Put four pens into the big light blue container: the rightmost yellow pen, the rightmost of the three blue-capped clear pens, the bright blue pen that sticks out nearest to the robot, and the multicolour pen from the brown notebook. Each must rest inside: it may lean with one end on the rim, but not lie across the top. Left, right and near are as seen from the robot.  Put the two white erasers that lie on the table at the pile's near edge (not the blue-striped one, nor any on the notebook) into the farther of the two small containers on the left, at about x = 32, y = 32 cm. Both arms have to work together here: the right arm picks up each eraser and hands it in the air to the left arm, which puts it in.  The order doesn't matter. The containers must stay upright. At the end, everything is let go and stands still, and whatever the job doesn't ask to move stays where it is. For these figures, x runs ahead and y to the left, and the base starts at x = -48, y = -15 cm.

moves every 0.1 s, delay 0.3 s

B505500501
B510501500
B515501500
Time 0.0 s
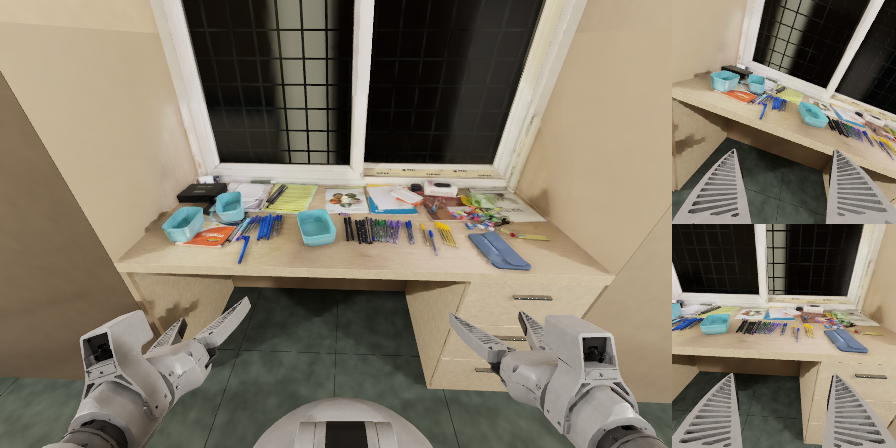C533 R567605336499538593600499501119e547561175 L441604338503537593594468509119e452561175 E500533

B519502500
B521502500
B521503500
B522503500
B522503500
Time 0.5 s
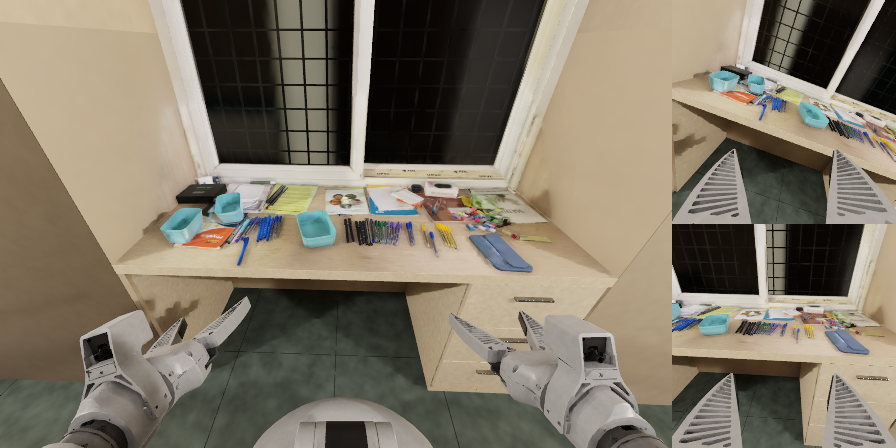C532 R570605338498538593600499502119e551560176 L444604338502537593594468511119e457560175 E500533

B522503500
B522503500
B522503500
B522503500
B522503500
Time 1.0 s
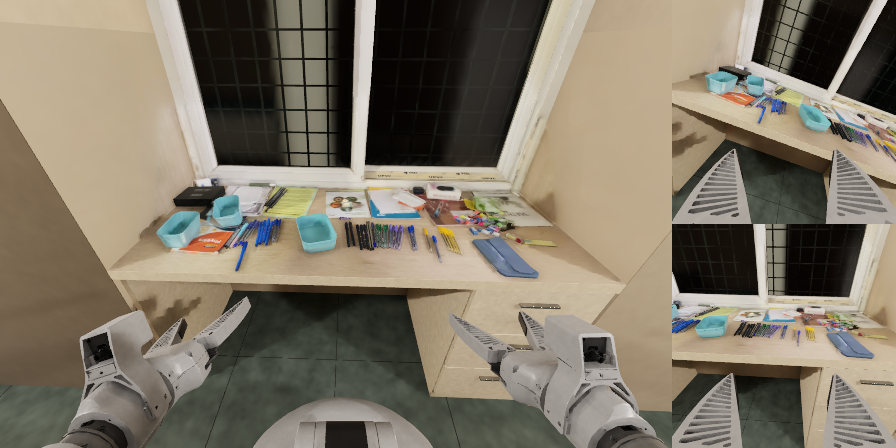C533 R571605337500538593600498501119e550560175 L445604339503537593594468509119e455561175 E500533

B521503500
B521503500
B521503500
B522503500
B522503500
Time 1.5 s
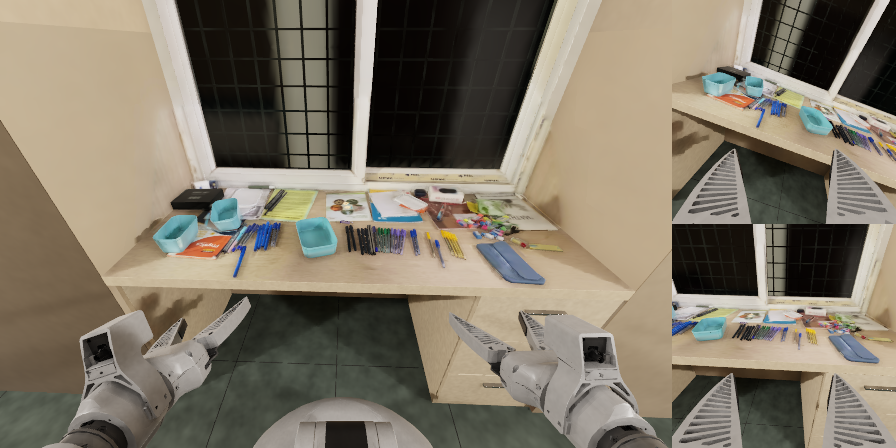C533 R571606332499538593600498502119e552561171 L445605333502537593594468510119e458561170 E500533

B522504500
B522504500
B522504500
B522503500
B522503500
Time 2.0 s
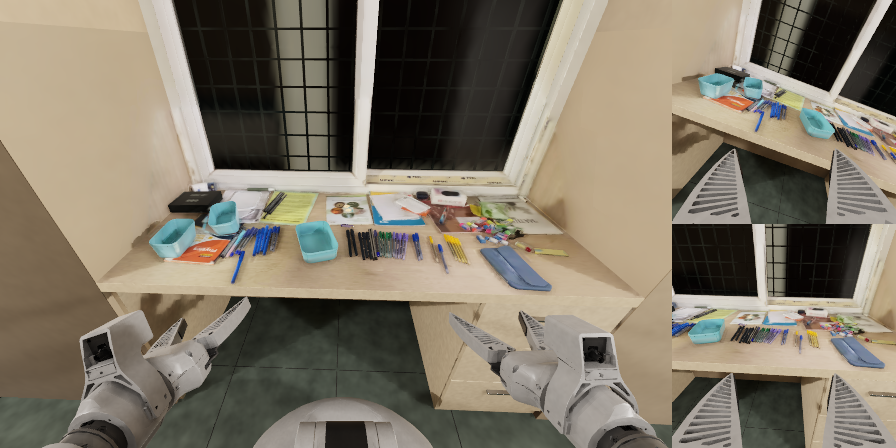C533 R568605337499538593600498502119e549561176 L442604338502537593594468510119e455561175 E500533

B522503500
B522503500
B521503500
B521503500
B521503500
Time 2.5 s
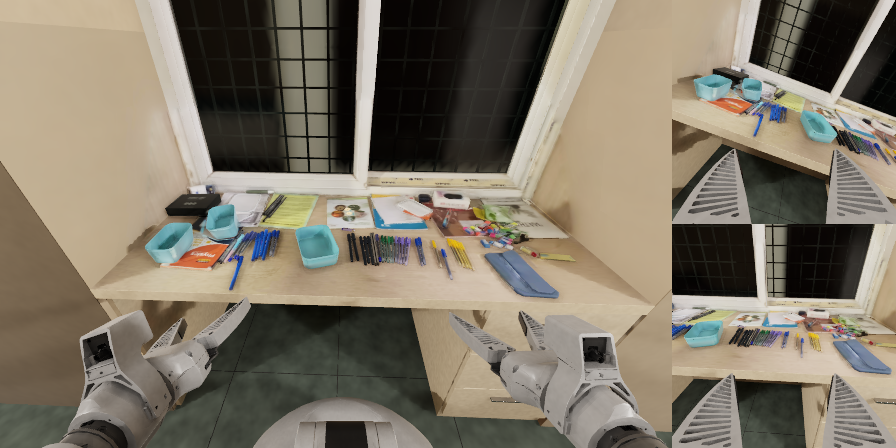C533 R569606332499538593600498502119e551561170 L443605333502537593594468510119e456561169 E500533

B522503500
B522503500
B522504500
B522504500
B522504500
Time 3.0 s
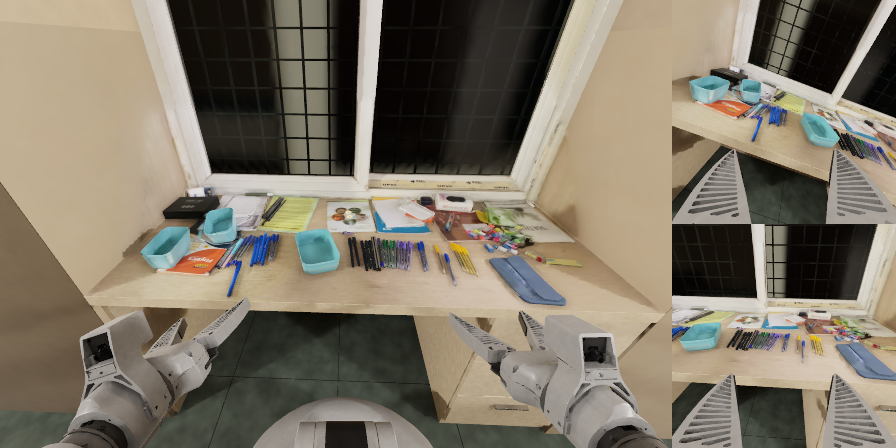C533 R571601335498538593600498503119e553556173 L445600335502537593594468511119e458556171 E500533

B522503500
B522503500
B522503500
B522503500
B522503500
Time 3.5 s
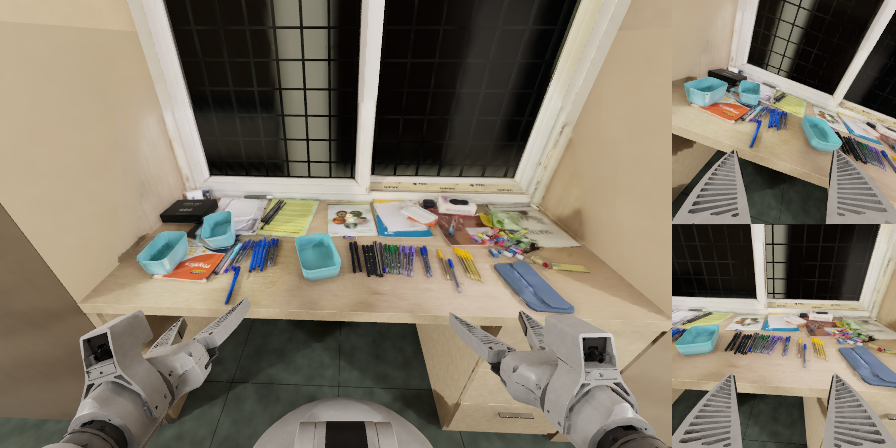C533 R570609335500538593600498500119e548564174 L444608338504537593594468509119e454564174 E500533

B521503500
B521503500
B521503500
B522503500
B522503500
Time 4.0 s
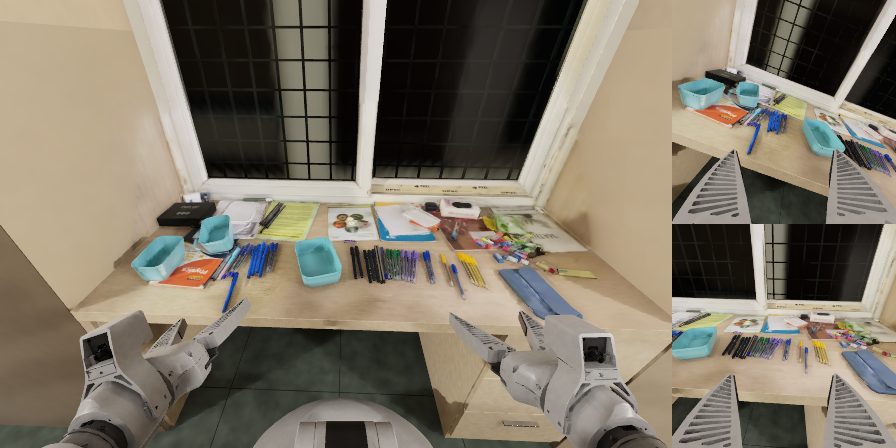C533 R571606335499538593600498502119e552561173 L445605335502537593594468510119e457561172 E500533

B522504500
B522504500
B522504500
B522503500
B522503500
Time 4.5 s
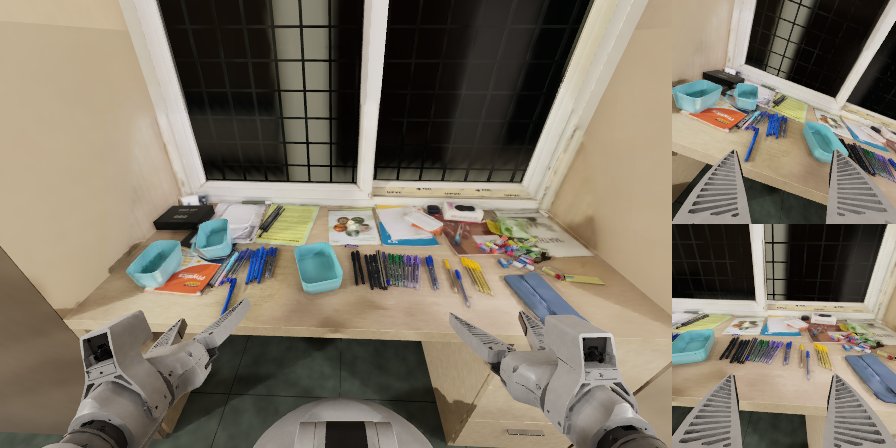C533 R569605334499538593600498502119e549560172 L443604335503537593594468510119e455560171 E500533

B522503500
B522503500
B522503500
B522503500
B521503500
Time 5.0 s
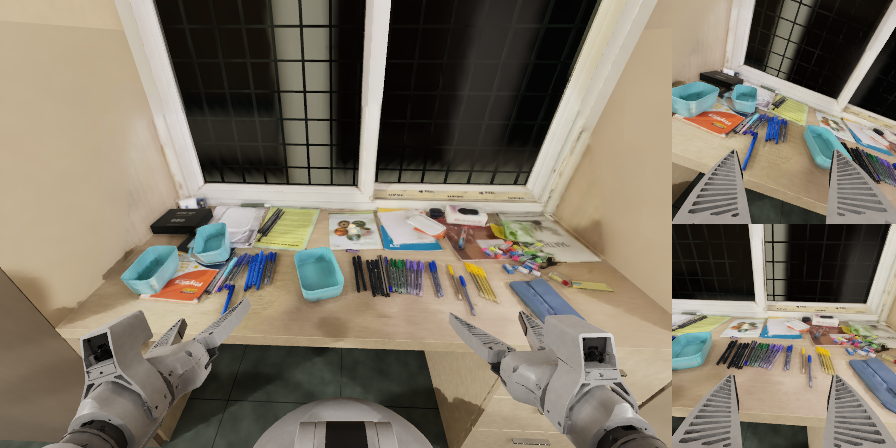C533 R572607332500538593600498501119e551562171 L446606334503537593594468509119e456562171 E500533

B521503500
B521503500
B522503500
B522504500
B522504500
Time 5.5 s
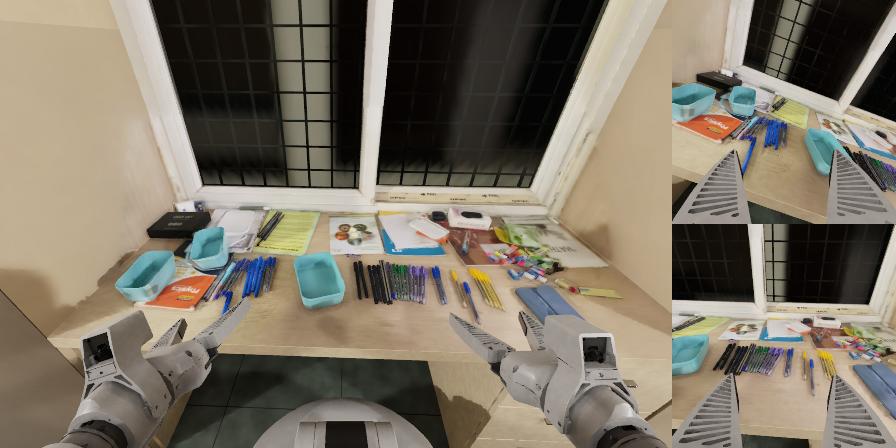C533 R569605336499538593600498501119e549561174 L443604337503537593594468510119e454561174 E500533

B522504500
B522503500
B522503500
B522503500
B522503500
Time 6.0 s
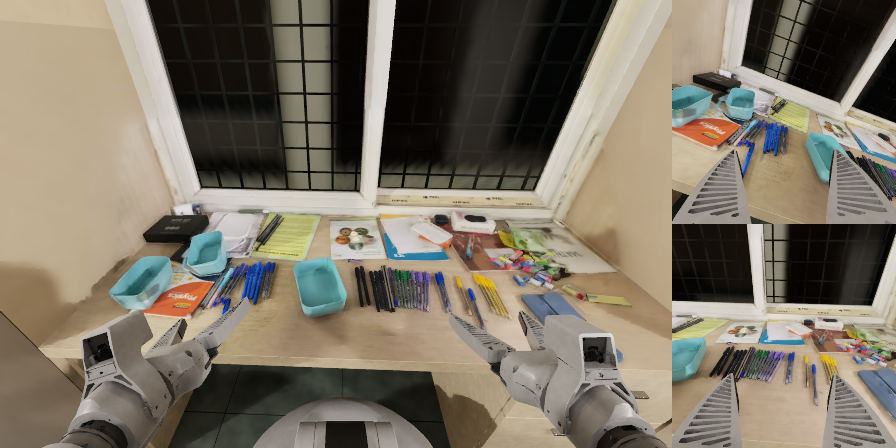C533 R571608335499538593600498502119e551563174 L445607336503537593594468510119e457563173 E500533

B522503500
B522503500
B521503500
B521503500
B521503500
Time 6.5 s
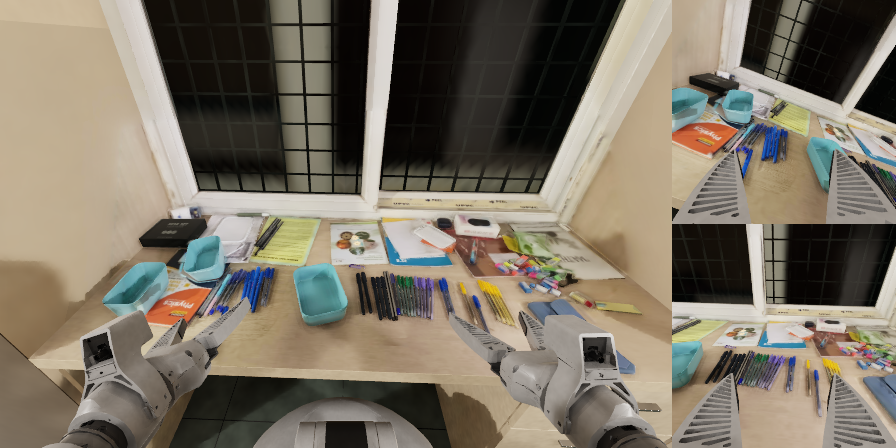C533 R574607332499538593600498502119e554562171 L448606334503537593594468510119e459562170 E500533

B522503500
B522504500
B522504500
B522504500
B522503500
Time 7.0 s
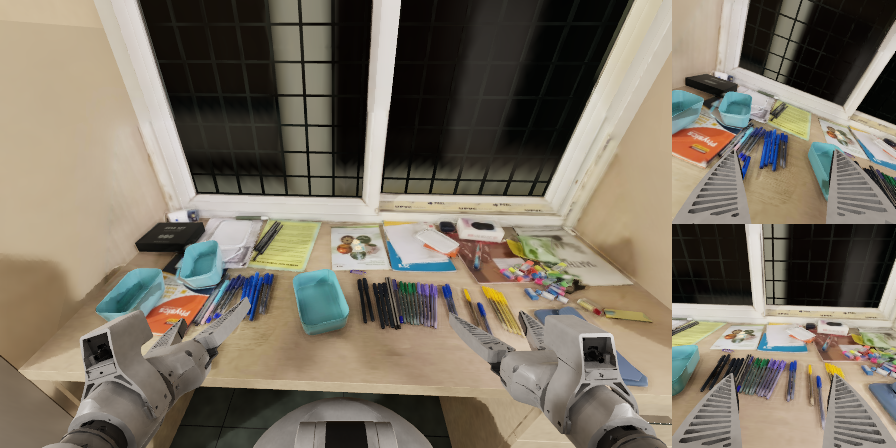C534 R573606338498538593600498503119e555561176 L447605338502537593594468511119e460561175 E500533

B522503500
B522503500
B522503500
B522503500
B522503500
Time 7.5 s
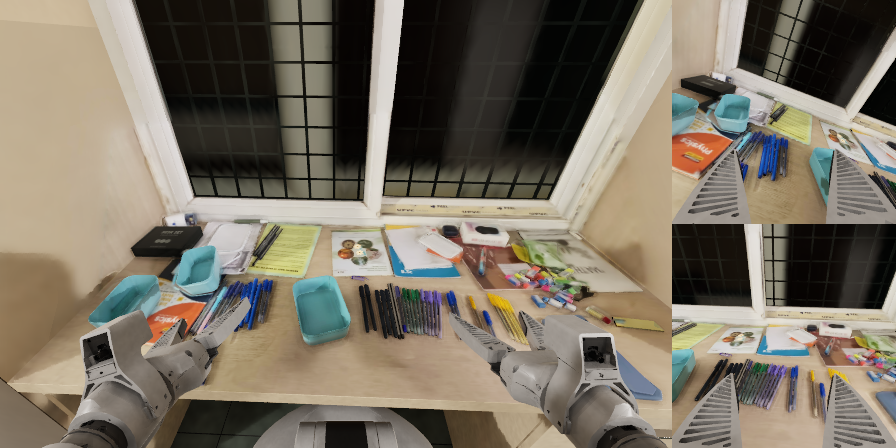C534 R566606334499538593600498501119e546561173 L440605336503537593594468510119e451561172 E500533

B521503500
B521503500
B521503500
B522504500
B522504500
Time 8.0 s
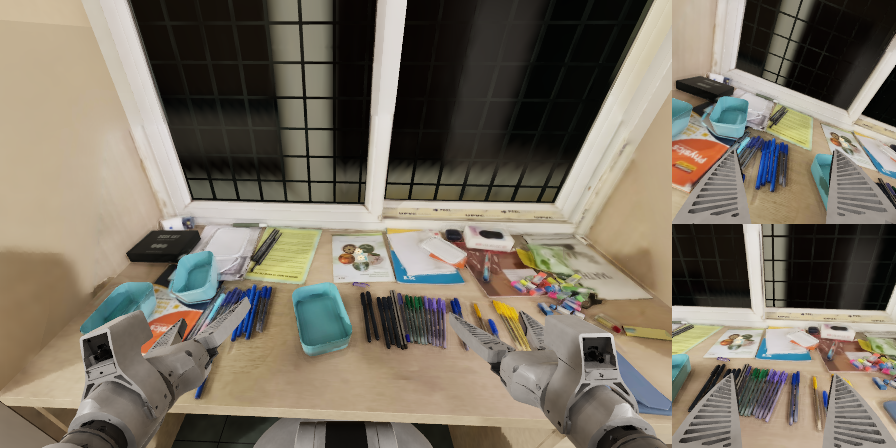C533 R574603334499538593600498501119e554558172 L448602335503537593594468509119e459558172 E500533

B522504500
B522503500
B522503500
B522503500
B522503500
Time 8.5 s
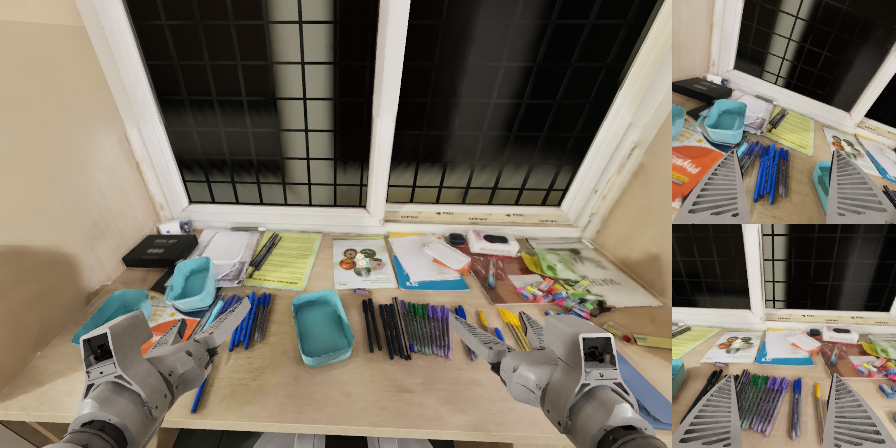C533 R574605330500538593600498500119e552561169 L448604333504537593594468508119e457561170 E500533

B522503500
B517503500
B512502500
B507502500
hold
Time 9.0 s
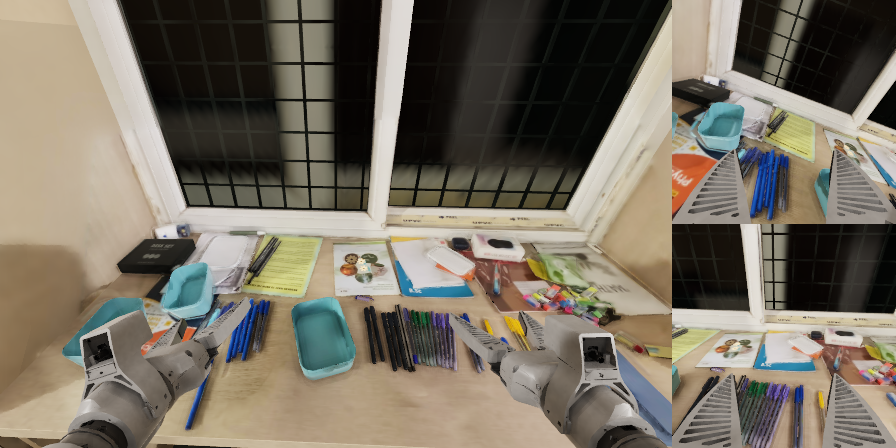C533 R570608332499538593600498501119e549563170 L443607334503537593594468510119e455563170 E500533

hold
hold
hold
R505503497499501500460
R509506494498502500460
R521514485495504501460
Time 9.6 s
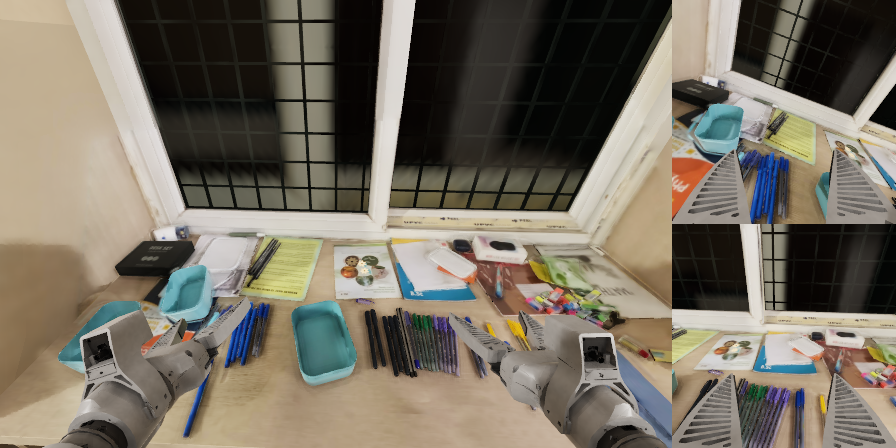C533 R570607334498538593600498502119e551562172 L444606334502537593594468511119e457562171 E500533

R530521478492506502460
R539529471489508502460e501492496
R543532468488509502477e506495496
R536536475488507501492
R528540483488505501500
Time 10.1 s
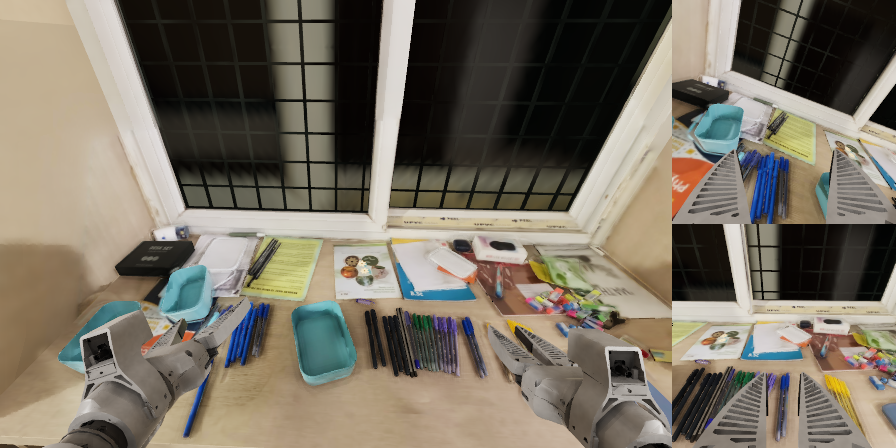C533 R583614326505546589600500494026e551561172 L444606334502537593594468511119e457562171 E500533

R516535496491503502500
R506530505493501502500e521530515
R502520507495500501500e519522512
R501513505497499500500
R500506503
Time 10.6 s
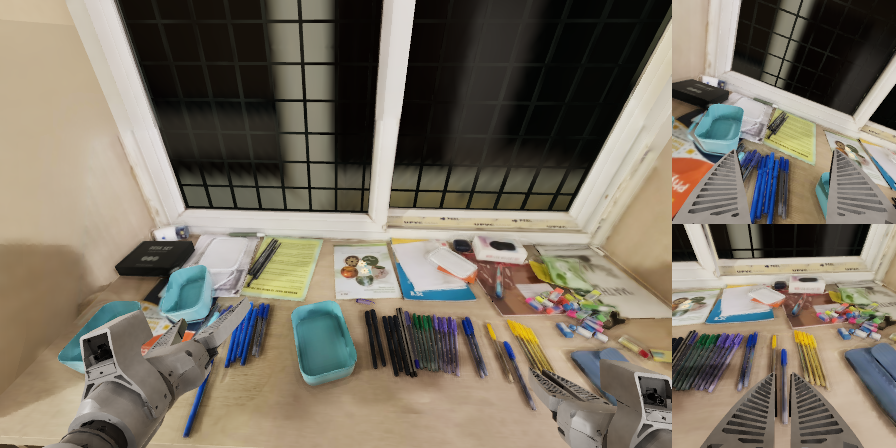C533 R595632319511562578599501486017e555567174 L444606334502537593594468511119e457562171 E500533

R501503502
R500501501
hold
hold
hold
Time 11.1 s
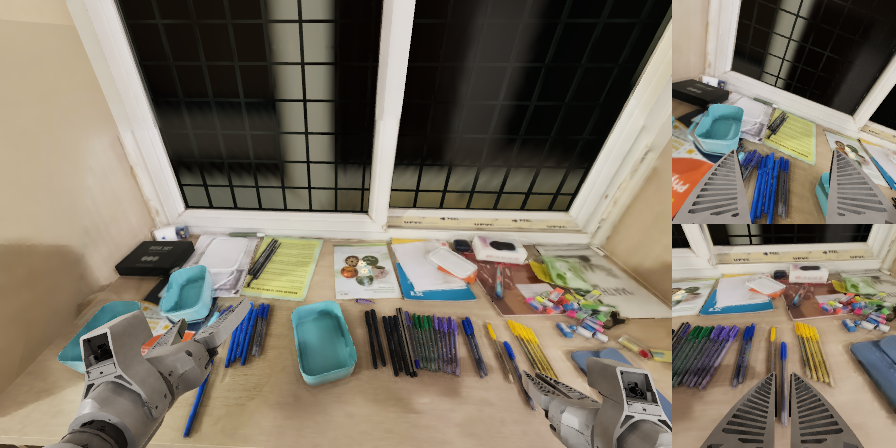C533 R595635321510564577599500487017e559572177 L444606334502537593594468511119e457562171 E500533

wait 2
R501501502
R501503503
R501504504
R501504504
R501504504
R501504503499499500500
R500503502e508502501
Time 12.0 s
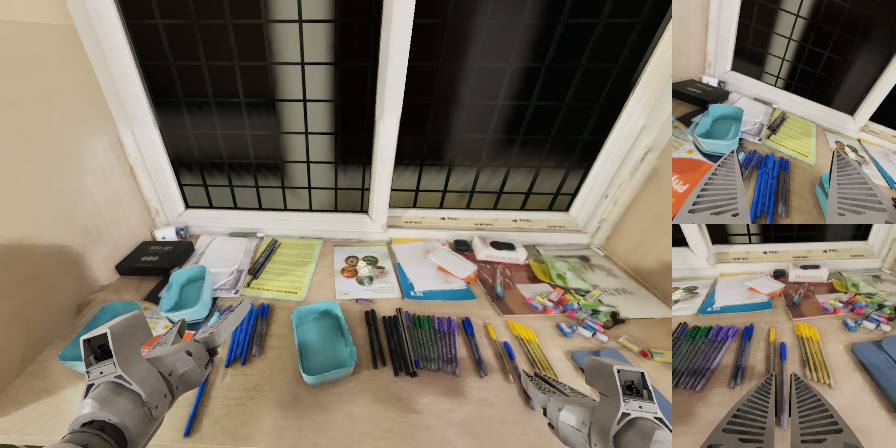C533 R595636322510564576599500487017e560573178 L444606334502537593594468511119e457562171 E500533

R500503504
R501503504
R501503505
R500504504
R499504504
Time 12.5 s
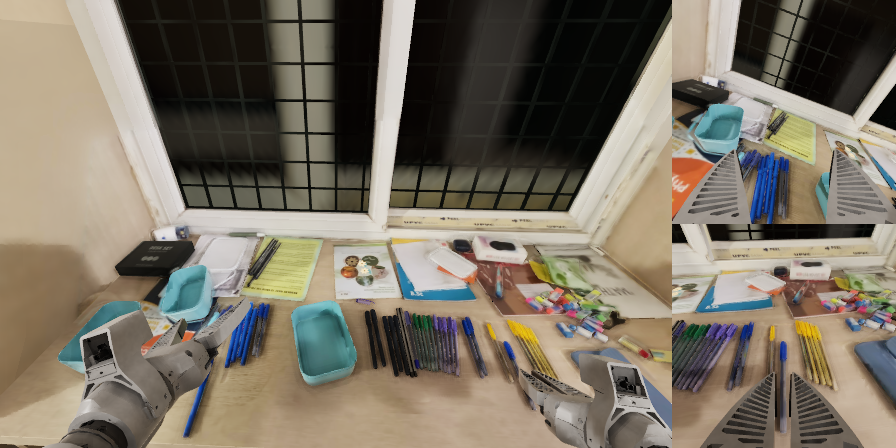C533 R596637323509564576599500487017e562575180 L444606334502537593594468511119e457562171 E500533

R500503504
R501503505
R501504505
R500503504
R500503504
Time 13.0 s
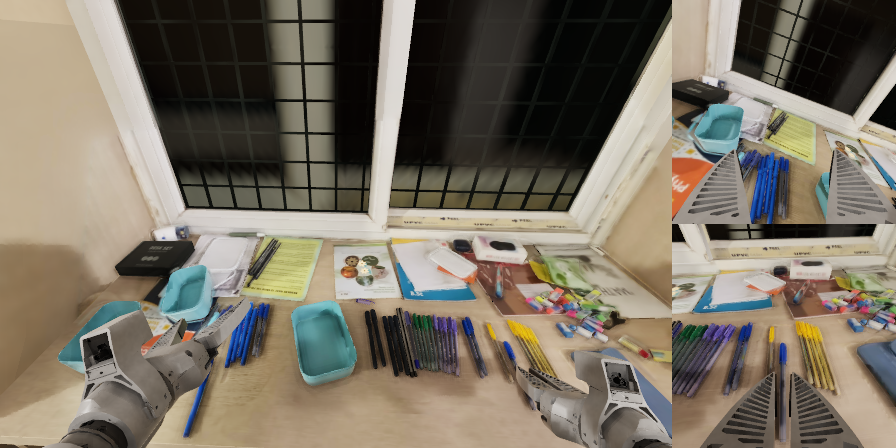C533 R596639325509564576599500487017e563578182 L444606334502537593594468511119e457562171 E500533

R500504504
R500504504e505502502
R501503504e506502502
R499501504
R499501502
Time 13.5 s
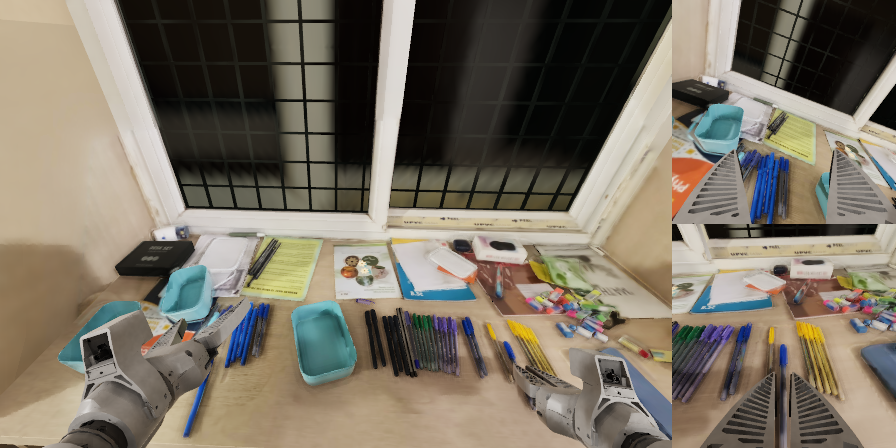C533 R596641327510564576599500487017e564580184 L444606334502537593594468511119e457562171 E500533

R499503501
R499503501
hold
R499500501
R499501501
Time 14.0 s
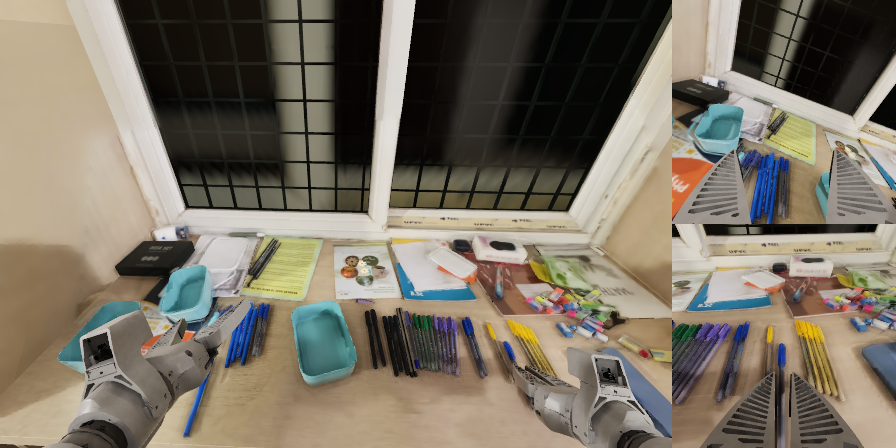C533 R597642328509565576599500487017e565580184 L444606334502537593594468511119e457562171 E500533

hold
R500502500
R500502500
R500502500
R500503500
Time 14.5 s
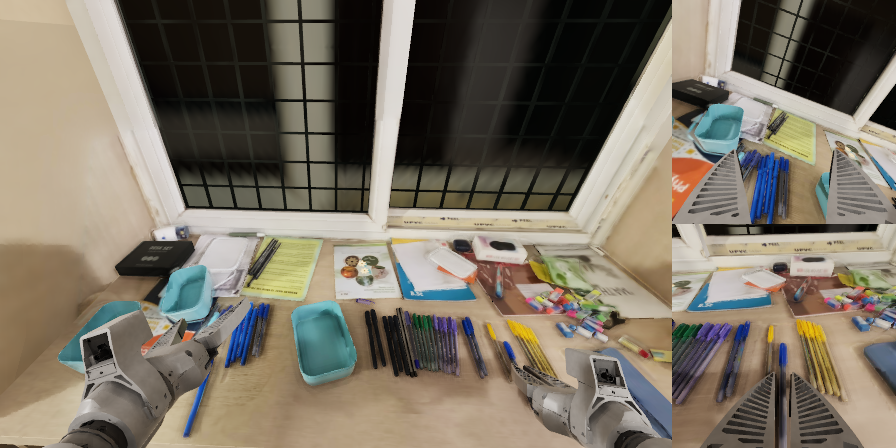C533 R596642328509564576599501487017e565580184 L444606334502537593594468511119e457562171 E500533

R500500500
hold
hold
hold
R500500500500500500483
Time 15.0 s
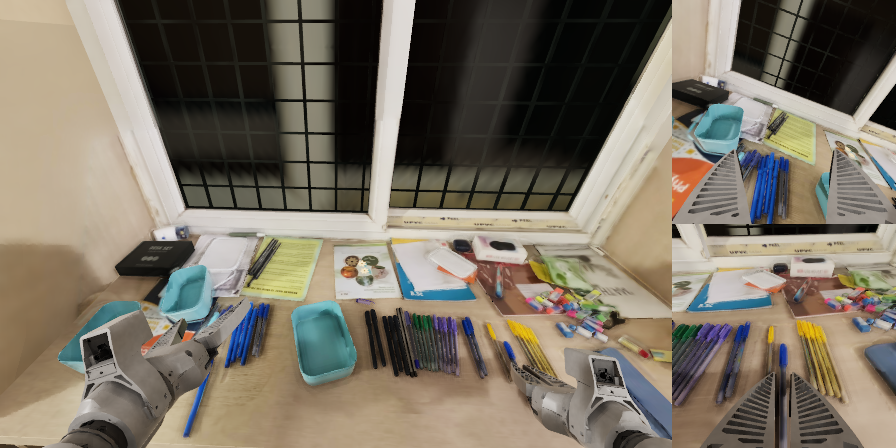C533 R596642328509564576599501487017e565580184 L444606334502537593594468511119e457562171 E500533

R501500500500500500483
R500500500500500500494
R500500501500500500494
R499500501500500500494
R499500501
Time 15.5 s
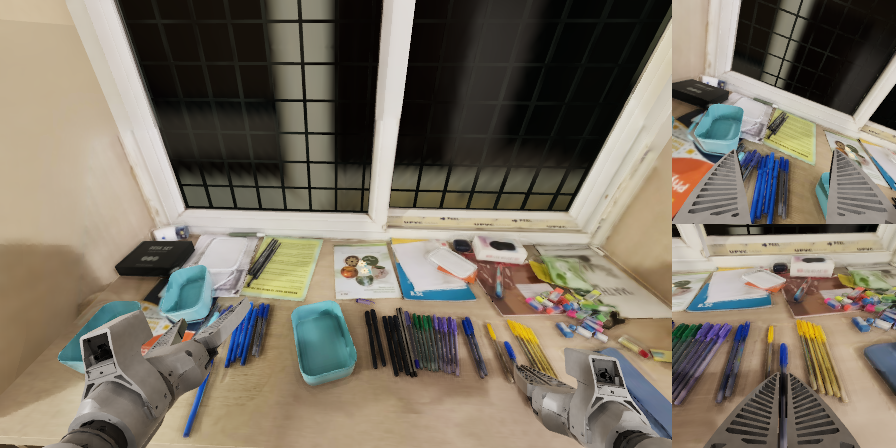C533 R596642328509564576599500487007e565580184 L444606334502537593594468511119e457562171 E500533

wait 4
R501494500
R501488500
R499474500
R496463500
R485463503501498501494
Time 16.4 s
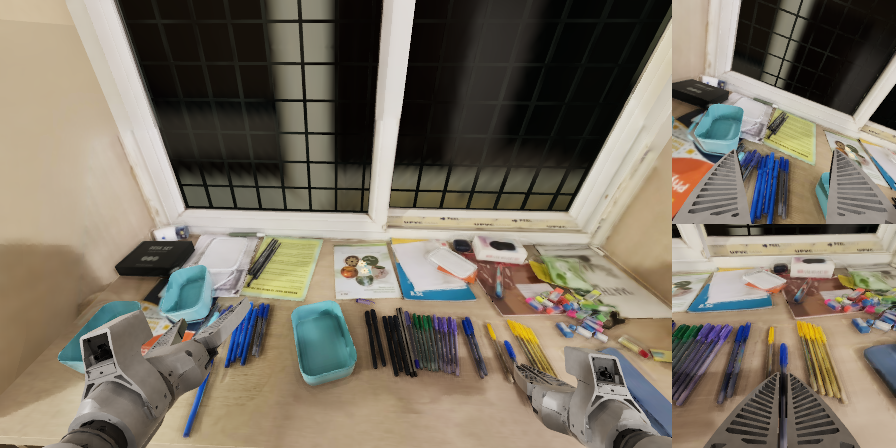C533 R596640328510564576599500488007e565581185 L444606334502537593594468511119e457562171 E500533

R475469505501496501494
R459481506501493502494
R446489508502490503494e514496496
R437495508502489503494e519495496
R433497508501488502494
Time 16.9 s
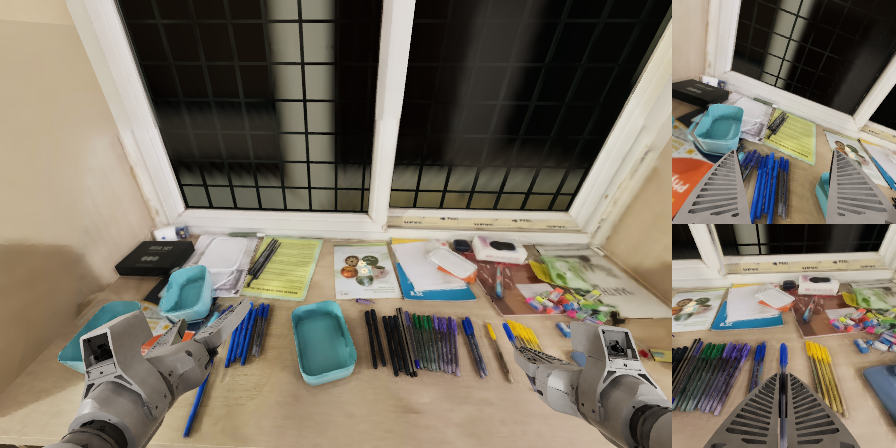C533 R586625330504564577600502493007e566584188 L444606334502537593594468511119e457562171 E500533

R433496509501488502494
R434495511502488502494
R433495511503488502494e516516521
R434496511502488502494e515519528
R433495512502488502494
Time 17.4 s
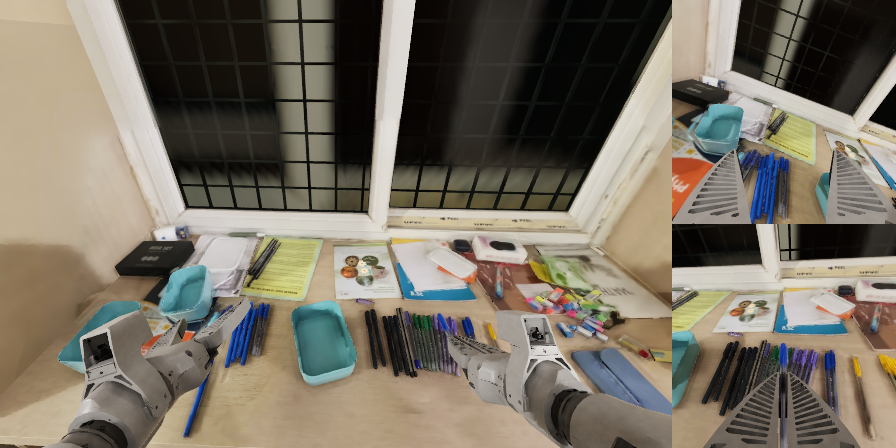C533 R551623334485562577599508513007e571586191 L444606334502537593594468511119e457562171 E500533

R433495513503488502494
R436495513503488502494
R438495513502489502494
R445496513502490502494
R452497513503491502494e500515537
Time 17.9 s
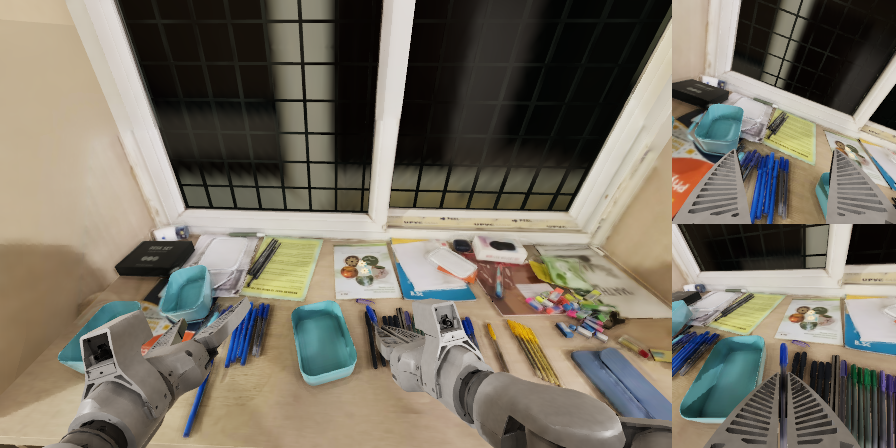C533 R516622337465558573593512534007e573595205 L444606334502537593594468511119e457562171 E500533

R463506510501493501494e507510531
R471513509500494500494
R483522507498497499494
R489527505496499498494
R495528503495499498494
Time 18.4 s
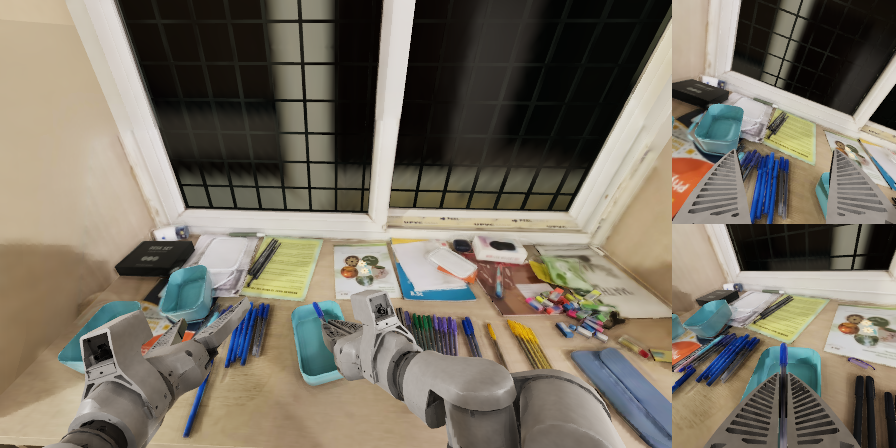C533 R492624341453557568587514548007e571602220 L444606334502537593594468511119e457562171 E500533

R499528502496499498494e506502512
R500521501497499498494e510501509
R500513502
R499505501
hold
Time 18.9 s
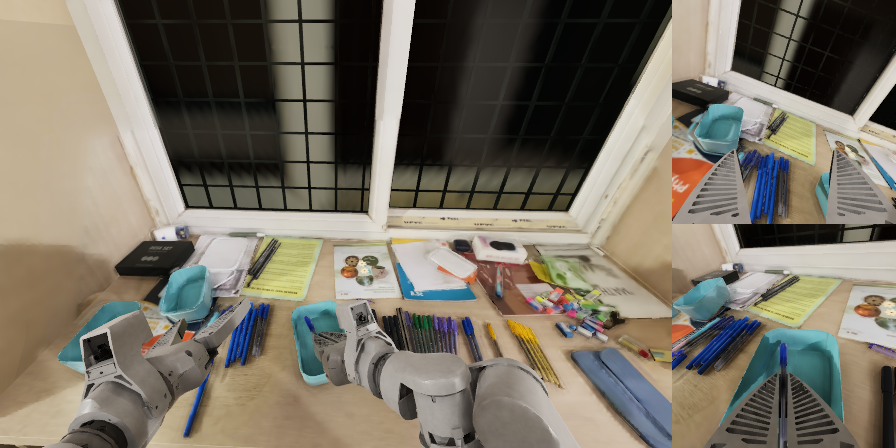C533 R490638342454563563586514549007e572603225 L444606334502537593594468511119e457562171 E500533

R500500500500500501514
R499500500500500501508
R500500500499500500506
hold
hold
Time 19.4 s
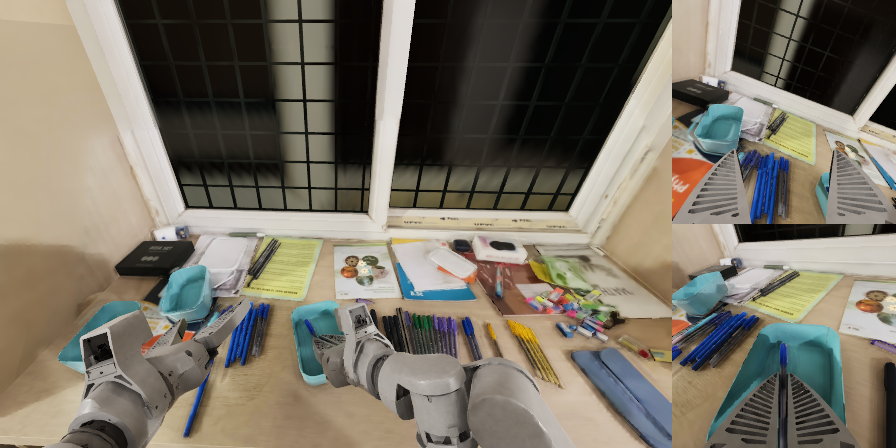C533 R490639342454563563586514549015e573603226 L444606334502537593594468511119e457562171 E500533

hold
hold
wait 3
R500494500501500501500
R500489500502501501500
R501476499504501502500
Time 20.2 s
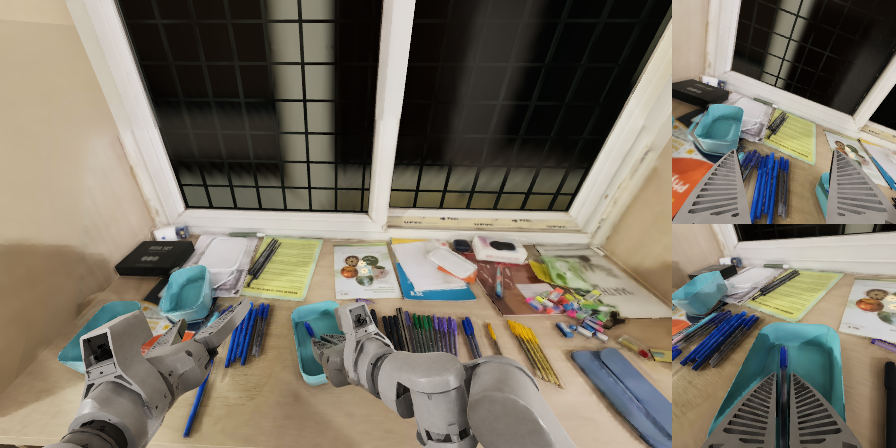C533 R490639342454564562586514549014e573604226 L444606334502537593594468511119e457562171 E500533

R502465498506501504500e511497494
R513467497505502503500e516495490
R523473495504504501500
R537485492501506500500
R548495489499507499500
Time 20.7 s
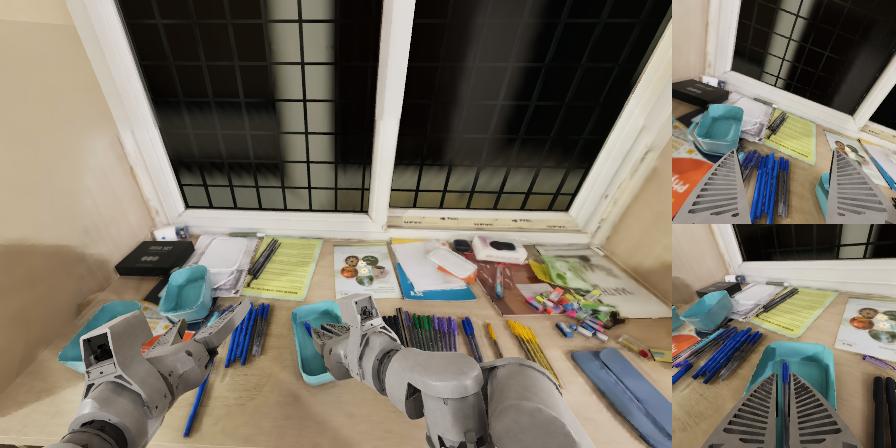C533 R492626342453557568587514548014e576602223 L444606334502537593594468511119e457562171 E500533

R557502486498508498500e530479467
R560504484498508498500e533473463
R564505485498508497500
R561506483497508498500
R560506483497508499500
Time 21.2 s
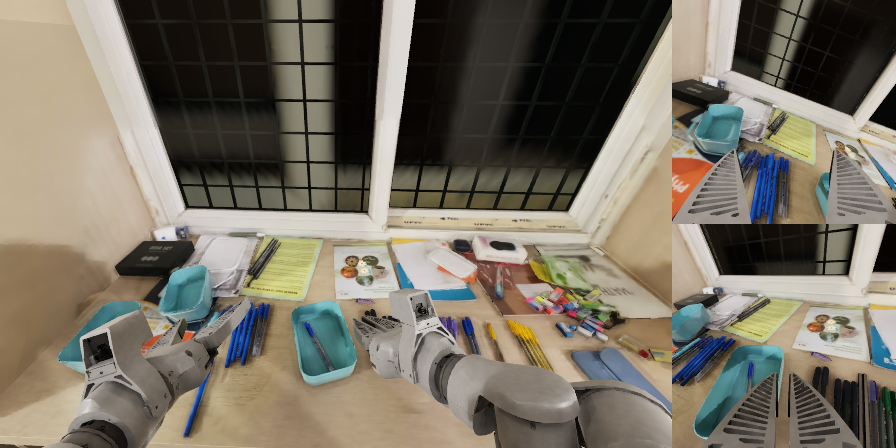C533 R520620341465556575593510535014e585594211 L444606334502537593594468511119e457562171 E500533

R560506483497508499500
R561506483496509499500
R562506484497509499500
R563505486498509499500e499469472
R566506486497510498500
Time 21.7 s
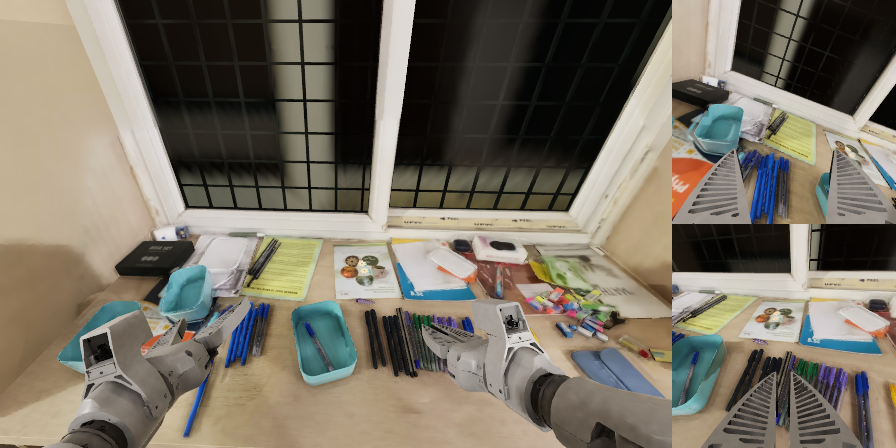C533 R553621335480560578598507520014e593579193 L444606334502537593594468511119e457562171 E500533

R565505486497510498500
R565504488498509498500
R561504489498509499500
R558504489499509499500
R549505492499507499500e501492495
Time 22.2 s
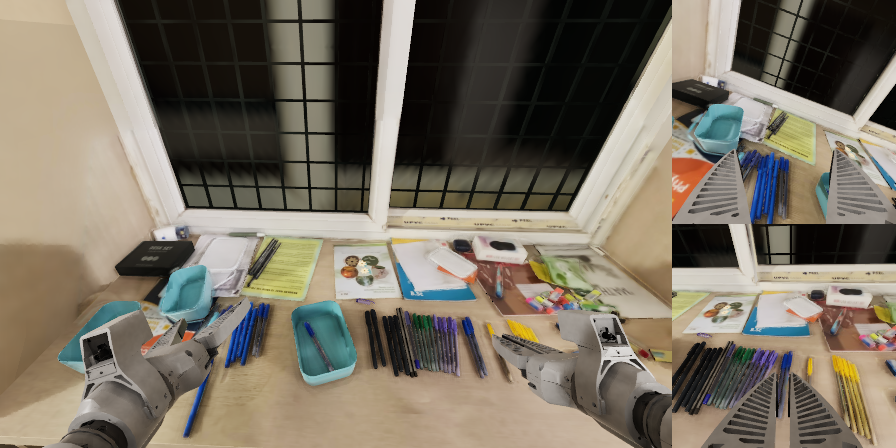C533 R587622331495562578600503504014e592569183 L444606334502537593594468511119e457562171 E500533

R543507493499507499500e503496499
R531513497499505499500
R524519500
R513522505
R506524507
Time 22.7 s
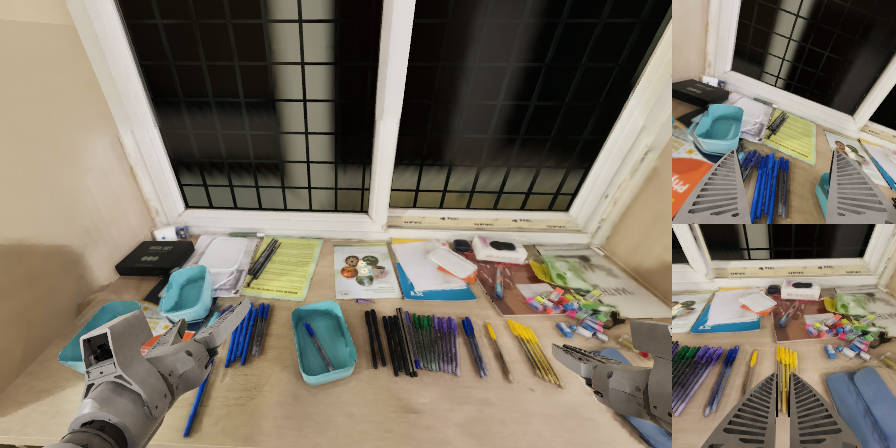C533 R611625327507564577600500491014e592567181 L444606334502537593594468511119e457562171 E500533

R501517507
R501510505
R500504503
R499501502
R498500502
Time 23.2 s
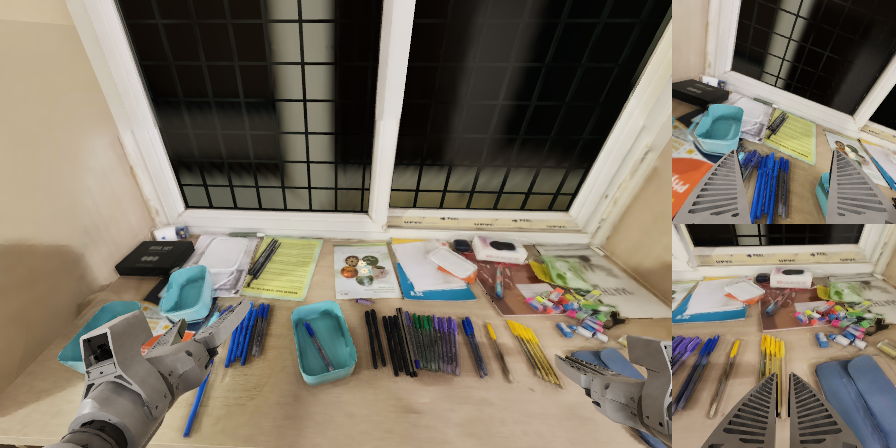C533 R615635329507564576600500490014e593569183 L444606334502537593594468511119e457562171 E500533

R499500502
hold
hold
hold
hold
hold
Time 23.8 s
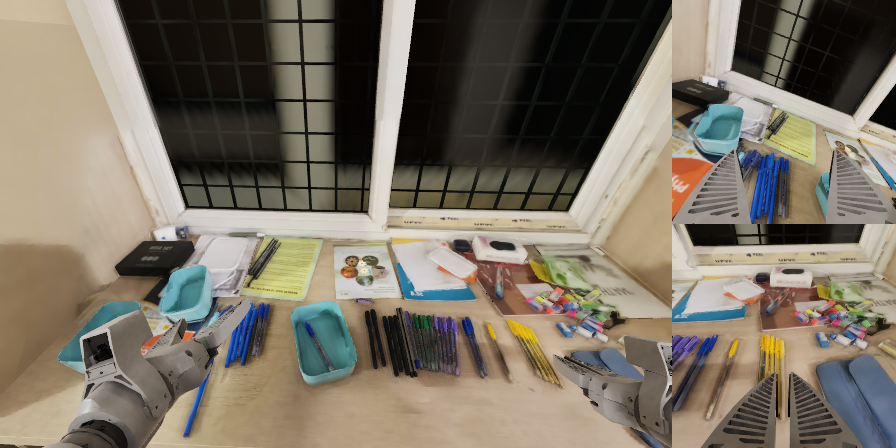C533 R615635329507564577600500490014e593570183 L444606334502537593594468511119e457562171 E500533

hold
R501502504
R502503508
R504505513
R505508514499499500500
R504508513
R501508510
R500509507
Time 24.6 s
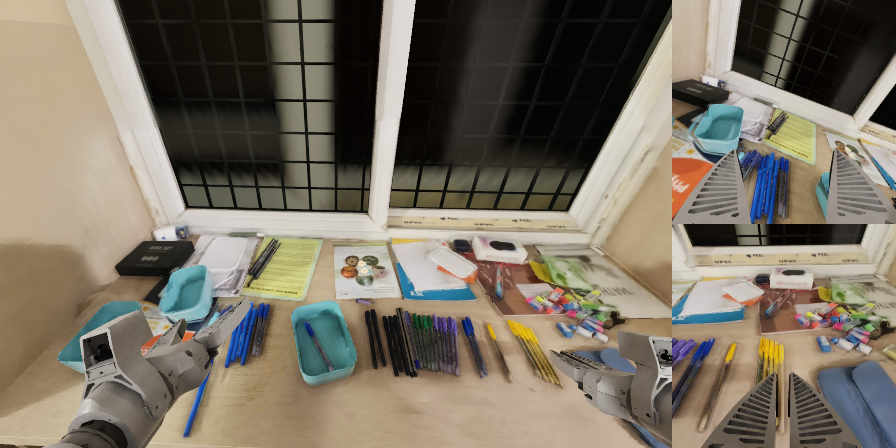C533 R617637334507564577600500491014e595572187 L444606334502537593594468511119e457562171 E500533

R501510505
R502507503
R502504503
R502504500
R502503499
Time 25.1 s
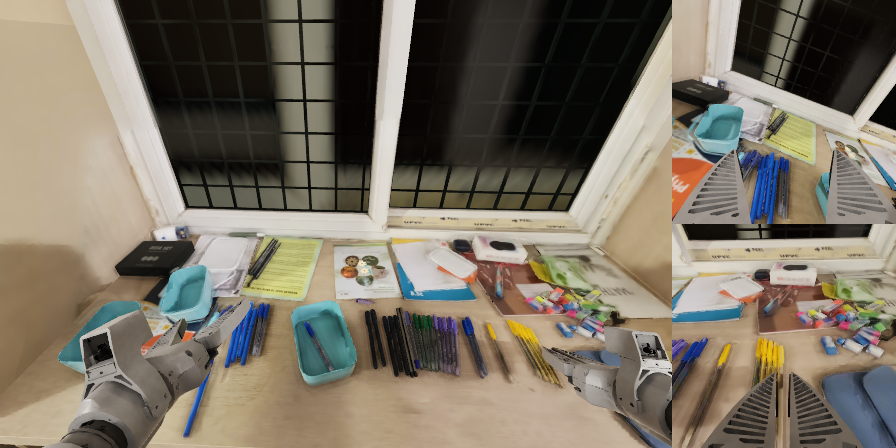C533 R617640338506564577600501492014e597575191 L444606334502537593594468511119e457562171 E500533

R506503497
R510503497
R513503496
R512503496
R507498497
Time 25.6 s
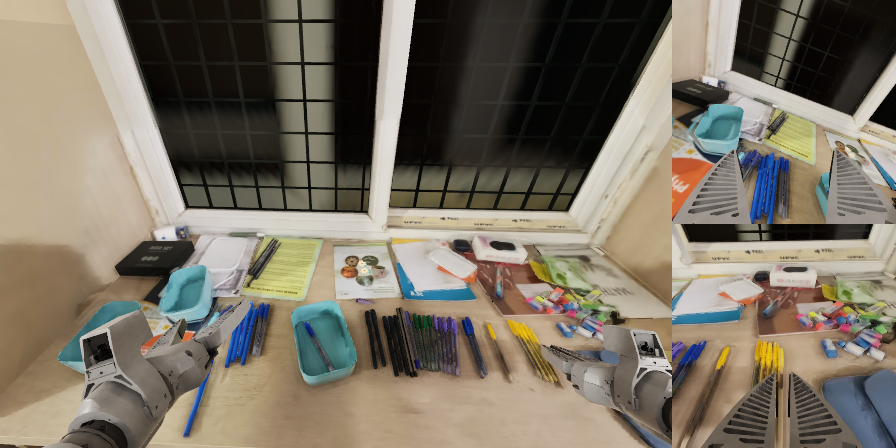C533 R618640338506563577600501492014e597575191 L444606334502537593594468511119e457562171 E500533

R503493498
R496495495500499500505
R492499491499500500505
R495500492
R498502495
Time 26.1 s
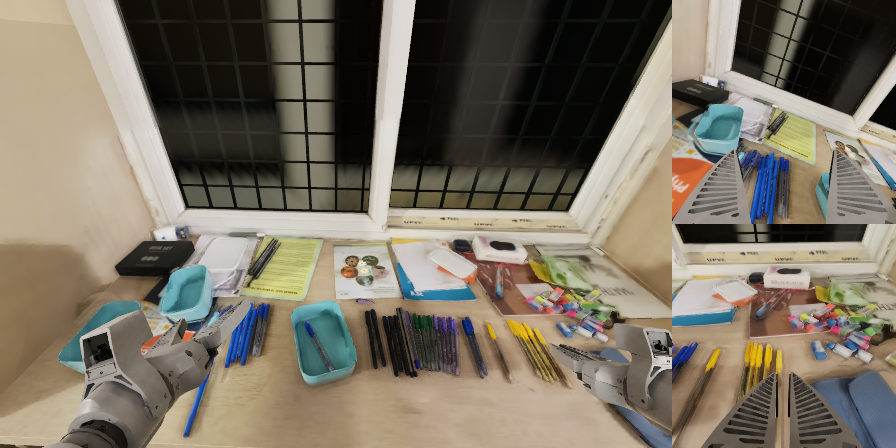C533 R620639338506563577600500492015e598575191 L444606334502537593594468511119e457562171 E500533

R500503496
R500503496
R500503497
R500503497
R500502498
hold
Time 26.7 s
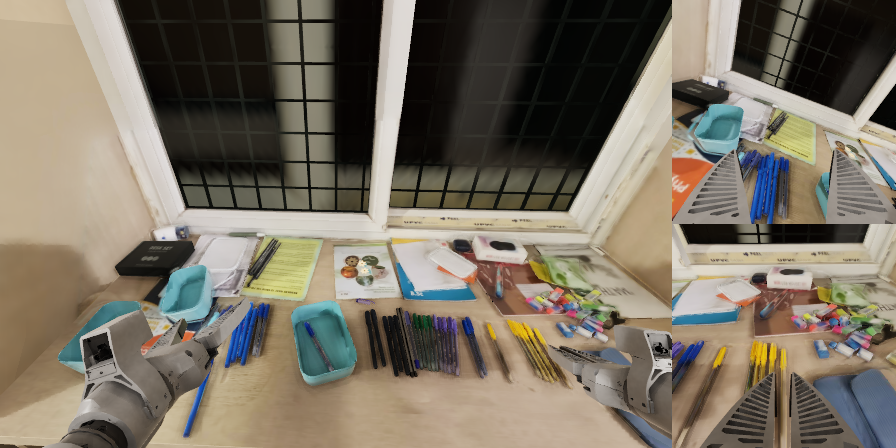C533 R619638336506564577600500492018e597574190 L444606334502537593594468511119e457562171 E500533

hold
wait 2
R501502502
R503503504500499500500
R502506506
R501506507
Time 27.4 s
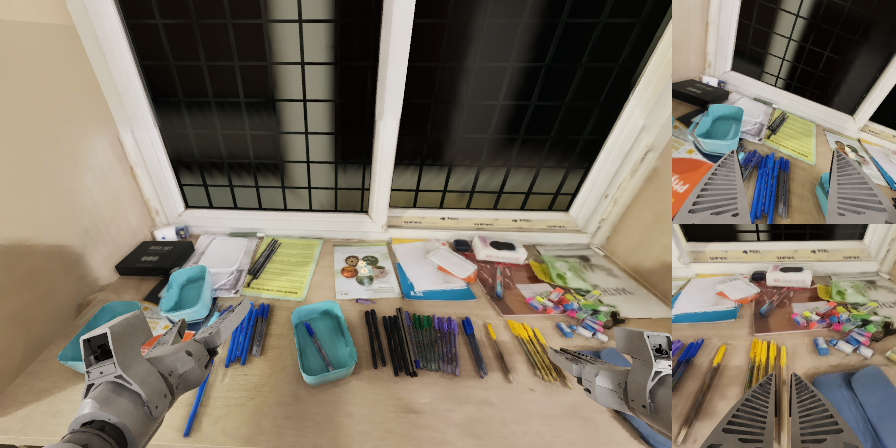C533 R619639336506564576600500492018e597574190 L444606334502537593594468511119e457562171 E500533

R501503506
R501501505
R500500504
R500500500 B500500500
R500500500
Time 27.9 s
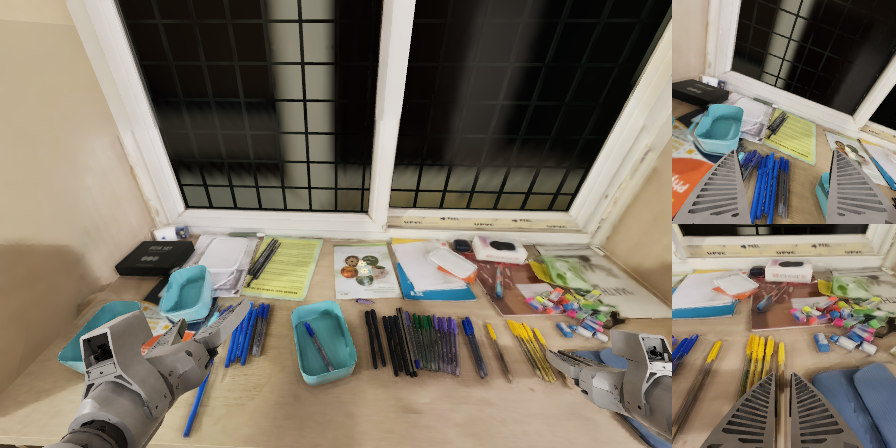C533 R620642337506564576600500492018e598575191 L444606334502537593594468511119e457562171 E500533

hold
hold
hold
hold
R500499501500500500483
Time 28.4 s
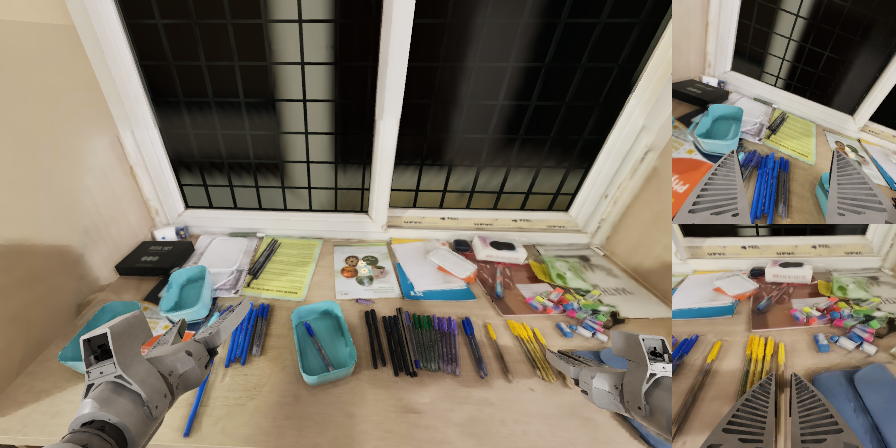C533 R620642337506564576600500492018e598574191 L444606334502537593594468511119e457562171 E500533

R500499501500500500483
R500499500500500500495
R500499500500500500495
R500500500500500500495
hold
hold
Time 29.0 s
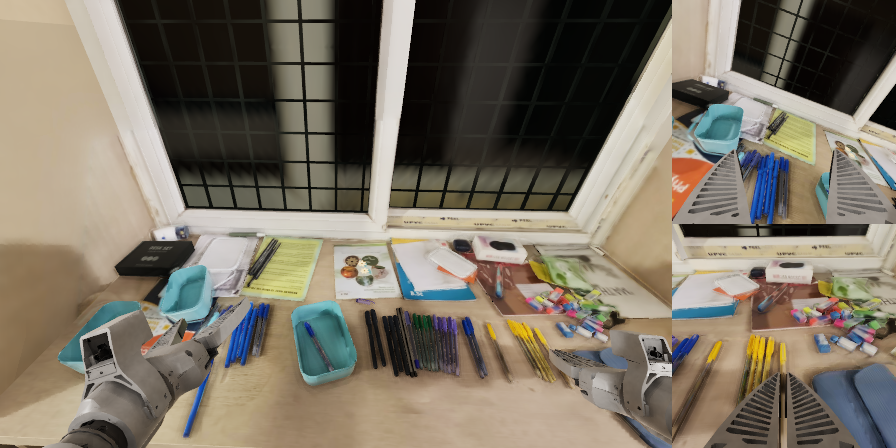C533 R620642337506564577600500493006e598574191 L444606334502537593594468511119e457562171 E500533

hold
R500494500
R500488500
R498476500
R497466499
R486467499499499501495
R477472500499498501495
R461482502500495502495
R449489503501493503495
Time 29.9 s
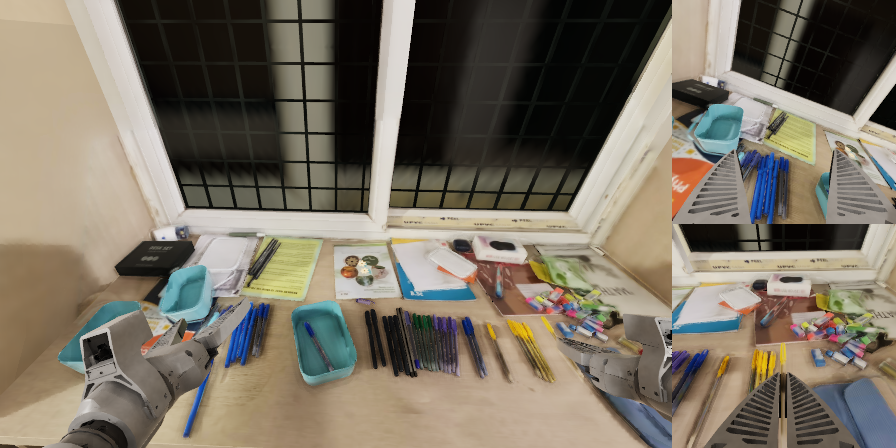C533 R618629337505564576600501493006e599573191 L444606334502537593594468511119e457562171 E500533

R438495502501492504495
R433497502501492504495
R431497503501491505495
R431495504501491504495
R432495504501491504495
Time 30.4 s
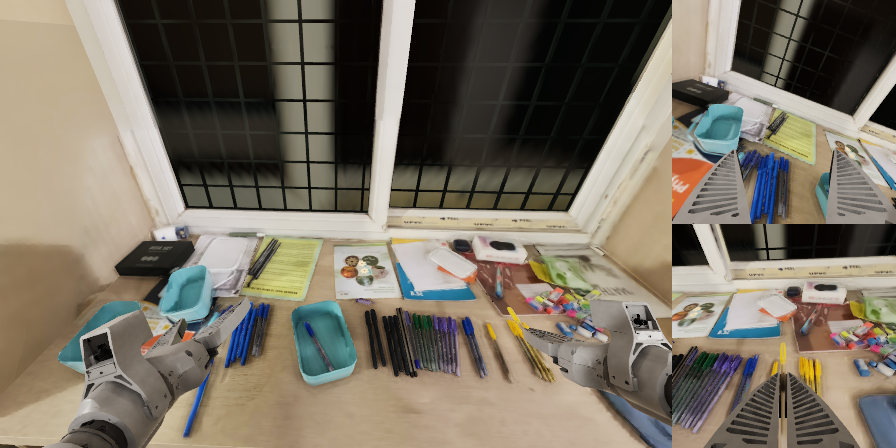C533 R592624337493564577600506504006e599574192 L444606334502537593594468511119e457562171 E500533

R431494504502491504495
R432494504502492504495
R434493506502492503495
R434493507502491503495
R434492507502491504495
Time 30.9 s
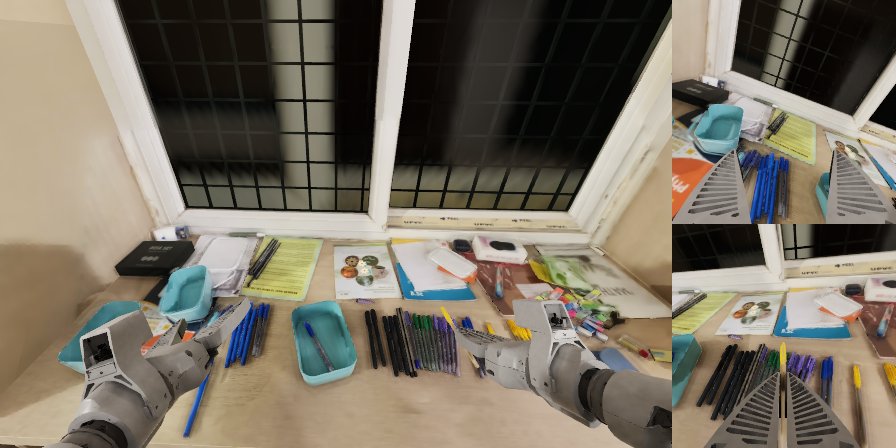C533 R556624337476562575597515519005e597580197 L444606334502537593594468511119e457562171 E500533

R434492507502491504495
R435492507503492503495
R437492508503492503495
R439492510503492503495
R447494510503494503495
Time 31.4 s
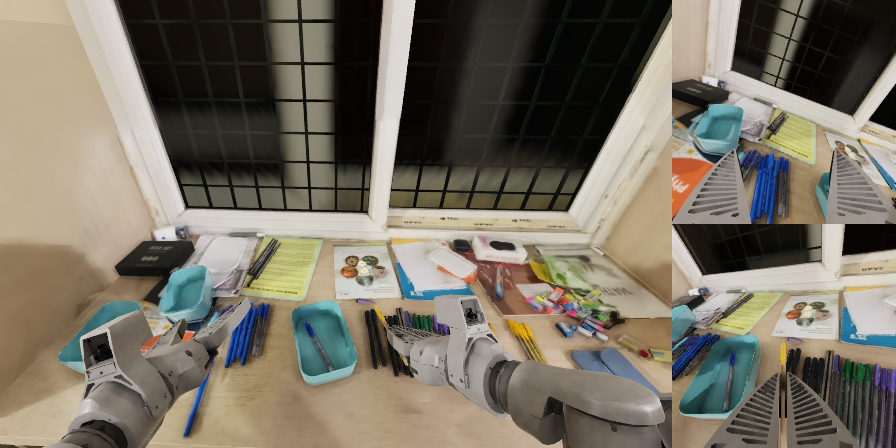C533 R521622337460559570591521534005e593591210 L444606334502537593594468511119e457562171 E500533

R454495510502495503495
R464502508501495502495
R473508508501496501495
R481518505498497500495
R487524505496498498495
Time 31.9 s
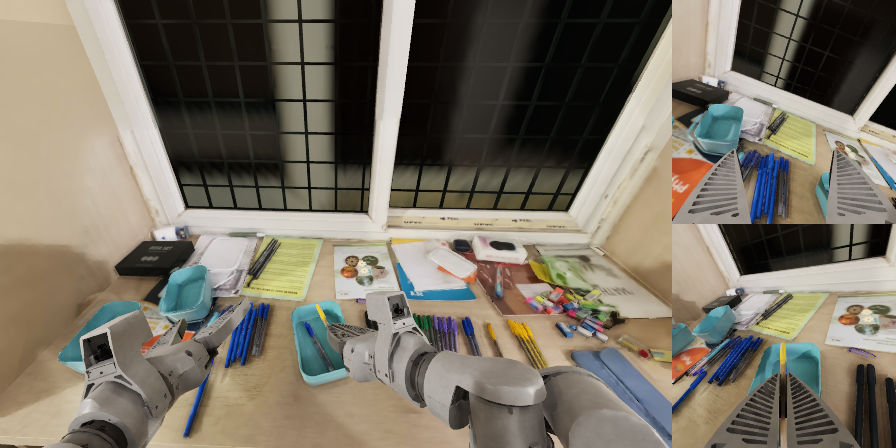C533 R494622338449556565585526545005e584600223 L444606334502537593594468511119e457562171 E500533

R493526503496498497495
R498526503496499498495
R499519502497499498495
R499511502
R499504502e505500505
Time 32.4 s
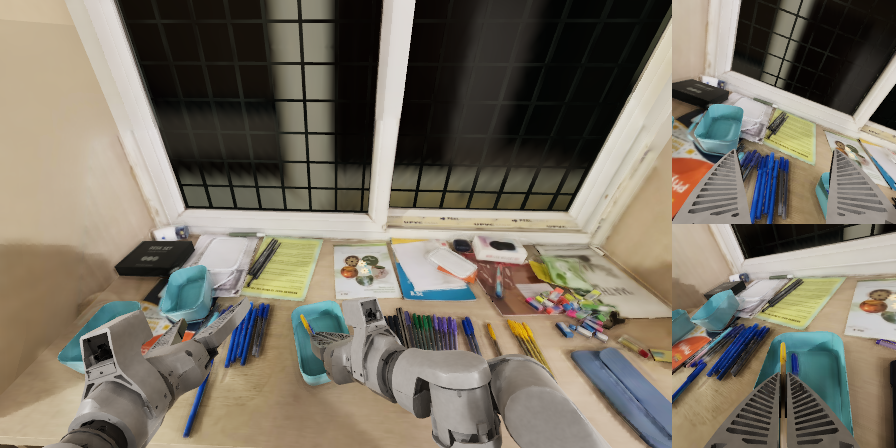C533 R488634339448561559584526547005e581602228 L444606334502537593594468511119e457562171 E500533

R500501502e506499504
R501499502500500500514
R500500501500500500508
R501500502500500500506
R501500502
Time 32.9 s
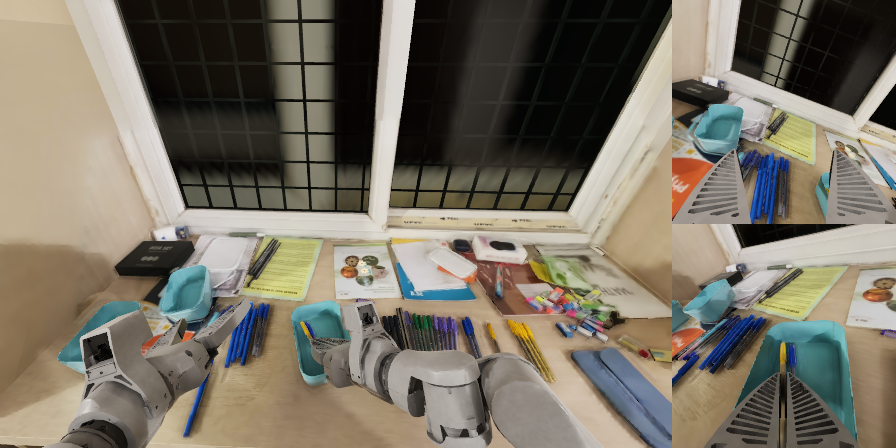C533 R488637339448562558584526547007e581603230 L444606334502537593594468511119e457562171 E500533

hold
hold
hold
hold
hold
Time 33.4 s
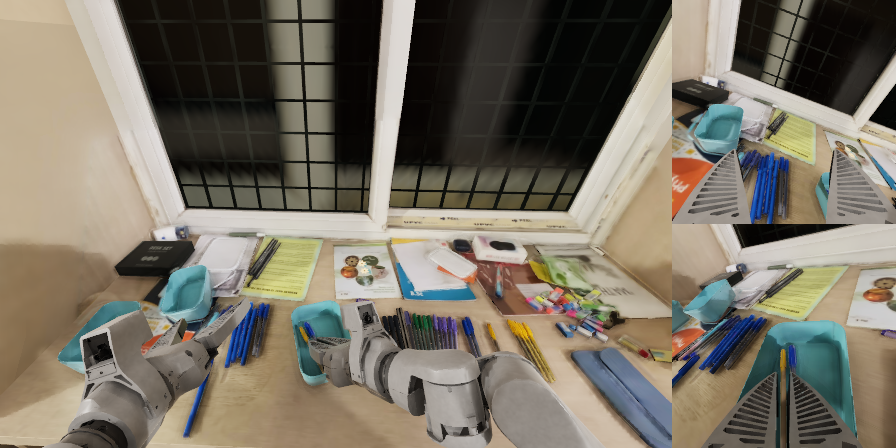C533 R488637339448562558584526547013e582602230 L444606334502537593594468511119e457562171 E500533

hold
R500494500501501501500
R500488500502501501500
R503475501505502502500
R506465501507502503500
R518468504506505502515
R527476507504508500515
R542488512502511498509
R552496516501513498500
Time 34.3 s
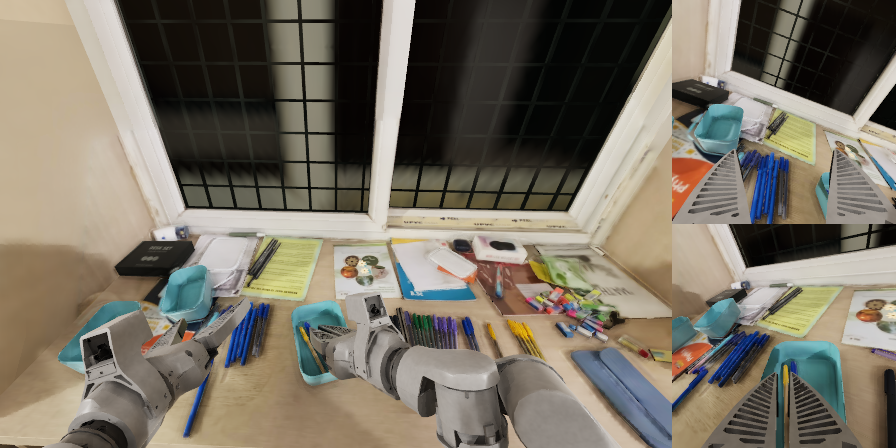C533 R491624341448555566585525546019e584601227 L444606334502537593594468511119e457562171 E500533

R560501517501514497500
R562503517501514496500
R563503518501515496500e494497485
R564502519501515496500e489500489
R563503519500515497500
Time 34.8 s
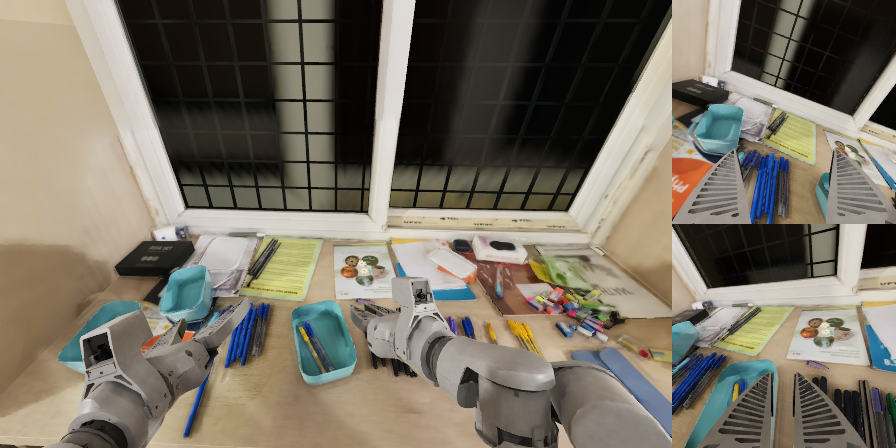C533 R519620351468554578595519526027e586599221 L444606334502537593594468511119e457562171 E500533

R564504519500515496500
R564504519501514496500
R564502521501514496500
R565501522501515496500e482508511
R565500523502515496500e478510516
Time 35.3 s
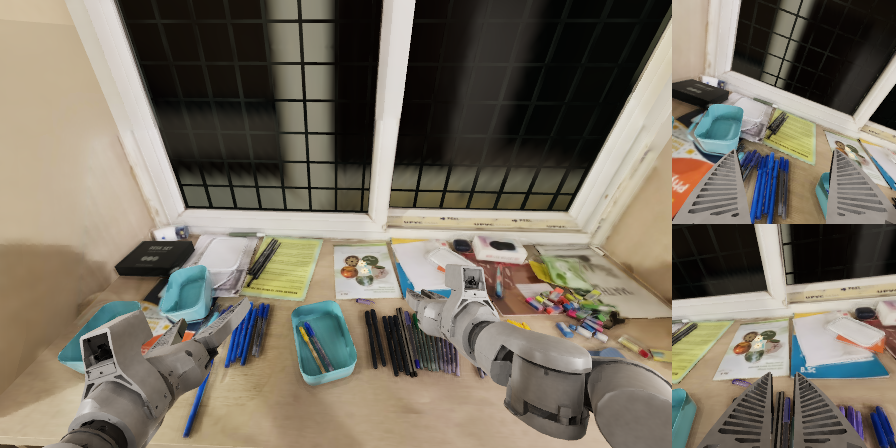C533 R552620362493554584599511501027e582599219 L444606334502537593594468511119e457562171 E500533

R563501522502515497500
R563501522501515497500
R564498523502515496500
R562497523502514496500
R553500520502513497500e484506526
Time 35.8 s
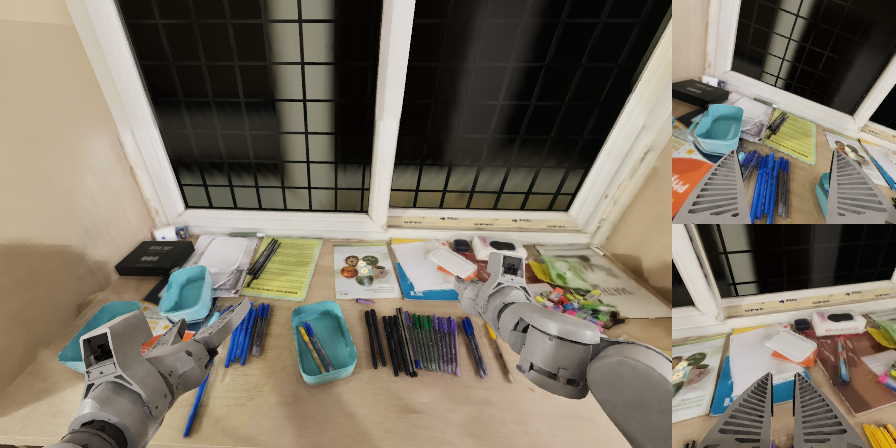C533 R586621374520551584597505474027e577603227 L444606334502537593594468511119e457562171 E500533

R546503518502512497500e480506524
R529514515496507501500
R522518514492504504500
R513520511490502505500
R506522509489500506500
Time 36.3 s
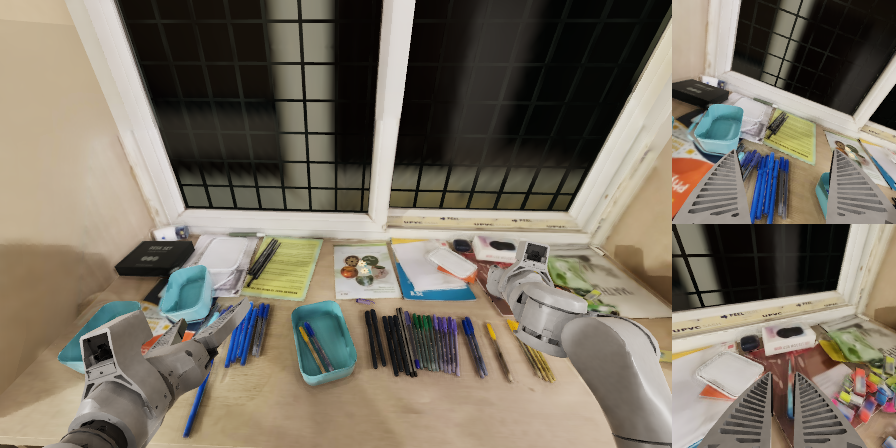C533 R611624383539550578589500455027e573605240 L444606334502537593594468511119e457562171 E500533

R501516507492499505500
R500509505495500502500e493498521
R499505502e493499510
R500502500
hold
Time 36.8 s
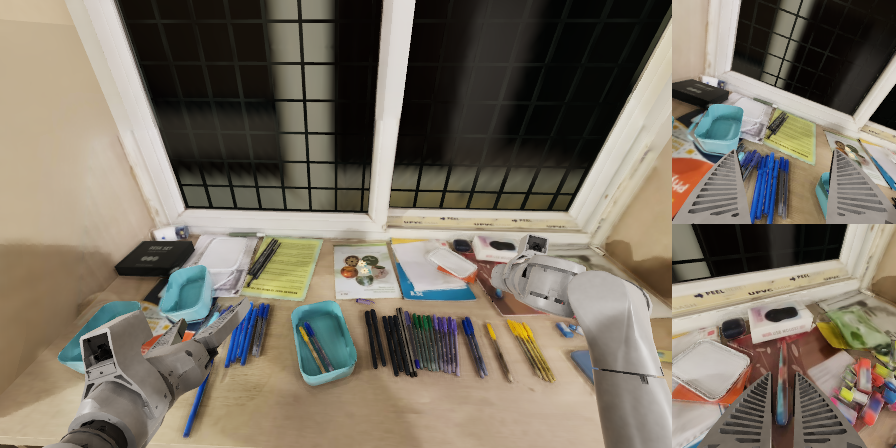C533 R615633387535564569589500454027e571604256 L444606334502537593594468511119e457562171 E500533

R502501499
R502501499
hold
hold
hold
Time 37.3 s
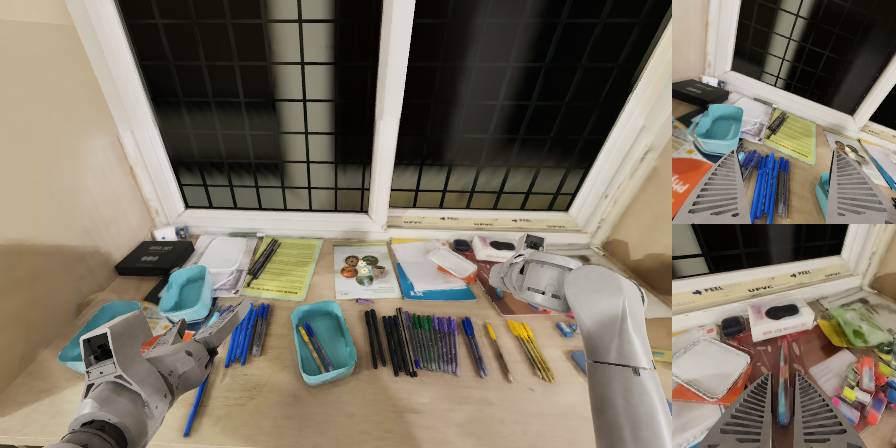C533 R615633387536564568589500454027e569604258 L444606334502537593594468511119e457562171 E500533

hold
R501504504
R503507507
R504507510
R505507511
R505507511
R504506510
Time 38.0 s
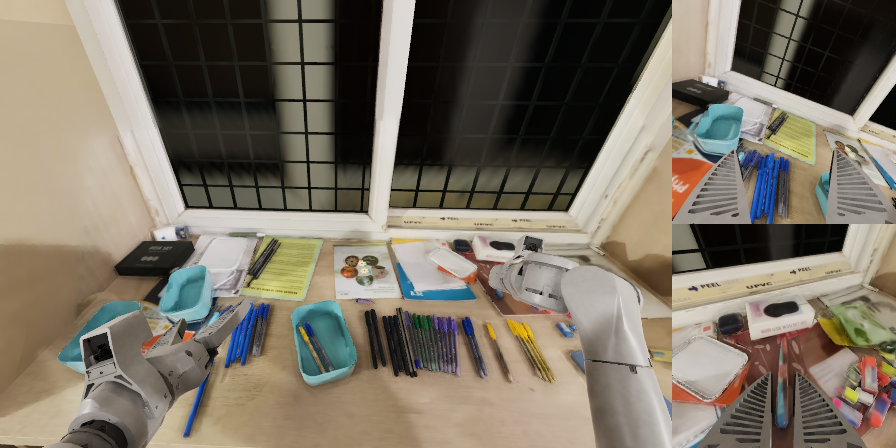C533 R616636388535565568589500454027e570604259 L444606334502537593594468511119e457562171 E500533

R504505510
R504505510
R503503508
R502501506
R501500504
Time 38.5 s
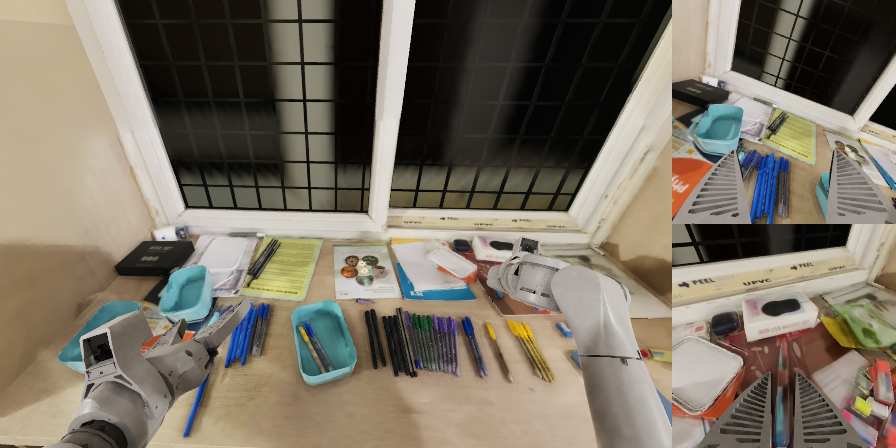C533 R618640393535565568589499454027e573604260 L444606334502537593594468511119e457562171 E500533

R500499502
R499498502
R499498502
R499498502501500500473
R499499501501500500473
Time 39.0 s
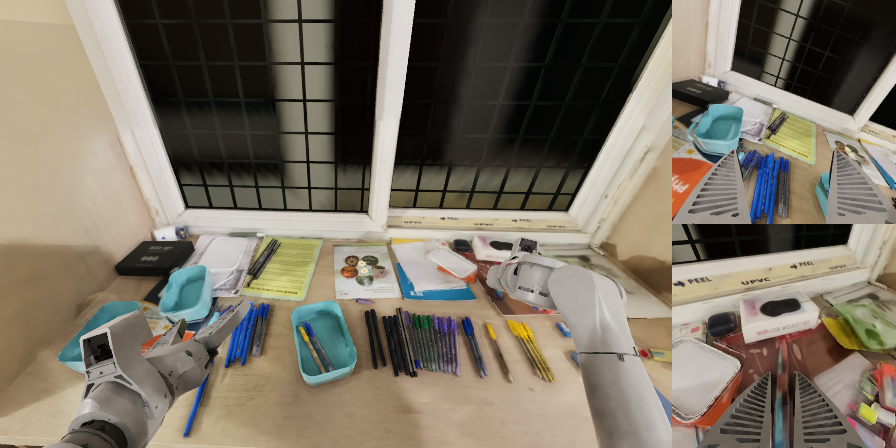C533 R619641394536565568589500454027e573603261 L444606334502537593594468511119e457562171 E500533

R500499501500500500488
R500501500500500500488
R500501500500500500488
hold
hold
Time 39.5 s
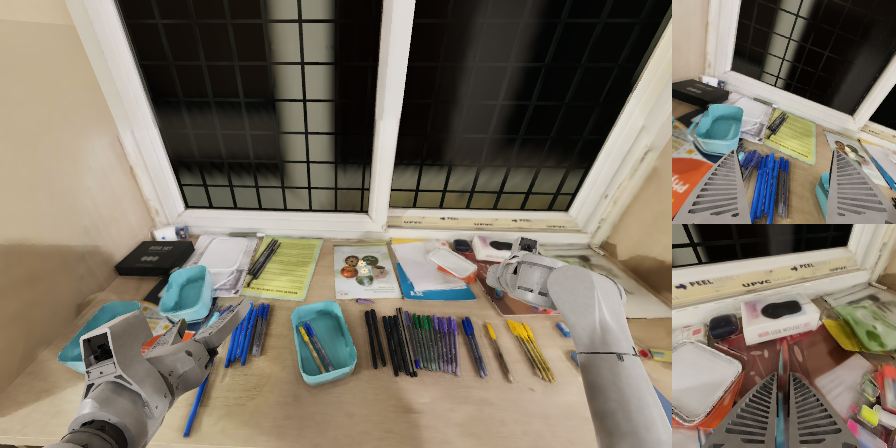C533 R619640394536564568589500454013e573603261 L444606334502537593594468511119e457562171 E500533

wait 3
R500494500501500500490
R500488500502500499490
R498475498505500498490
R496466496506501497490
R485467492505498498490
R474474488504494499490
R460487481502490501490
R448496476500488502490
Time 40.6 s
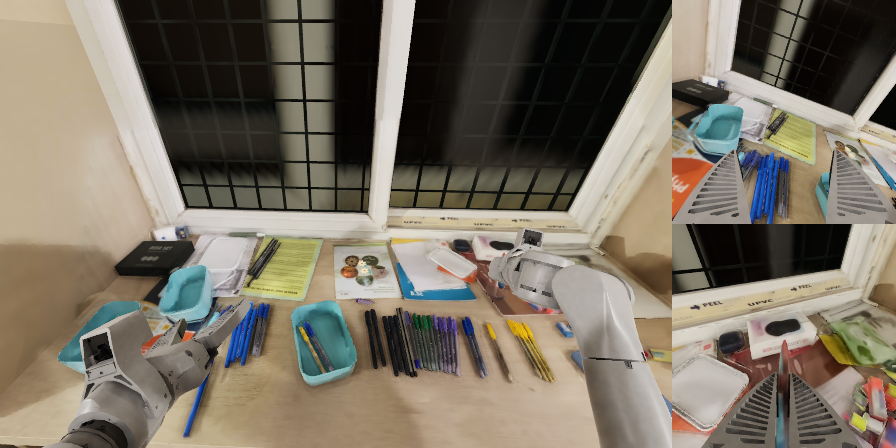C533 R616627394537557573589501455013e572604256 L444606334502537593594468511119e457562171 E500533

R440500473499486502490
R434501472499485502490
R435501471499485502490
R436501471499485502490
R436500471499485502490
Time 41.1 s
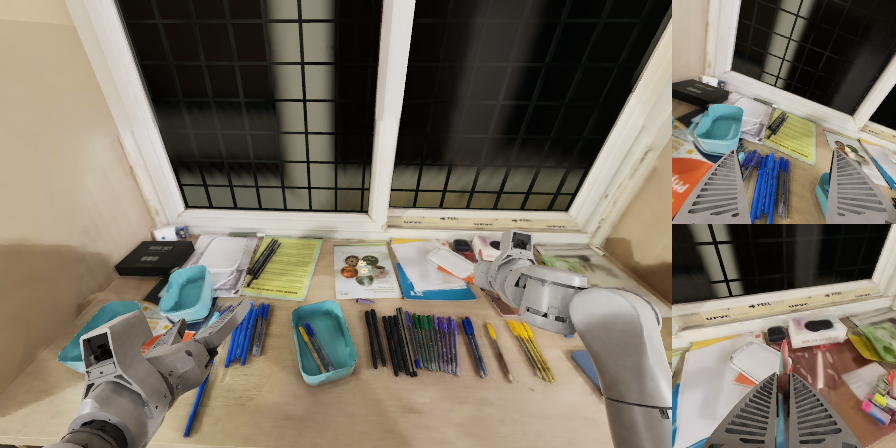C533 R590623383519556581597504474013e572605243 L444606334502537593594468511119e457562171 E500533

R436500471499485502490e513495473
R437500471499486502490e517494476
R440499472500486501490
R439498473500486501490
R439498473500486502490
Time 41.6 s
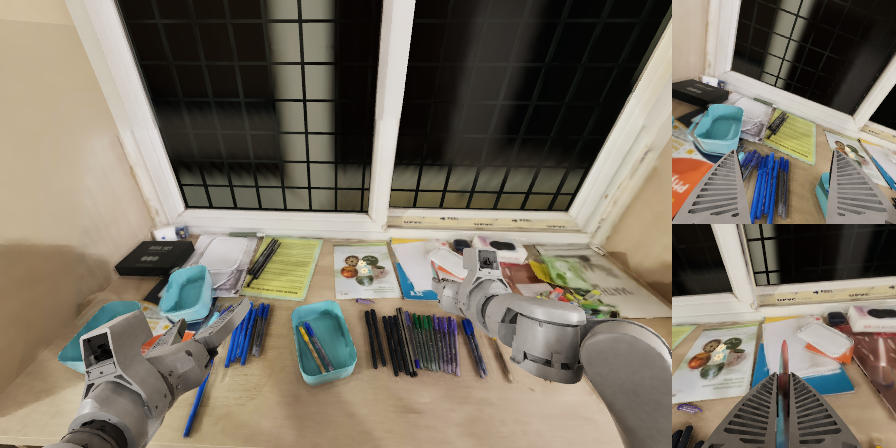C533 R557622369496557582600508500013e574604230 L444606334502537593594468511119e457562171 E500533

R439497474500486502490
R439497474500486502490
R440496475500486501490e513498503
R442495476501487501490e513499508
R450494482502488501490
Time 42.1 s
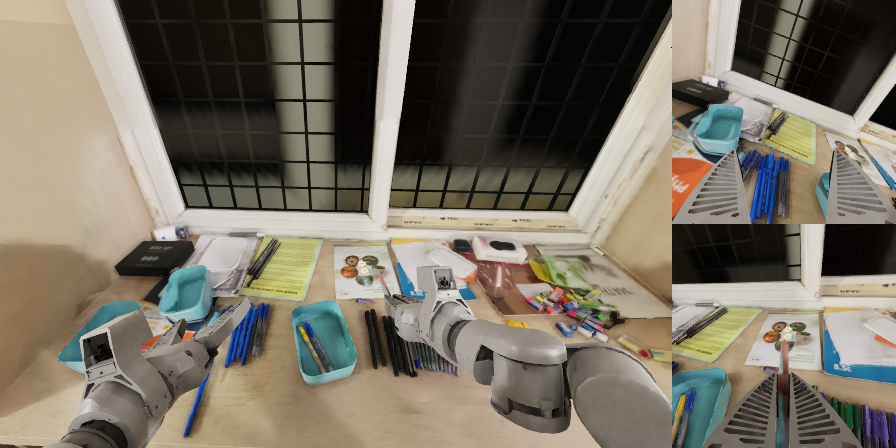C533 R524622354473557578596512525013e579602224 L444606334502537593594468511119e457562171 E500533

R456495485501490501490
R465501489501491501490
R474508492500492501490e514498510
R483519495497495499490
R488525498495497497490
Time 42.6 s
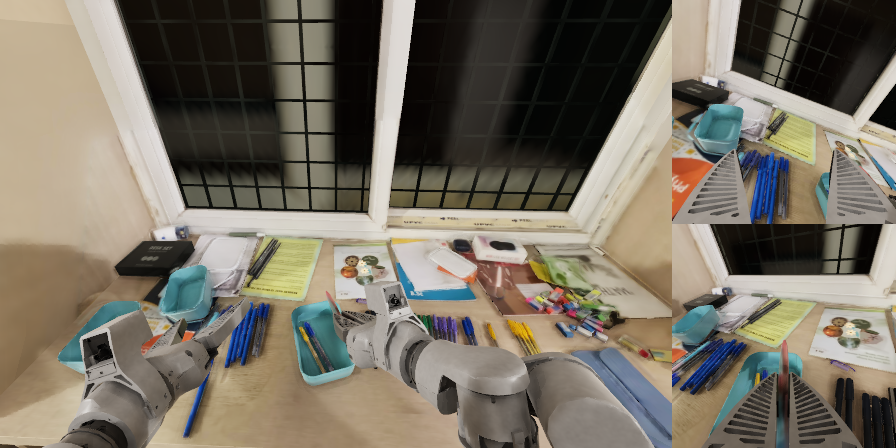C533 R498621343456556570588514545013e581602226 L444606334502537593594468511119e457562171 E500533

R494526500495499497490
R497525502496499497490
R500519502497500498490
R501511502
R500504501e506499506
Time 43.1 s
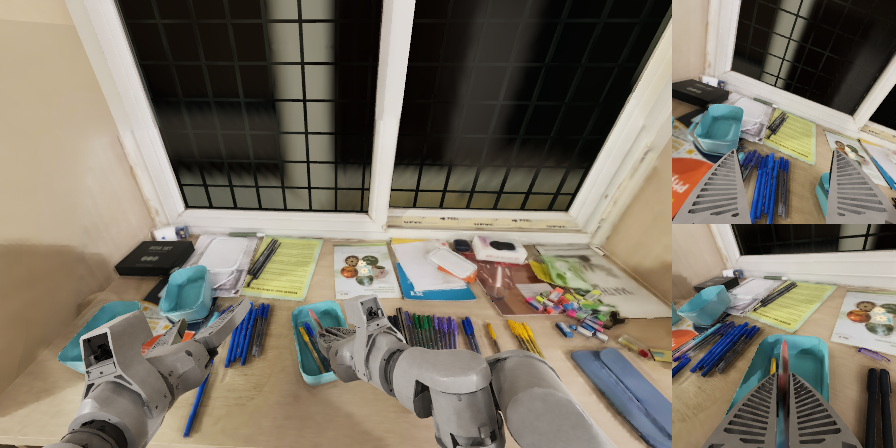C533 R492634341454562563586515548013e582602230 L444606334502537593594468511119e457562171 E500533

Re506499506
R501499503500500499514
R500499502500499499508
R499499501500499500507
hold
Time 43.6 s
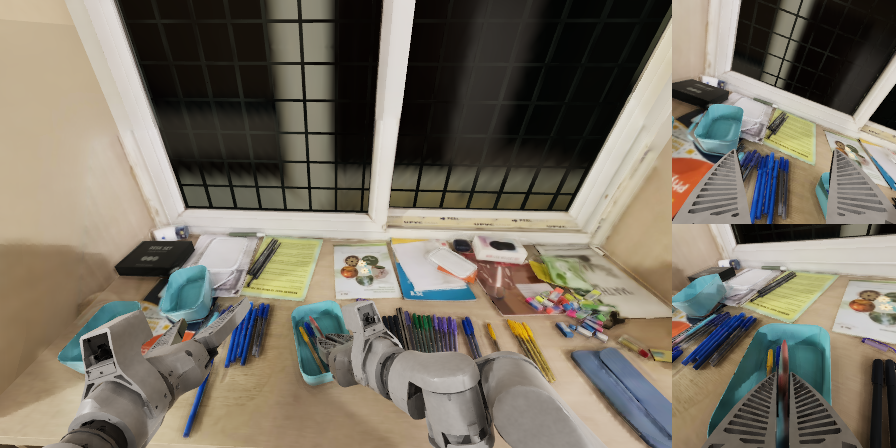C533 R493637341455564563587515548013e583602231 L444606334502537593594468511119e457562171 E500533

hold
hold
hold
hold
hold
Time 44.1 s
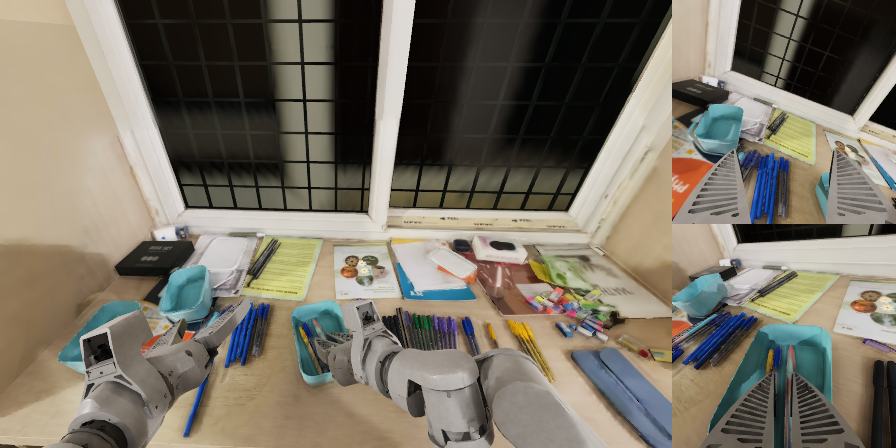C533 R492637341454564562586515549020e583602232 L444606334502537593594468511119e457562171 E500533

hold
R501494500501500500500
R501489500502501501500
R502477499505501502500
R505468498506501503500
R516470497505501502500
R524476495504500502500
R538488492501499500500
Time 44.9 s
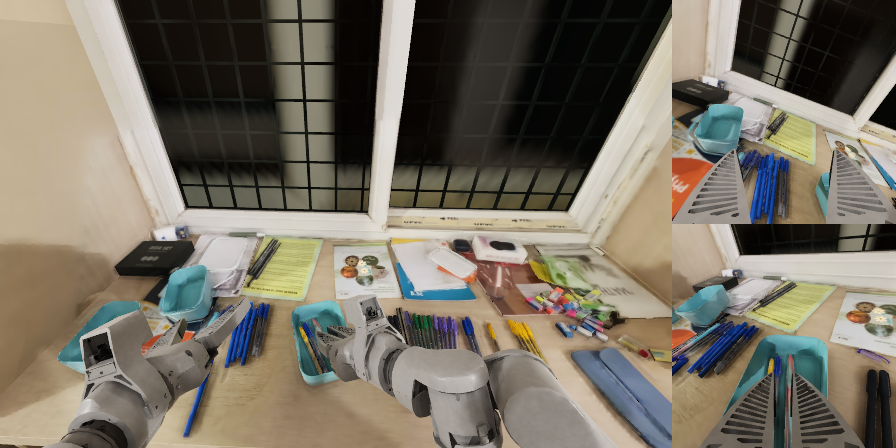C533 R494627342454558567587514548020e587601230 L444606334502537593594468511119e457562171 E500533

R549497489
R552503488498498498500
R550507485498498498500
R550508485498498498500
R551509485497499498500
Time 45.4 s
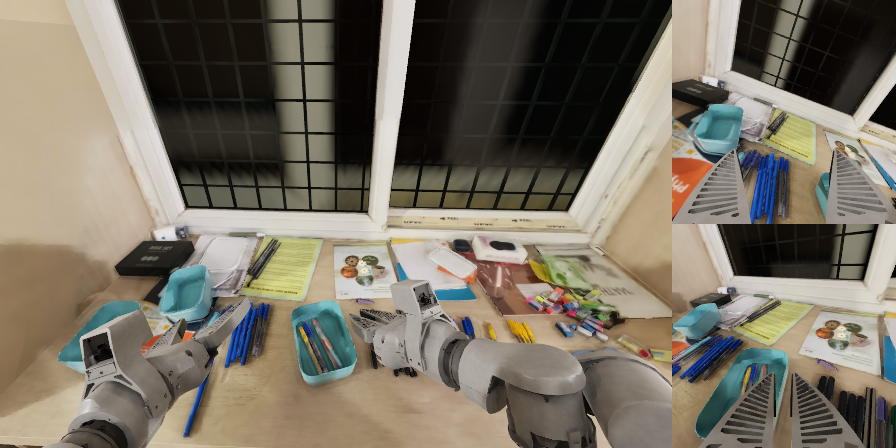C533 R516619343454555570587512548020e601591221 L444606334502537593594468511119e457562171 E500533

R553510486497499498500
R554509487497499498500
R558508487497500498500
R561507489498500498500
R563507489
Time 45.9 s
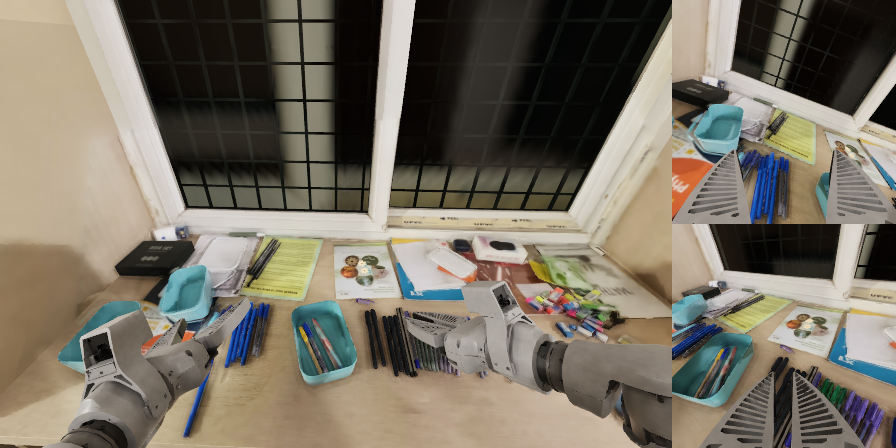C533 R544618340455557568586508550020e612574206 L444606334502537593594468511119e457562171 E500533

R565506490498500498500
R567505491498500498500
R566504492498500498500
R567504492499500497500
R566503493
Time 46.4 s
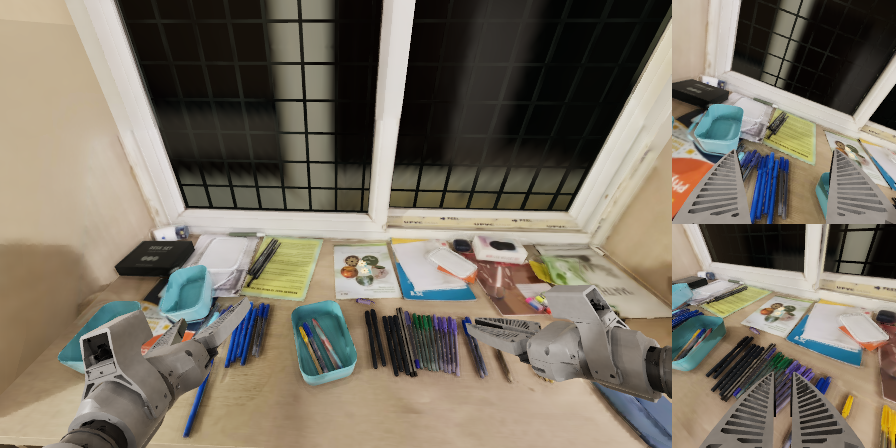C533 R576619337456560567586506551020e613564197 L444606334502537593594468511119e457562171 E500533

R566503493499500498500
R567502494499500497500
R564501495
R561500496500499498500
R553500497500499497500
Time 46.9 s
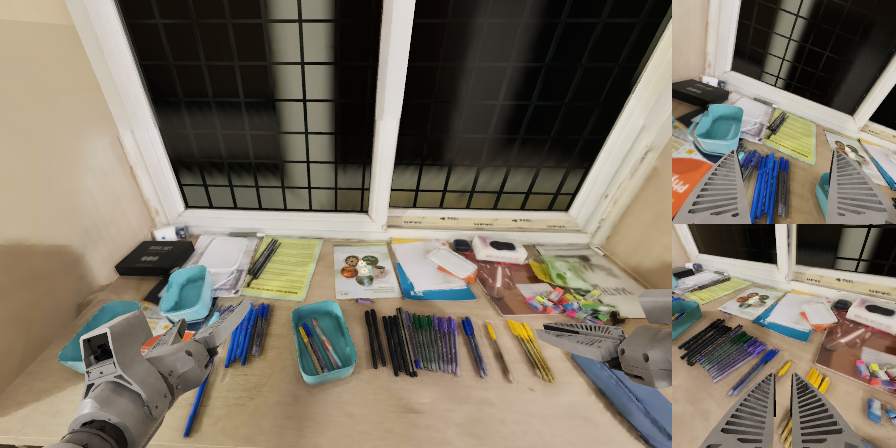C533 R610619334458562566586503551020e617561199 L444606334502537593594468511119e457562171 E500533

R547500498
R536500498
R529500499499499498500
R519500499
R512500500
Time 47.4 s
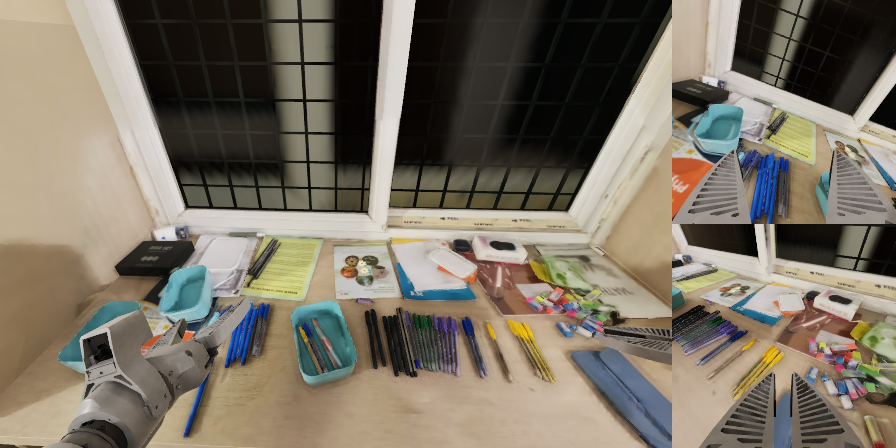C533 R635619333459563566586501551020e621560206 L444606334502537593594468511119e457562171 E500533

R505501499e503493500
R501501499e502493498
R500503497
R500502498
R500502499
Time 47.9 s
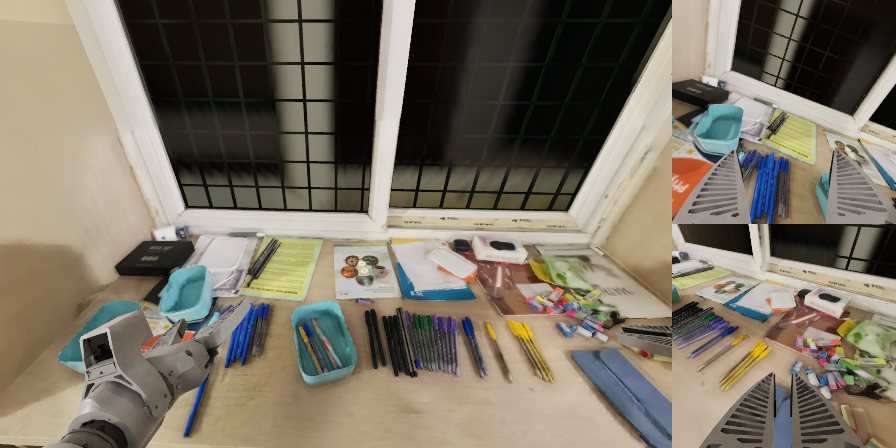C533 R641619333460564565585500552020e624559209 L444606334502537593594468511119e458562171 E500533

R500502499
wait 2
B500495500
B500490500
B500486500
B500482500
B500480500
B500479500
B500479500
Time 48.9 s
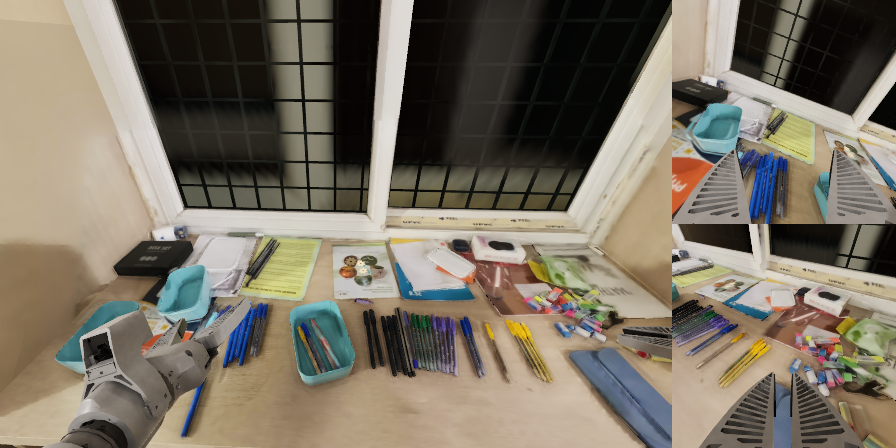C533 R642619333460564565585500552020e625558209 L445606334502537593594468511119e459562171 E500533

B500479500
B500479500
B500479500
B500479500
B500479500
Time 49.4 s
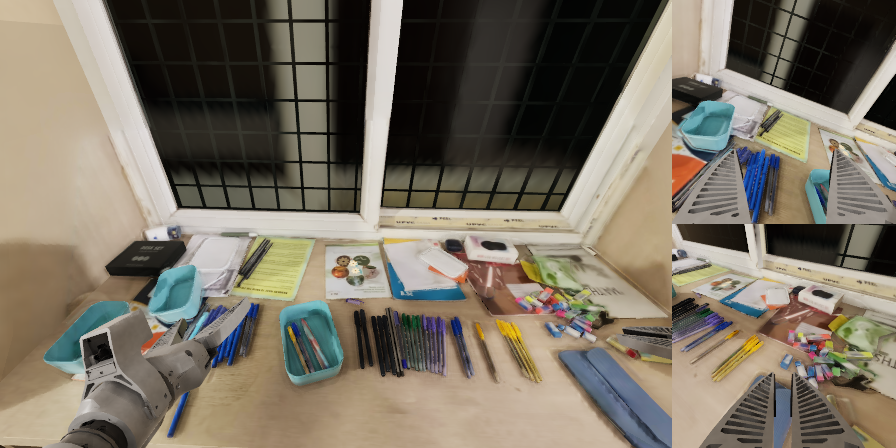C533 R641615336459564565585500553020e625554213 L444602337501537593594468511119e459558174 E500533

B500479500
B500479500
B500479500
B500479500
B500479500
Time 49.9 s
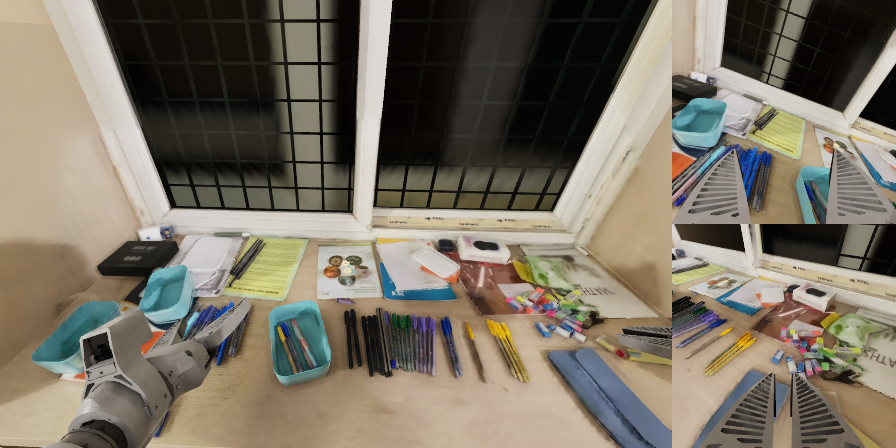C533 R643617331460564565586500552020e625556207 L446604334503537593594468510119e458560171 E500533

B500479500
B500479500
B500484500
B500489500
B500493500
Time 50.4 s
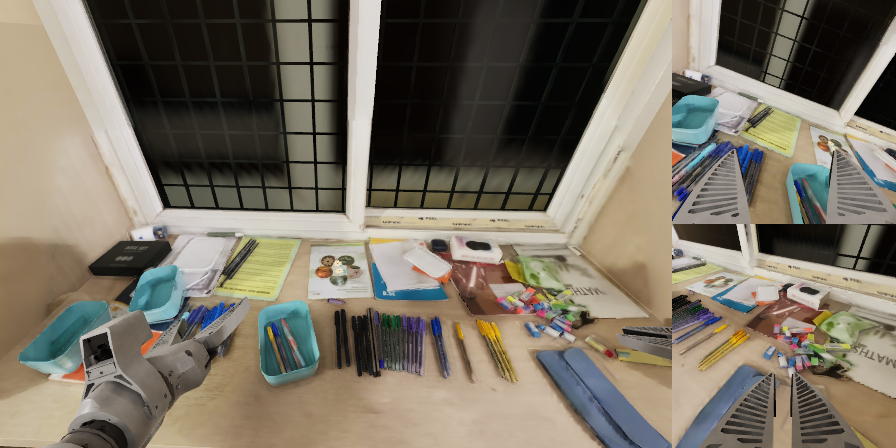C533 R641619332460564565585500552020e624558209 L445605334502537593594468511119e457562171 E500533

hold
hold
hold
hold
hold
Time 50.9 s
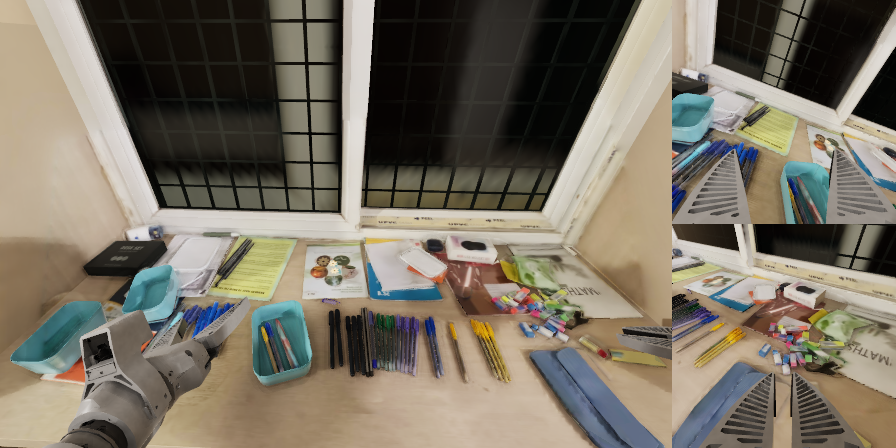C533 R640617332460564565586500552020e622556208 L443604335503537593594468510119e455560172 E500533

L497502497499500501460
L493504494498500502460
L484508485495501504460e478484490
L478512478494502505460e471476487
L473518469491504508460
L466521462489504510478
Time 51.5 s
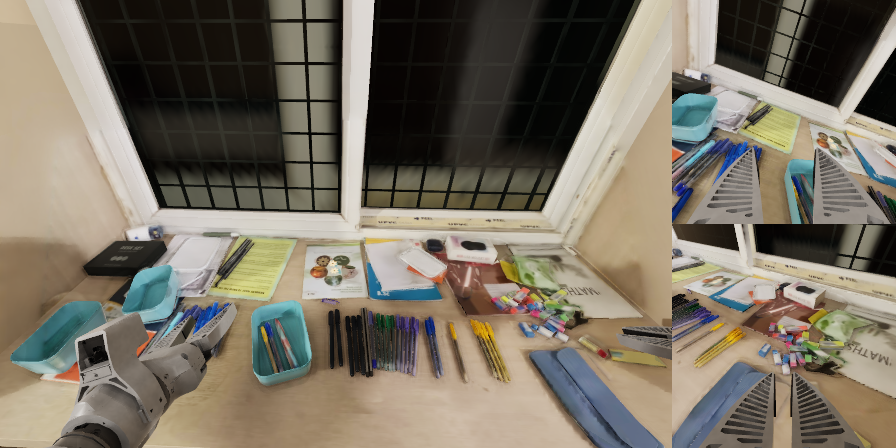C533 R640617332460564565586500552020e622556208 L439605332501540592595471511066e453556170 E500533

L464522459488503510494e476456487
L463523459488503510500e472454490
L467525463488504510500
L472524469489503509500
L480527480493502506500
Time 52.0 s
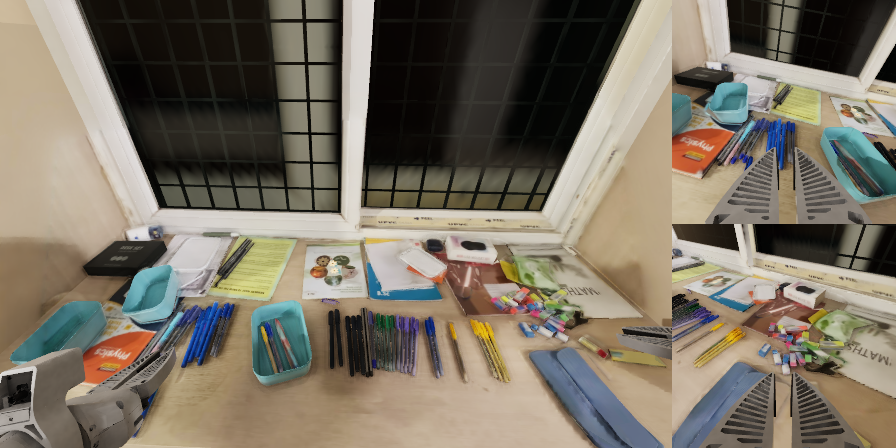C533 R640617332460564565586500552020e622556208 L421615314497555583599490510020e442542165 E500533

L485531487495502503500e482501503
L492529497e482509505
L497525504
L499516506
L499509504
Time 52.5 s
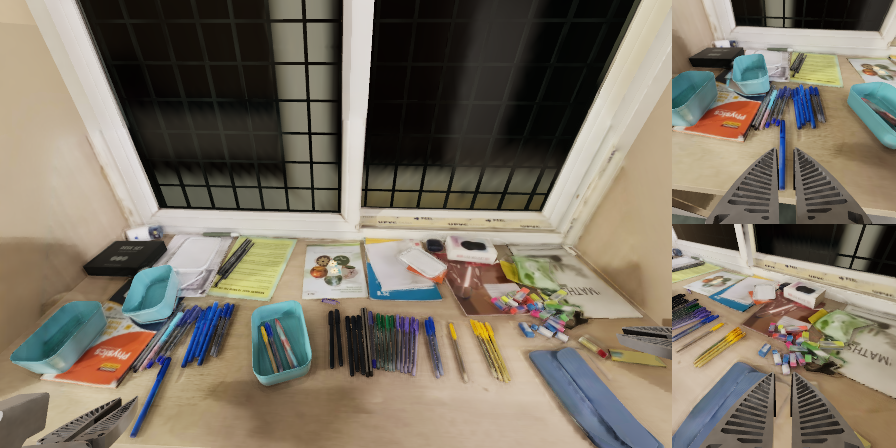C533 R640617332460564565586500552020e622556208 L411629305495565576600500507020e435536164 E500533

L500504503
L500502501
L499500501
hold
hold
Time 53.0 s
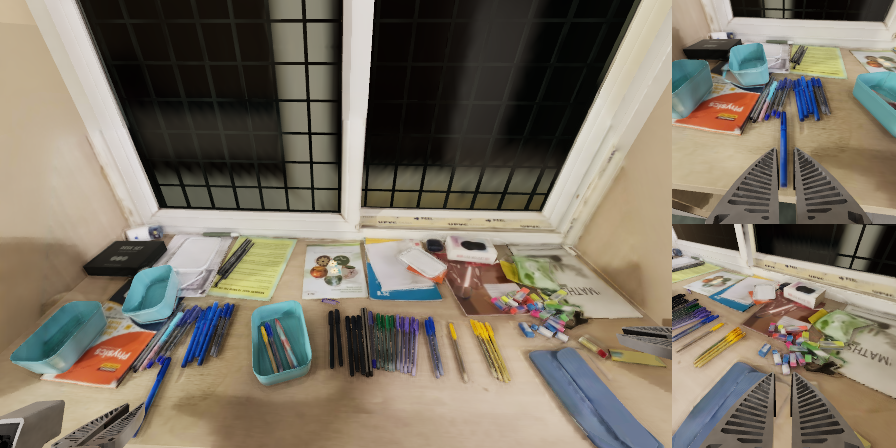C533 R640617332460564565586500552020e622556208 L411634306495564576600500507020e431541166 E500533

L499503504
L499507508
L499509510
L499509512
L499509511
L500508511
L500508510
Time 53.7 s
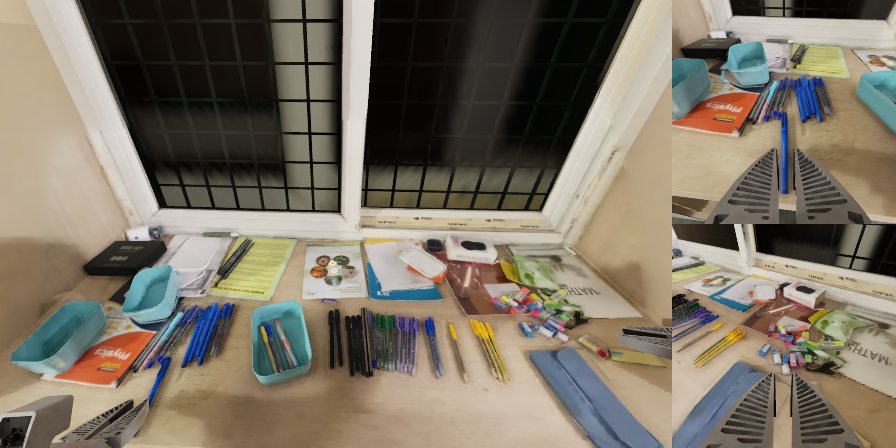C533 R640617332460564565586500552020e622556208 L410637310495564576600500507020e429545167 E500533

L500508509
L500506507
L500504505
L500502502
hold
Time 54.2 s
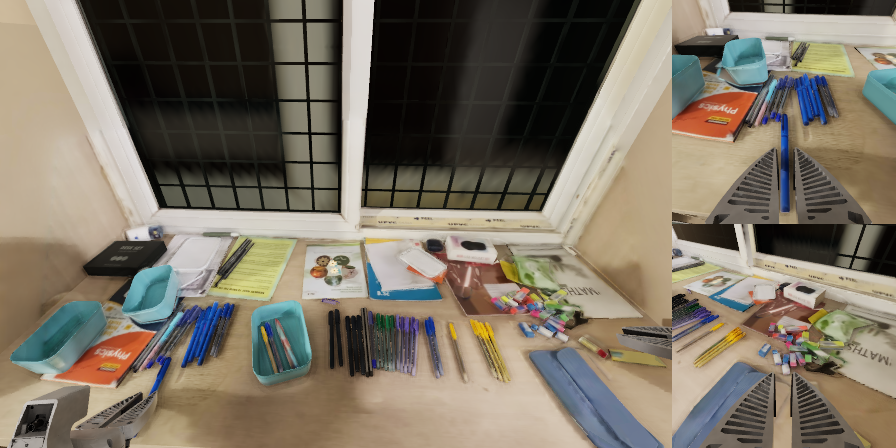C533 R640617332460564565586500552020e622556208 L410640314495564576600500507020e427551170 E500533

hold
hold
L500501500500500501480
L500501500500500500480
L500500500501500500492
L500500500500500500492
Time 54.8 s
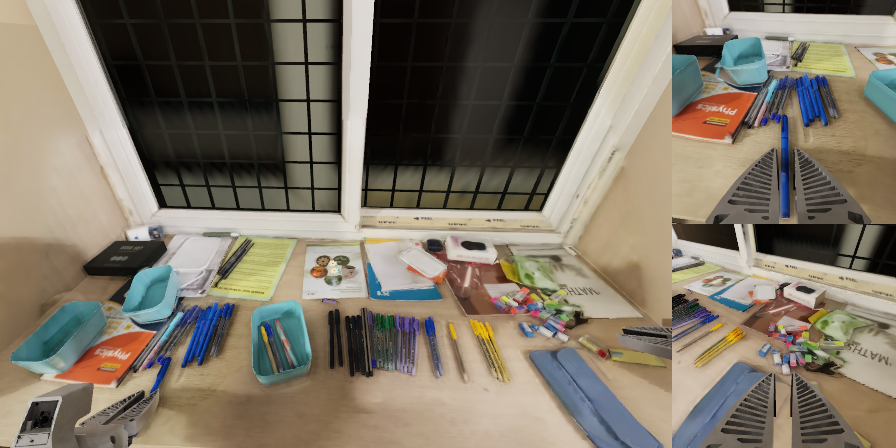C533 R640617332460564565586500552020e622556208 L410641315495564576600500507009e426552171 E500533

L501501500500500500492
hold
hold
hold
hold
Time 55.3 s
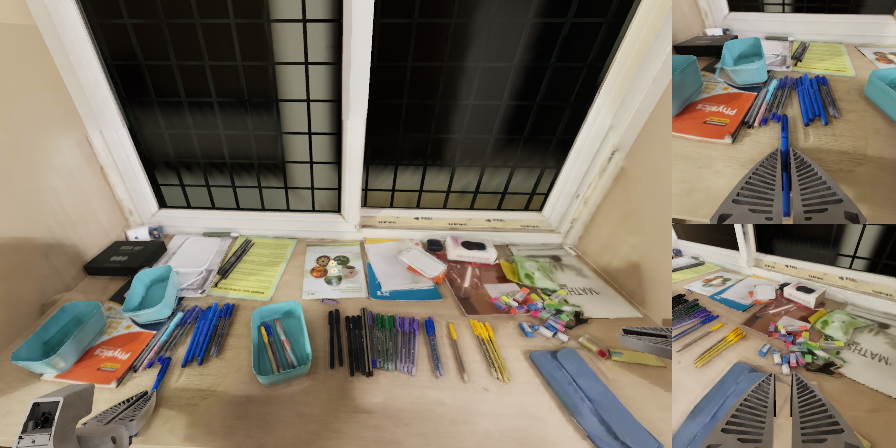C533 R640617332460564565586500552020e622556208 L410641315495564577600500506009e426552171 E500533

L500495500
L500489500
L501474500
L502464501
L512464505501500499492
L521469508501500498492
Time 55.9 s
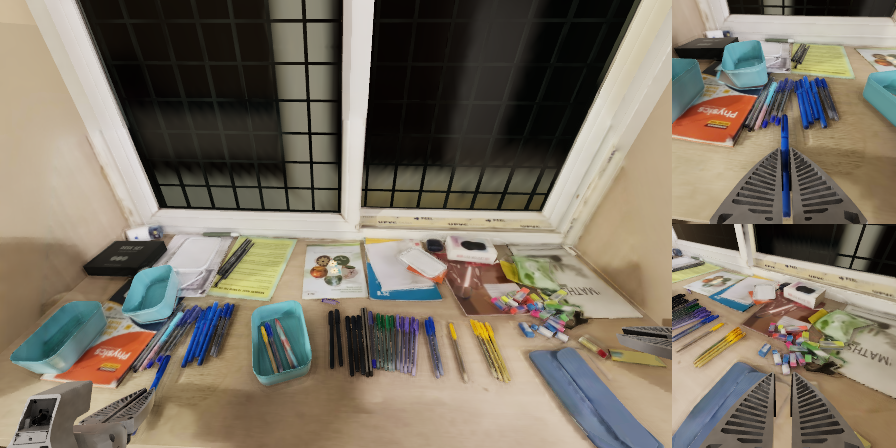C533 R640617332460564565586500552020e622556208 L410636315495564577600500506009e427552170 E500533

L535478514502500496492
L545486521503500494492
L555490525504500493492
L559491528504500493492e494532518
L559491529504500493492e492536523
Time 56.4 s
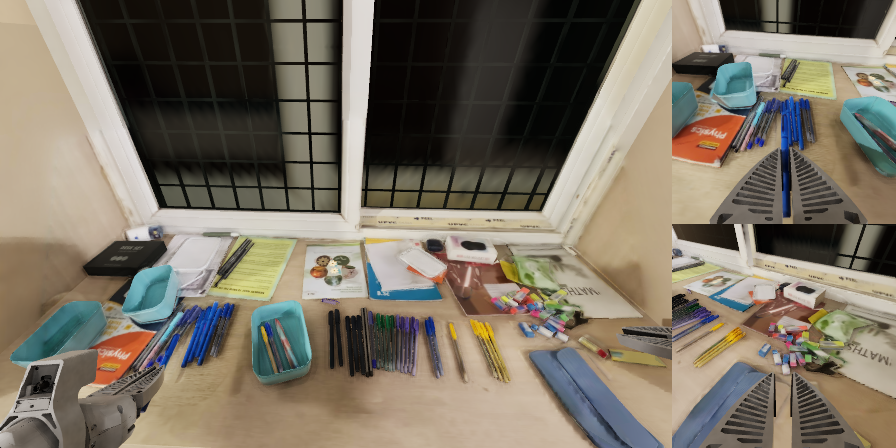C533 R640617332460564565586500552020e622556208 L423624320498563578600495507009e428554171 E500533

L561491529505501493492
L556491527505501494492
L549492526504500495492
L540498523504500495492
L533503520504500495492
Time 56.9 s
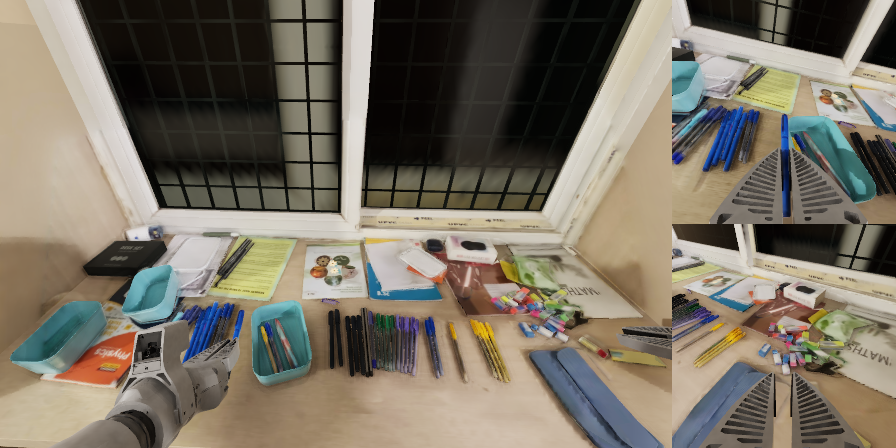C533 R640617332460564565586500552020e622556208 L455621332507558581598481506009e428570181 E500533

L522514514499500497492
L514521510495501499492
L509523507495502499492
L504523504495501499492
L500518502496501500492
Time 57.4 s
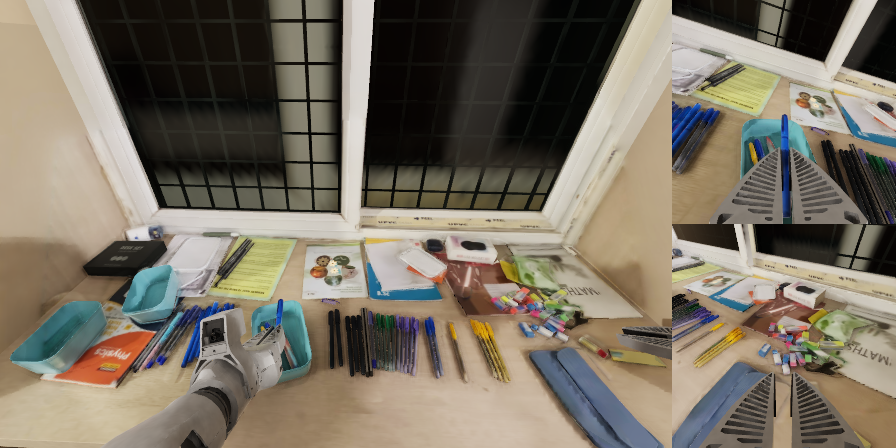C533 R640617332460564565586500552020e622556208 L470627340511558581597475505009e432583191 E500533

L500510502
L500504502
hold
L500499502500500499514
L500498501500500500508
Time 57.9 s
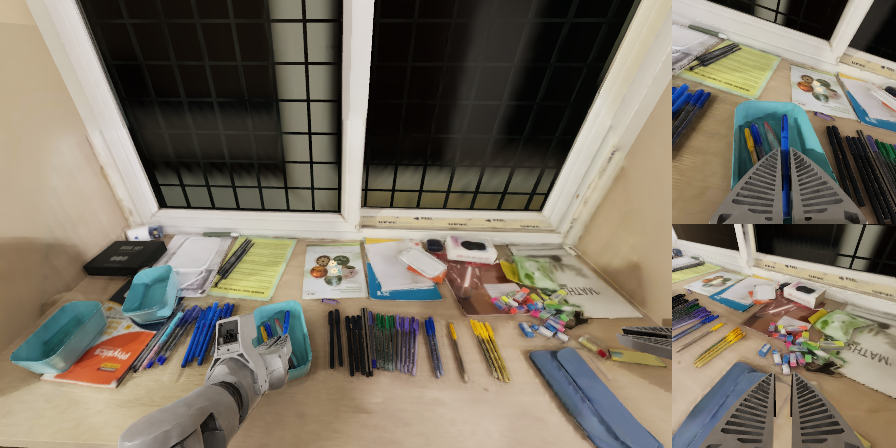C533 R640617332460564565586500552020e622556208 L471635340512562577597475505009e434587196 E500533

L500498501500500500506
hold
hold
hold
hold
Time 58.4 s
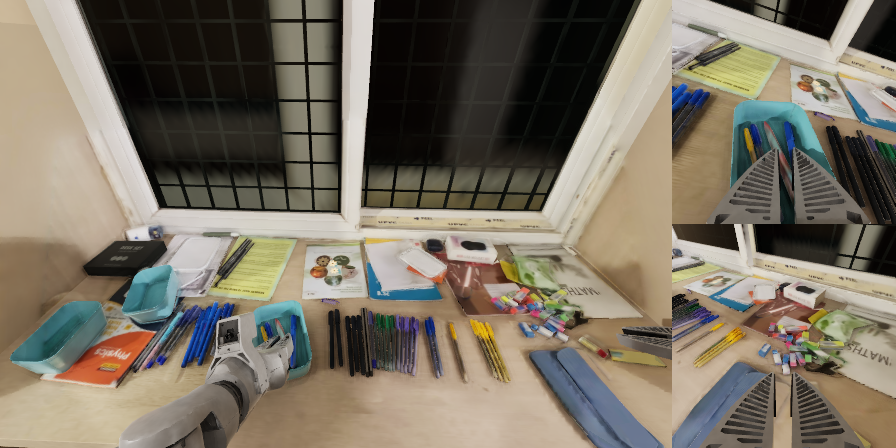C533 R640617332460564565586500552020e622556208 L471634341512562577597475505016e434587196 E500533

hold
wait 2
R498504503 L500496500501500500500
R497508507501498500500 L500491500502499500500
R494516515501495500500 L500482499504499500500
R492521521501494500500 L500475499506499500500
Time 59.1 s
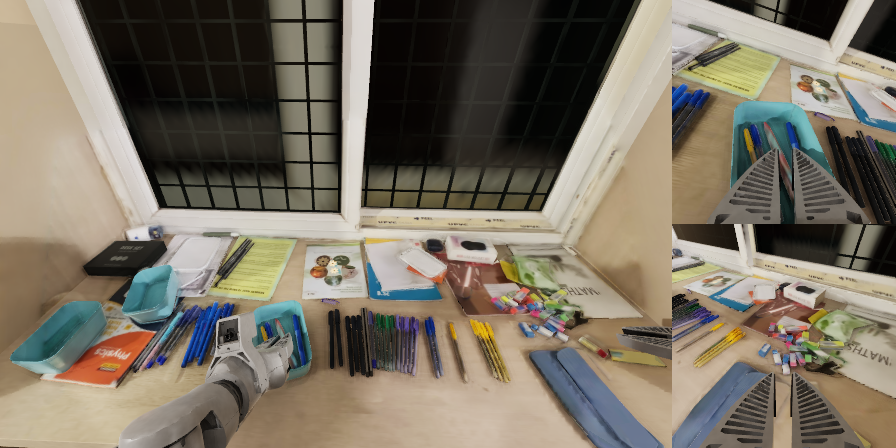C533 R640618332460565565586501552020e622557210 L471634341512562578597474505016e434587196 E500533

R493519524501494500500 L500475498505499501500
R494516524502494499500e508501528 L501478497504499501500
R495511521502495499500e507499524 L500485499503499500500
R496510517502496499500 L500491499502499500500
R497507514 L500496499
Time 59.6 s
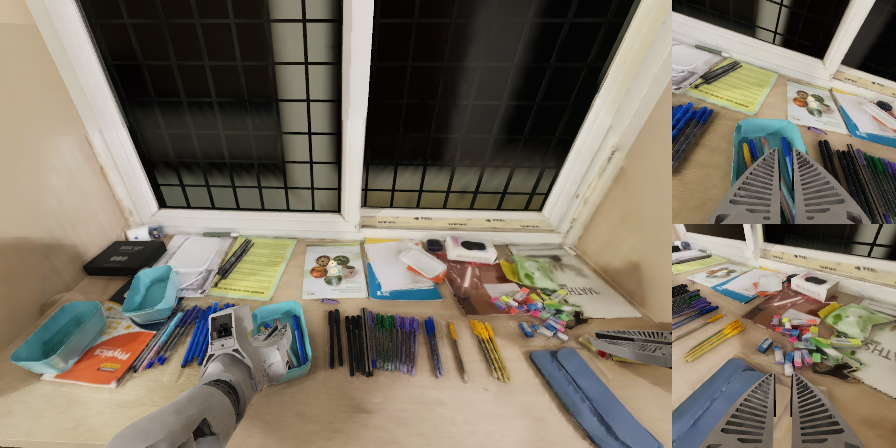C533 R636630339454564561581501559020e624560218 L471623341510555583596474505016e433584193 E500533

R498505513
R498506511
R497506509 Le493498501
R497505509 Le493499501
R497506508
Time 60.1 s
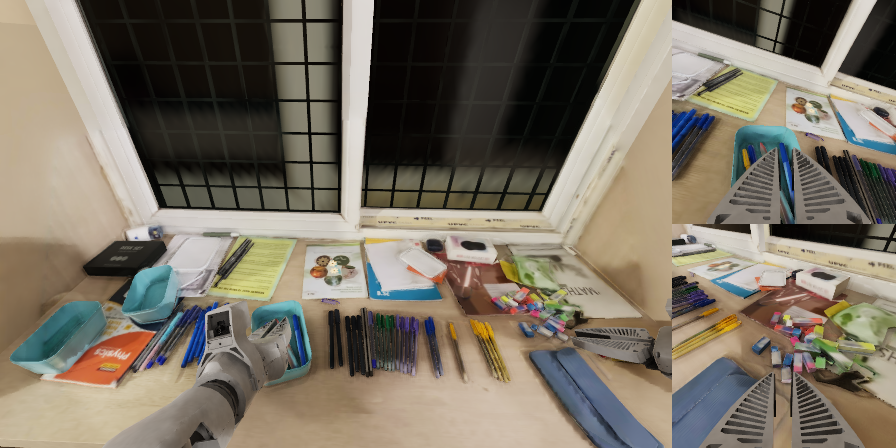C533 R634637343452564560579500562020e625561225 L471620341510554584596474506016e432583191 E500533

R498504507
R499501506
R500499505
R500498504
R500498502
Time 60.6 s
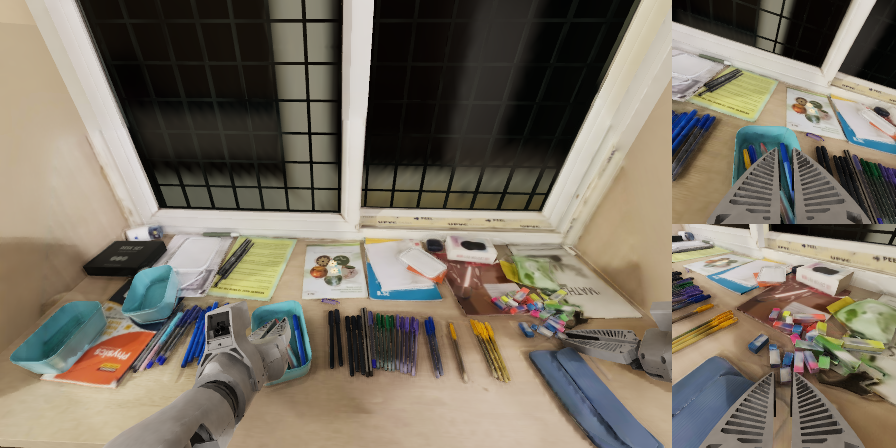C533 R632640346452564560579500562020e625562227 L471620340510554584596474506016e431583192 E500533

R500499502
R500499502500499500480
R500498502500499500480
R500498502500500500493
R500499500500500501493
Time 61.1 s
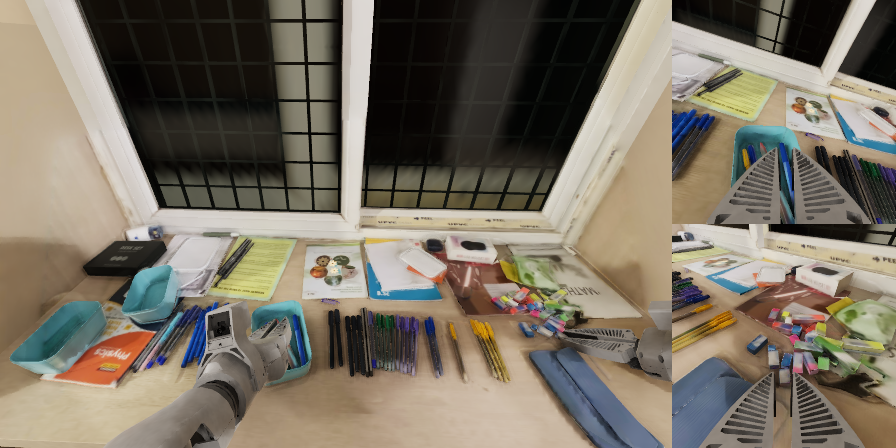C533 R632641346452564560578500562008e625563227 L471620340510554584596474505016e431583192 E500533

R500501499500500501493
hold
hold
hold
hold
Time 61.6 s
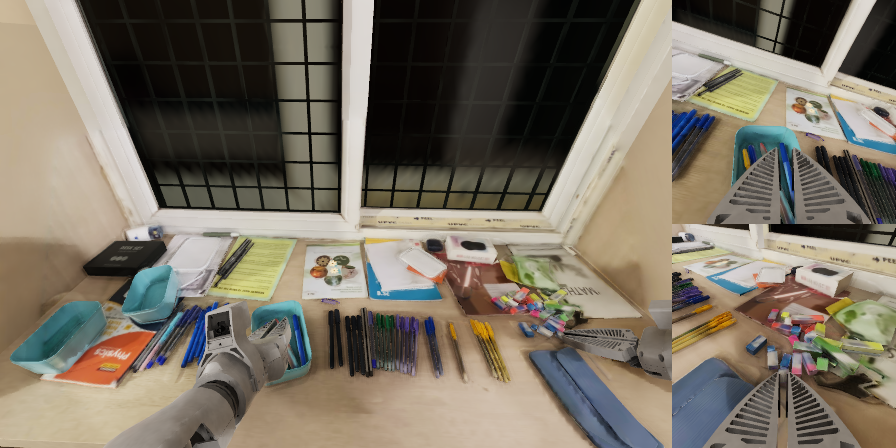C533 R633640346452564560578500562008e625563228 L471620340510554584596474506016e430583192 E500533

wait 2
R501494499 L502499501502502502530
R501488499 L503498502503504503530
R501477496 L508498504505509507517
R500468494 L510496507507512511500
R488470491500498499493 L515493509510516515500
R479474491502497497493 L518491511512519518500
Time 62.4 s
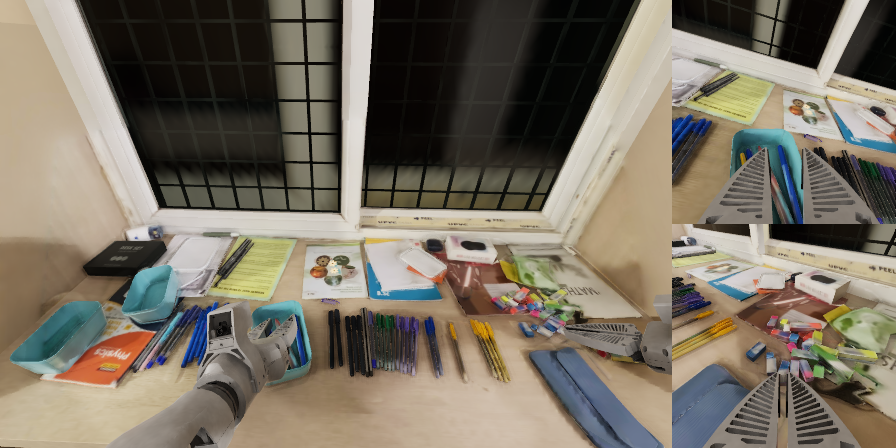C533 R633633348452562562578499562008e625561226 L472619342512551585598478499044e424582194 E500533

R464484493506494495493 L521491511513520519500
R451490495509491493493 L521491511513521519500
R440489499513489492493 L522491511513521519500
R435487501515488491493 L519491512513520519500
R433488501515488491493 L520491512513521519500
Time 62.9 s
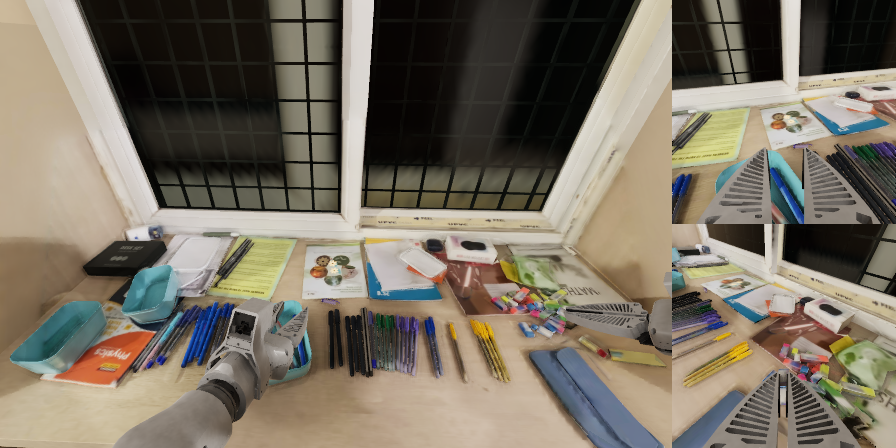C533 R619619346450560563572488568008e625558217 L480615347526539588594511468045e405577206 E500533

R432487501514488492493 L519491512514521519500
R432487501514488492493 L519491512514520519500
R432486502515488491493 L519491512514520520500
R433486502515488491493 L519490512514521520500
R432485502515488492493 L519491512513521519500
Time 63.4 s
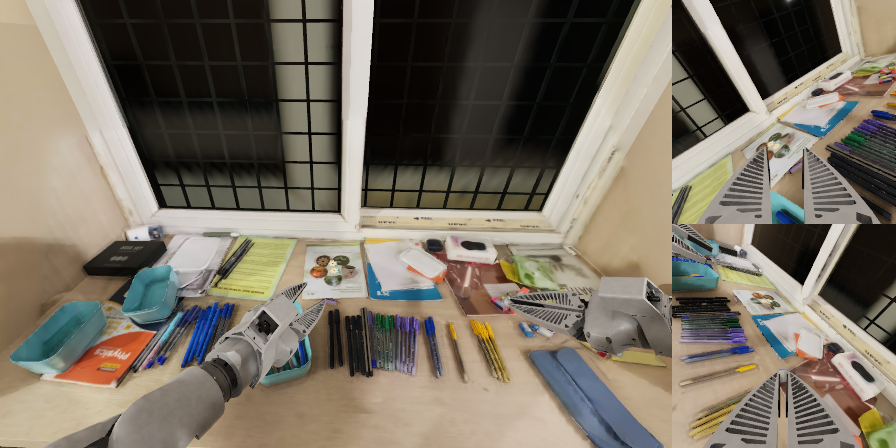C533 R586612348445551567552459575008e620559208 L489611353546530584569548446045e389568224 E500533

R432484503515487492493 L517491513513520519500
R432482505516487492493 L516490512513519519500
R432482505516488491493e505507519 L514491511512517516500
R433483505515488491493e507506524 L513492510511515514500e499493522
R441483507514489492493 L510494509509511511500e501500515
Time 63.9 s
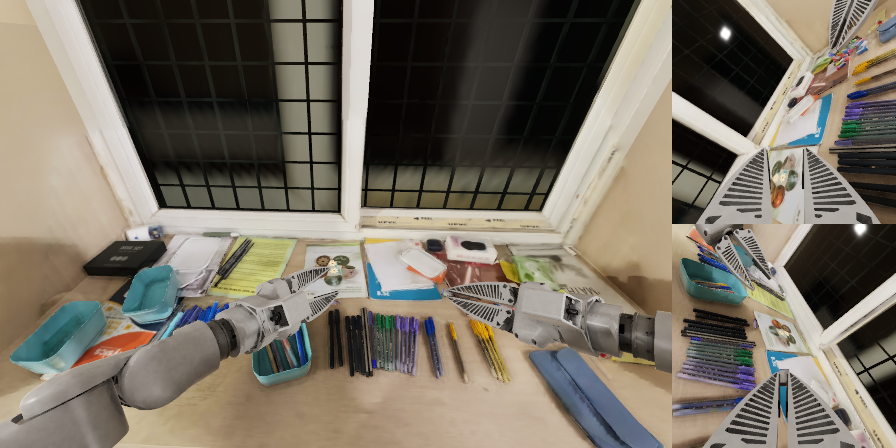C533 R552606349438542566529433569008e621560210 L499607359563531571527577443045e381558243 E500533

R446484507514490492493 L508494507507509508500
R453487506513491493493 L505496505504506506500
R459488507512491493493 L503498503503504504500
R467492510509494495493 L502500501502502502500e502507498
R473494512506497497493e500510529 L501502499e503509496
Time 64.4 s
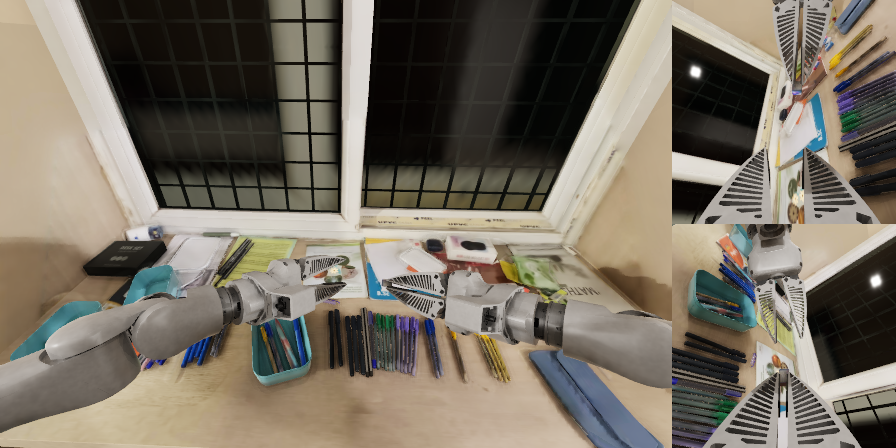C533 R521600350430535562507417555008e624562222 L503604362571533563503587451045e380555252 E500533

R480497515503499498493e494521521
R486492522504501499493 L500502499
R491493521504501499493
R492494518503501499493e488524509
R495497514e486525503
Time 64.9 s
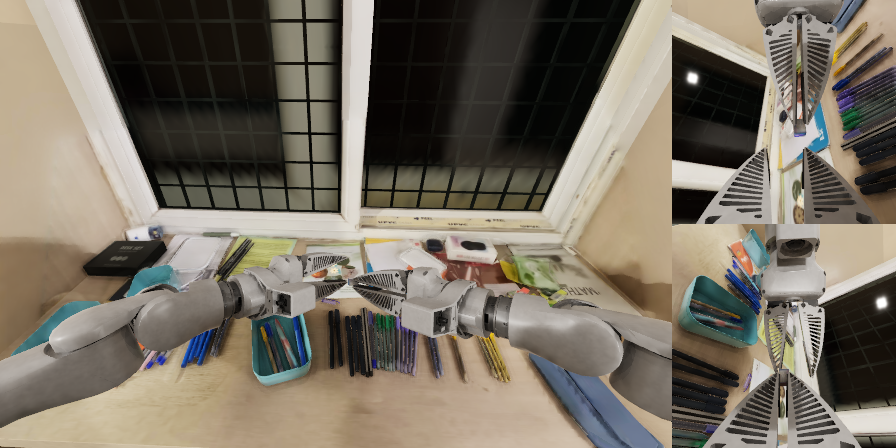C533 R508602352428535560500414551008e625565235 L504603363571533562501588452045e380556252 E500533

R496496512
R500498508 Le502506497
R502498505 Le502505497
R502500503
R502500503
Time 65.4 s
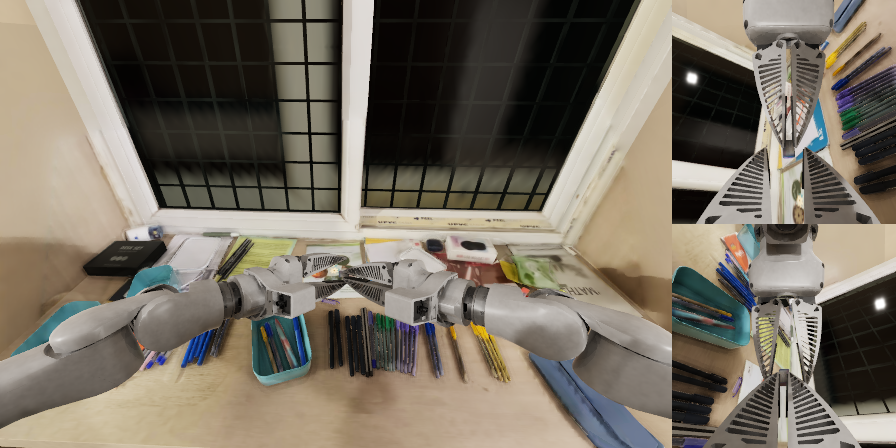C533 R504601357428534561500413549008e622572239 L503604363571534562500588452045e381556252 E500533

R502500502
R502500502
R502500502
hold
hold
L500500500500500500460
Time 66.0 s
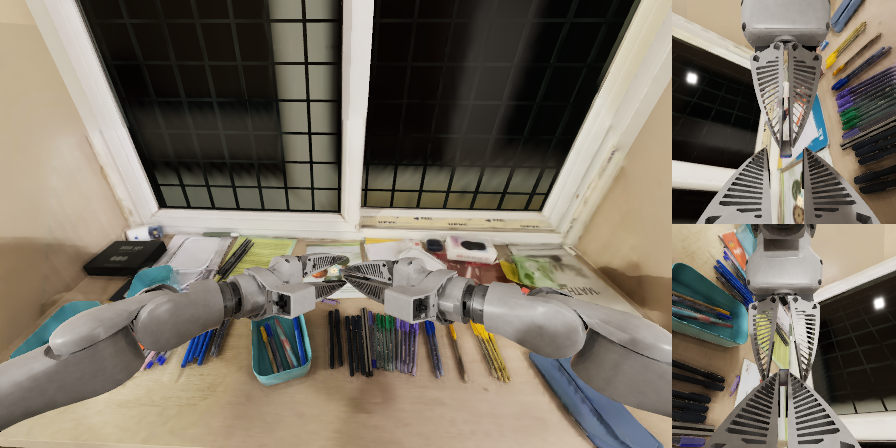C533 R505601358429534561500413548008e621573239 L504604363571533562500588452045e381557251 E500533

L500500500500500500460
L500500500500500500475
L500500500500500500492
L500500500500500500492
L500500500500500500492
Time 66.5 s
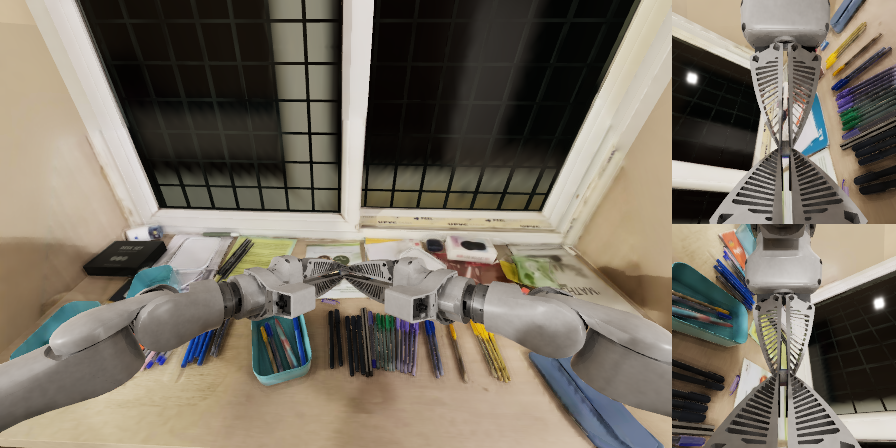C533 R505601358429534561500412548008e621573239 L504604362571533562500588452009e381557251 E500533

hold
hold
hold
hold
R500500500500500500525
R500500500500500500525
R500500500500500500520
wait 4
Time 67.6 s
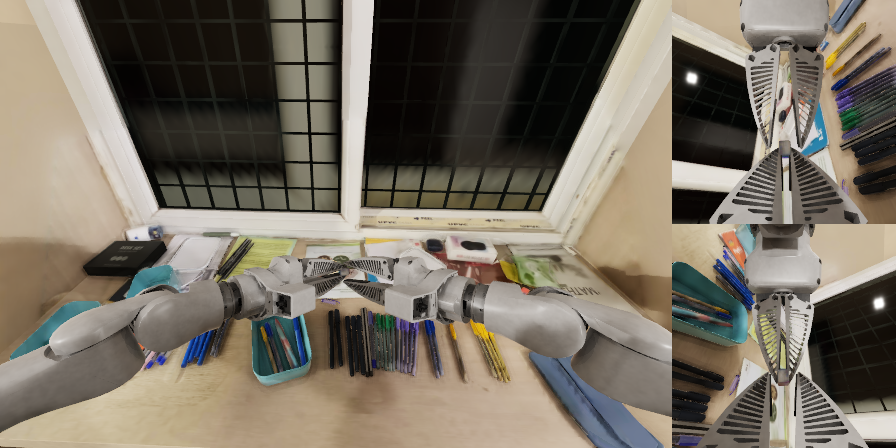C533 R505601358429534561500412548031e622572239 L504604362571533562500588452009e381557251 E500533

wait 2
R506500500 L495500500
R511500500 L489500500
R523504495499500501490 L475503500498499500492
R534505493498500502490e503490473 L464505499
R547515485490505505495e496495457 L452511499493491497492e497492465
R557517482483511509500 L442515500488483494492e501505453
R561521478481512511500 L437517499485479492492
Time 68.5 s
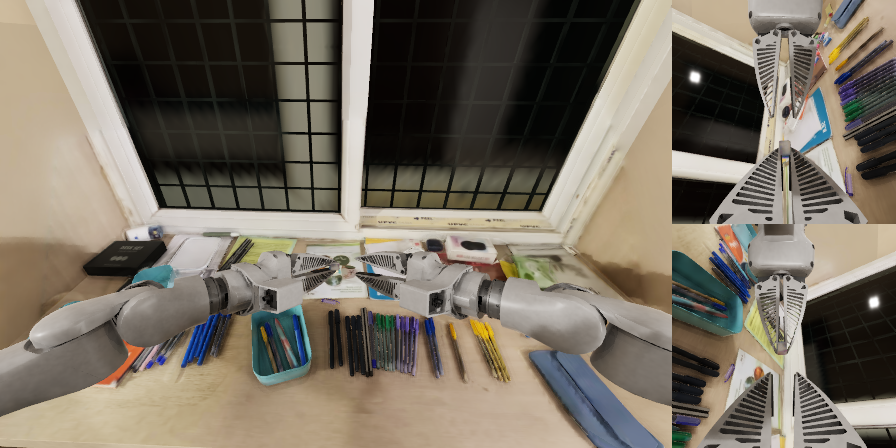C533 R515598360430532563500411546020e623568233 L494601365570532563501589454009e379553245 E500533

R562518479483512511500 L437516500486479493492
R565515481484513510500 L436514502486479493492
R564514482484513510500 L435511504487479492492
R564513483484513510500 L435509505488479492492
R565511485484512510500 L435509505488479493492
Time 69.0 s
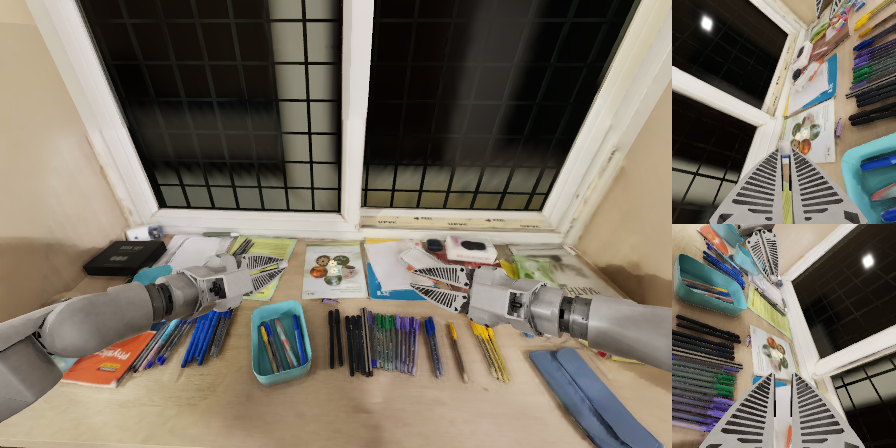C533 R547603354438539568525428565020e619567214 L462605368550540577527577442009e380552228 E500533

R566512486484513510500 L435508506488479493492
R567512486485513509500 L435507507488479493492
R566511485485513509500 L435505508489480493492
R566510486485513509500 L434504509489480493492
R566511487484513509500 L434504509489479493492
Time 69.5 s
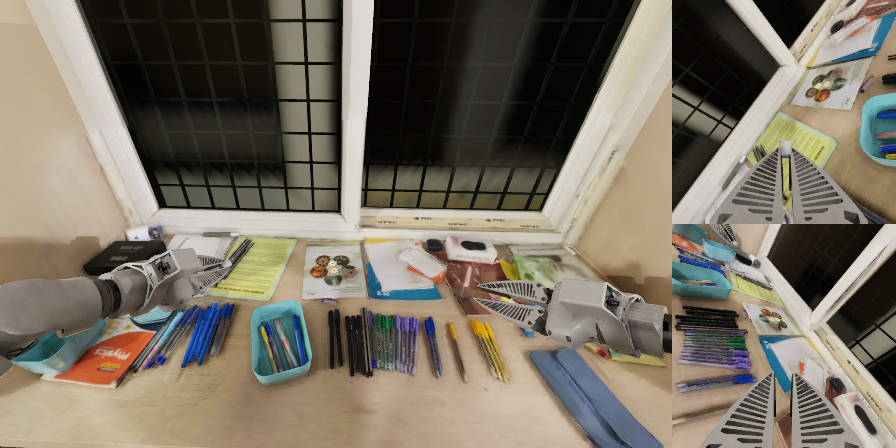C533 R580608347445548569551454573020e616564204 L428609371526552581557559443009e382555221 E500533

R566511487484513510500 L435502510490479494492
R561509488486512509500e509497512 L441502509491482495492
R557507489487511508500 L446501509491483495492
R547506494489510507500 L459507508493486495492
R539507496490509507500 L469512509494488496492
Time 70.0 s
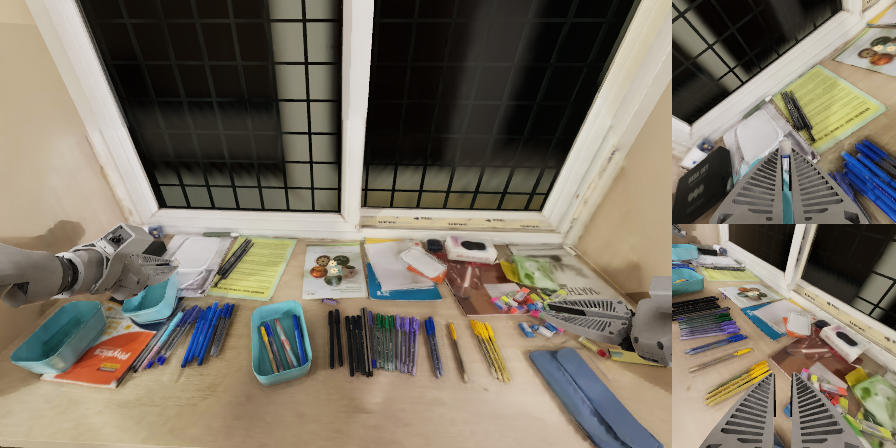C533 R614613340453558566572483567020e619561206 L395612374504566575581542459009e381556228 E500533

R527512499494506505500 L482520508497494498492
R520517502497504503500 L488522509
R507521504e504498508 L495528506
R500520507e503499507 L498531505
R497516504 L500528505
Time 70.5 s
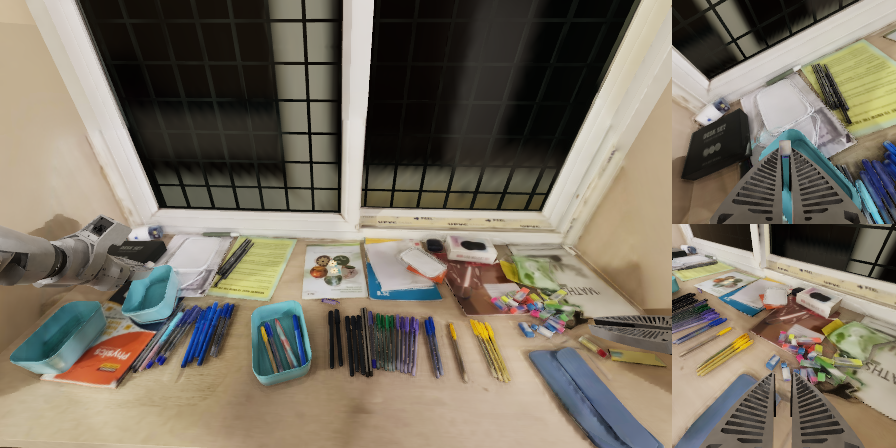C533 R633621337456564563582500558020e623559213 L380620378496572570588535469009e380557237 E500533

R497508505 L500525505
R498502505 L500518504
R499498504 L500512503
R499497503 L500505502
R498497502
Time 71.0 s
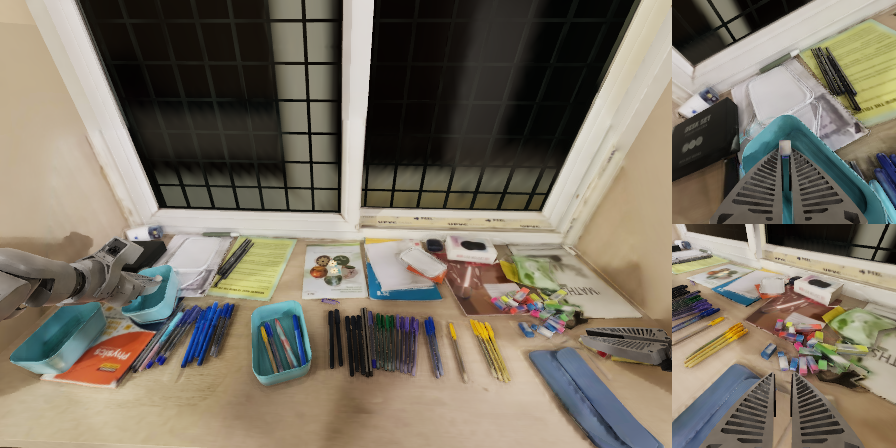C533 R633628339456564563582500557020e623560215 L380634380496572570589535469009e381561238 E500533

R498497502 L500500501500500500514
R498497502 L500500501500500500512
R499498502 L501500500500500500511
R499498502
hold
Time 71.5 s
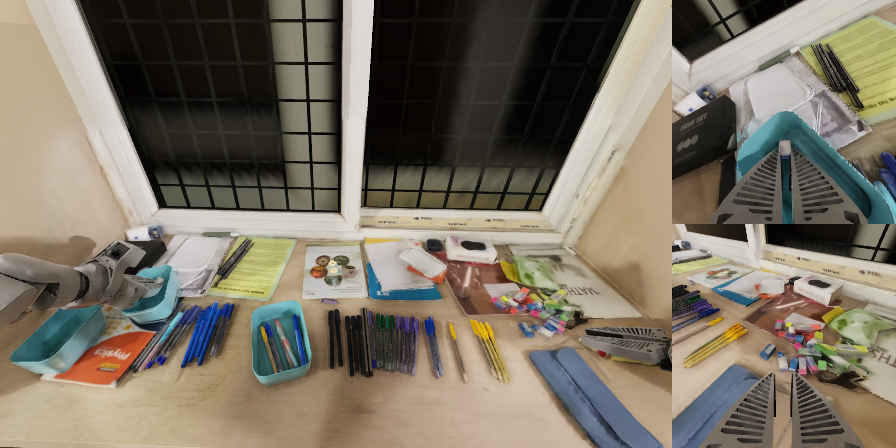C533 R633628339456564563582500558020e623560215 L380635380496572570589535469018e382561239 E500533

hold
hold
hold
hold
hold
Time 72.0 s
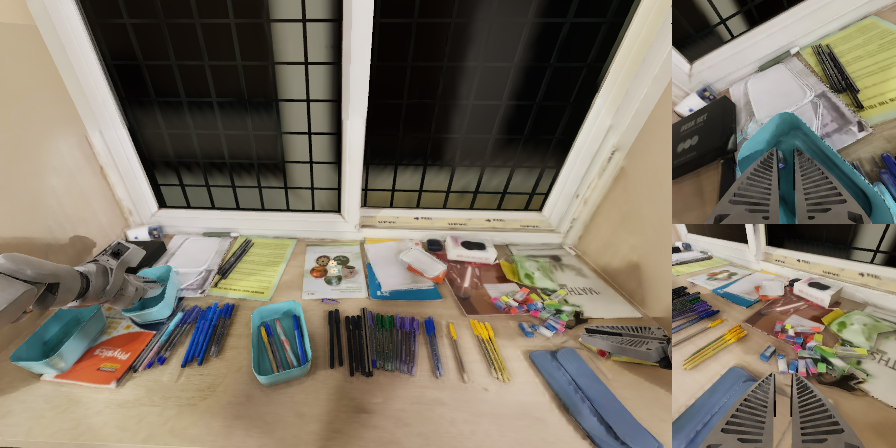C533 R632628339456563563582500558020e623560217 L380635380496571570589535469019e382561238 E500533

hold
R496503503500498500500 L500496499
R492506507500496500500 L500491498
R488507513500493500500 L500478497
R485508517500492500500 L501469495
R487506518501493499500 L501465494
R489504516501493499500 L502465494
R491504512501495500500e505497518 L502470495
R494502512501496500500e504497514 L501475496
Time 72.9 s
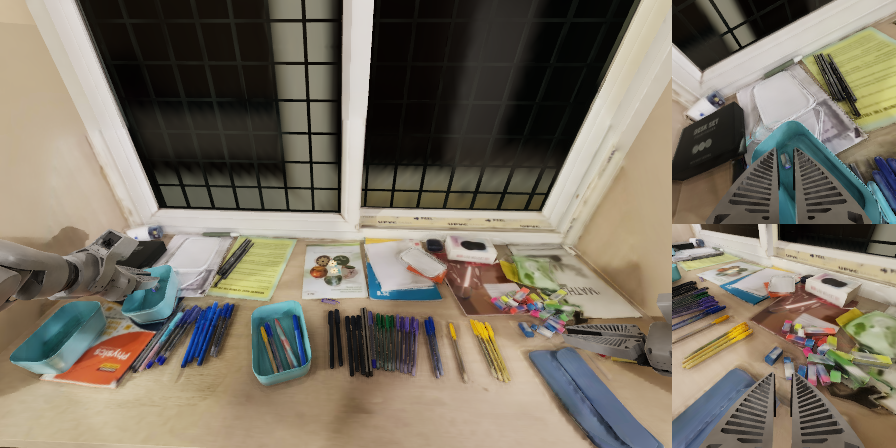C533 R626633344449564558575501566020e625561223 L379623379496571570589535470019e381558237 E500533

R496507508 L501484497
R497505509 L502489498
R498504506 L502495499
R499502505 L501497500e497491500
R500502502 Le497492500
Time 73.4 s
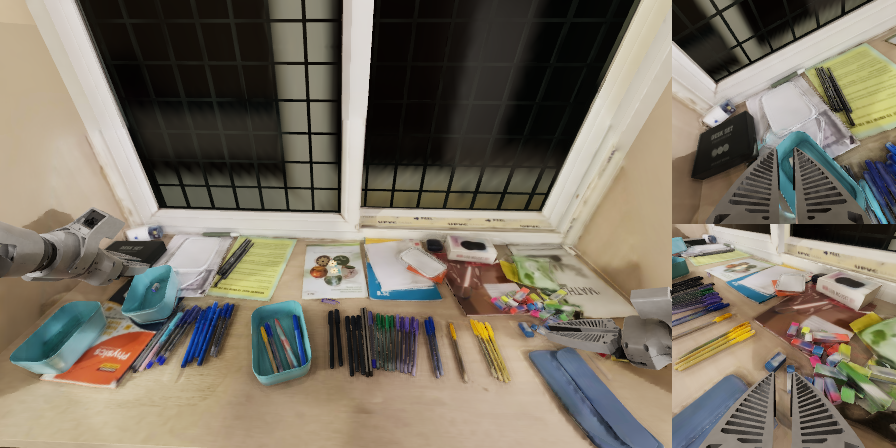C533 R622638348446564554571501570020e626561230 L379613377496572570589535469019e379554237 E500533

L499498500
R499501498
R497501496 L500498501
R496502494 L500498501
R497503492
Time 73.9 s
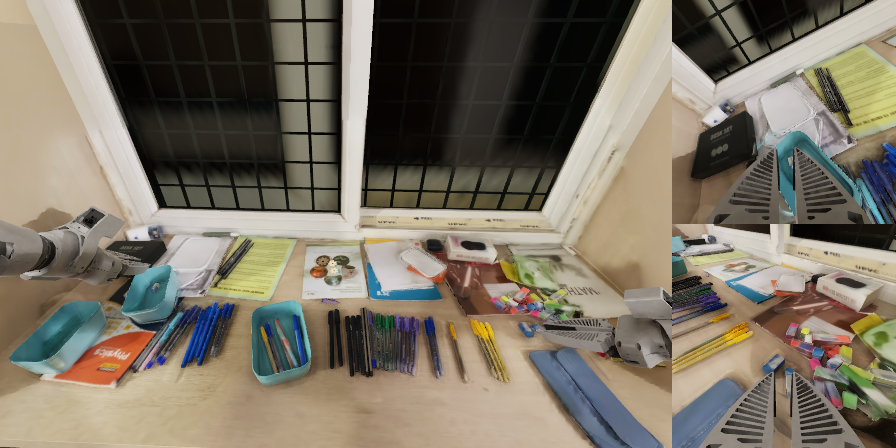C533 R621638349445563555571500570020e626562231 L380613376496572569589535469019e379552236 E500533

R499500494
R501497495
R507495494 Le498492500
R511494492 Le498491500
R515496491 L498501499
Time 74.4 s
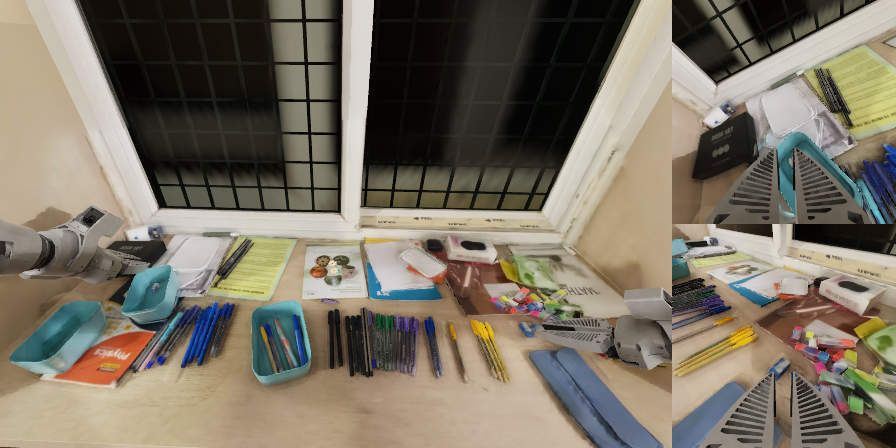C533 R620636348445563555571500570020e626561228 L380612377496572570589535469019e379552236 E500533

R515498491
R510499494
R504500498
R501501498
R501501498
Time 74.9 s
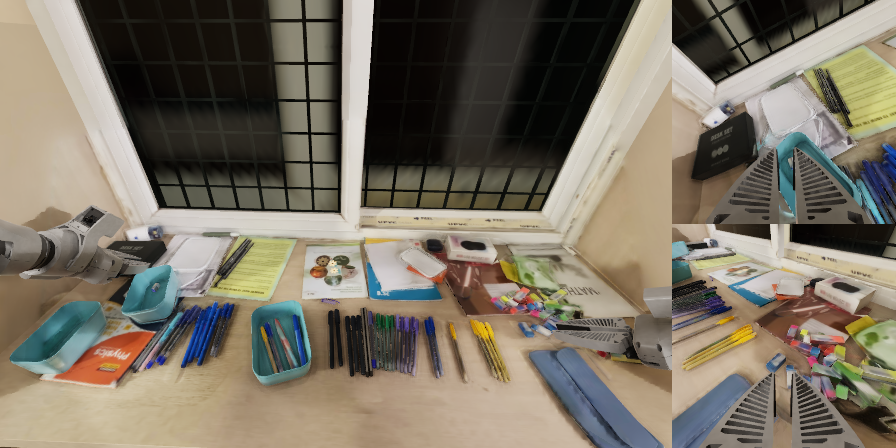C533 R625633345446563555572501570020e626560228 L380612377496572570589535469019e378550236 E500533

hold
R501501498
hold
hold
hold
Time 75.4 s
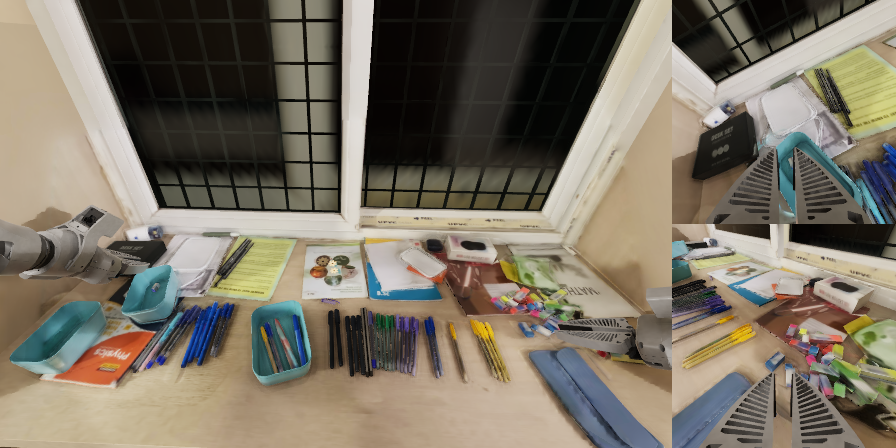C533 R625633345446564555571501570020e626560229 L380612377496572570589535469019e378550236 E500533

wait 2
R499502504
R498504509
R497503514
R497501518
R497502515
R497501514
R497502511
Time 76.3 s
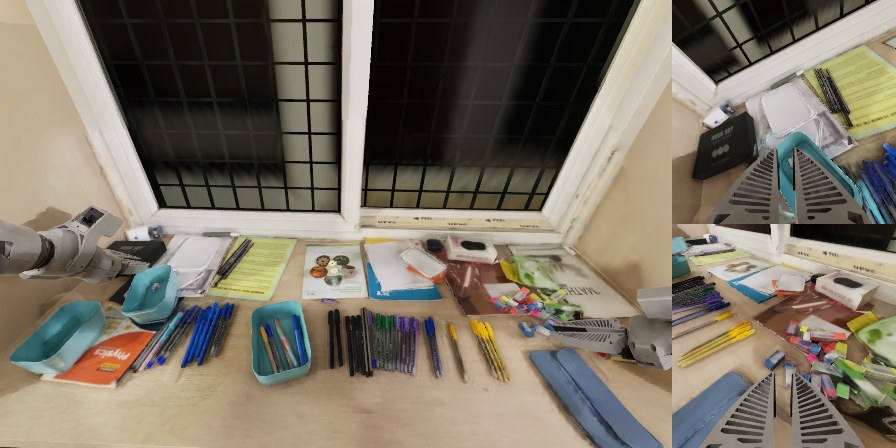C533 R624637347445564554571502570020e627561231 L380612377496572570589535469019e378550236 E500533

R497502510
R497501509
R497501508
R498500507
R498500506
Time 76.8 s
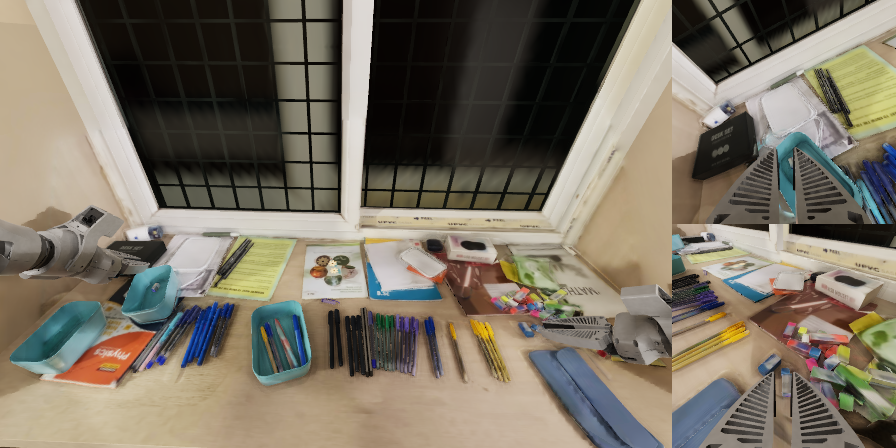C533 R622639351446564554571501570020e626562234 L380612377496572570589535469019e378550236 E500533

R500499505e497506499
R500498504e497505499
R500498503
R500499502
hold
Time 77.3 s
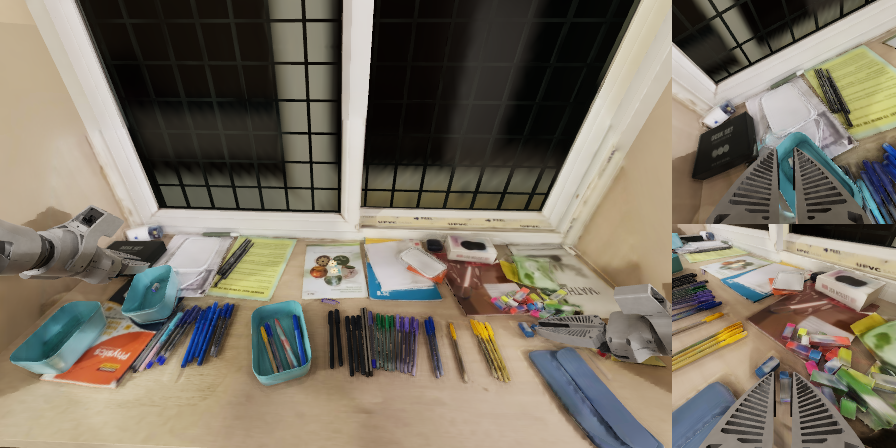C533 R621640353446564554571500570020e626563235 L380612377496572570589535469019e378550236 E500533

hold
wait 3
R500500500500501499491
R500500500500501499491
R500503497
R501502498
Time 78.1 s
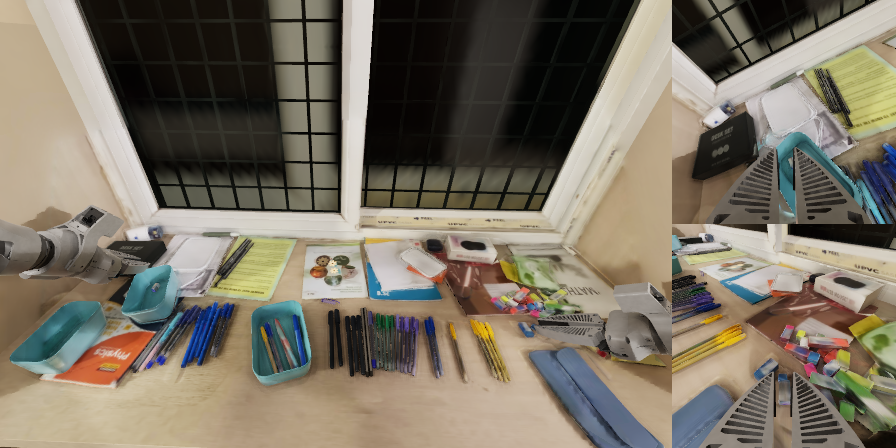C533 R621638354446564555572500570015e626564234 L380612377496572570589535469019e378550236 E500533

R501502499
R500501499
R499501496
R498501494
R498502492
R498501493
R499500496
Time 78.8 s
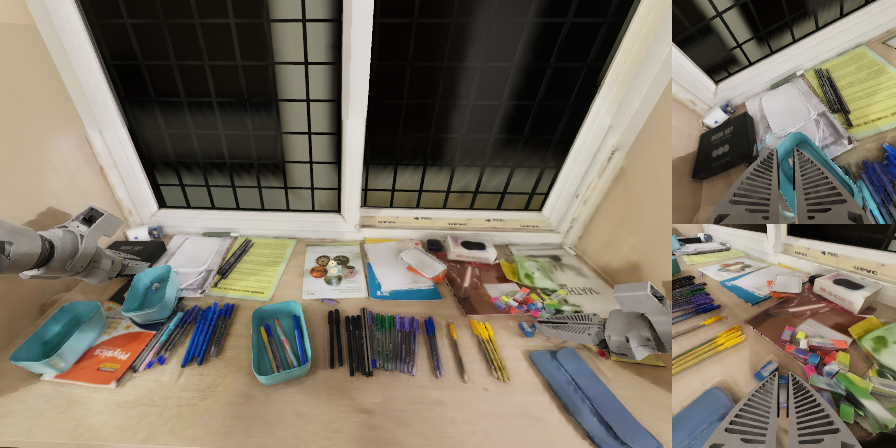C533 R621639352446564555572500570010e626563233 L380612377496572570589535469019e378550236 E500533

hold
R500499500500500500511
R500499501501500500511
R500499501501500500506
hold
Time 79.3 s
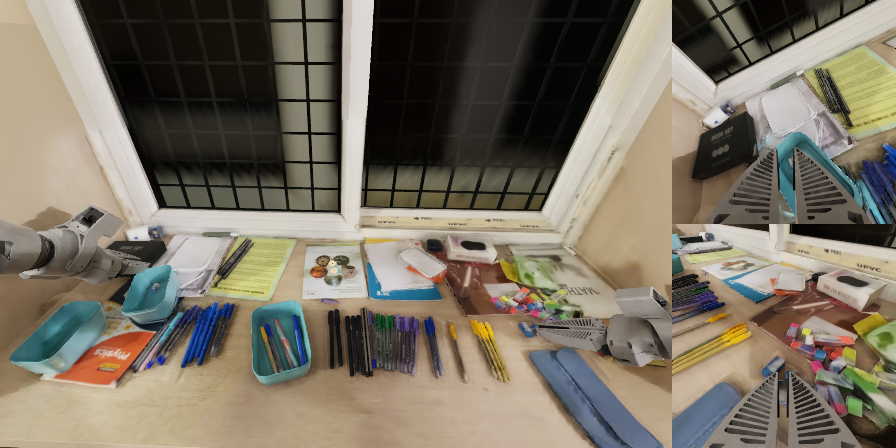C533 R620639350446564555572500570015e626563231 L380612377496572570589535469019e378550236 E500533

hold
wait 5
R503500498
R505500496
R506501494
R506503492
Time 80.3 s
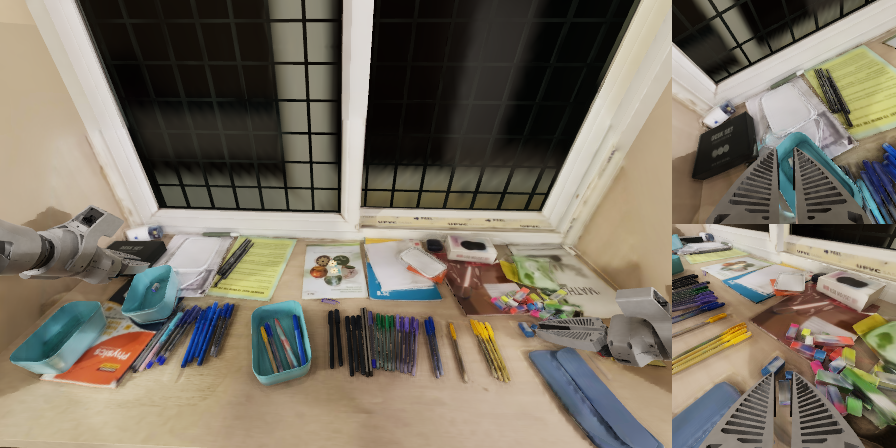C533 R620639350446564555572500570020e625563231 L380612377496572570589535469019e378550236 E500533

R505503493
R503502495
R501502497
R501501497
R500501498499500500480
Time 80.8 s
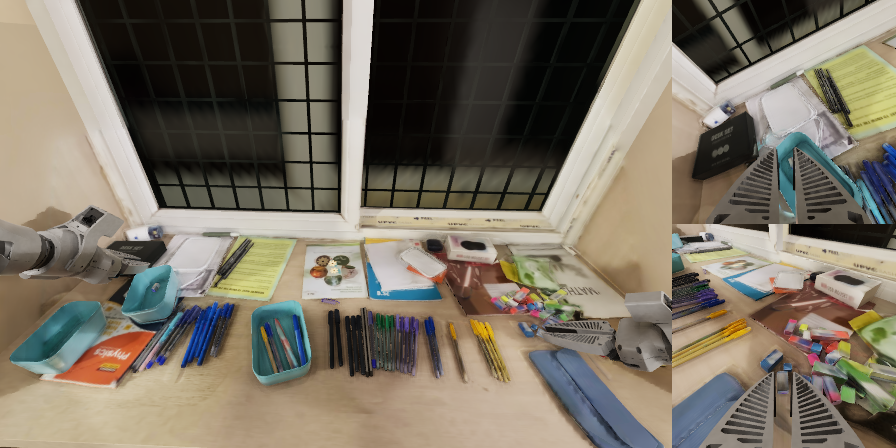C533 R623640348446564556572499570020e625564231 L380612377496572570589535469019e378550236 E500533

R500501498499500500480
R500501498499500500492
R500501498499500500492
R500501499499500500492
hold
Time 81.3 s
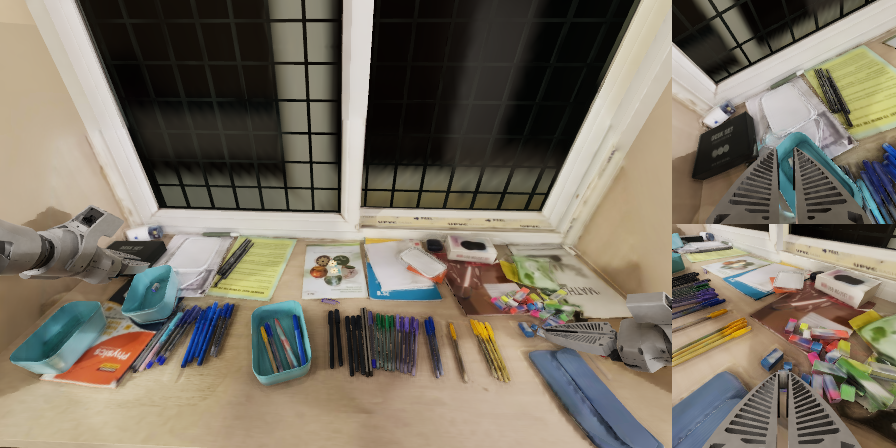C533 R623640348447564555572500570009e625564230 L380612377496572570589535469019e378550236 E500533

hold
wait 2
R500495499 L506500499501502501527
R500488498 L512499499501503501527
R500474497 L526499497504507502515
R499464495 L537498496506511504500
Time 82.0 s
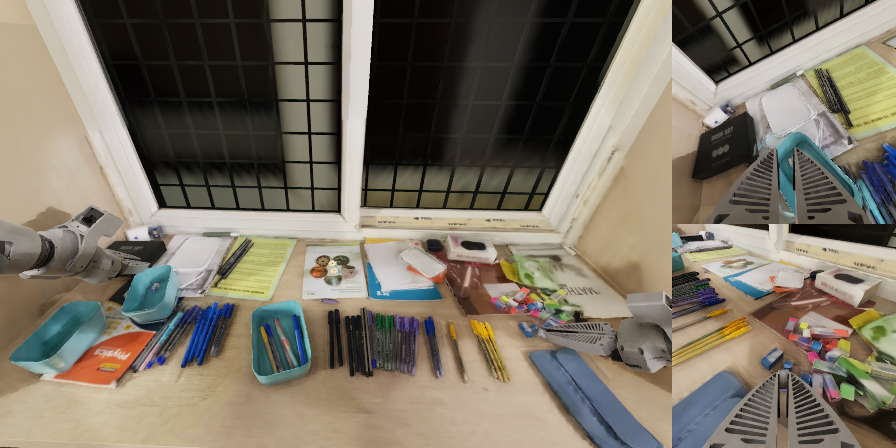C533 R623639348447564555572500570009e626562230 L381612377497571570588535468031e378550235 E500533

R487466494502498499492 L553500492507515505500
R476471494505496498492 L562499490509517505500
R459480496509493495492 L567499489510519505500
R446485498513491493492 L568500489510520505500
R436485500516489493492 L570500489509520506500
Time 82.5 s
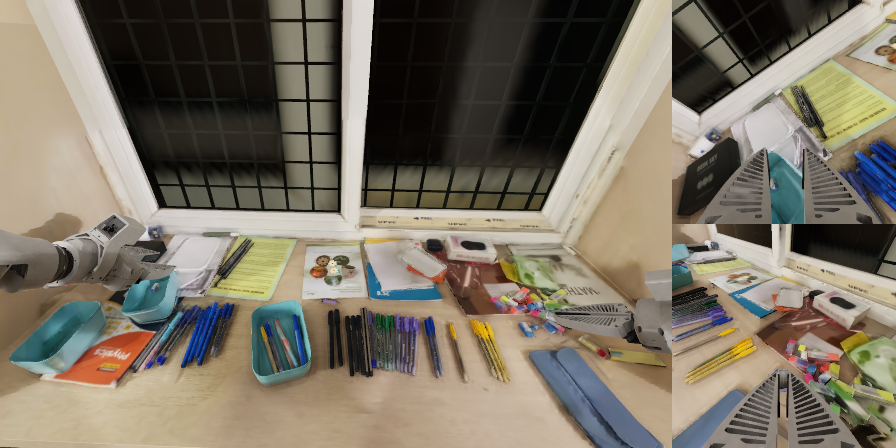C533 R619622348446563557570495572009e626559224 L402610375507563578577546456045e379552228 E500533

R432483502517488493492 L570499489509519506500
R429482502518488492492 L570497489510520506500
R429482502518488492492 L570497490510520506500
R428482501517488493492 L570497490510520506500
R428480502517487492492 L570495491510520506500
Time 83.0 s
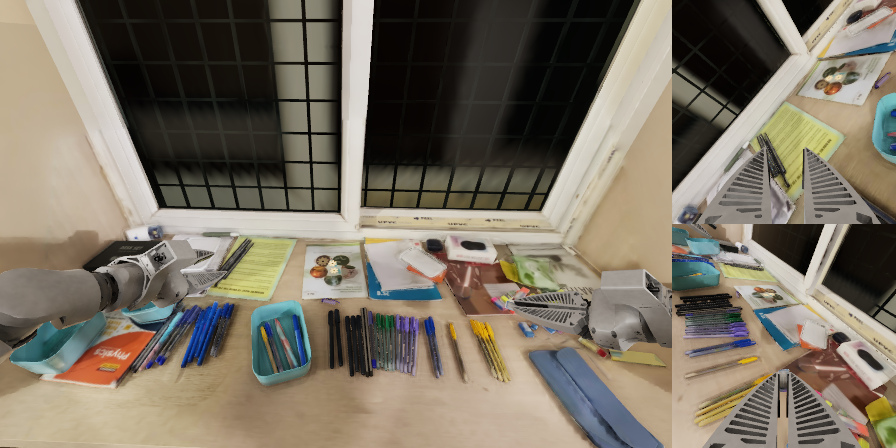C533 R589615349444555562553466578009e622560213 L436608371529550582554562443045e380551224 E500533

R429480503518487492492 L569495491511520506500
R428479503518487493492 L568493493511520506500
R428477504518488493492 L566492493511519507500
R429477504518488492492 L563490495511519507500e500502540
R435480504516489493492 L555489497510517506500e503511532
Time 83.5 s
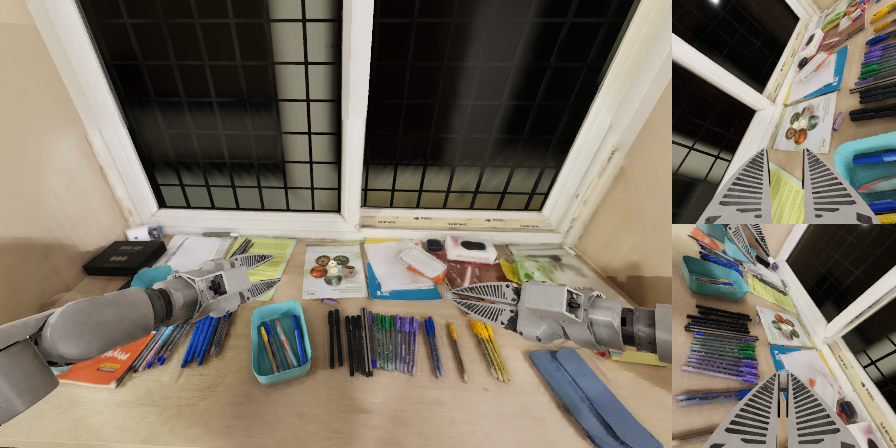C533 R554608349438545564529437572009e621562211 L471607366552540575527576441045e378549234 E500533

R439480505515489493492 L547485502510514504500
R448482506515490493492 L536487503509510503500
R455484506514491494492 L528488504508508503500e506519514
R463489507510494496492 L519492503505506502500e506519506
R468491510507496497492e501509530 L513493502503504501500
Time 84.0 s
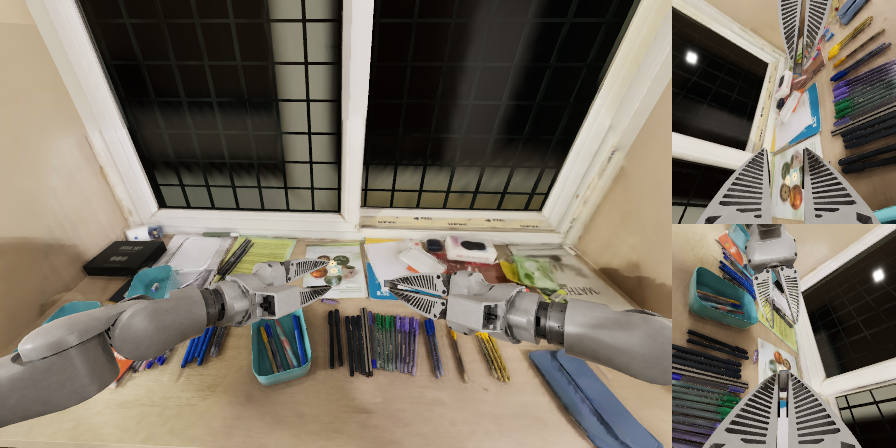C533 R523601350432537563507418556009e624562222 L498606362568535564505585448045e379551249 E500533

R477494514504498498492e495520524 L506497501
R483490521504500500492 L503499501
R488493520503500500492 L501500500
R490493517503500500492e488523511
R493494514e486524504
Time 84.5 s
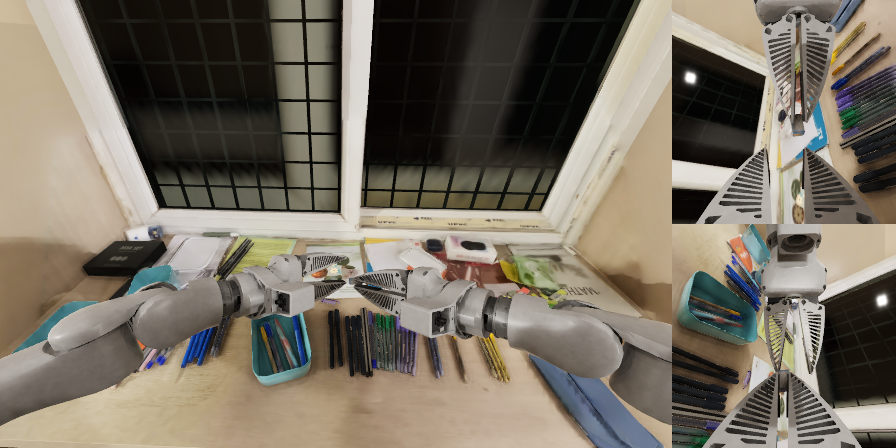C533 R508602353429536561500414550009e625565235 L503604363571534562500588452045e380556252 E500533

R493495510 Le502506496
R497496506 Le502506496
R499496504
R500497502
R500498501
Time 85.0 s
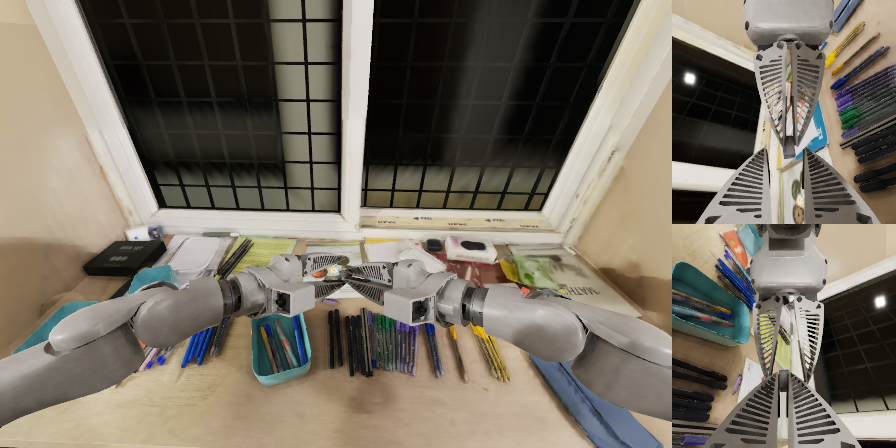C533 R504601358429534562500413549009e621573239 L504604363571534561500588452045e381557252 E500533

hold
hold
L500500500500500500460
L500500500500500500460
L500500500500500500474
L500498500500500499491
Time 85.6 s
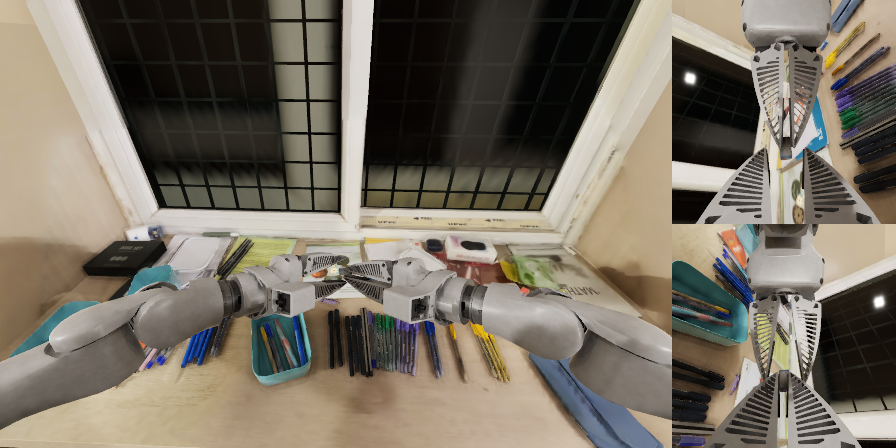C533 R505601358429534562500412548009e621573239 L503604363571534561499588452026e381557251 E500533

L500499500500500499491
L500499501500499500491
hold
hold
hold
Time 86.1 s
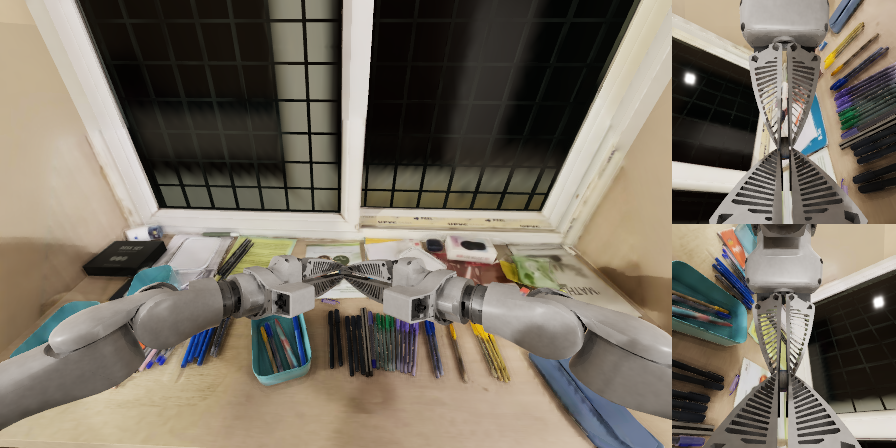C533 R504601358429534562500412548009e621573239 L503604362571534561500588452010e381558251 E500533

hold
R500501500500500500524
R500501500500500500524
R500500500500500500519
hold
hold
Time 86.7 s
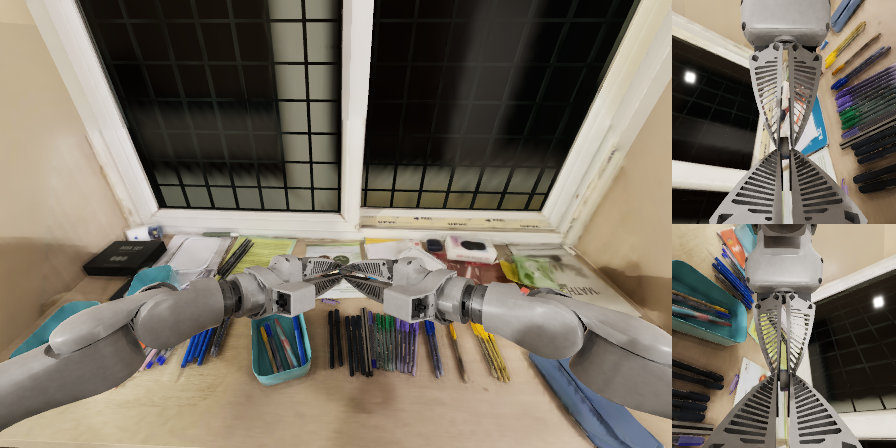C533 R505601358429534562500412548029e621573239 L503604363571534562500588452010e381558251 E500533

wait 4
R506500500 L495500499
R512500500 L490500499
R524503496499501502500 L476503499
R533505492497502503500e503490470 L464505499498499499491
R532513486491509510500e491503454 L451511499493491497491e496491465
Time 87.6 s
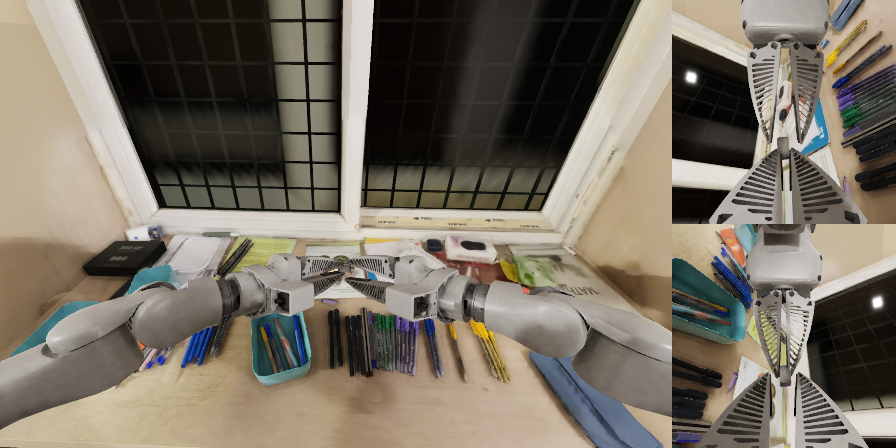C533 R507600359430533563500412547031e621572236 L501603363571534562500588453010e380556248 E500533

R529513486487517517500 L442514499488483494491e501503453
R530509487487520520500 L438516498485479492491
R533507488487521520500 L436515498486479493491
R535507487487521520500 L435512500487480493491
R536506488488521520500 L435511502487480492491
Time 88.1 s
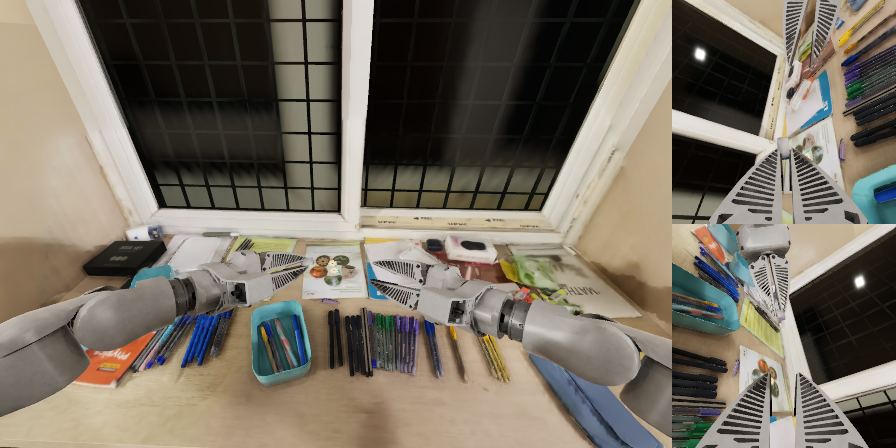C533 R522600356436527572527420554031e617571219 L476603366559536572516583446010e379552235 E500533

R536507488488522520500 L434509504487479492491
R536506488487521520500 L434507504488479493491
R537505488487521520500 L434506504489479493491
R538505488488521519500 L435506505489479493491
R536506488488521518500 L435504506489479493491
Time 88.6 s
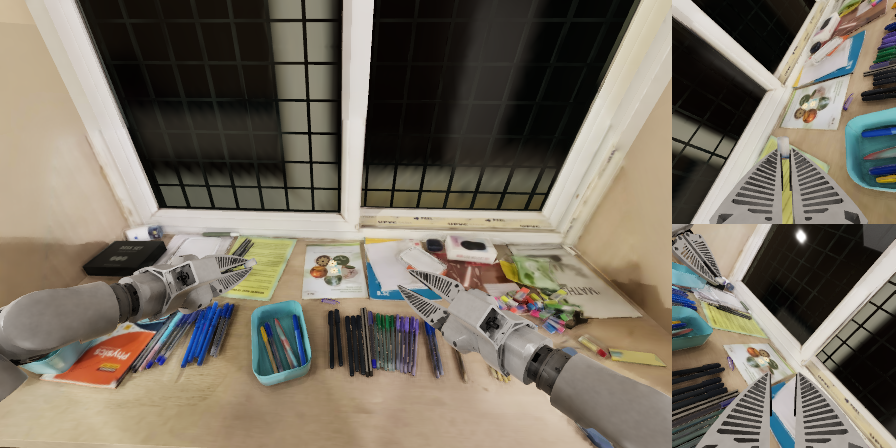C533 R538601351456525586570449550031e602572196 L442606369536547581546567441010e382554220 E500533

R535506488488521518500 L435502507489480493491
R531504490490518516500 L434502507489480494491
R528504491491516514500 L434501508489480494491
R523504492493512511500 L441501508490481494491e495502528
R519503493494510509500 L446500509492482495491e495500529
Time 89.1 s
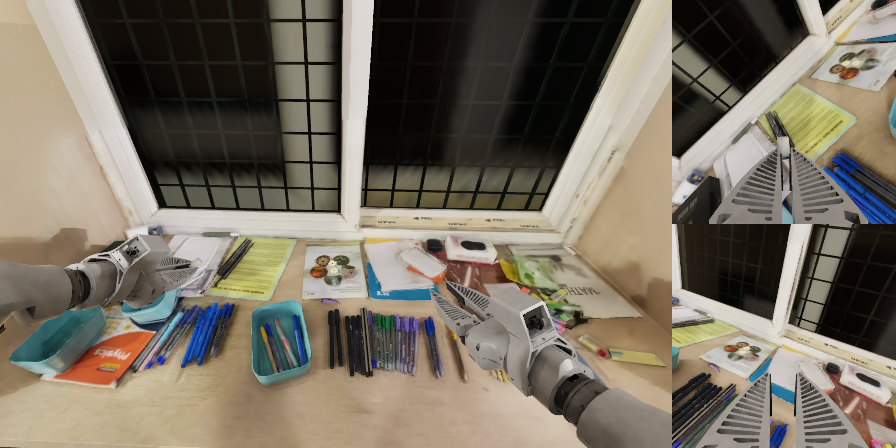C533 R555602346478531592595484528031e586571183 L408610371512561579573548451010e382556222 E500533

R513503495496507506500 L462506508494486496491
R509502497498505503500 L470510508495489497491
R505502499 L482518507497494497491
R501502499 L487522508
R501502499 L495527507
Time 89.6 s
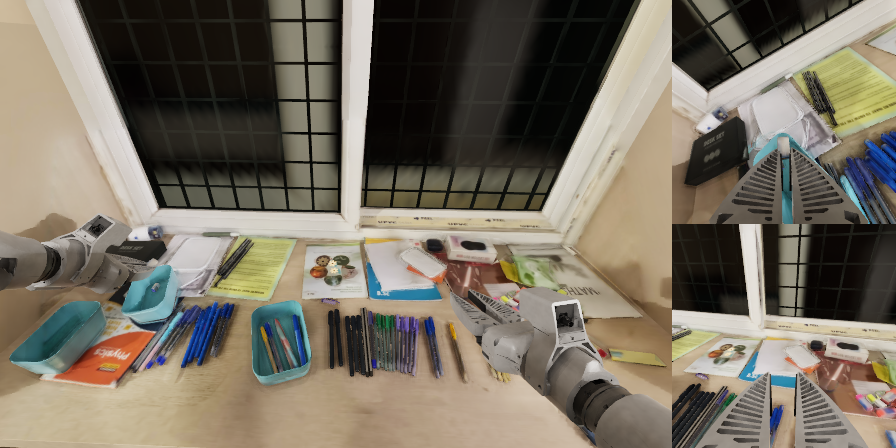C533 R563602344487536592599499514031e577571180 L384615373497572570588536468010e381557232 E500533

L497529506
Re508498501 L499526506
Re509498501 L499524506
L499516505
L499509503
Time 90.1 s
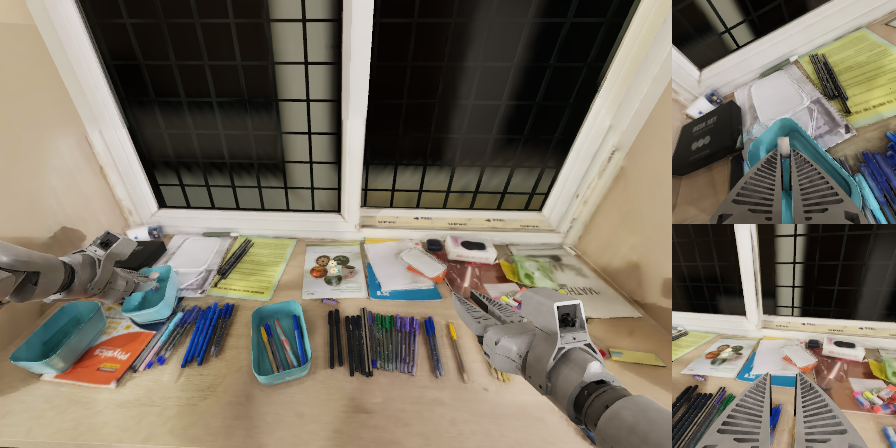C533 R563603344488537592599500513031e577571180 L381628376496572569589534469010e381560236 E500533

L499503502
hold
L500500501500500500514
L500500501500500500511
L499499501500500501510
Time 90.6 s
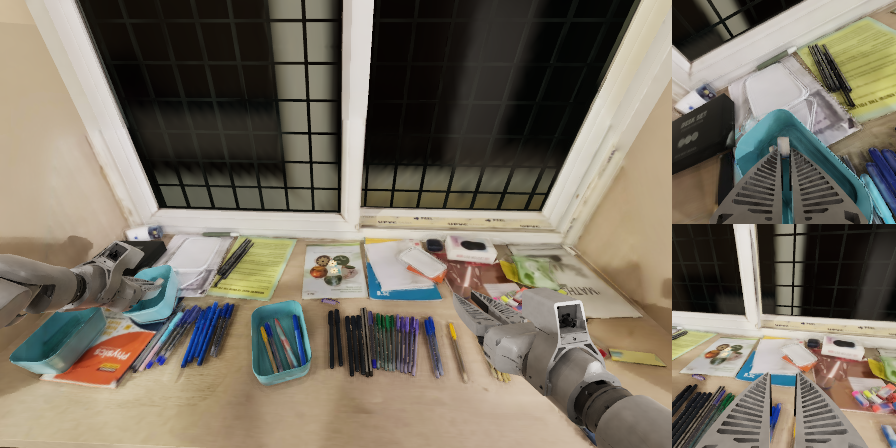C533 R563603343488537592599500513031e578571180 L381633377496572569589534469010e382562236 E500533

hold
hold
hold
hold
hold
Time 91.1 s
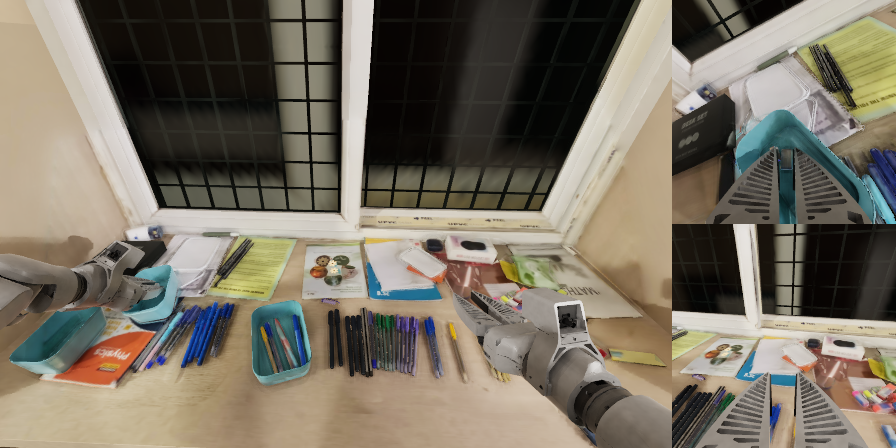C533 R563603343488537592599500513031e578571180 L381633378496572569589535469019e382562236 E500533

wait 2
L500495499
L500489498
L500475496
L502466493
L506461489
L510461486
L521469480504500494500
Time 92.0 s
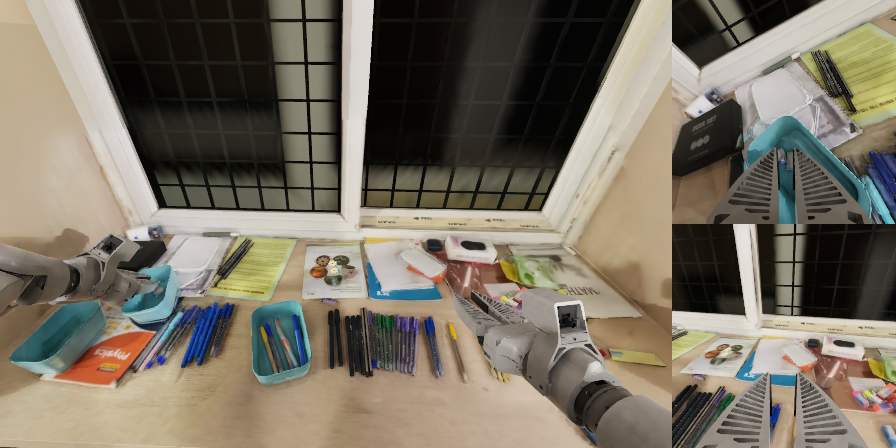C533 R563603343488537592599500513031e578571180 L380624377495572570588536470019e382561234 E500533

L530477476509499489500
L544492465511498484500
L552497460512497482500e544537434
L552498458512496482500e554530429
L548498459512496483500
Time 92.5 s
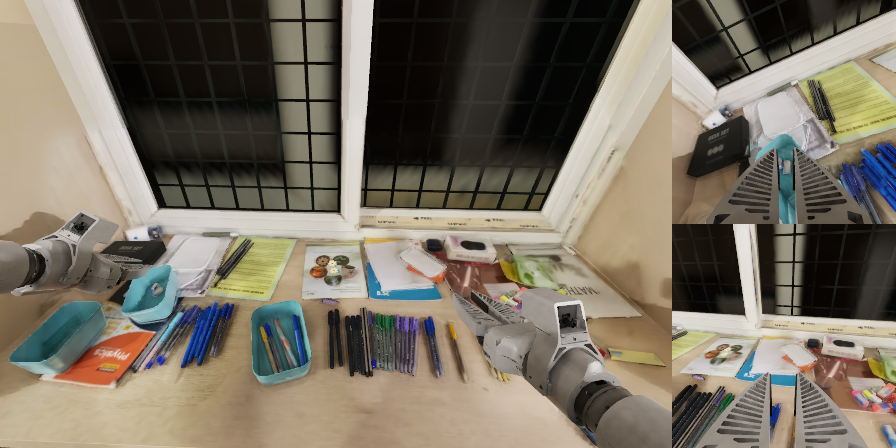C533 R563603343488537592599500513031e578571180 L391608367501564577592529475019e388564221 E500533

L542497464511496485500
L536498467509497487500
L527499474508497490500
L521500478506497492500
L513500485503498494500
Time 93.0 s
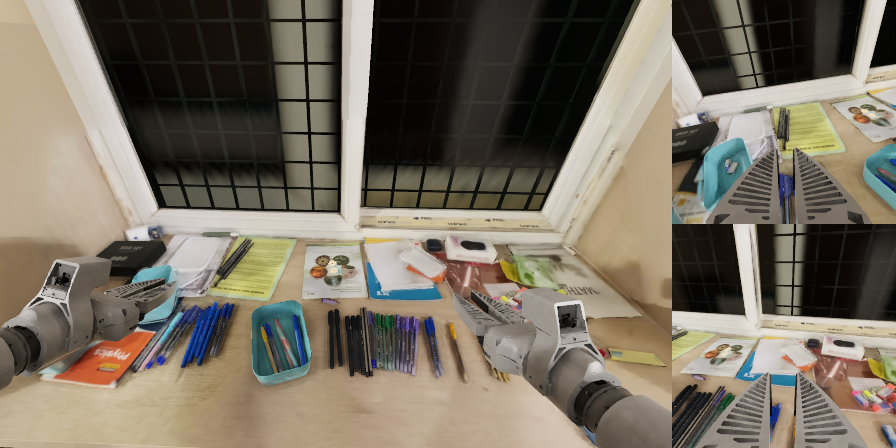C533 R563603343488537592599500513031e578571180 L415604350512544589598508483019e412574193 E500533

L507500490502499496500
L504499495
L501500497
hold
hold
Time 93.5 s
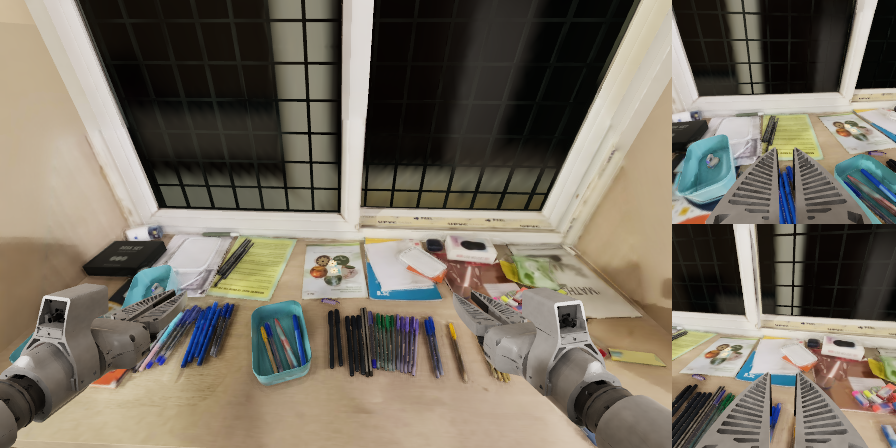C533 R563603343488537592599500513031e578571180 L422604344513537592599500486019e425571182 E500533

hold
hold
hold
hold
hold
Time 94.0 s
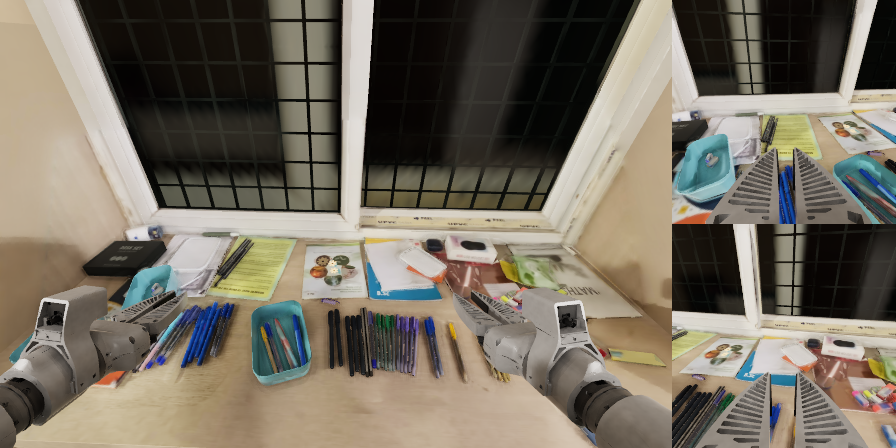C533 R563603343488537592599500513031e578571180 L422604344513537592599500486019e426570181 E500533

hold
hold
hold
hold
hold
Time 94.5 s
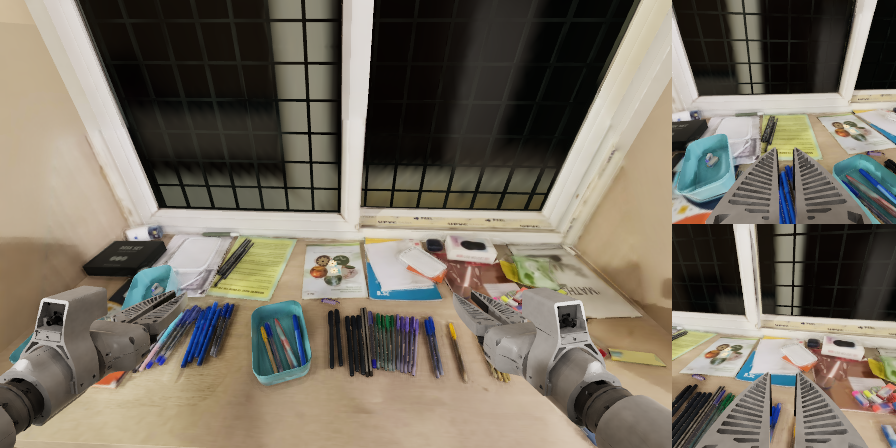C533 R563603343488537592599500513031e578571180 L422604344513537592599500486019e426570181 E500533

hold
hold
hold
hold
hold
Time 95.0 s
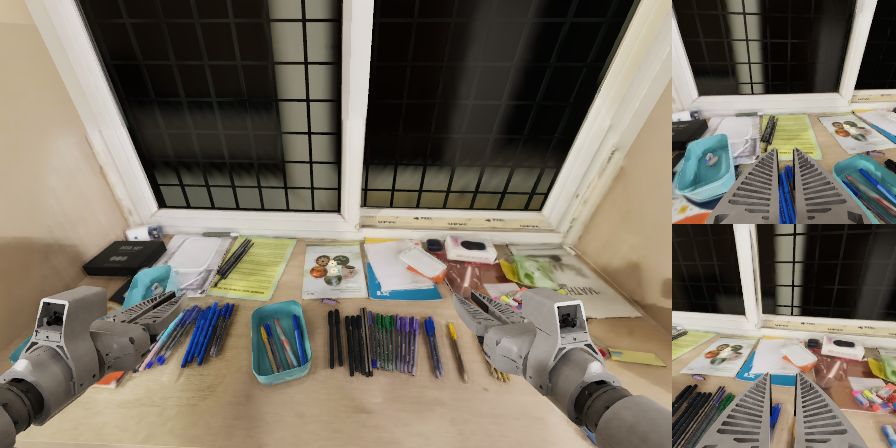C533 R563603343488537592599500513031e578571180 L422604344513537592599500486019e426570181 E500533

done
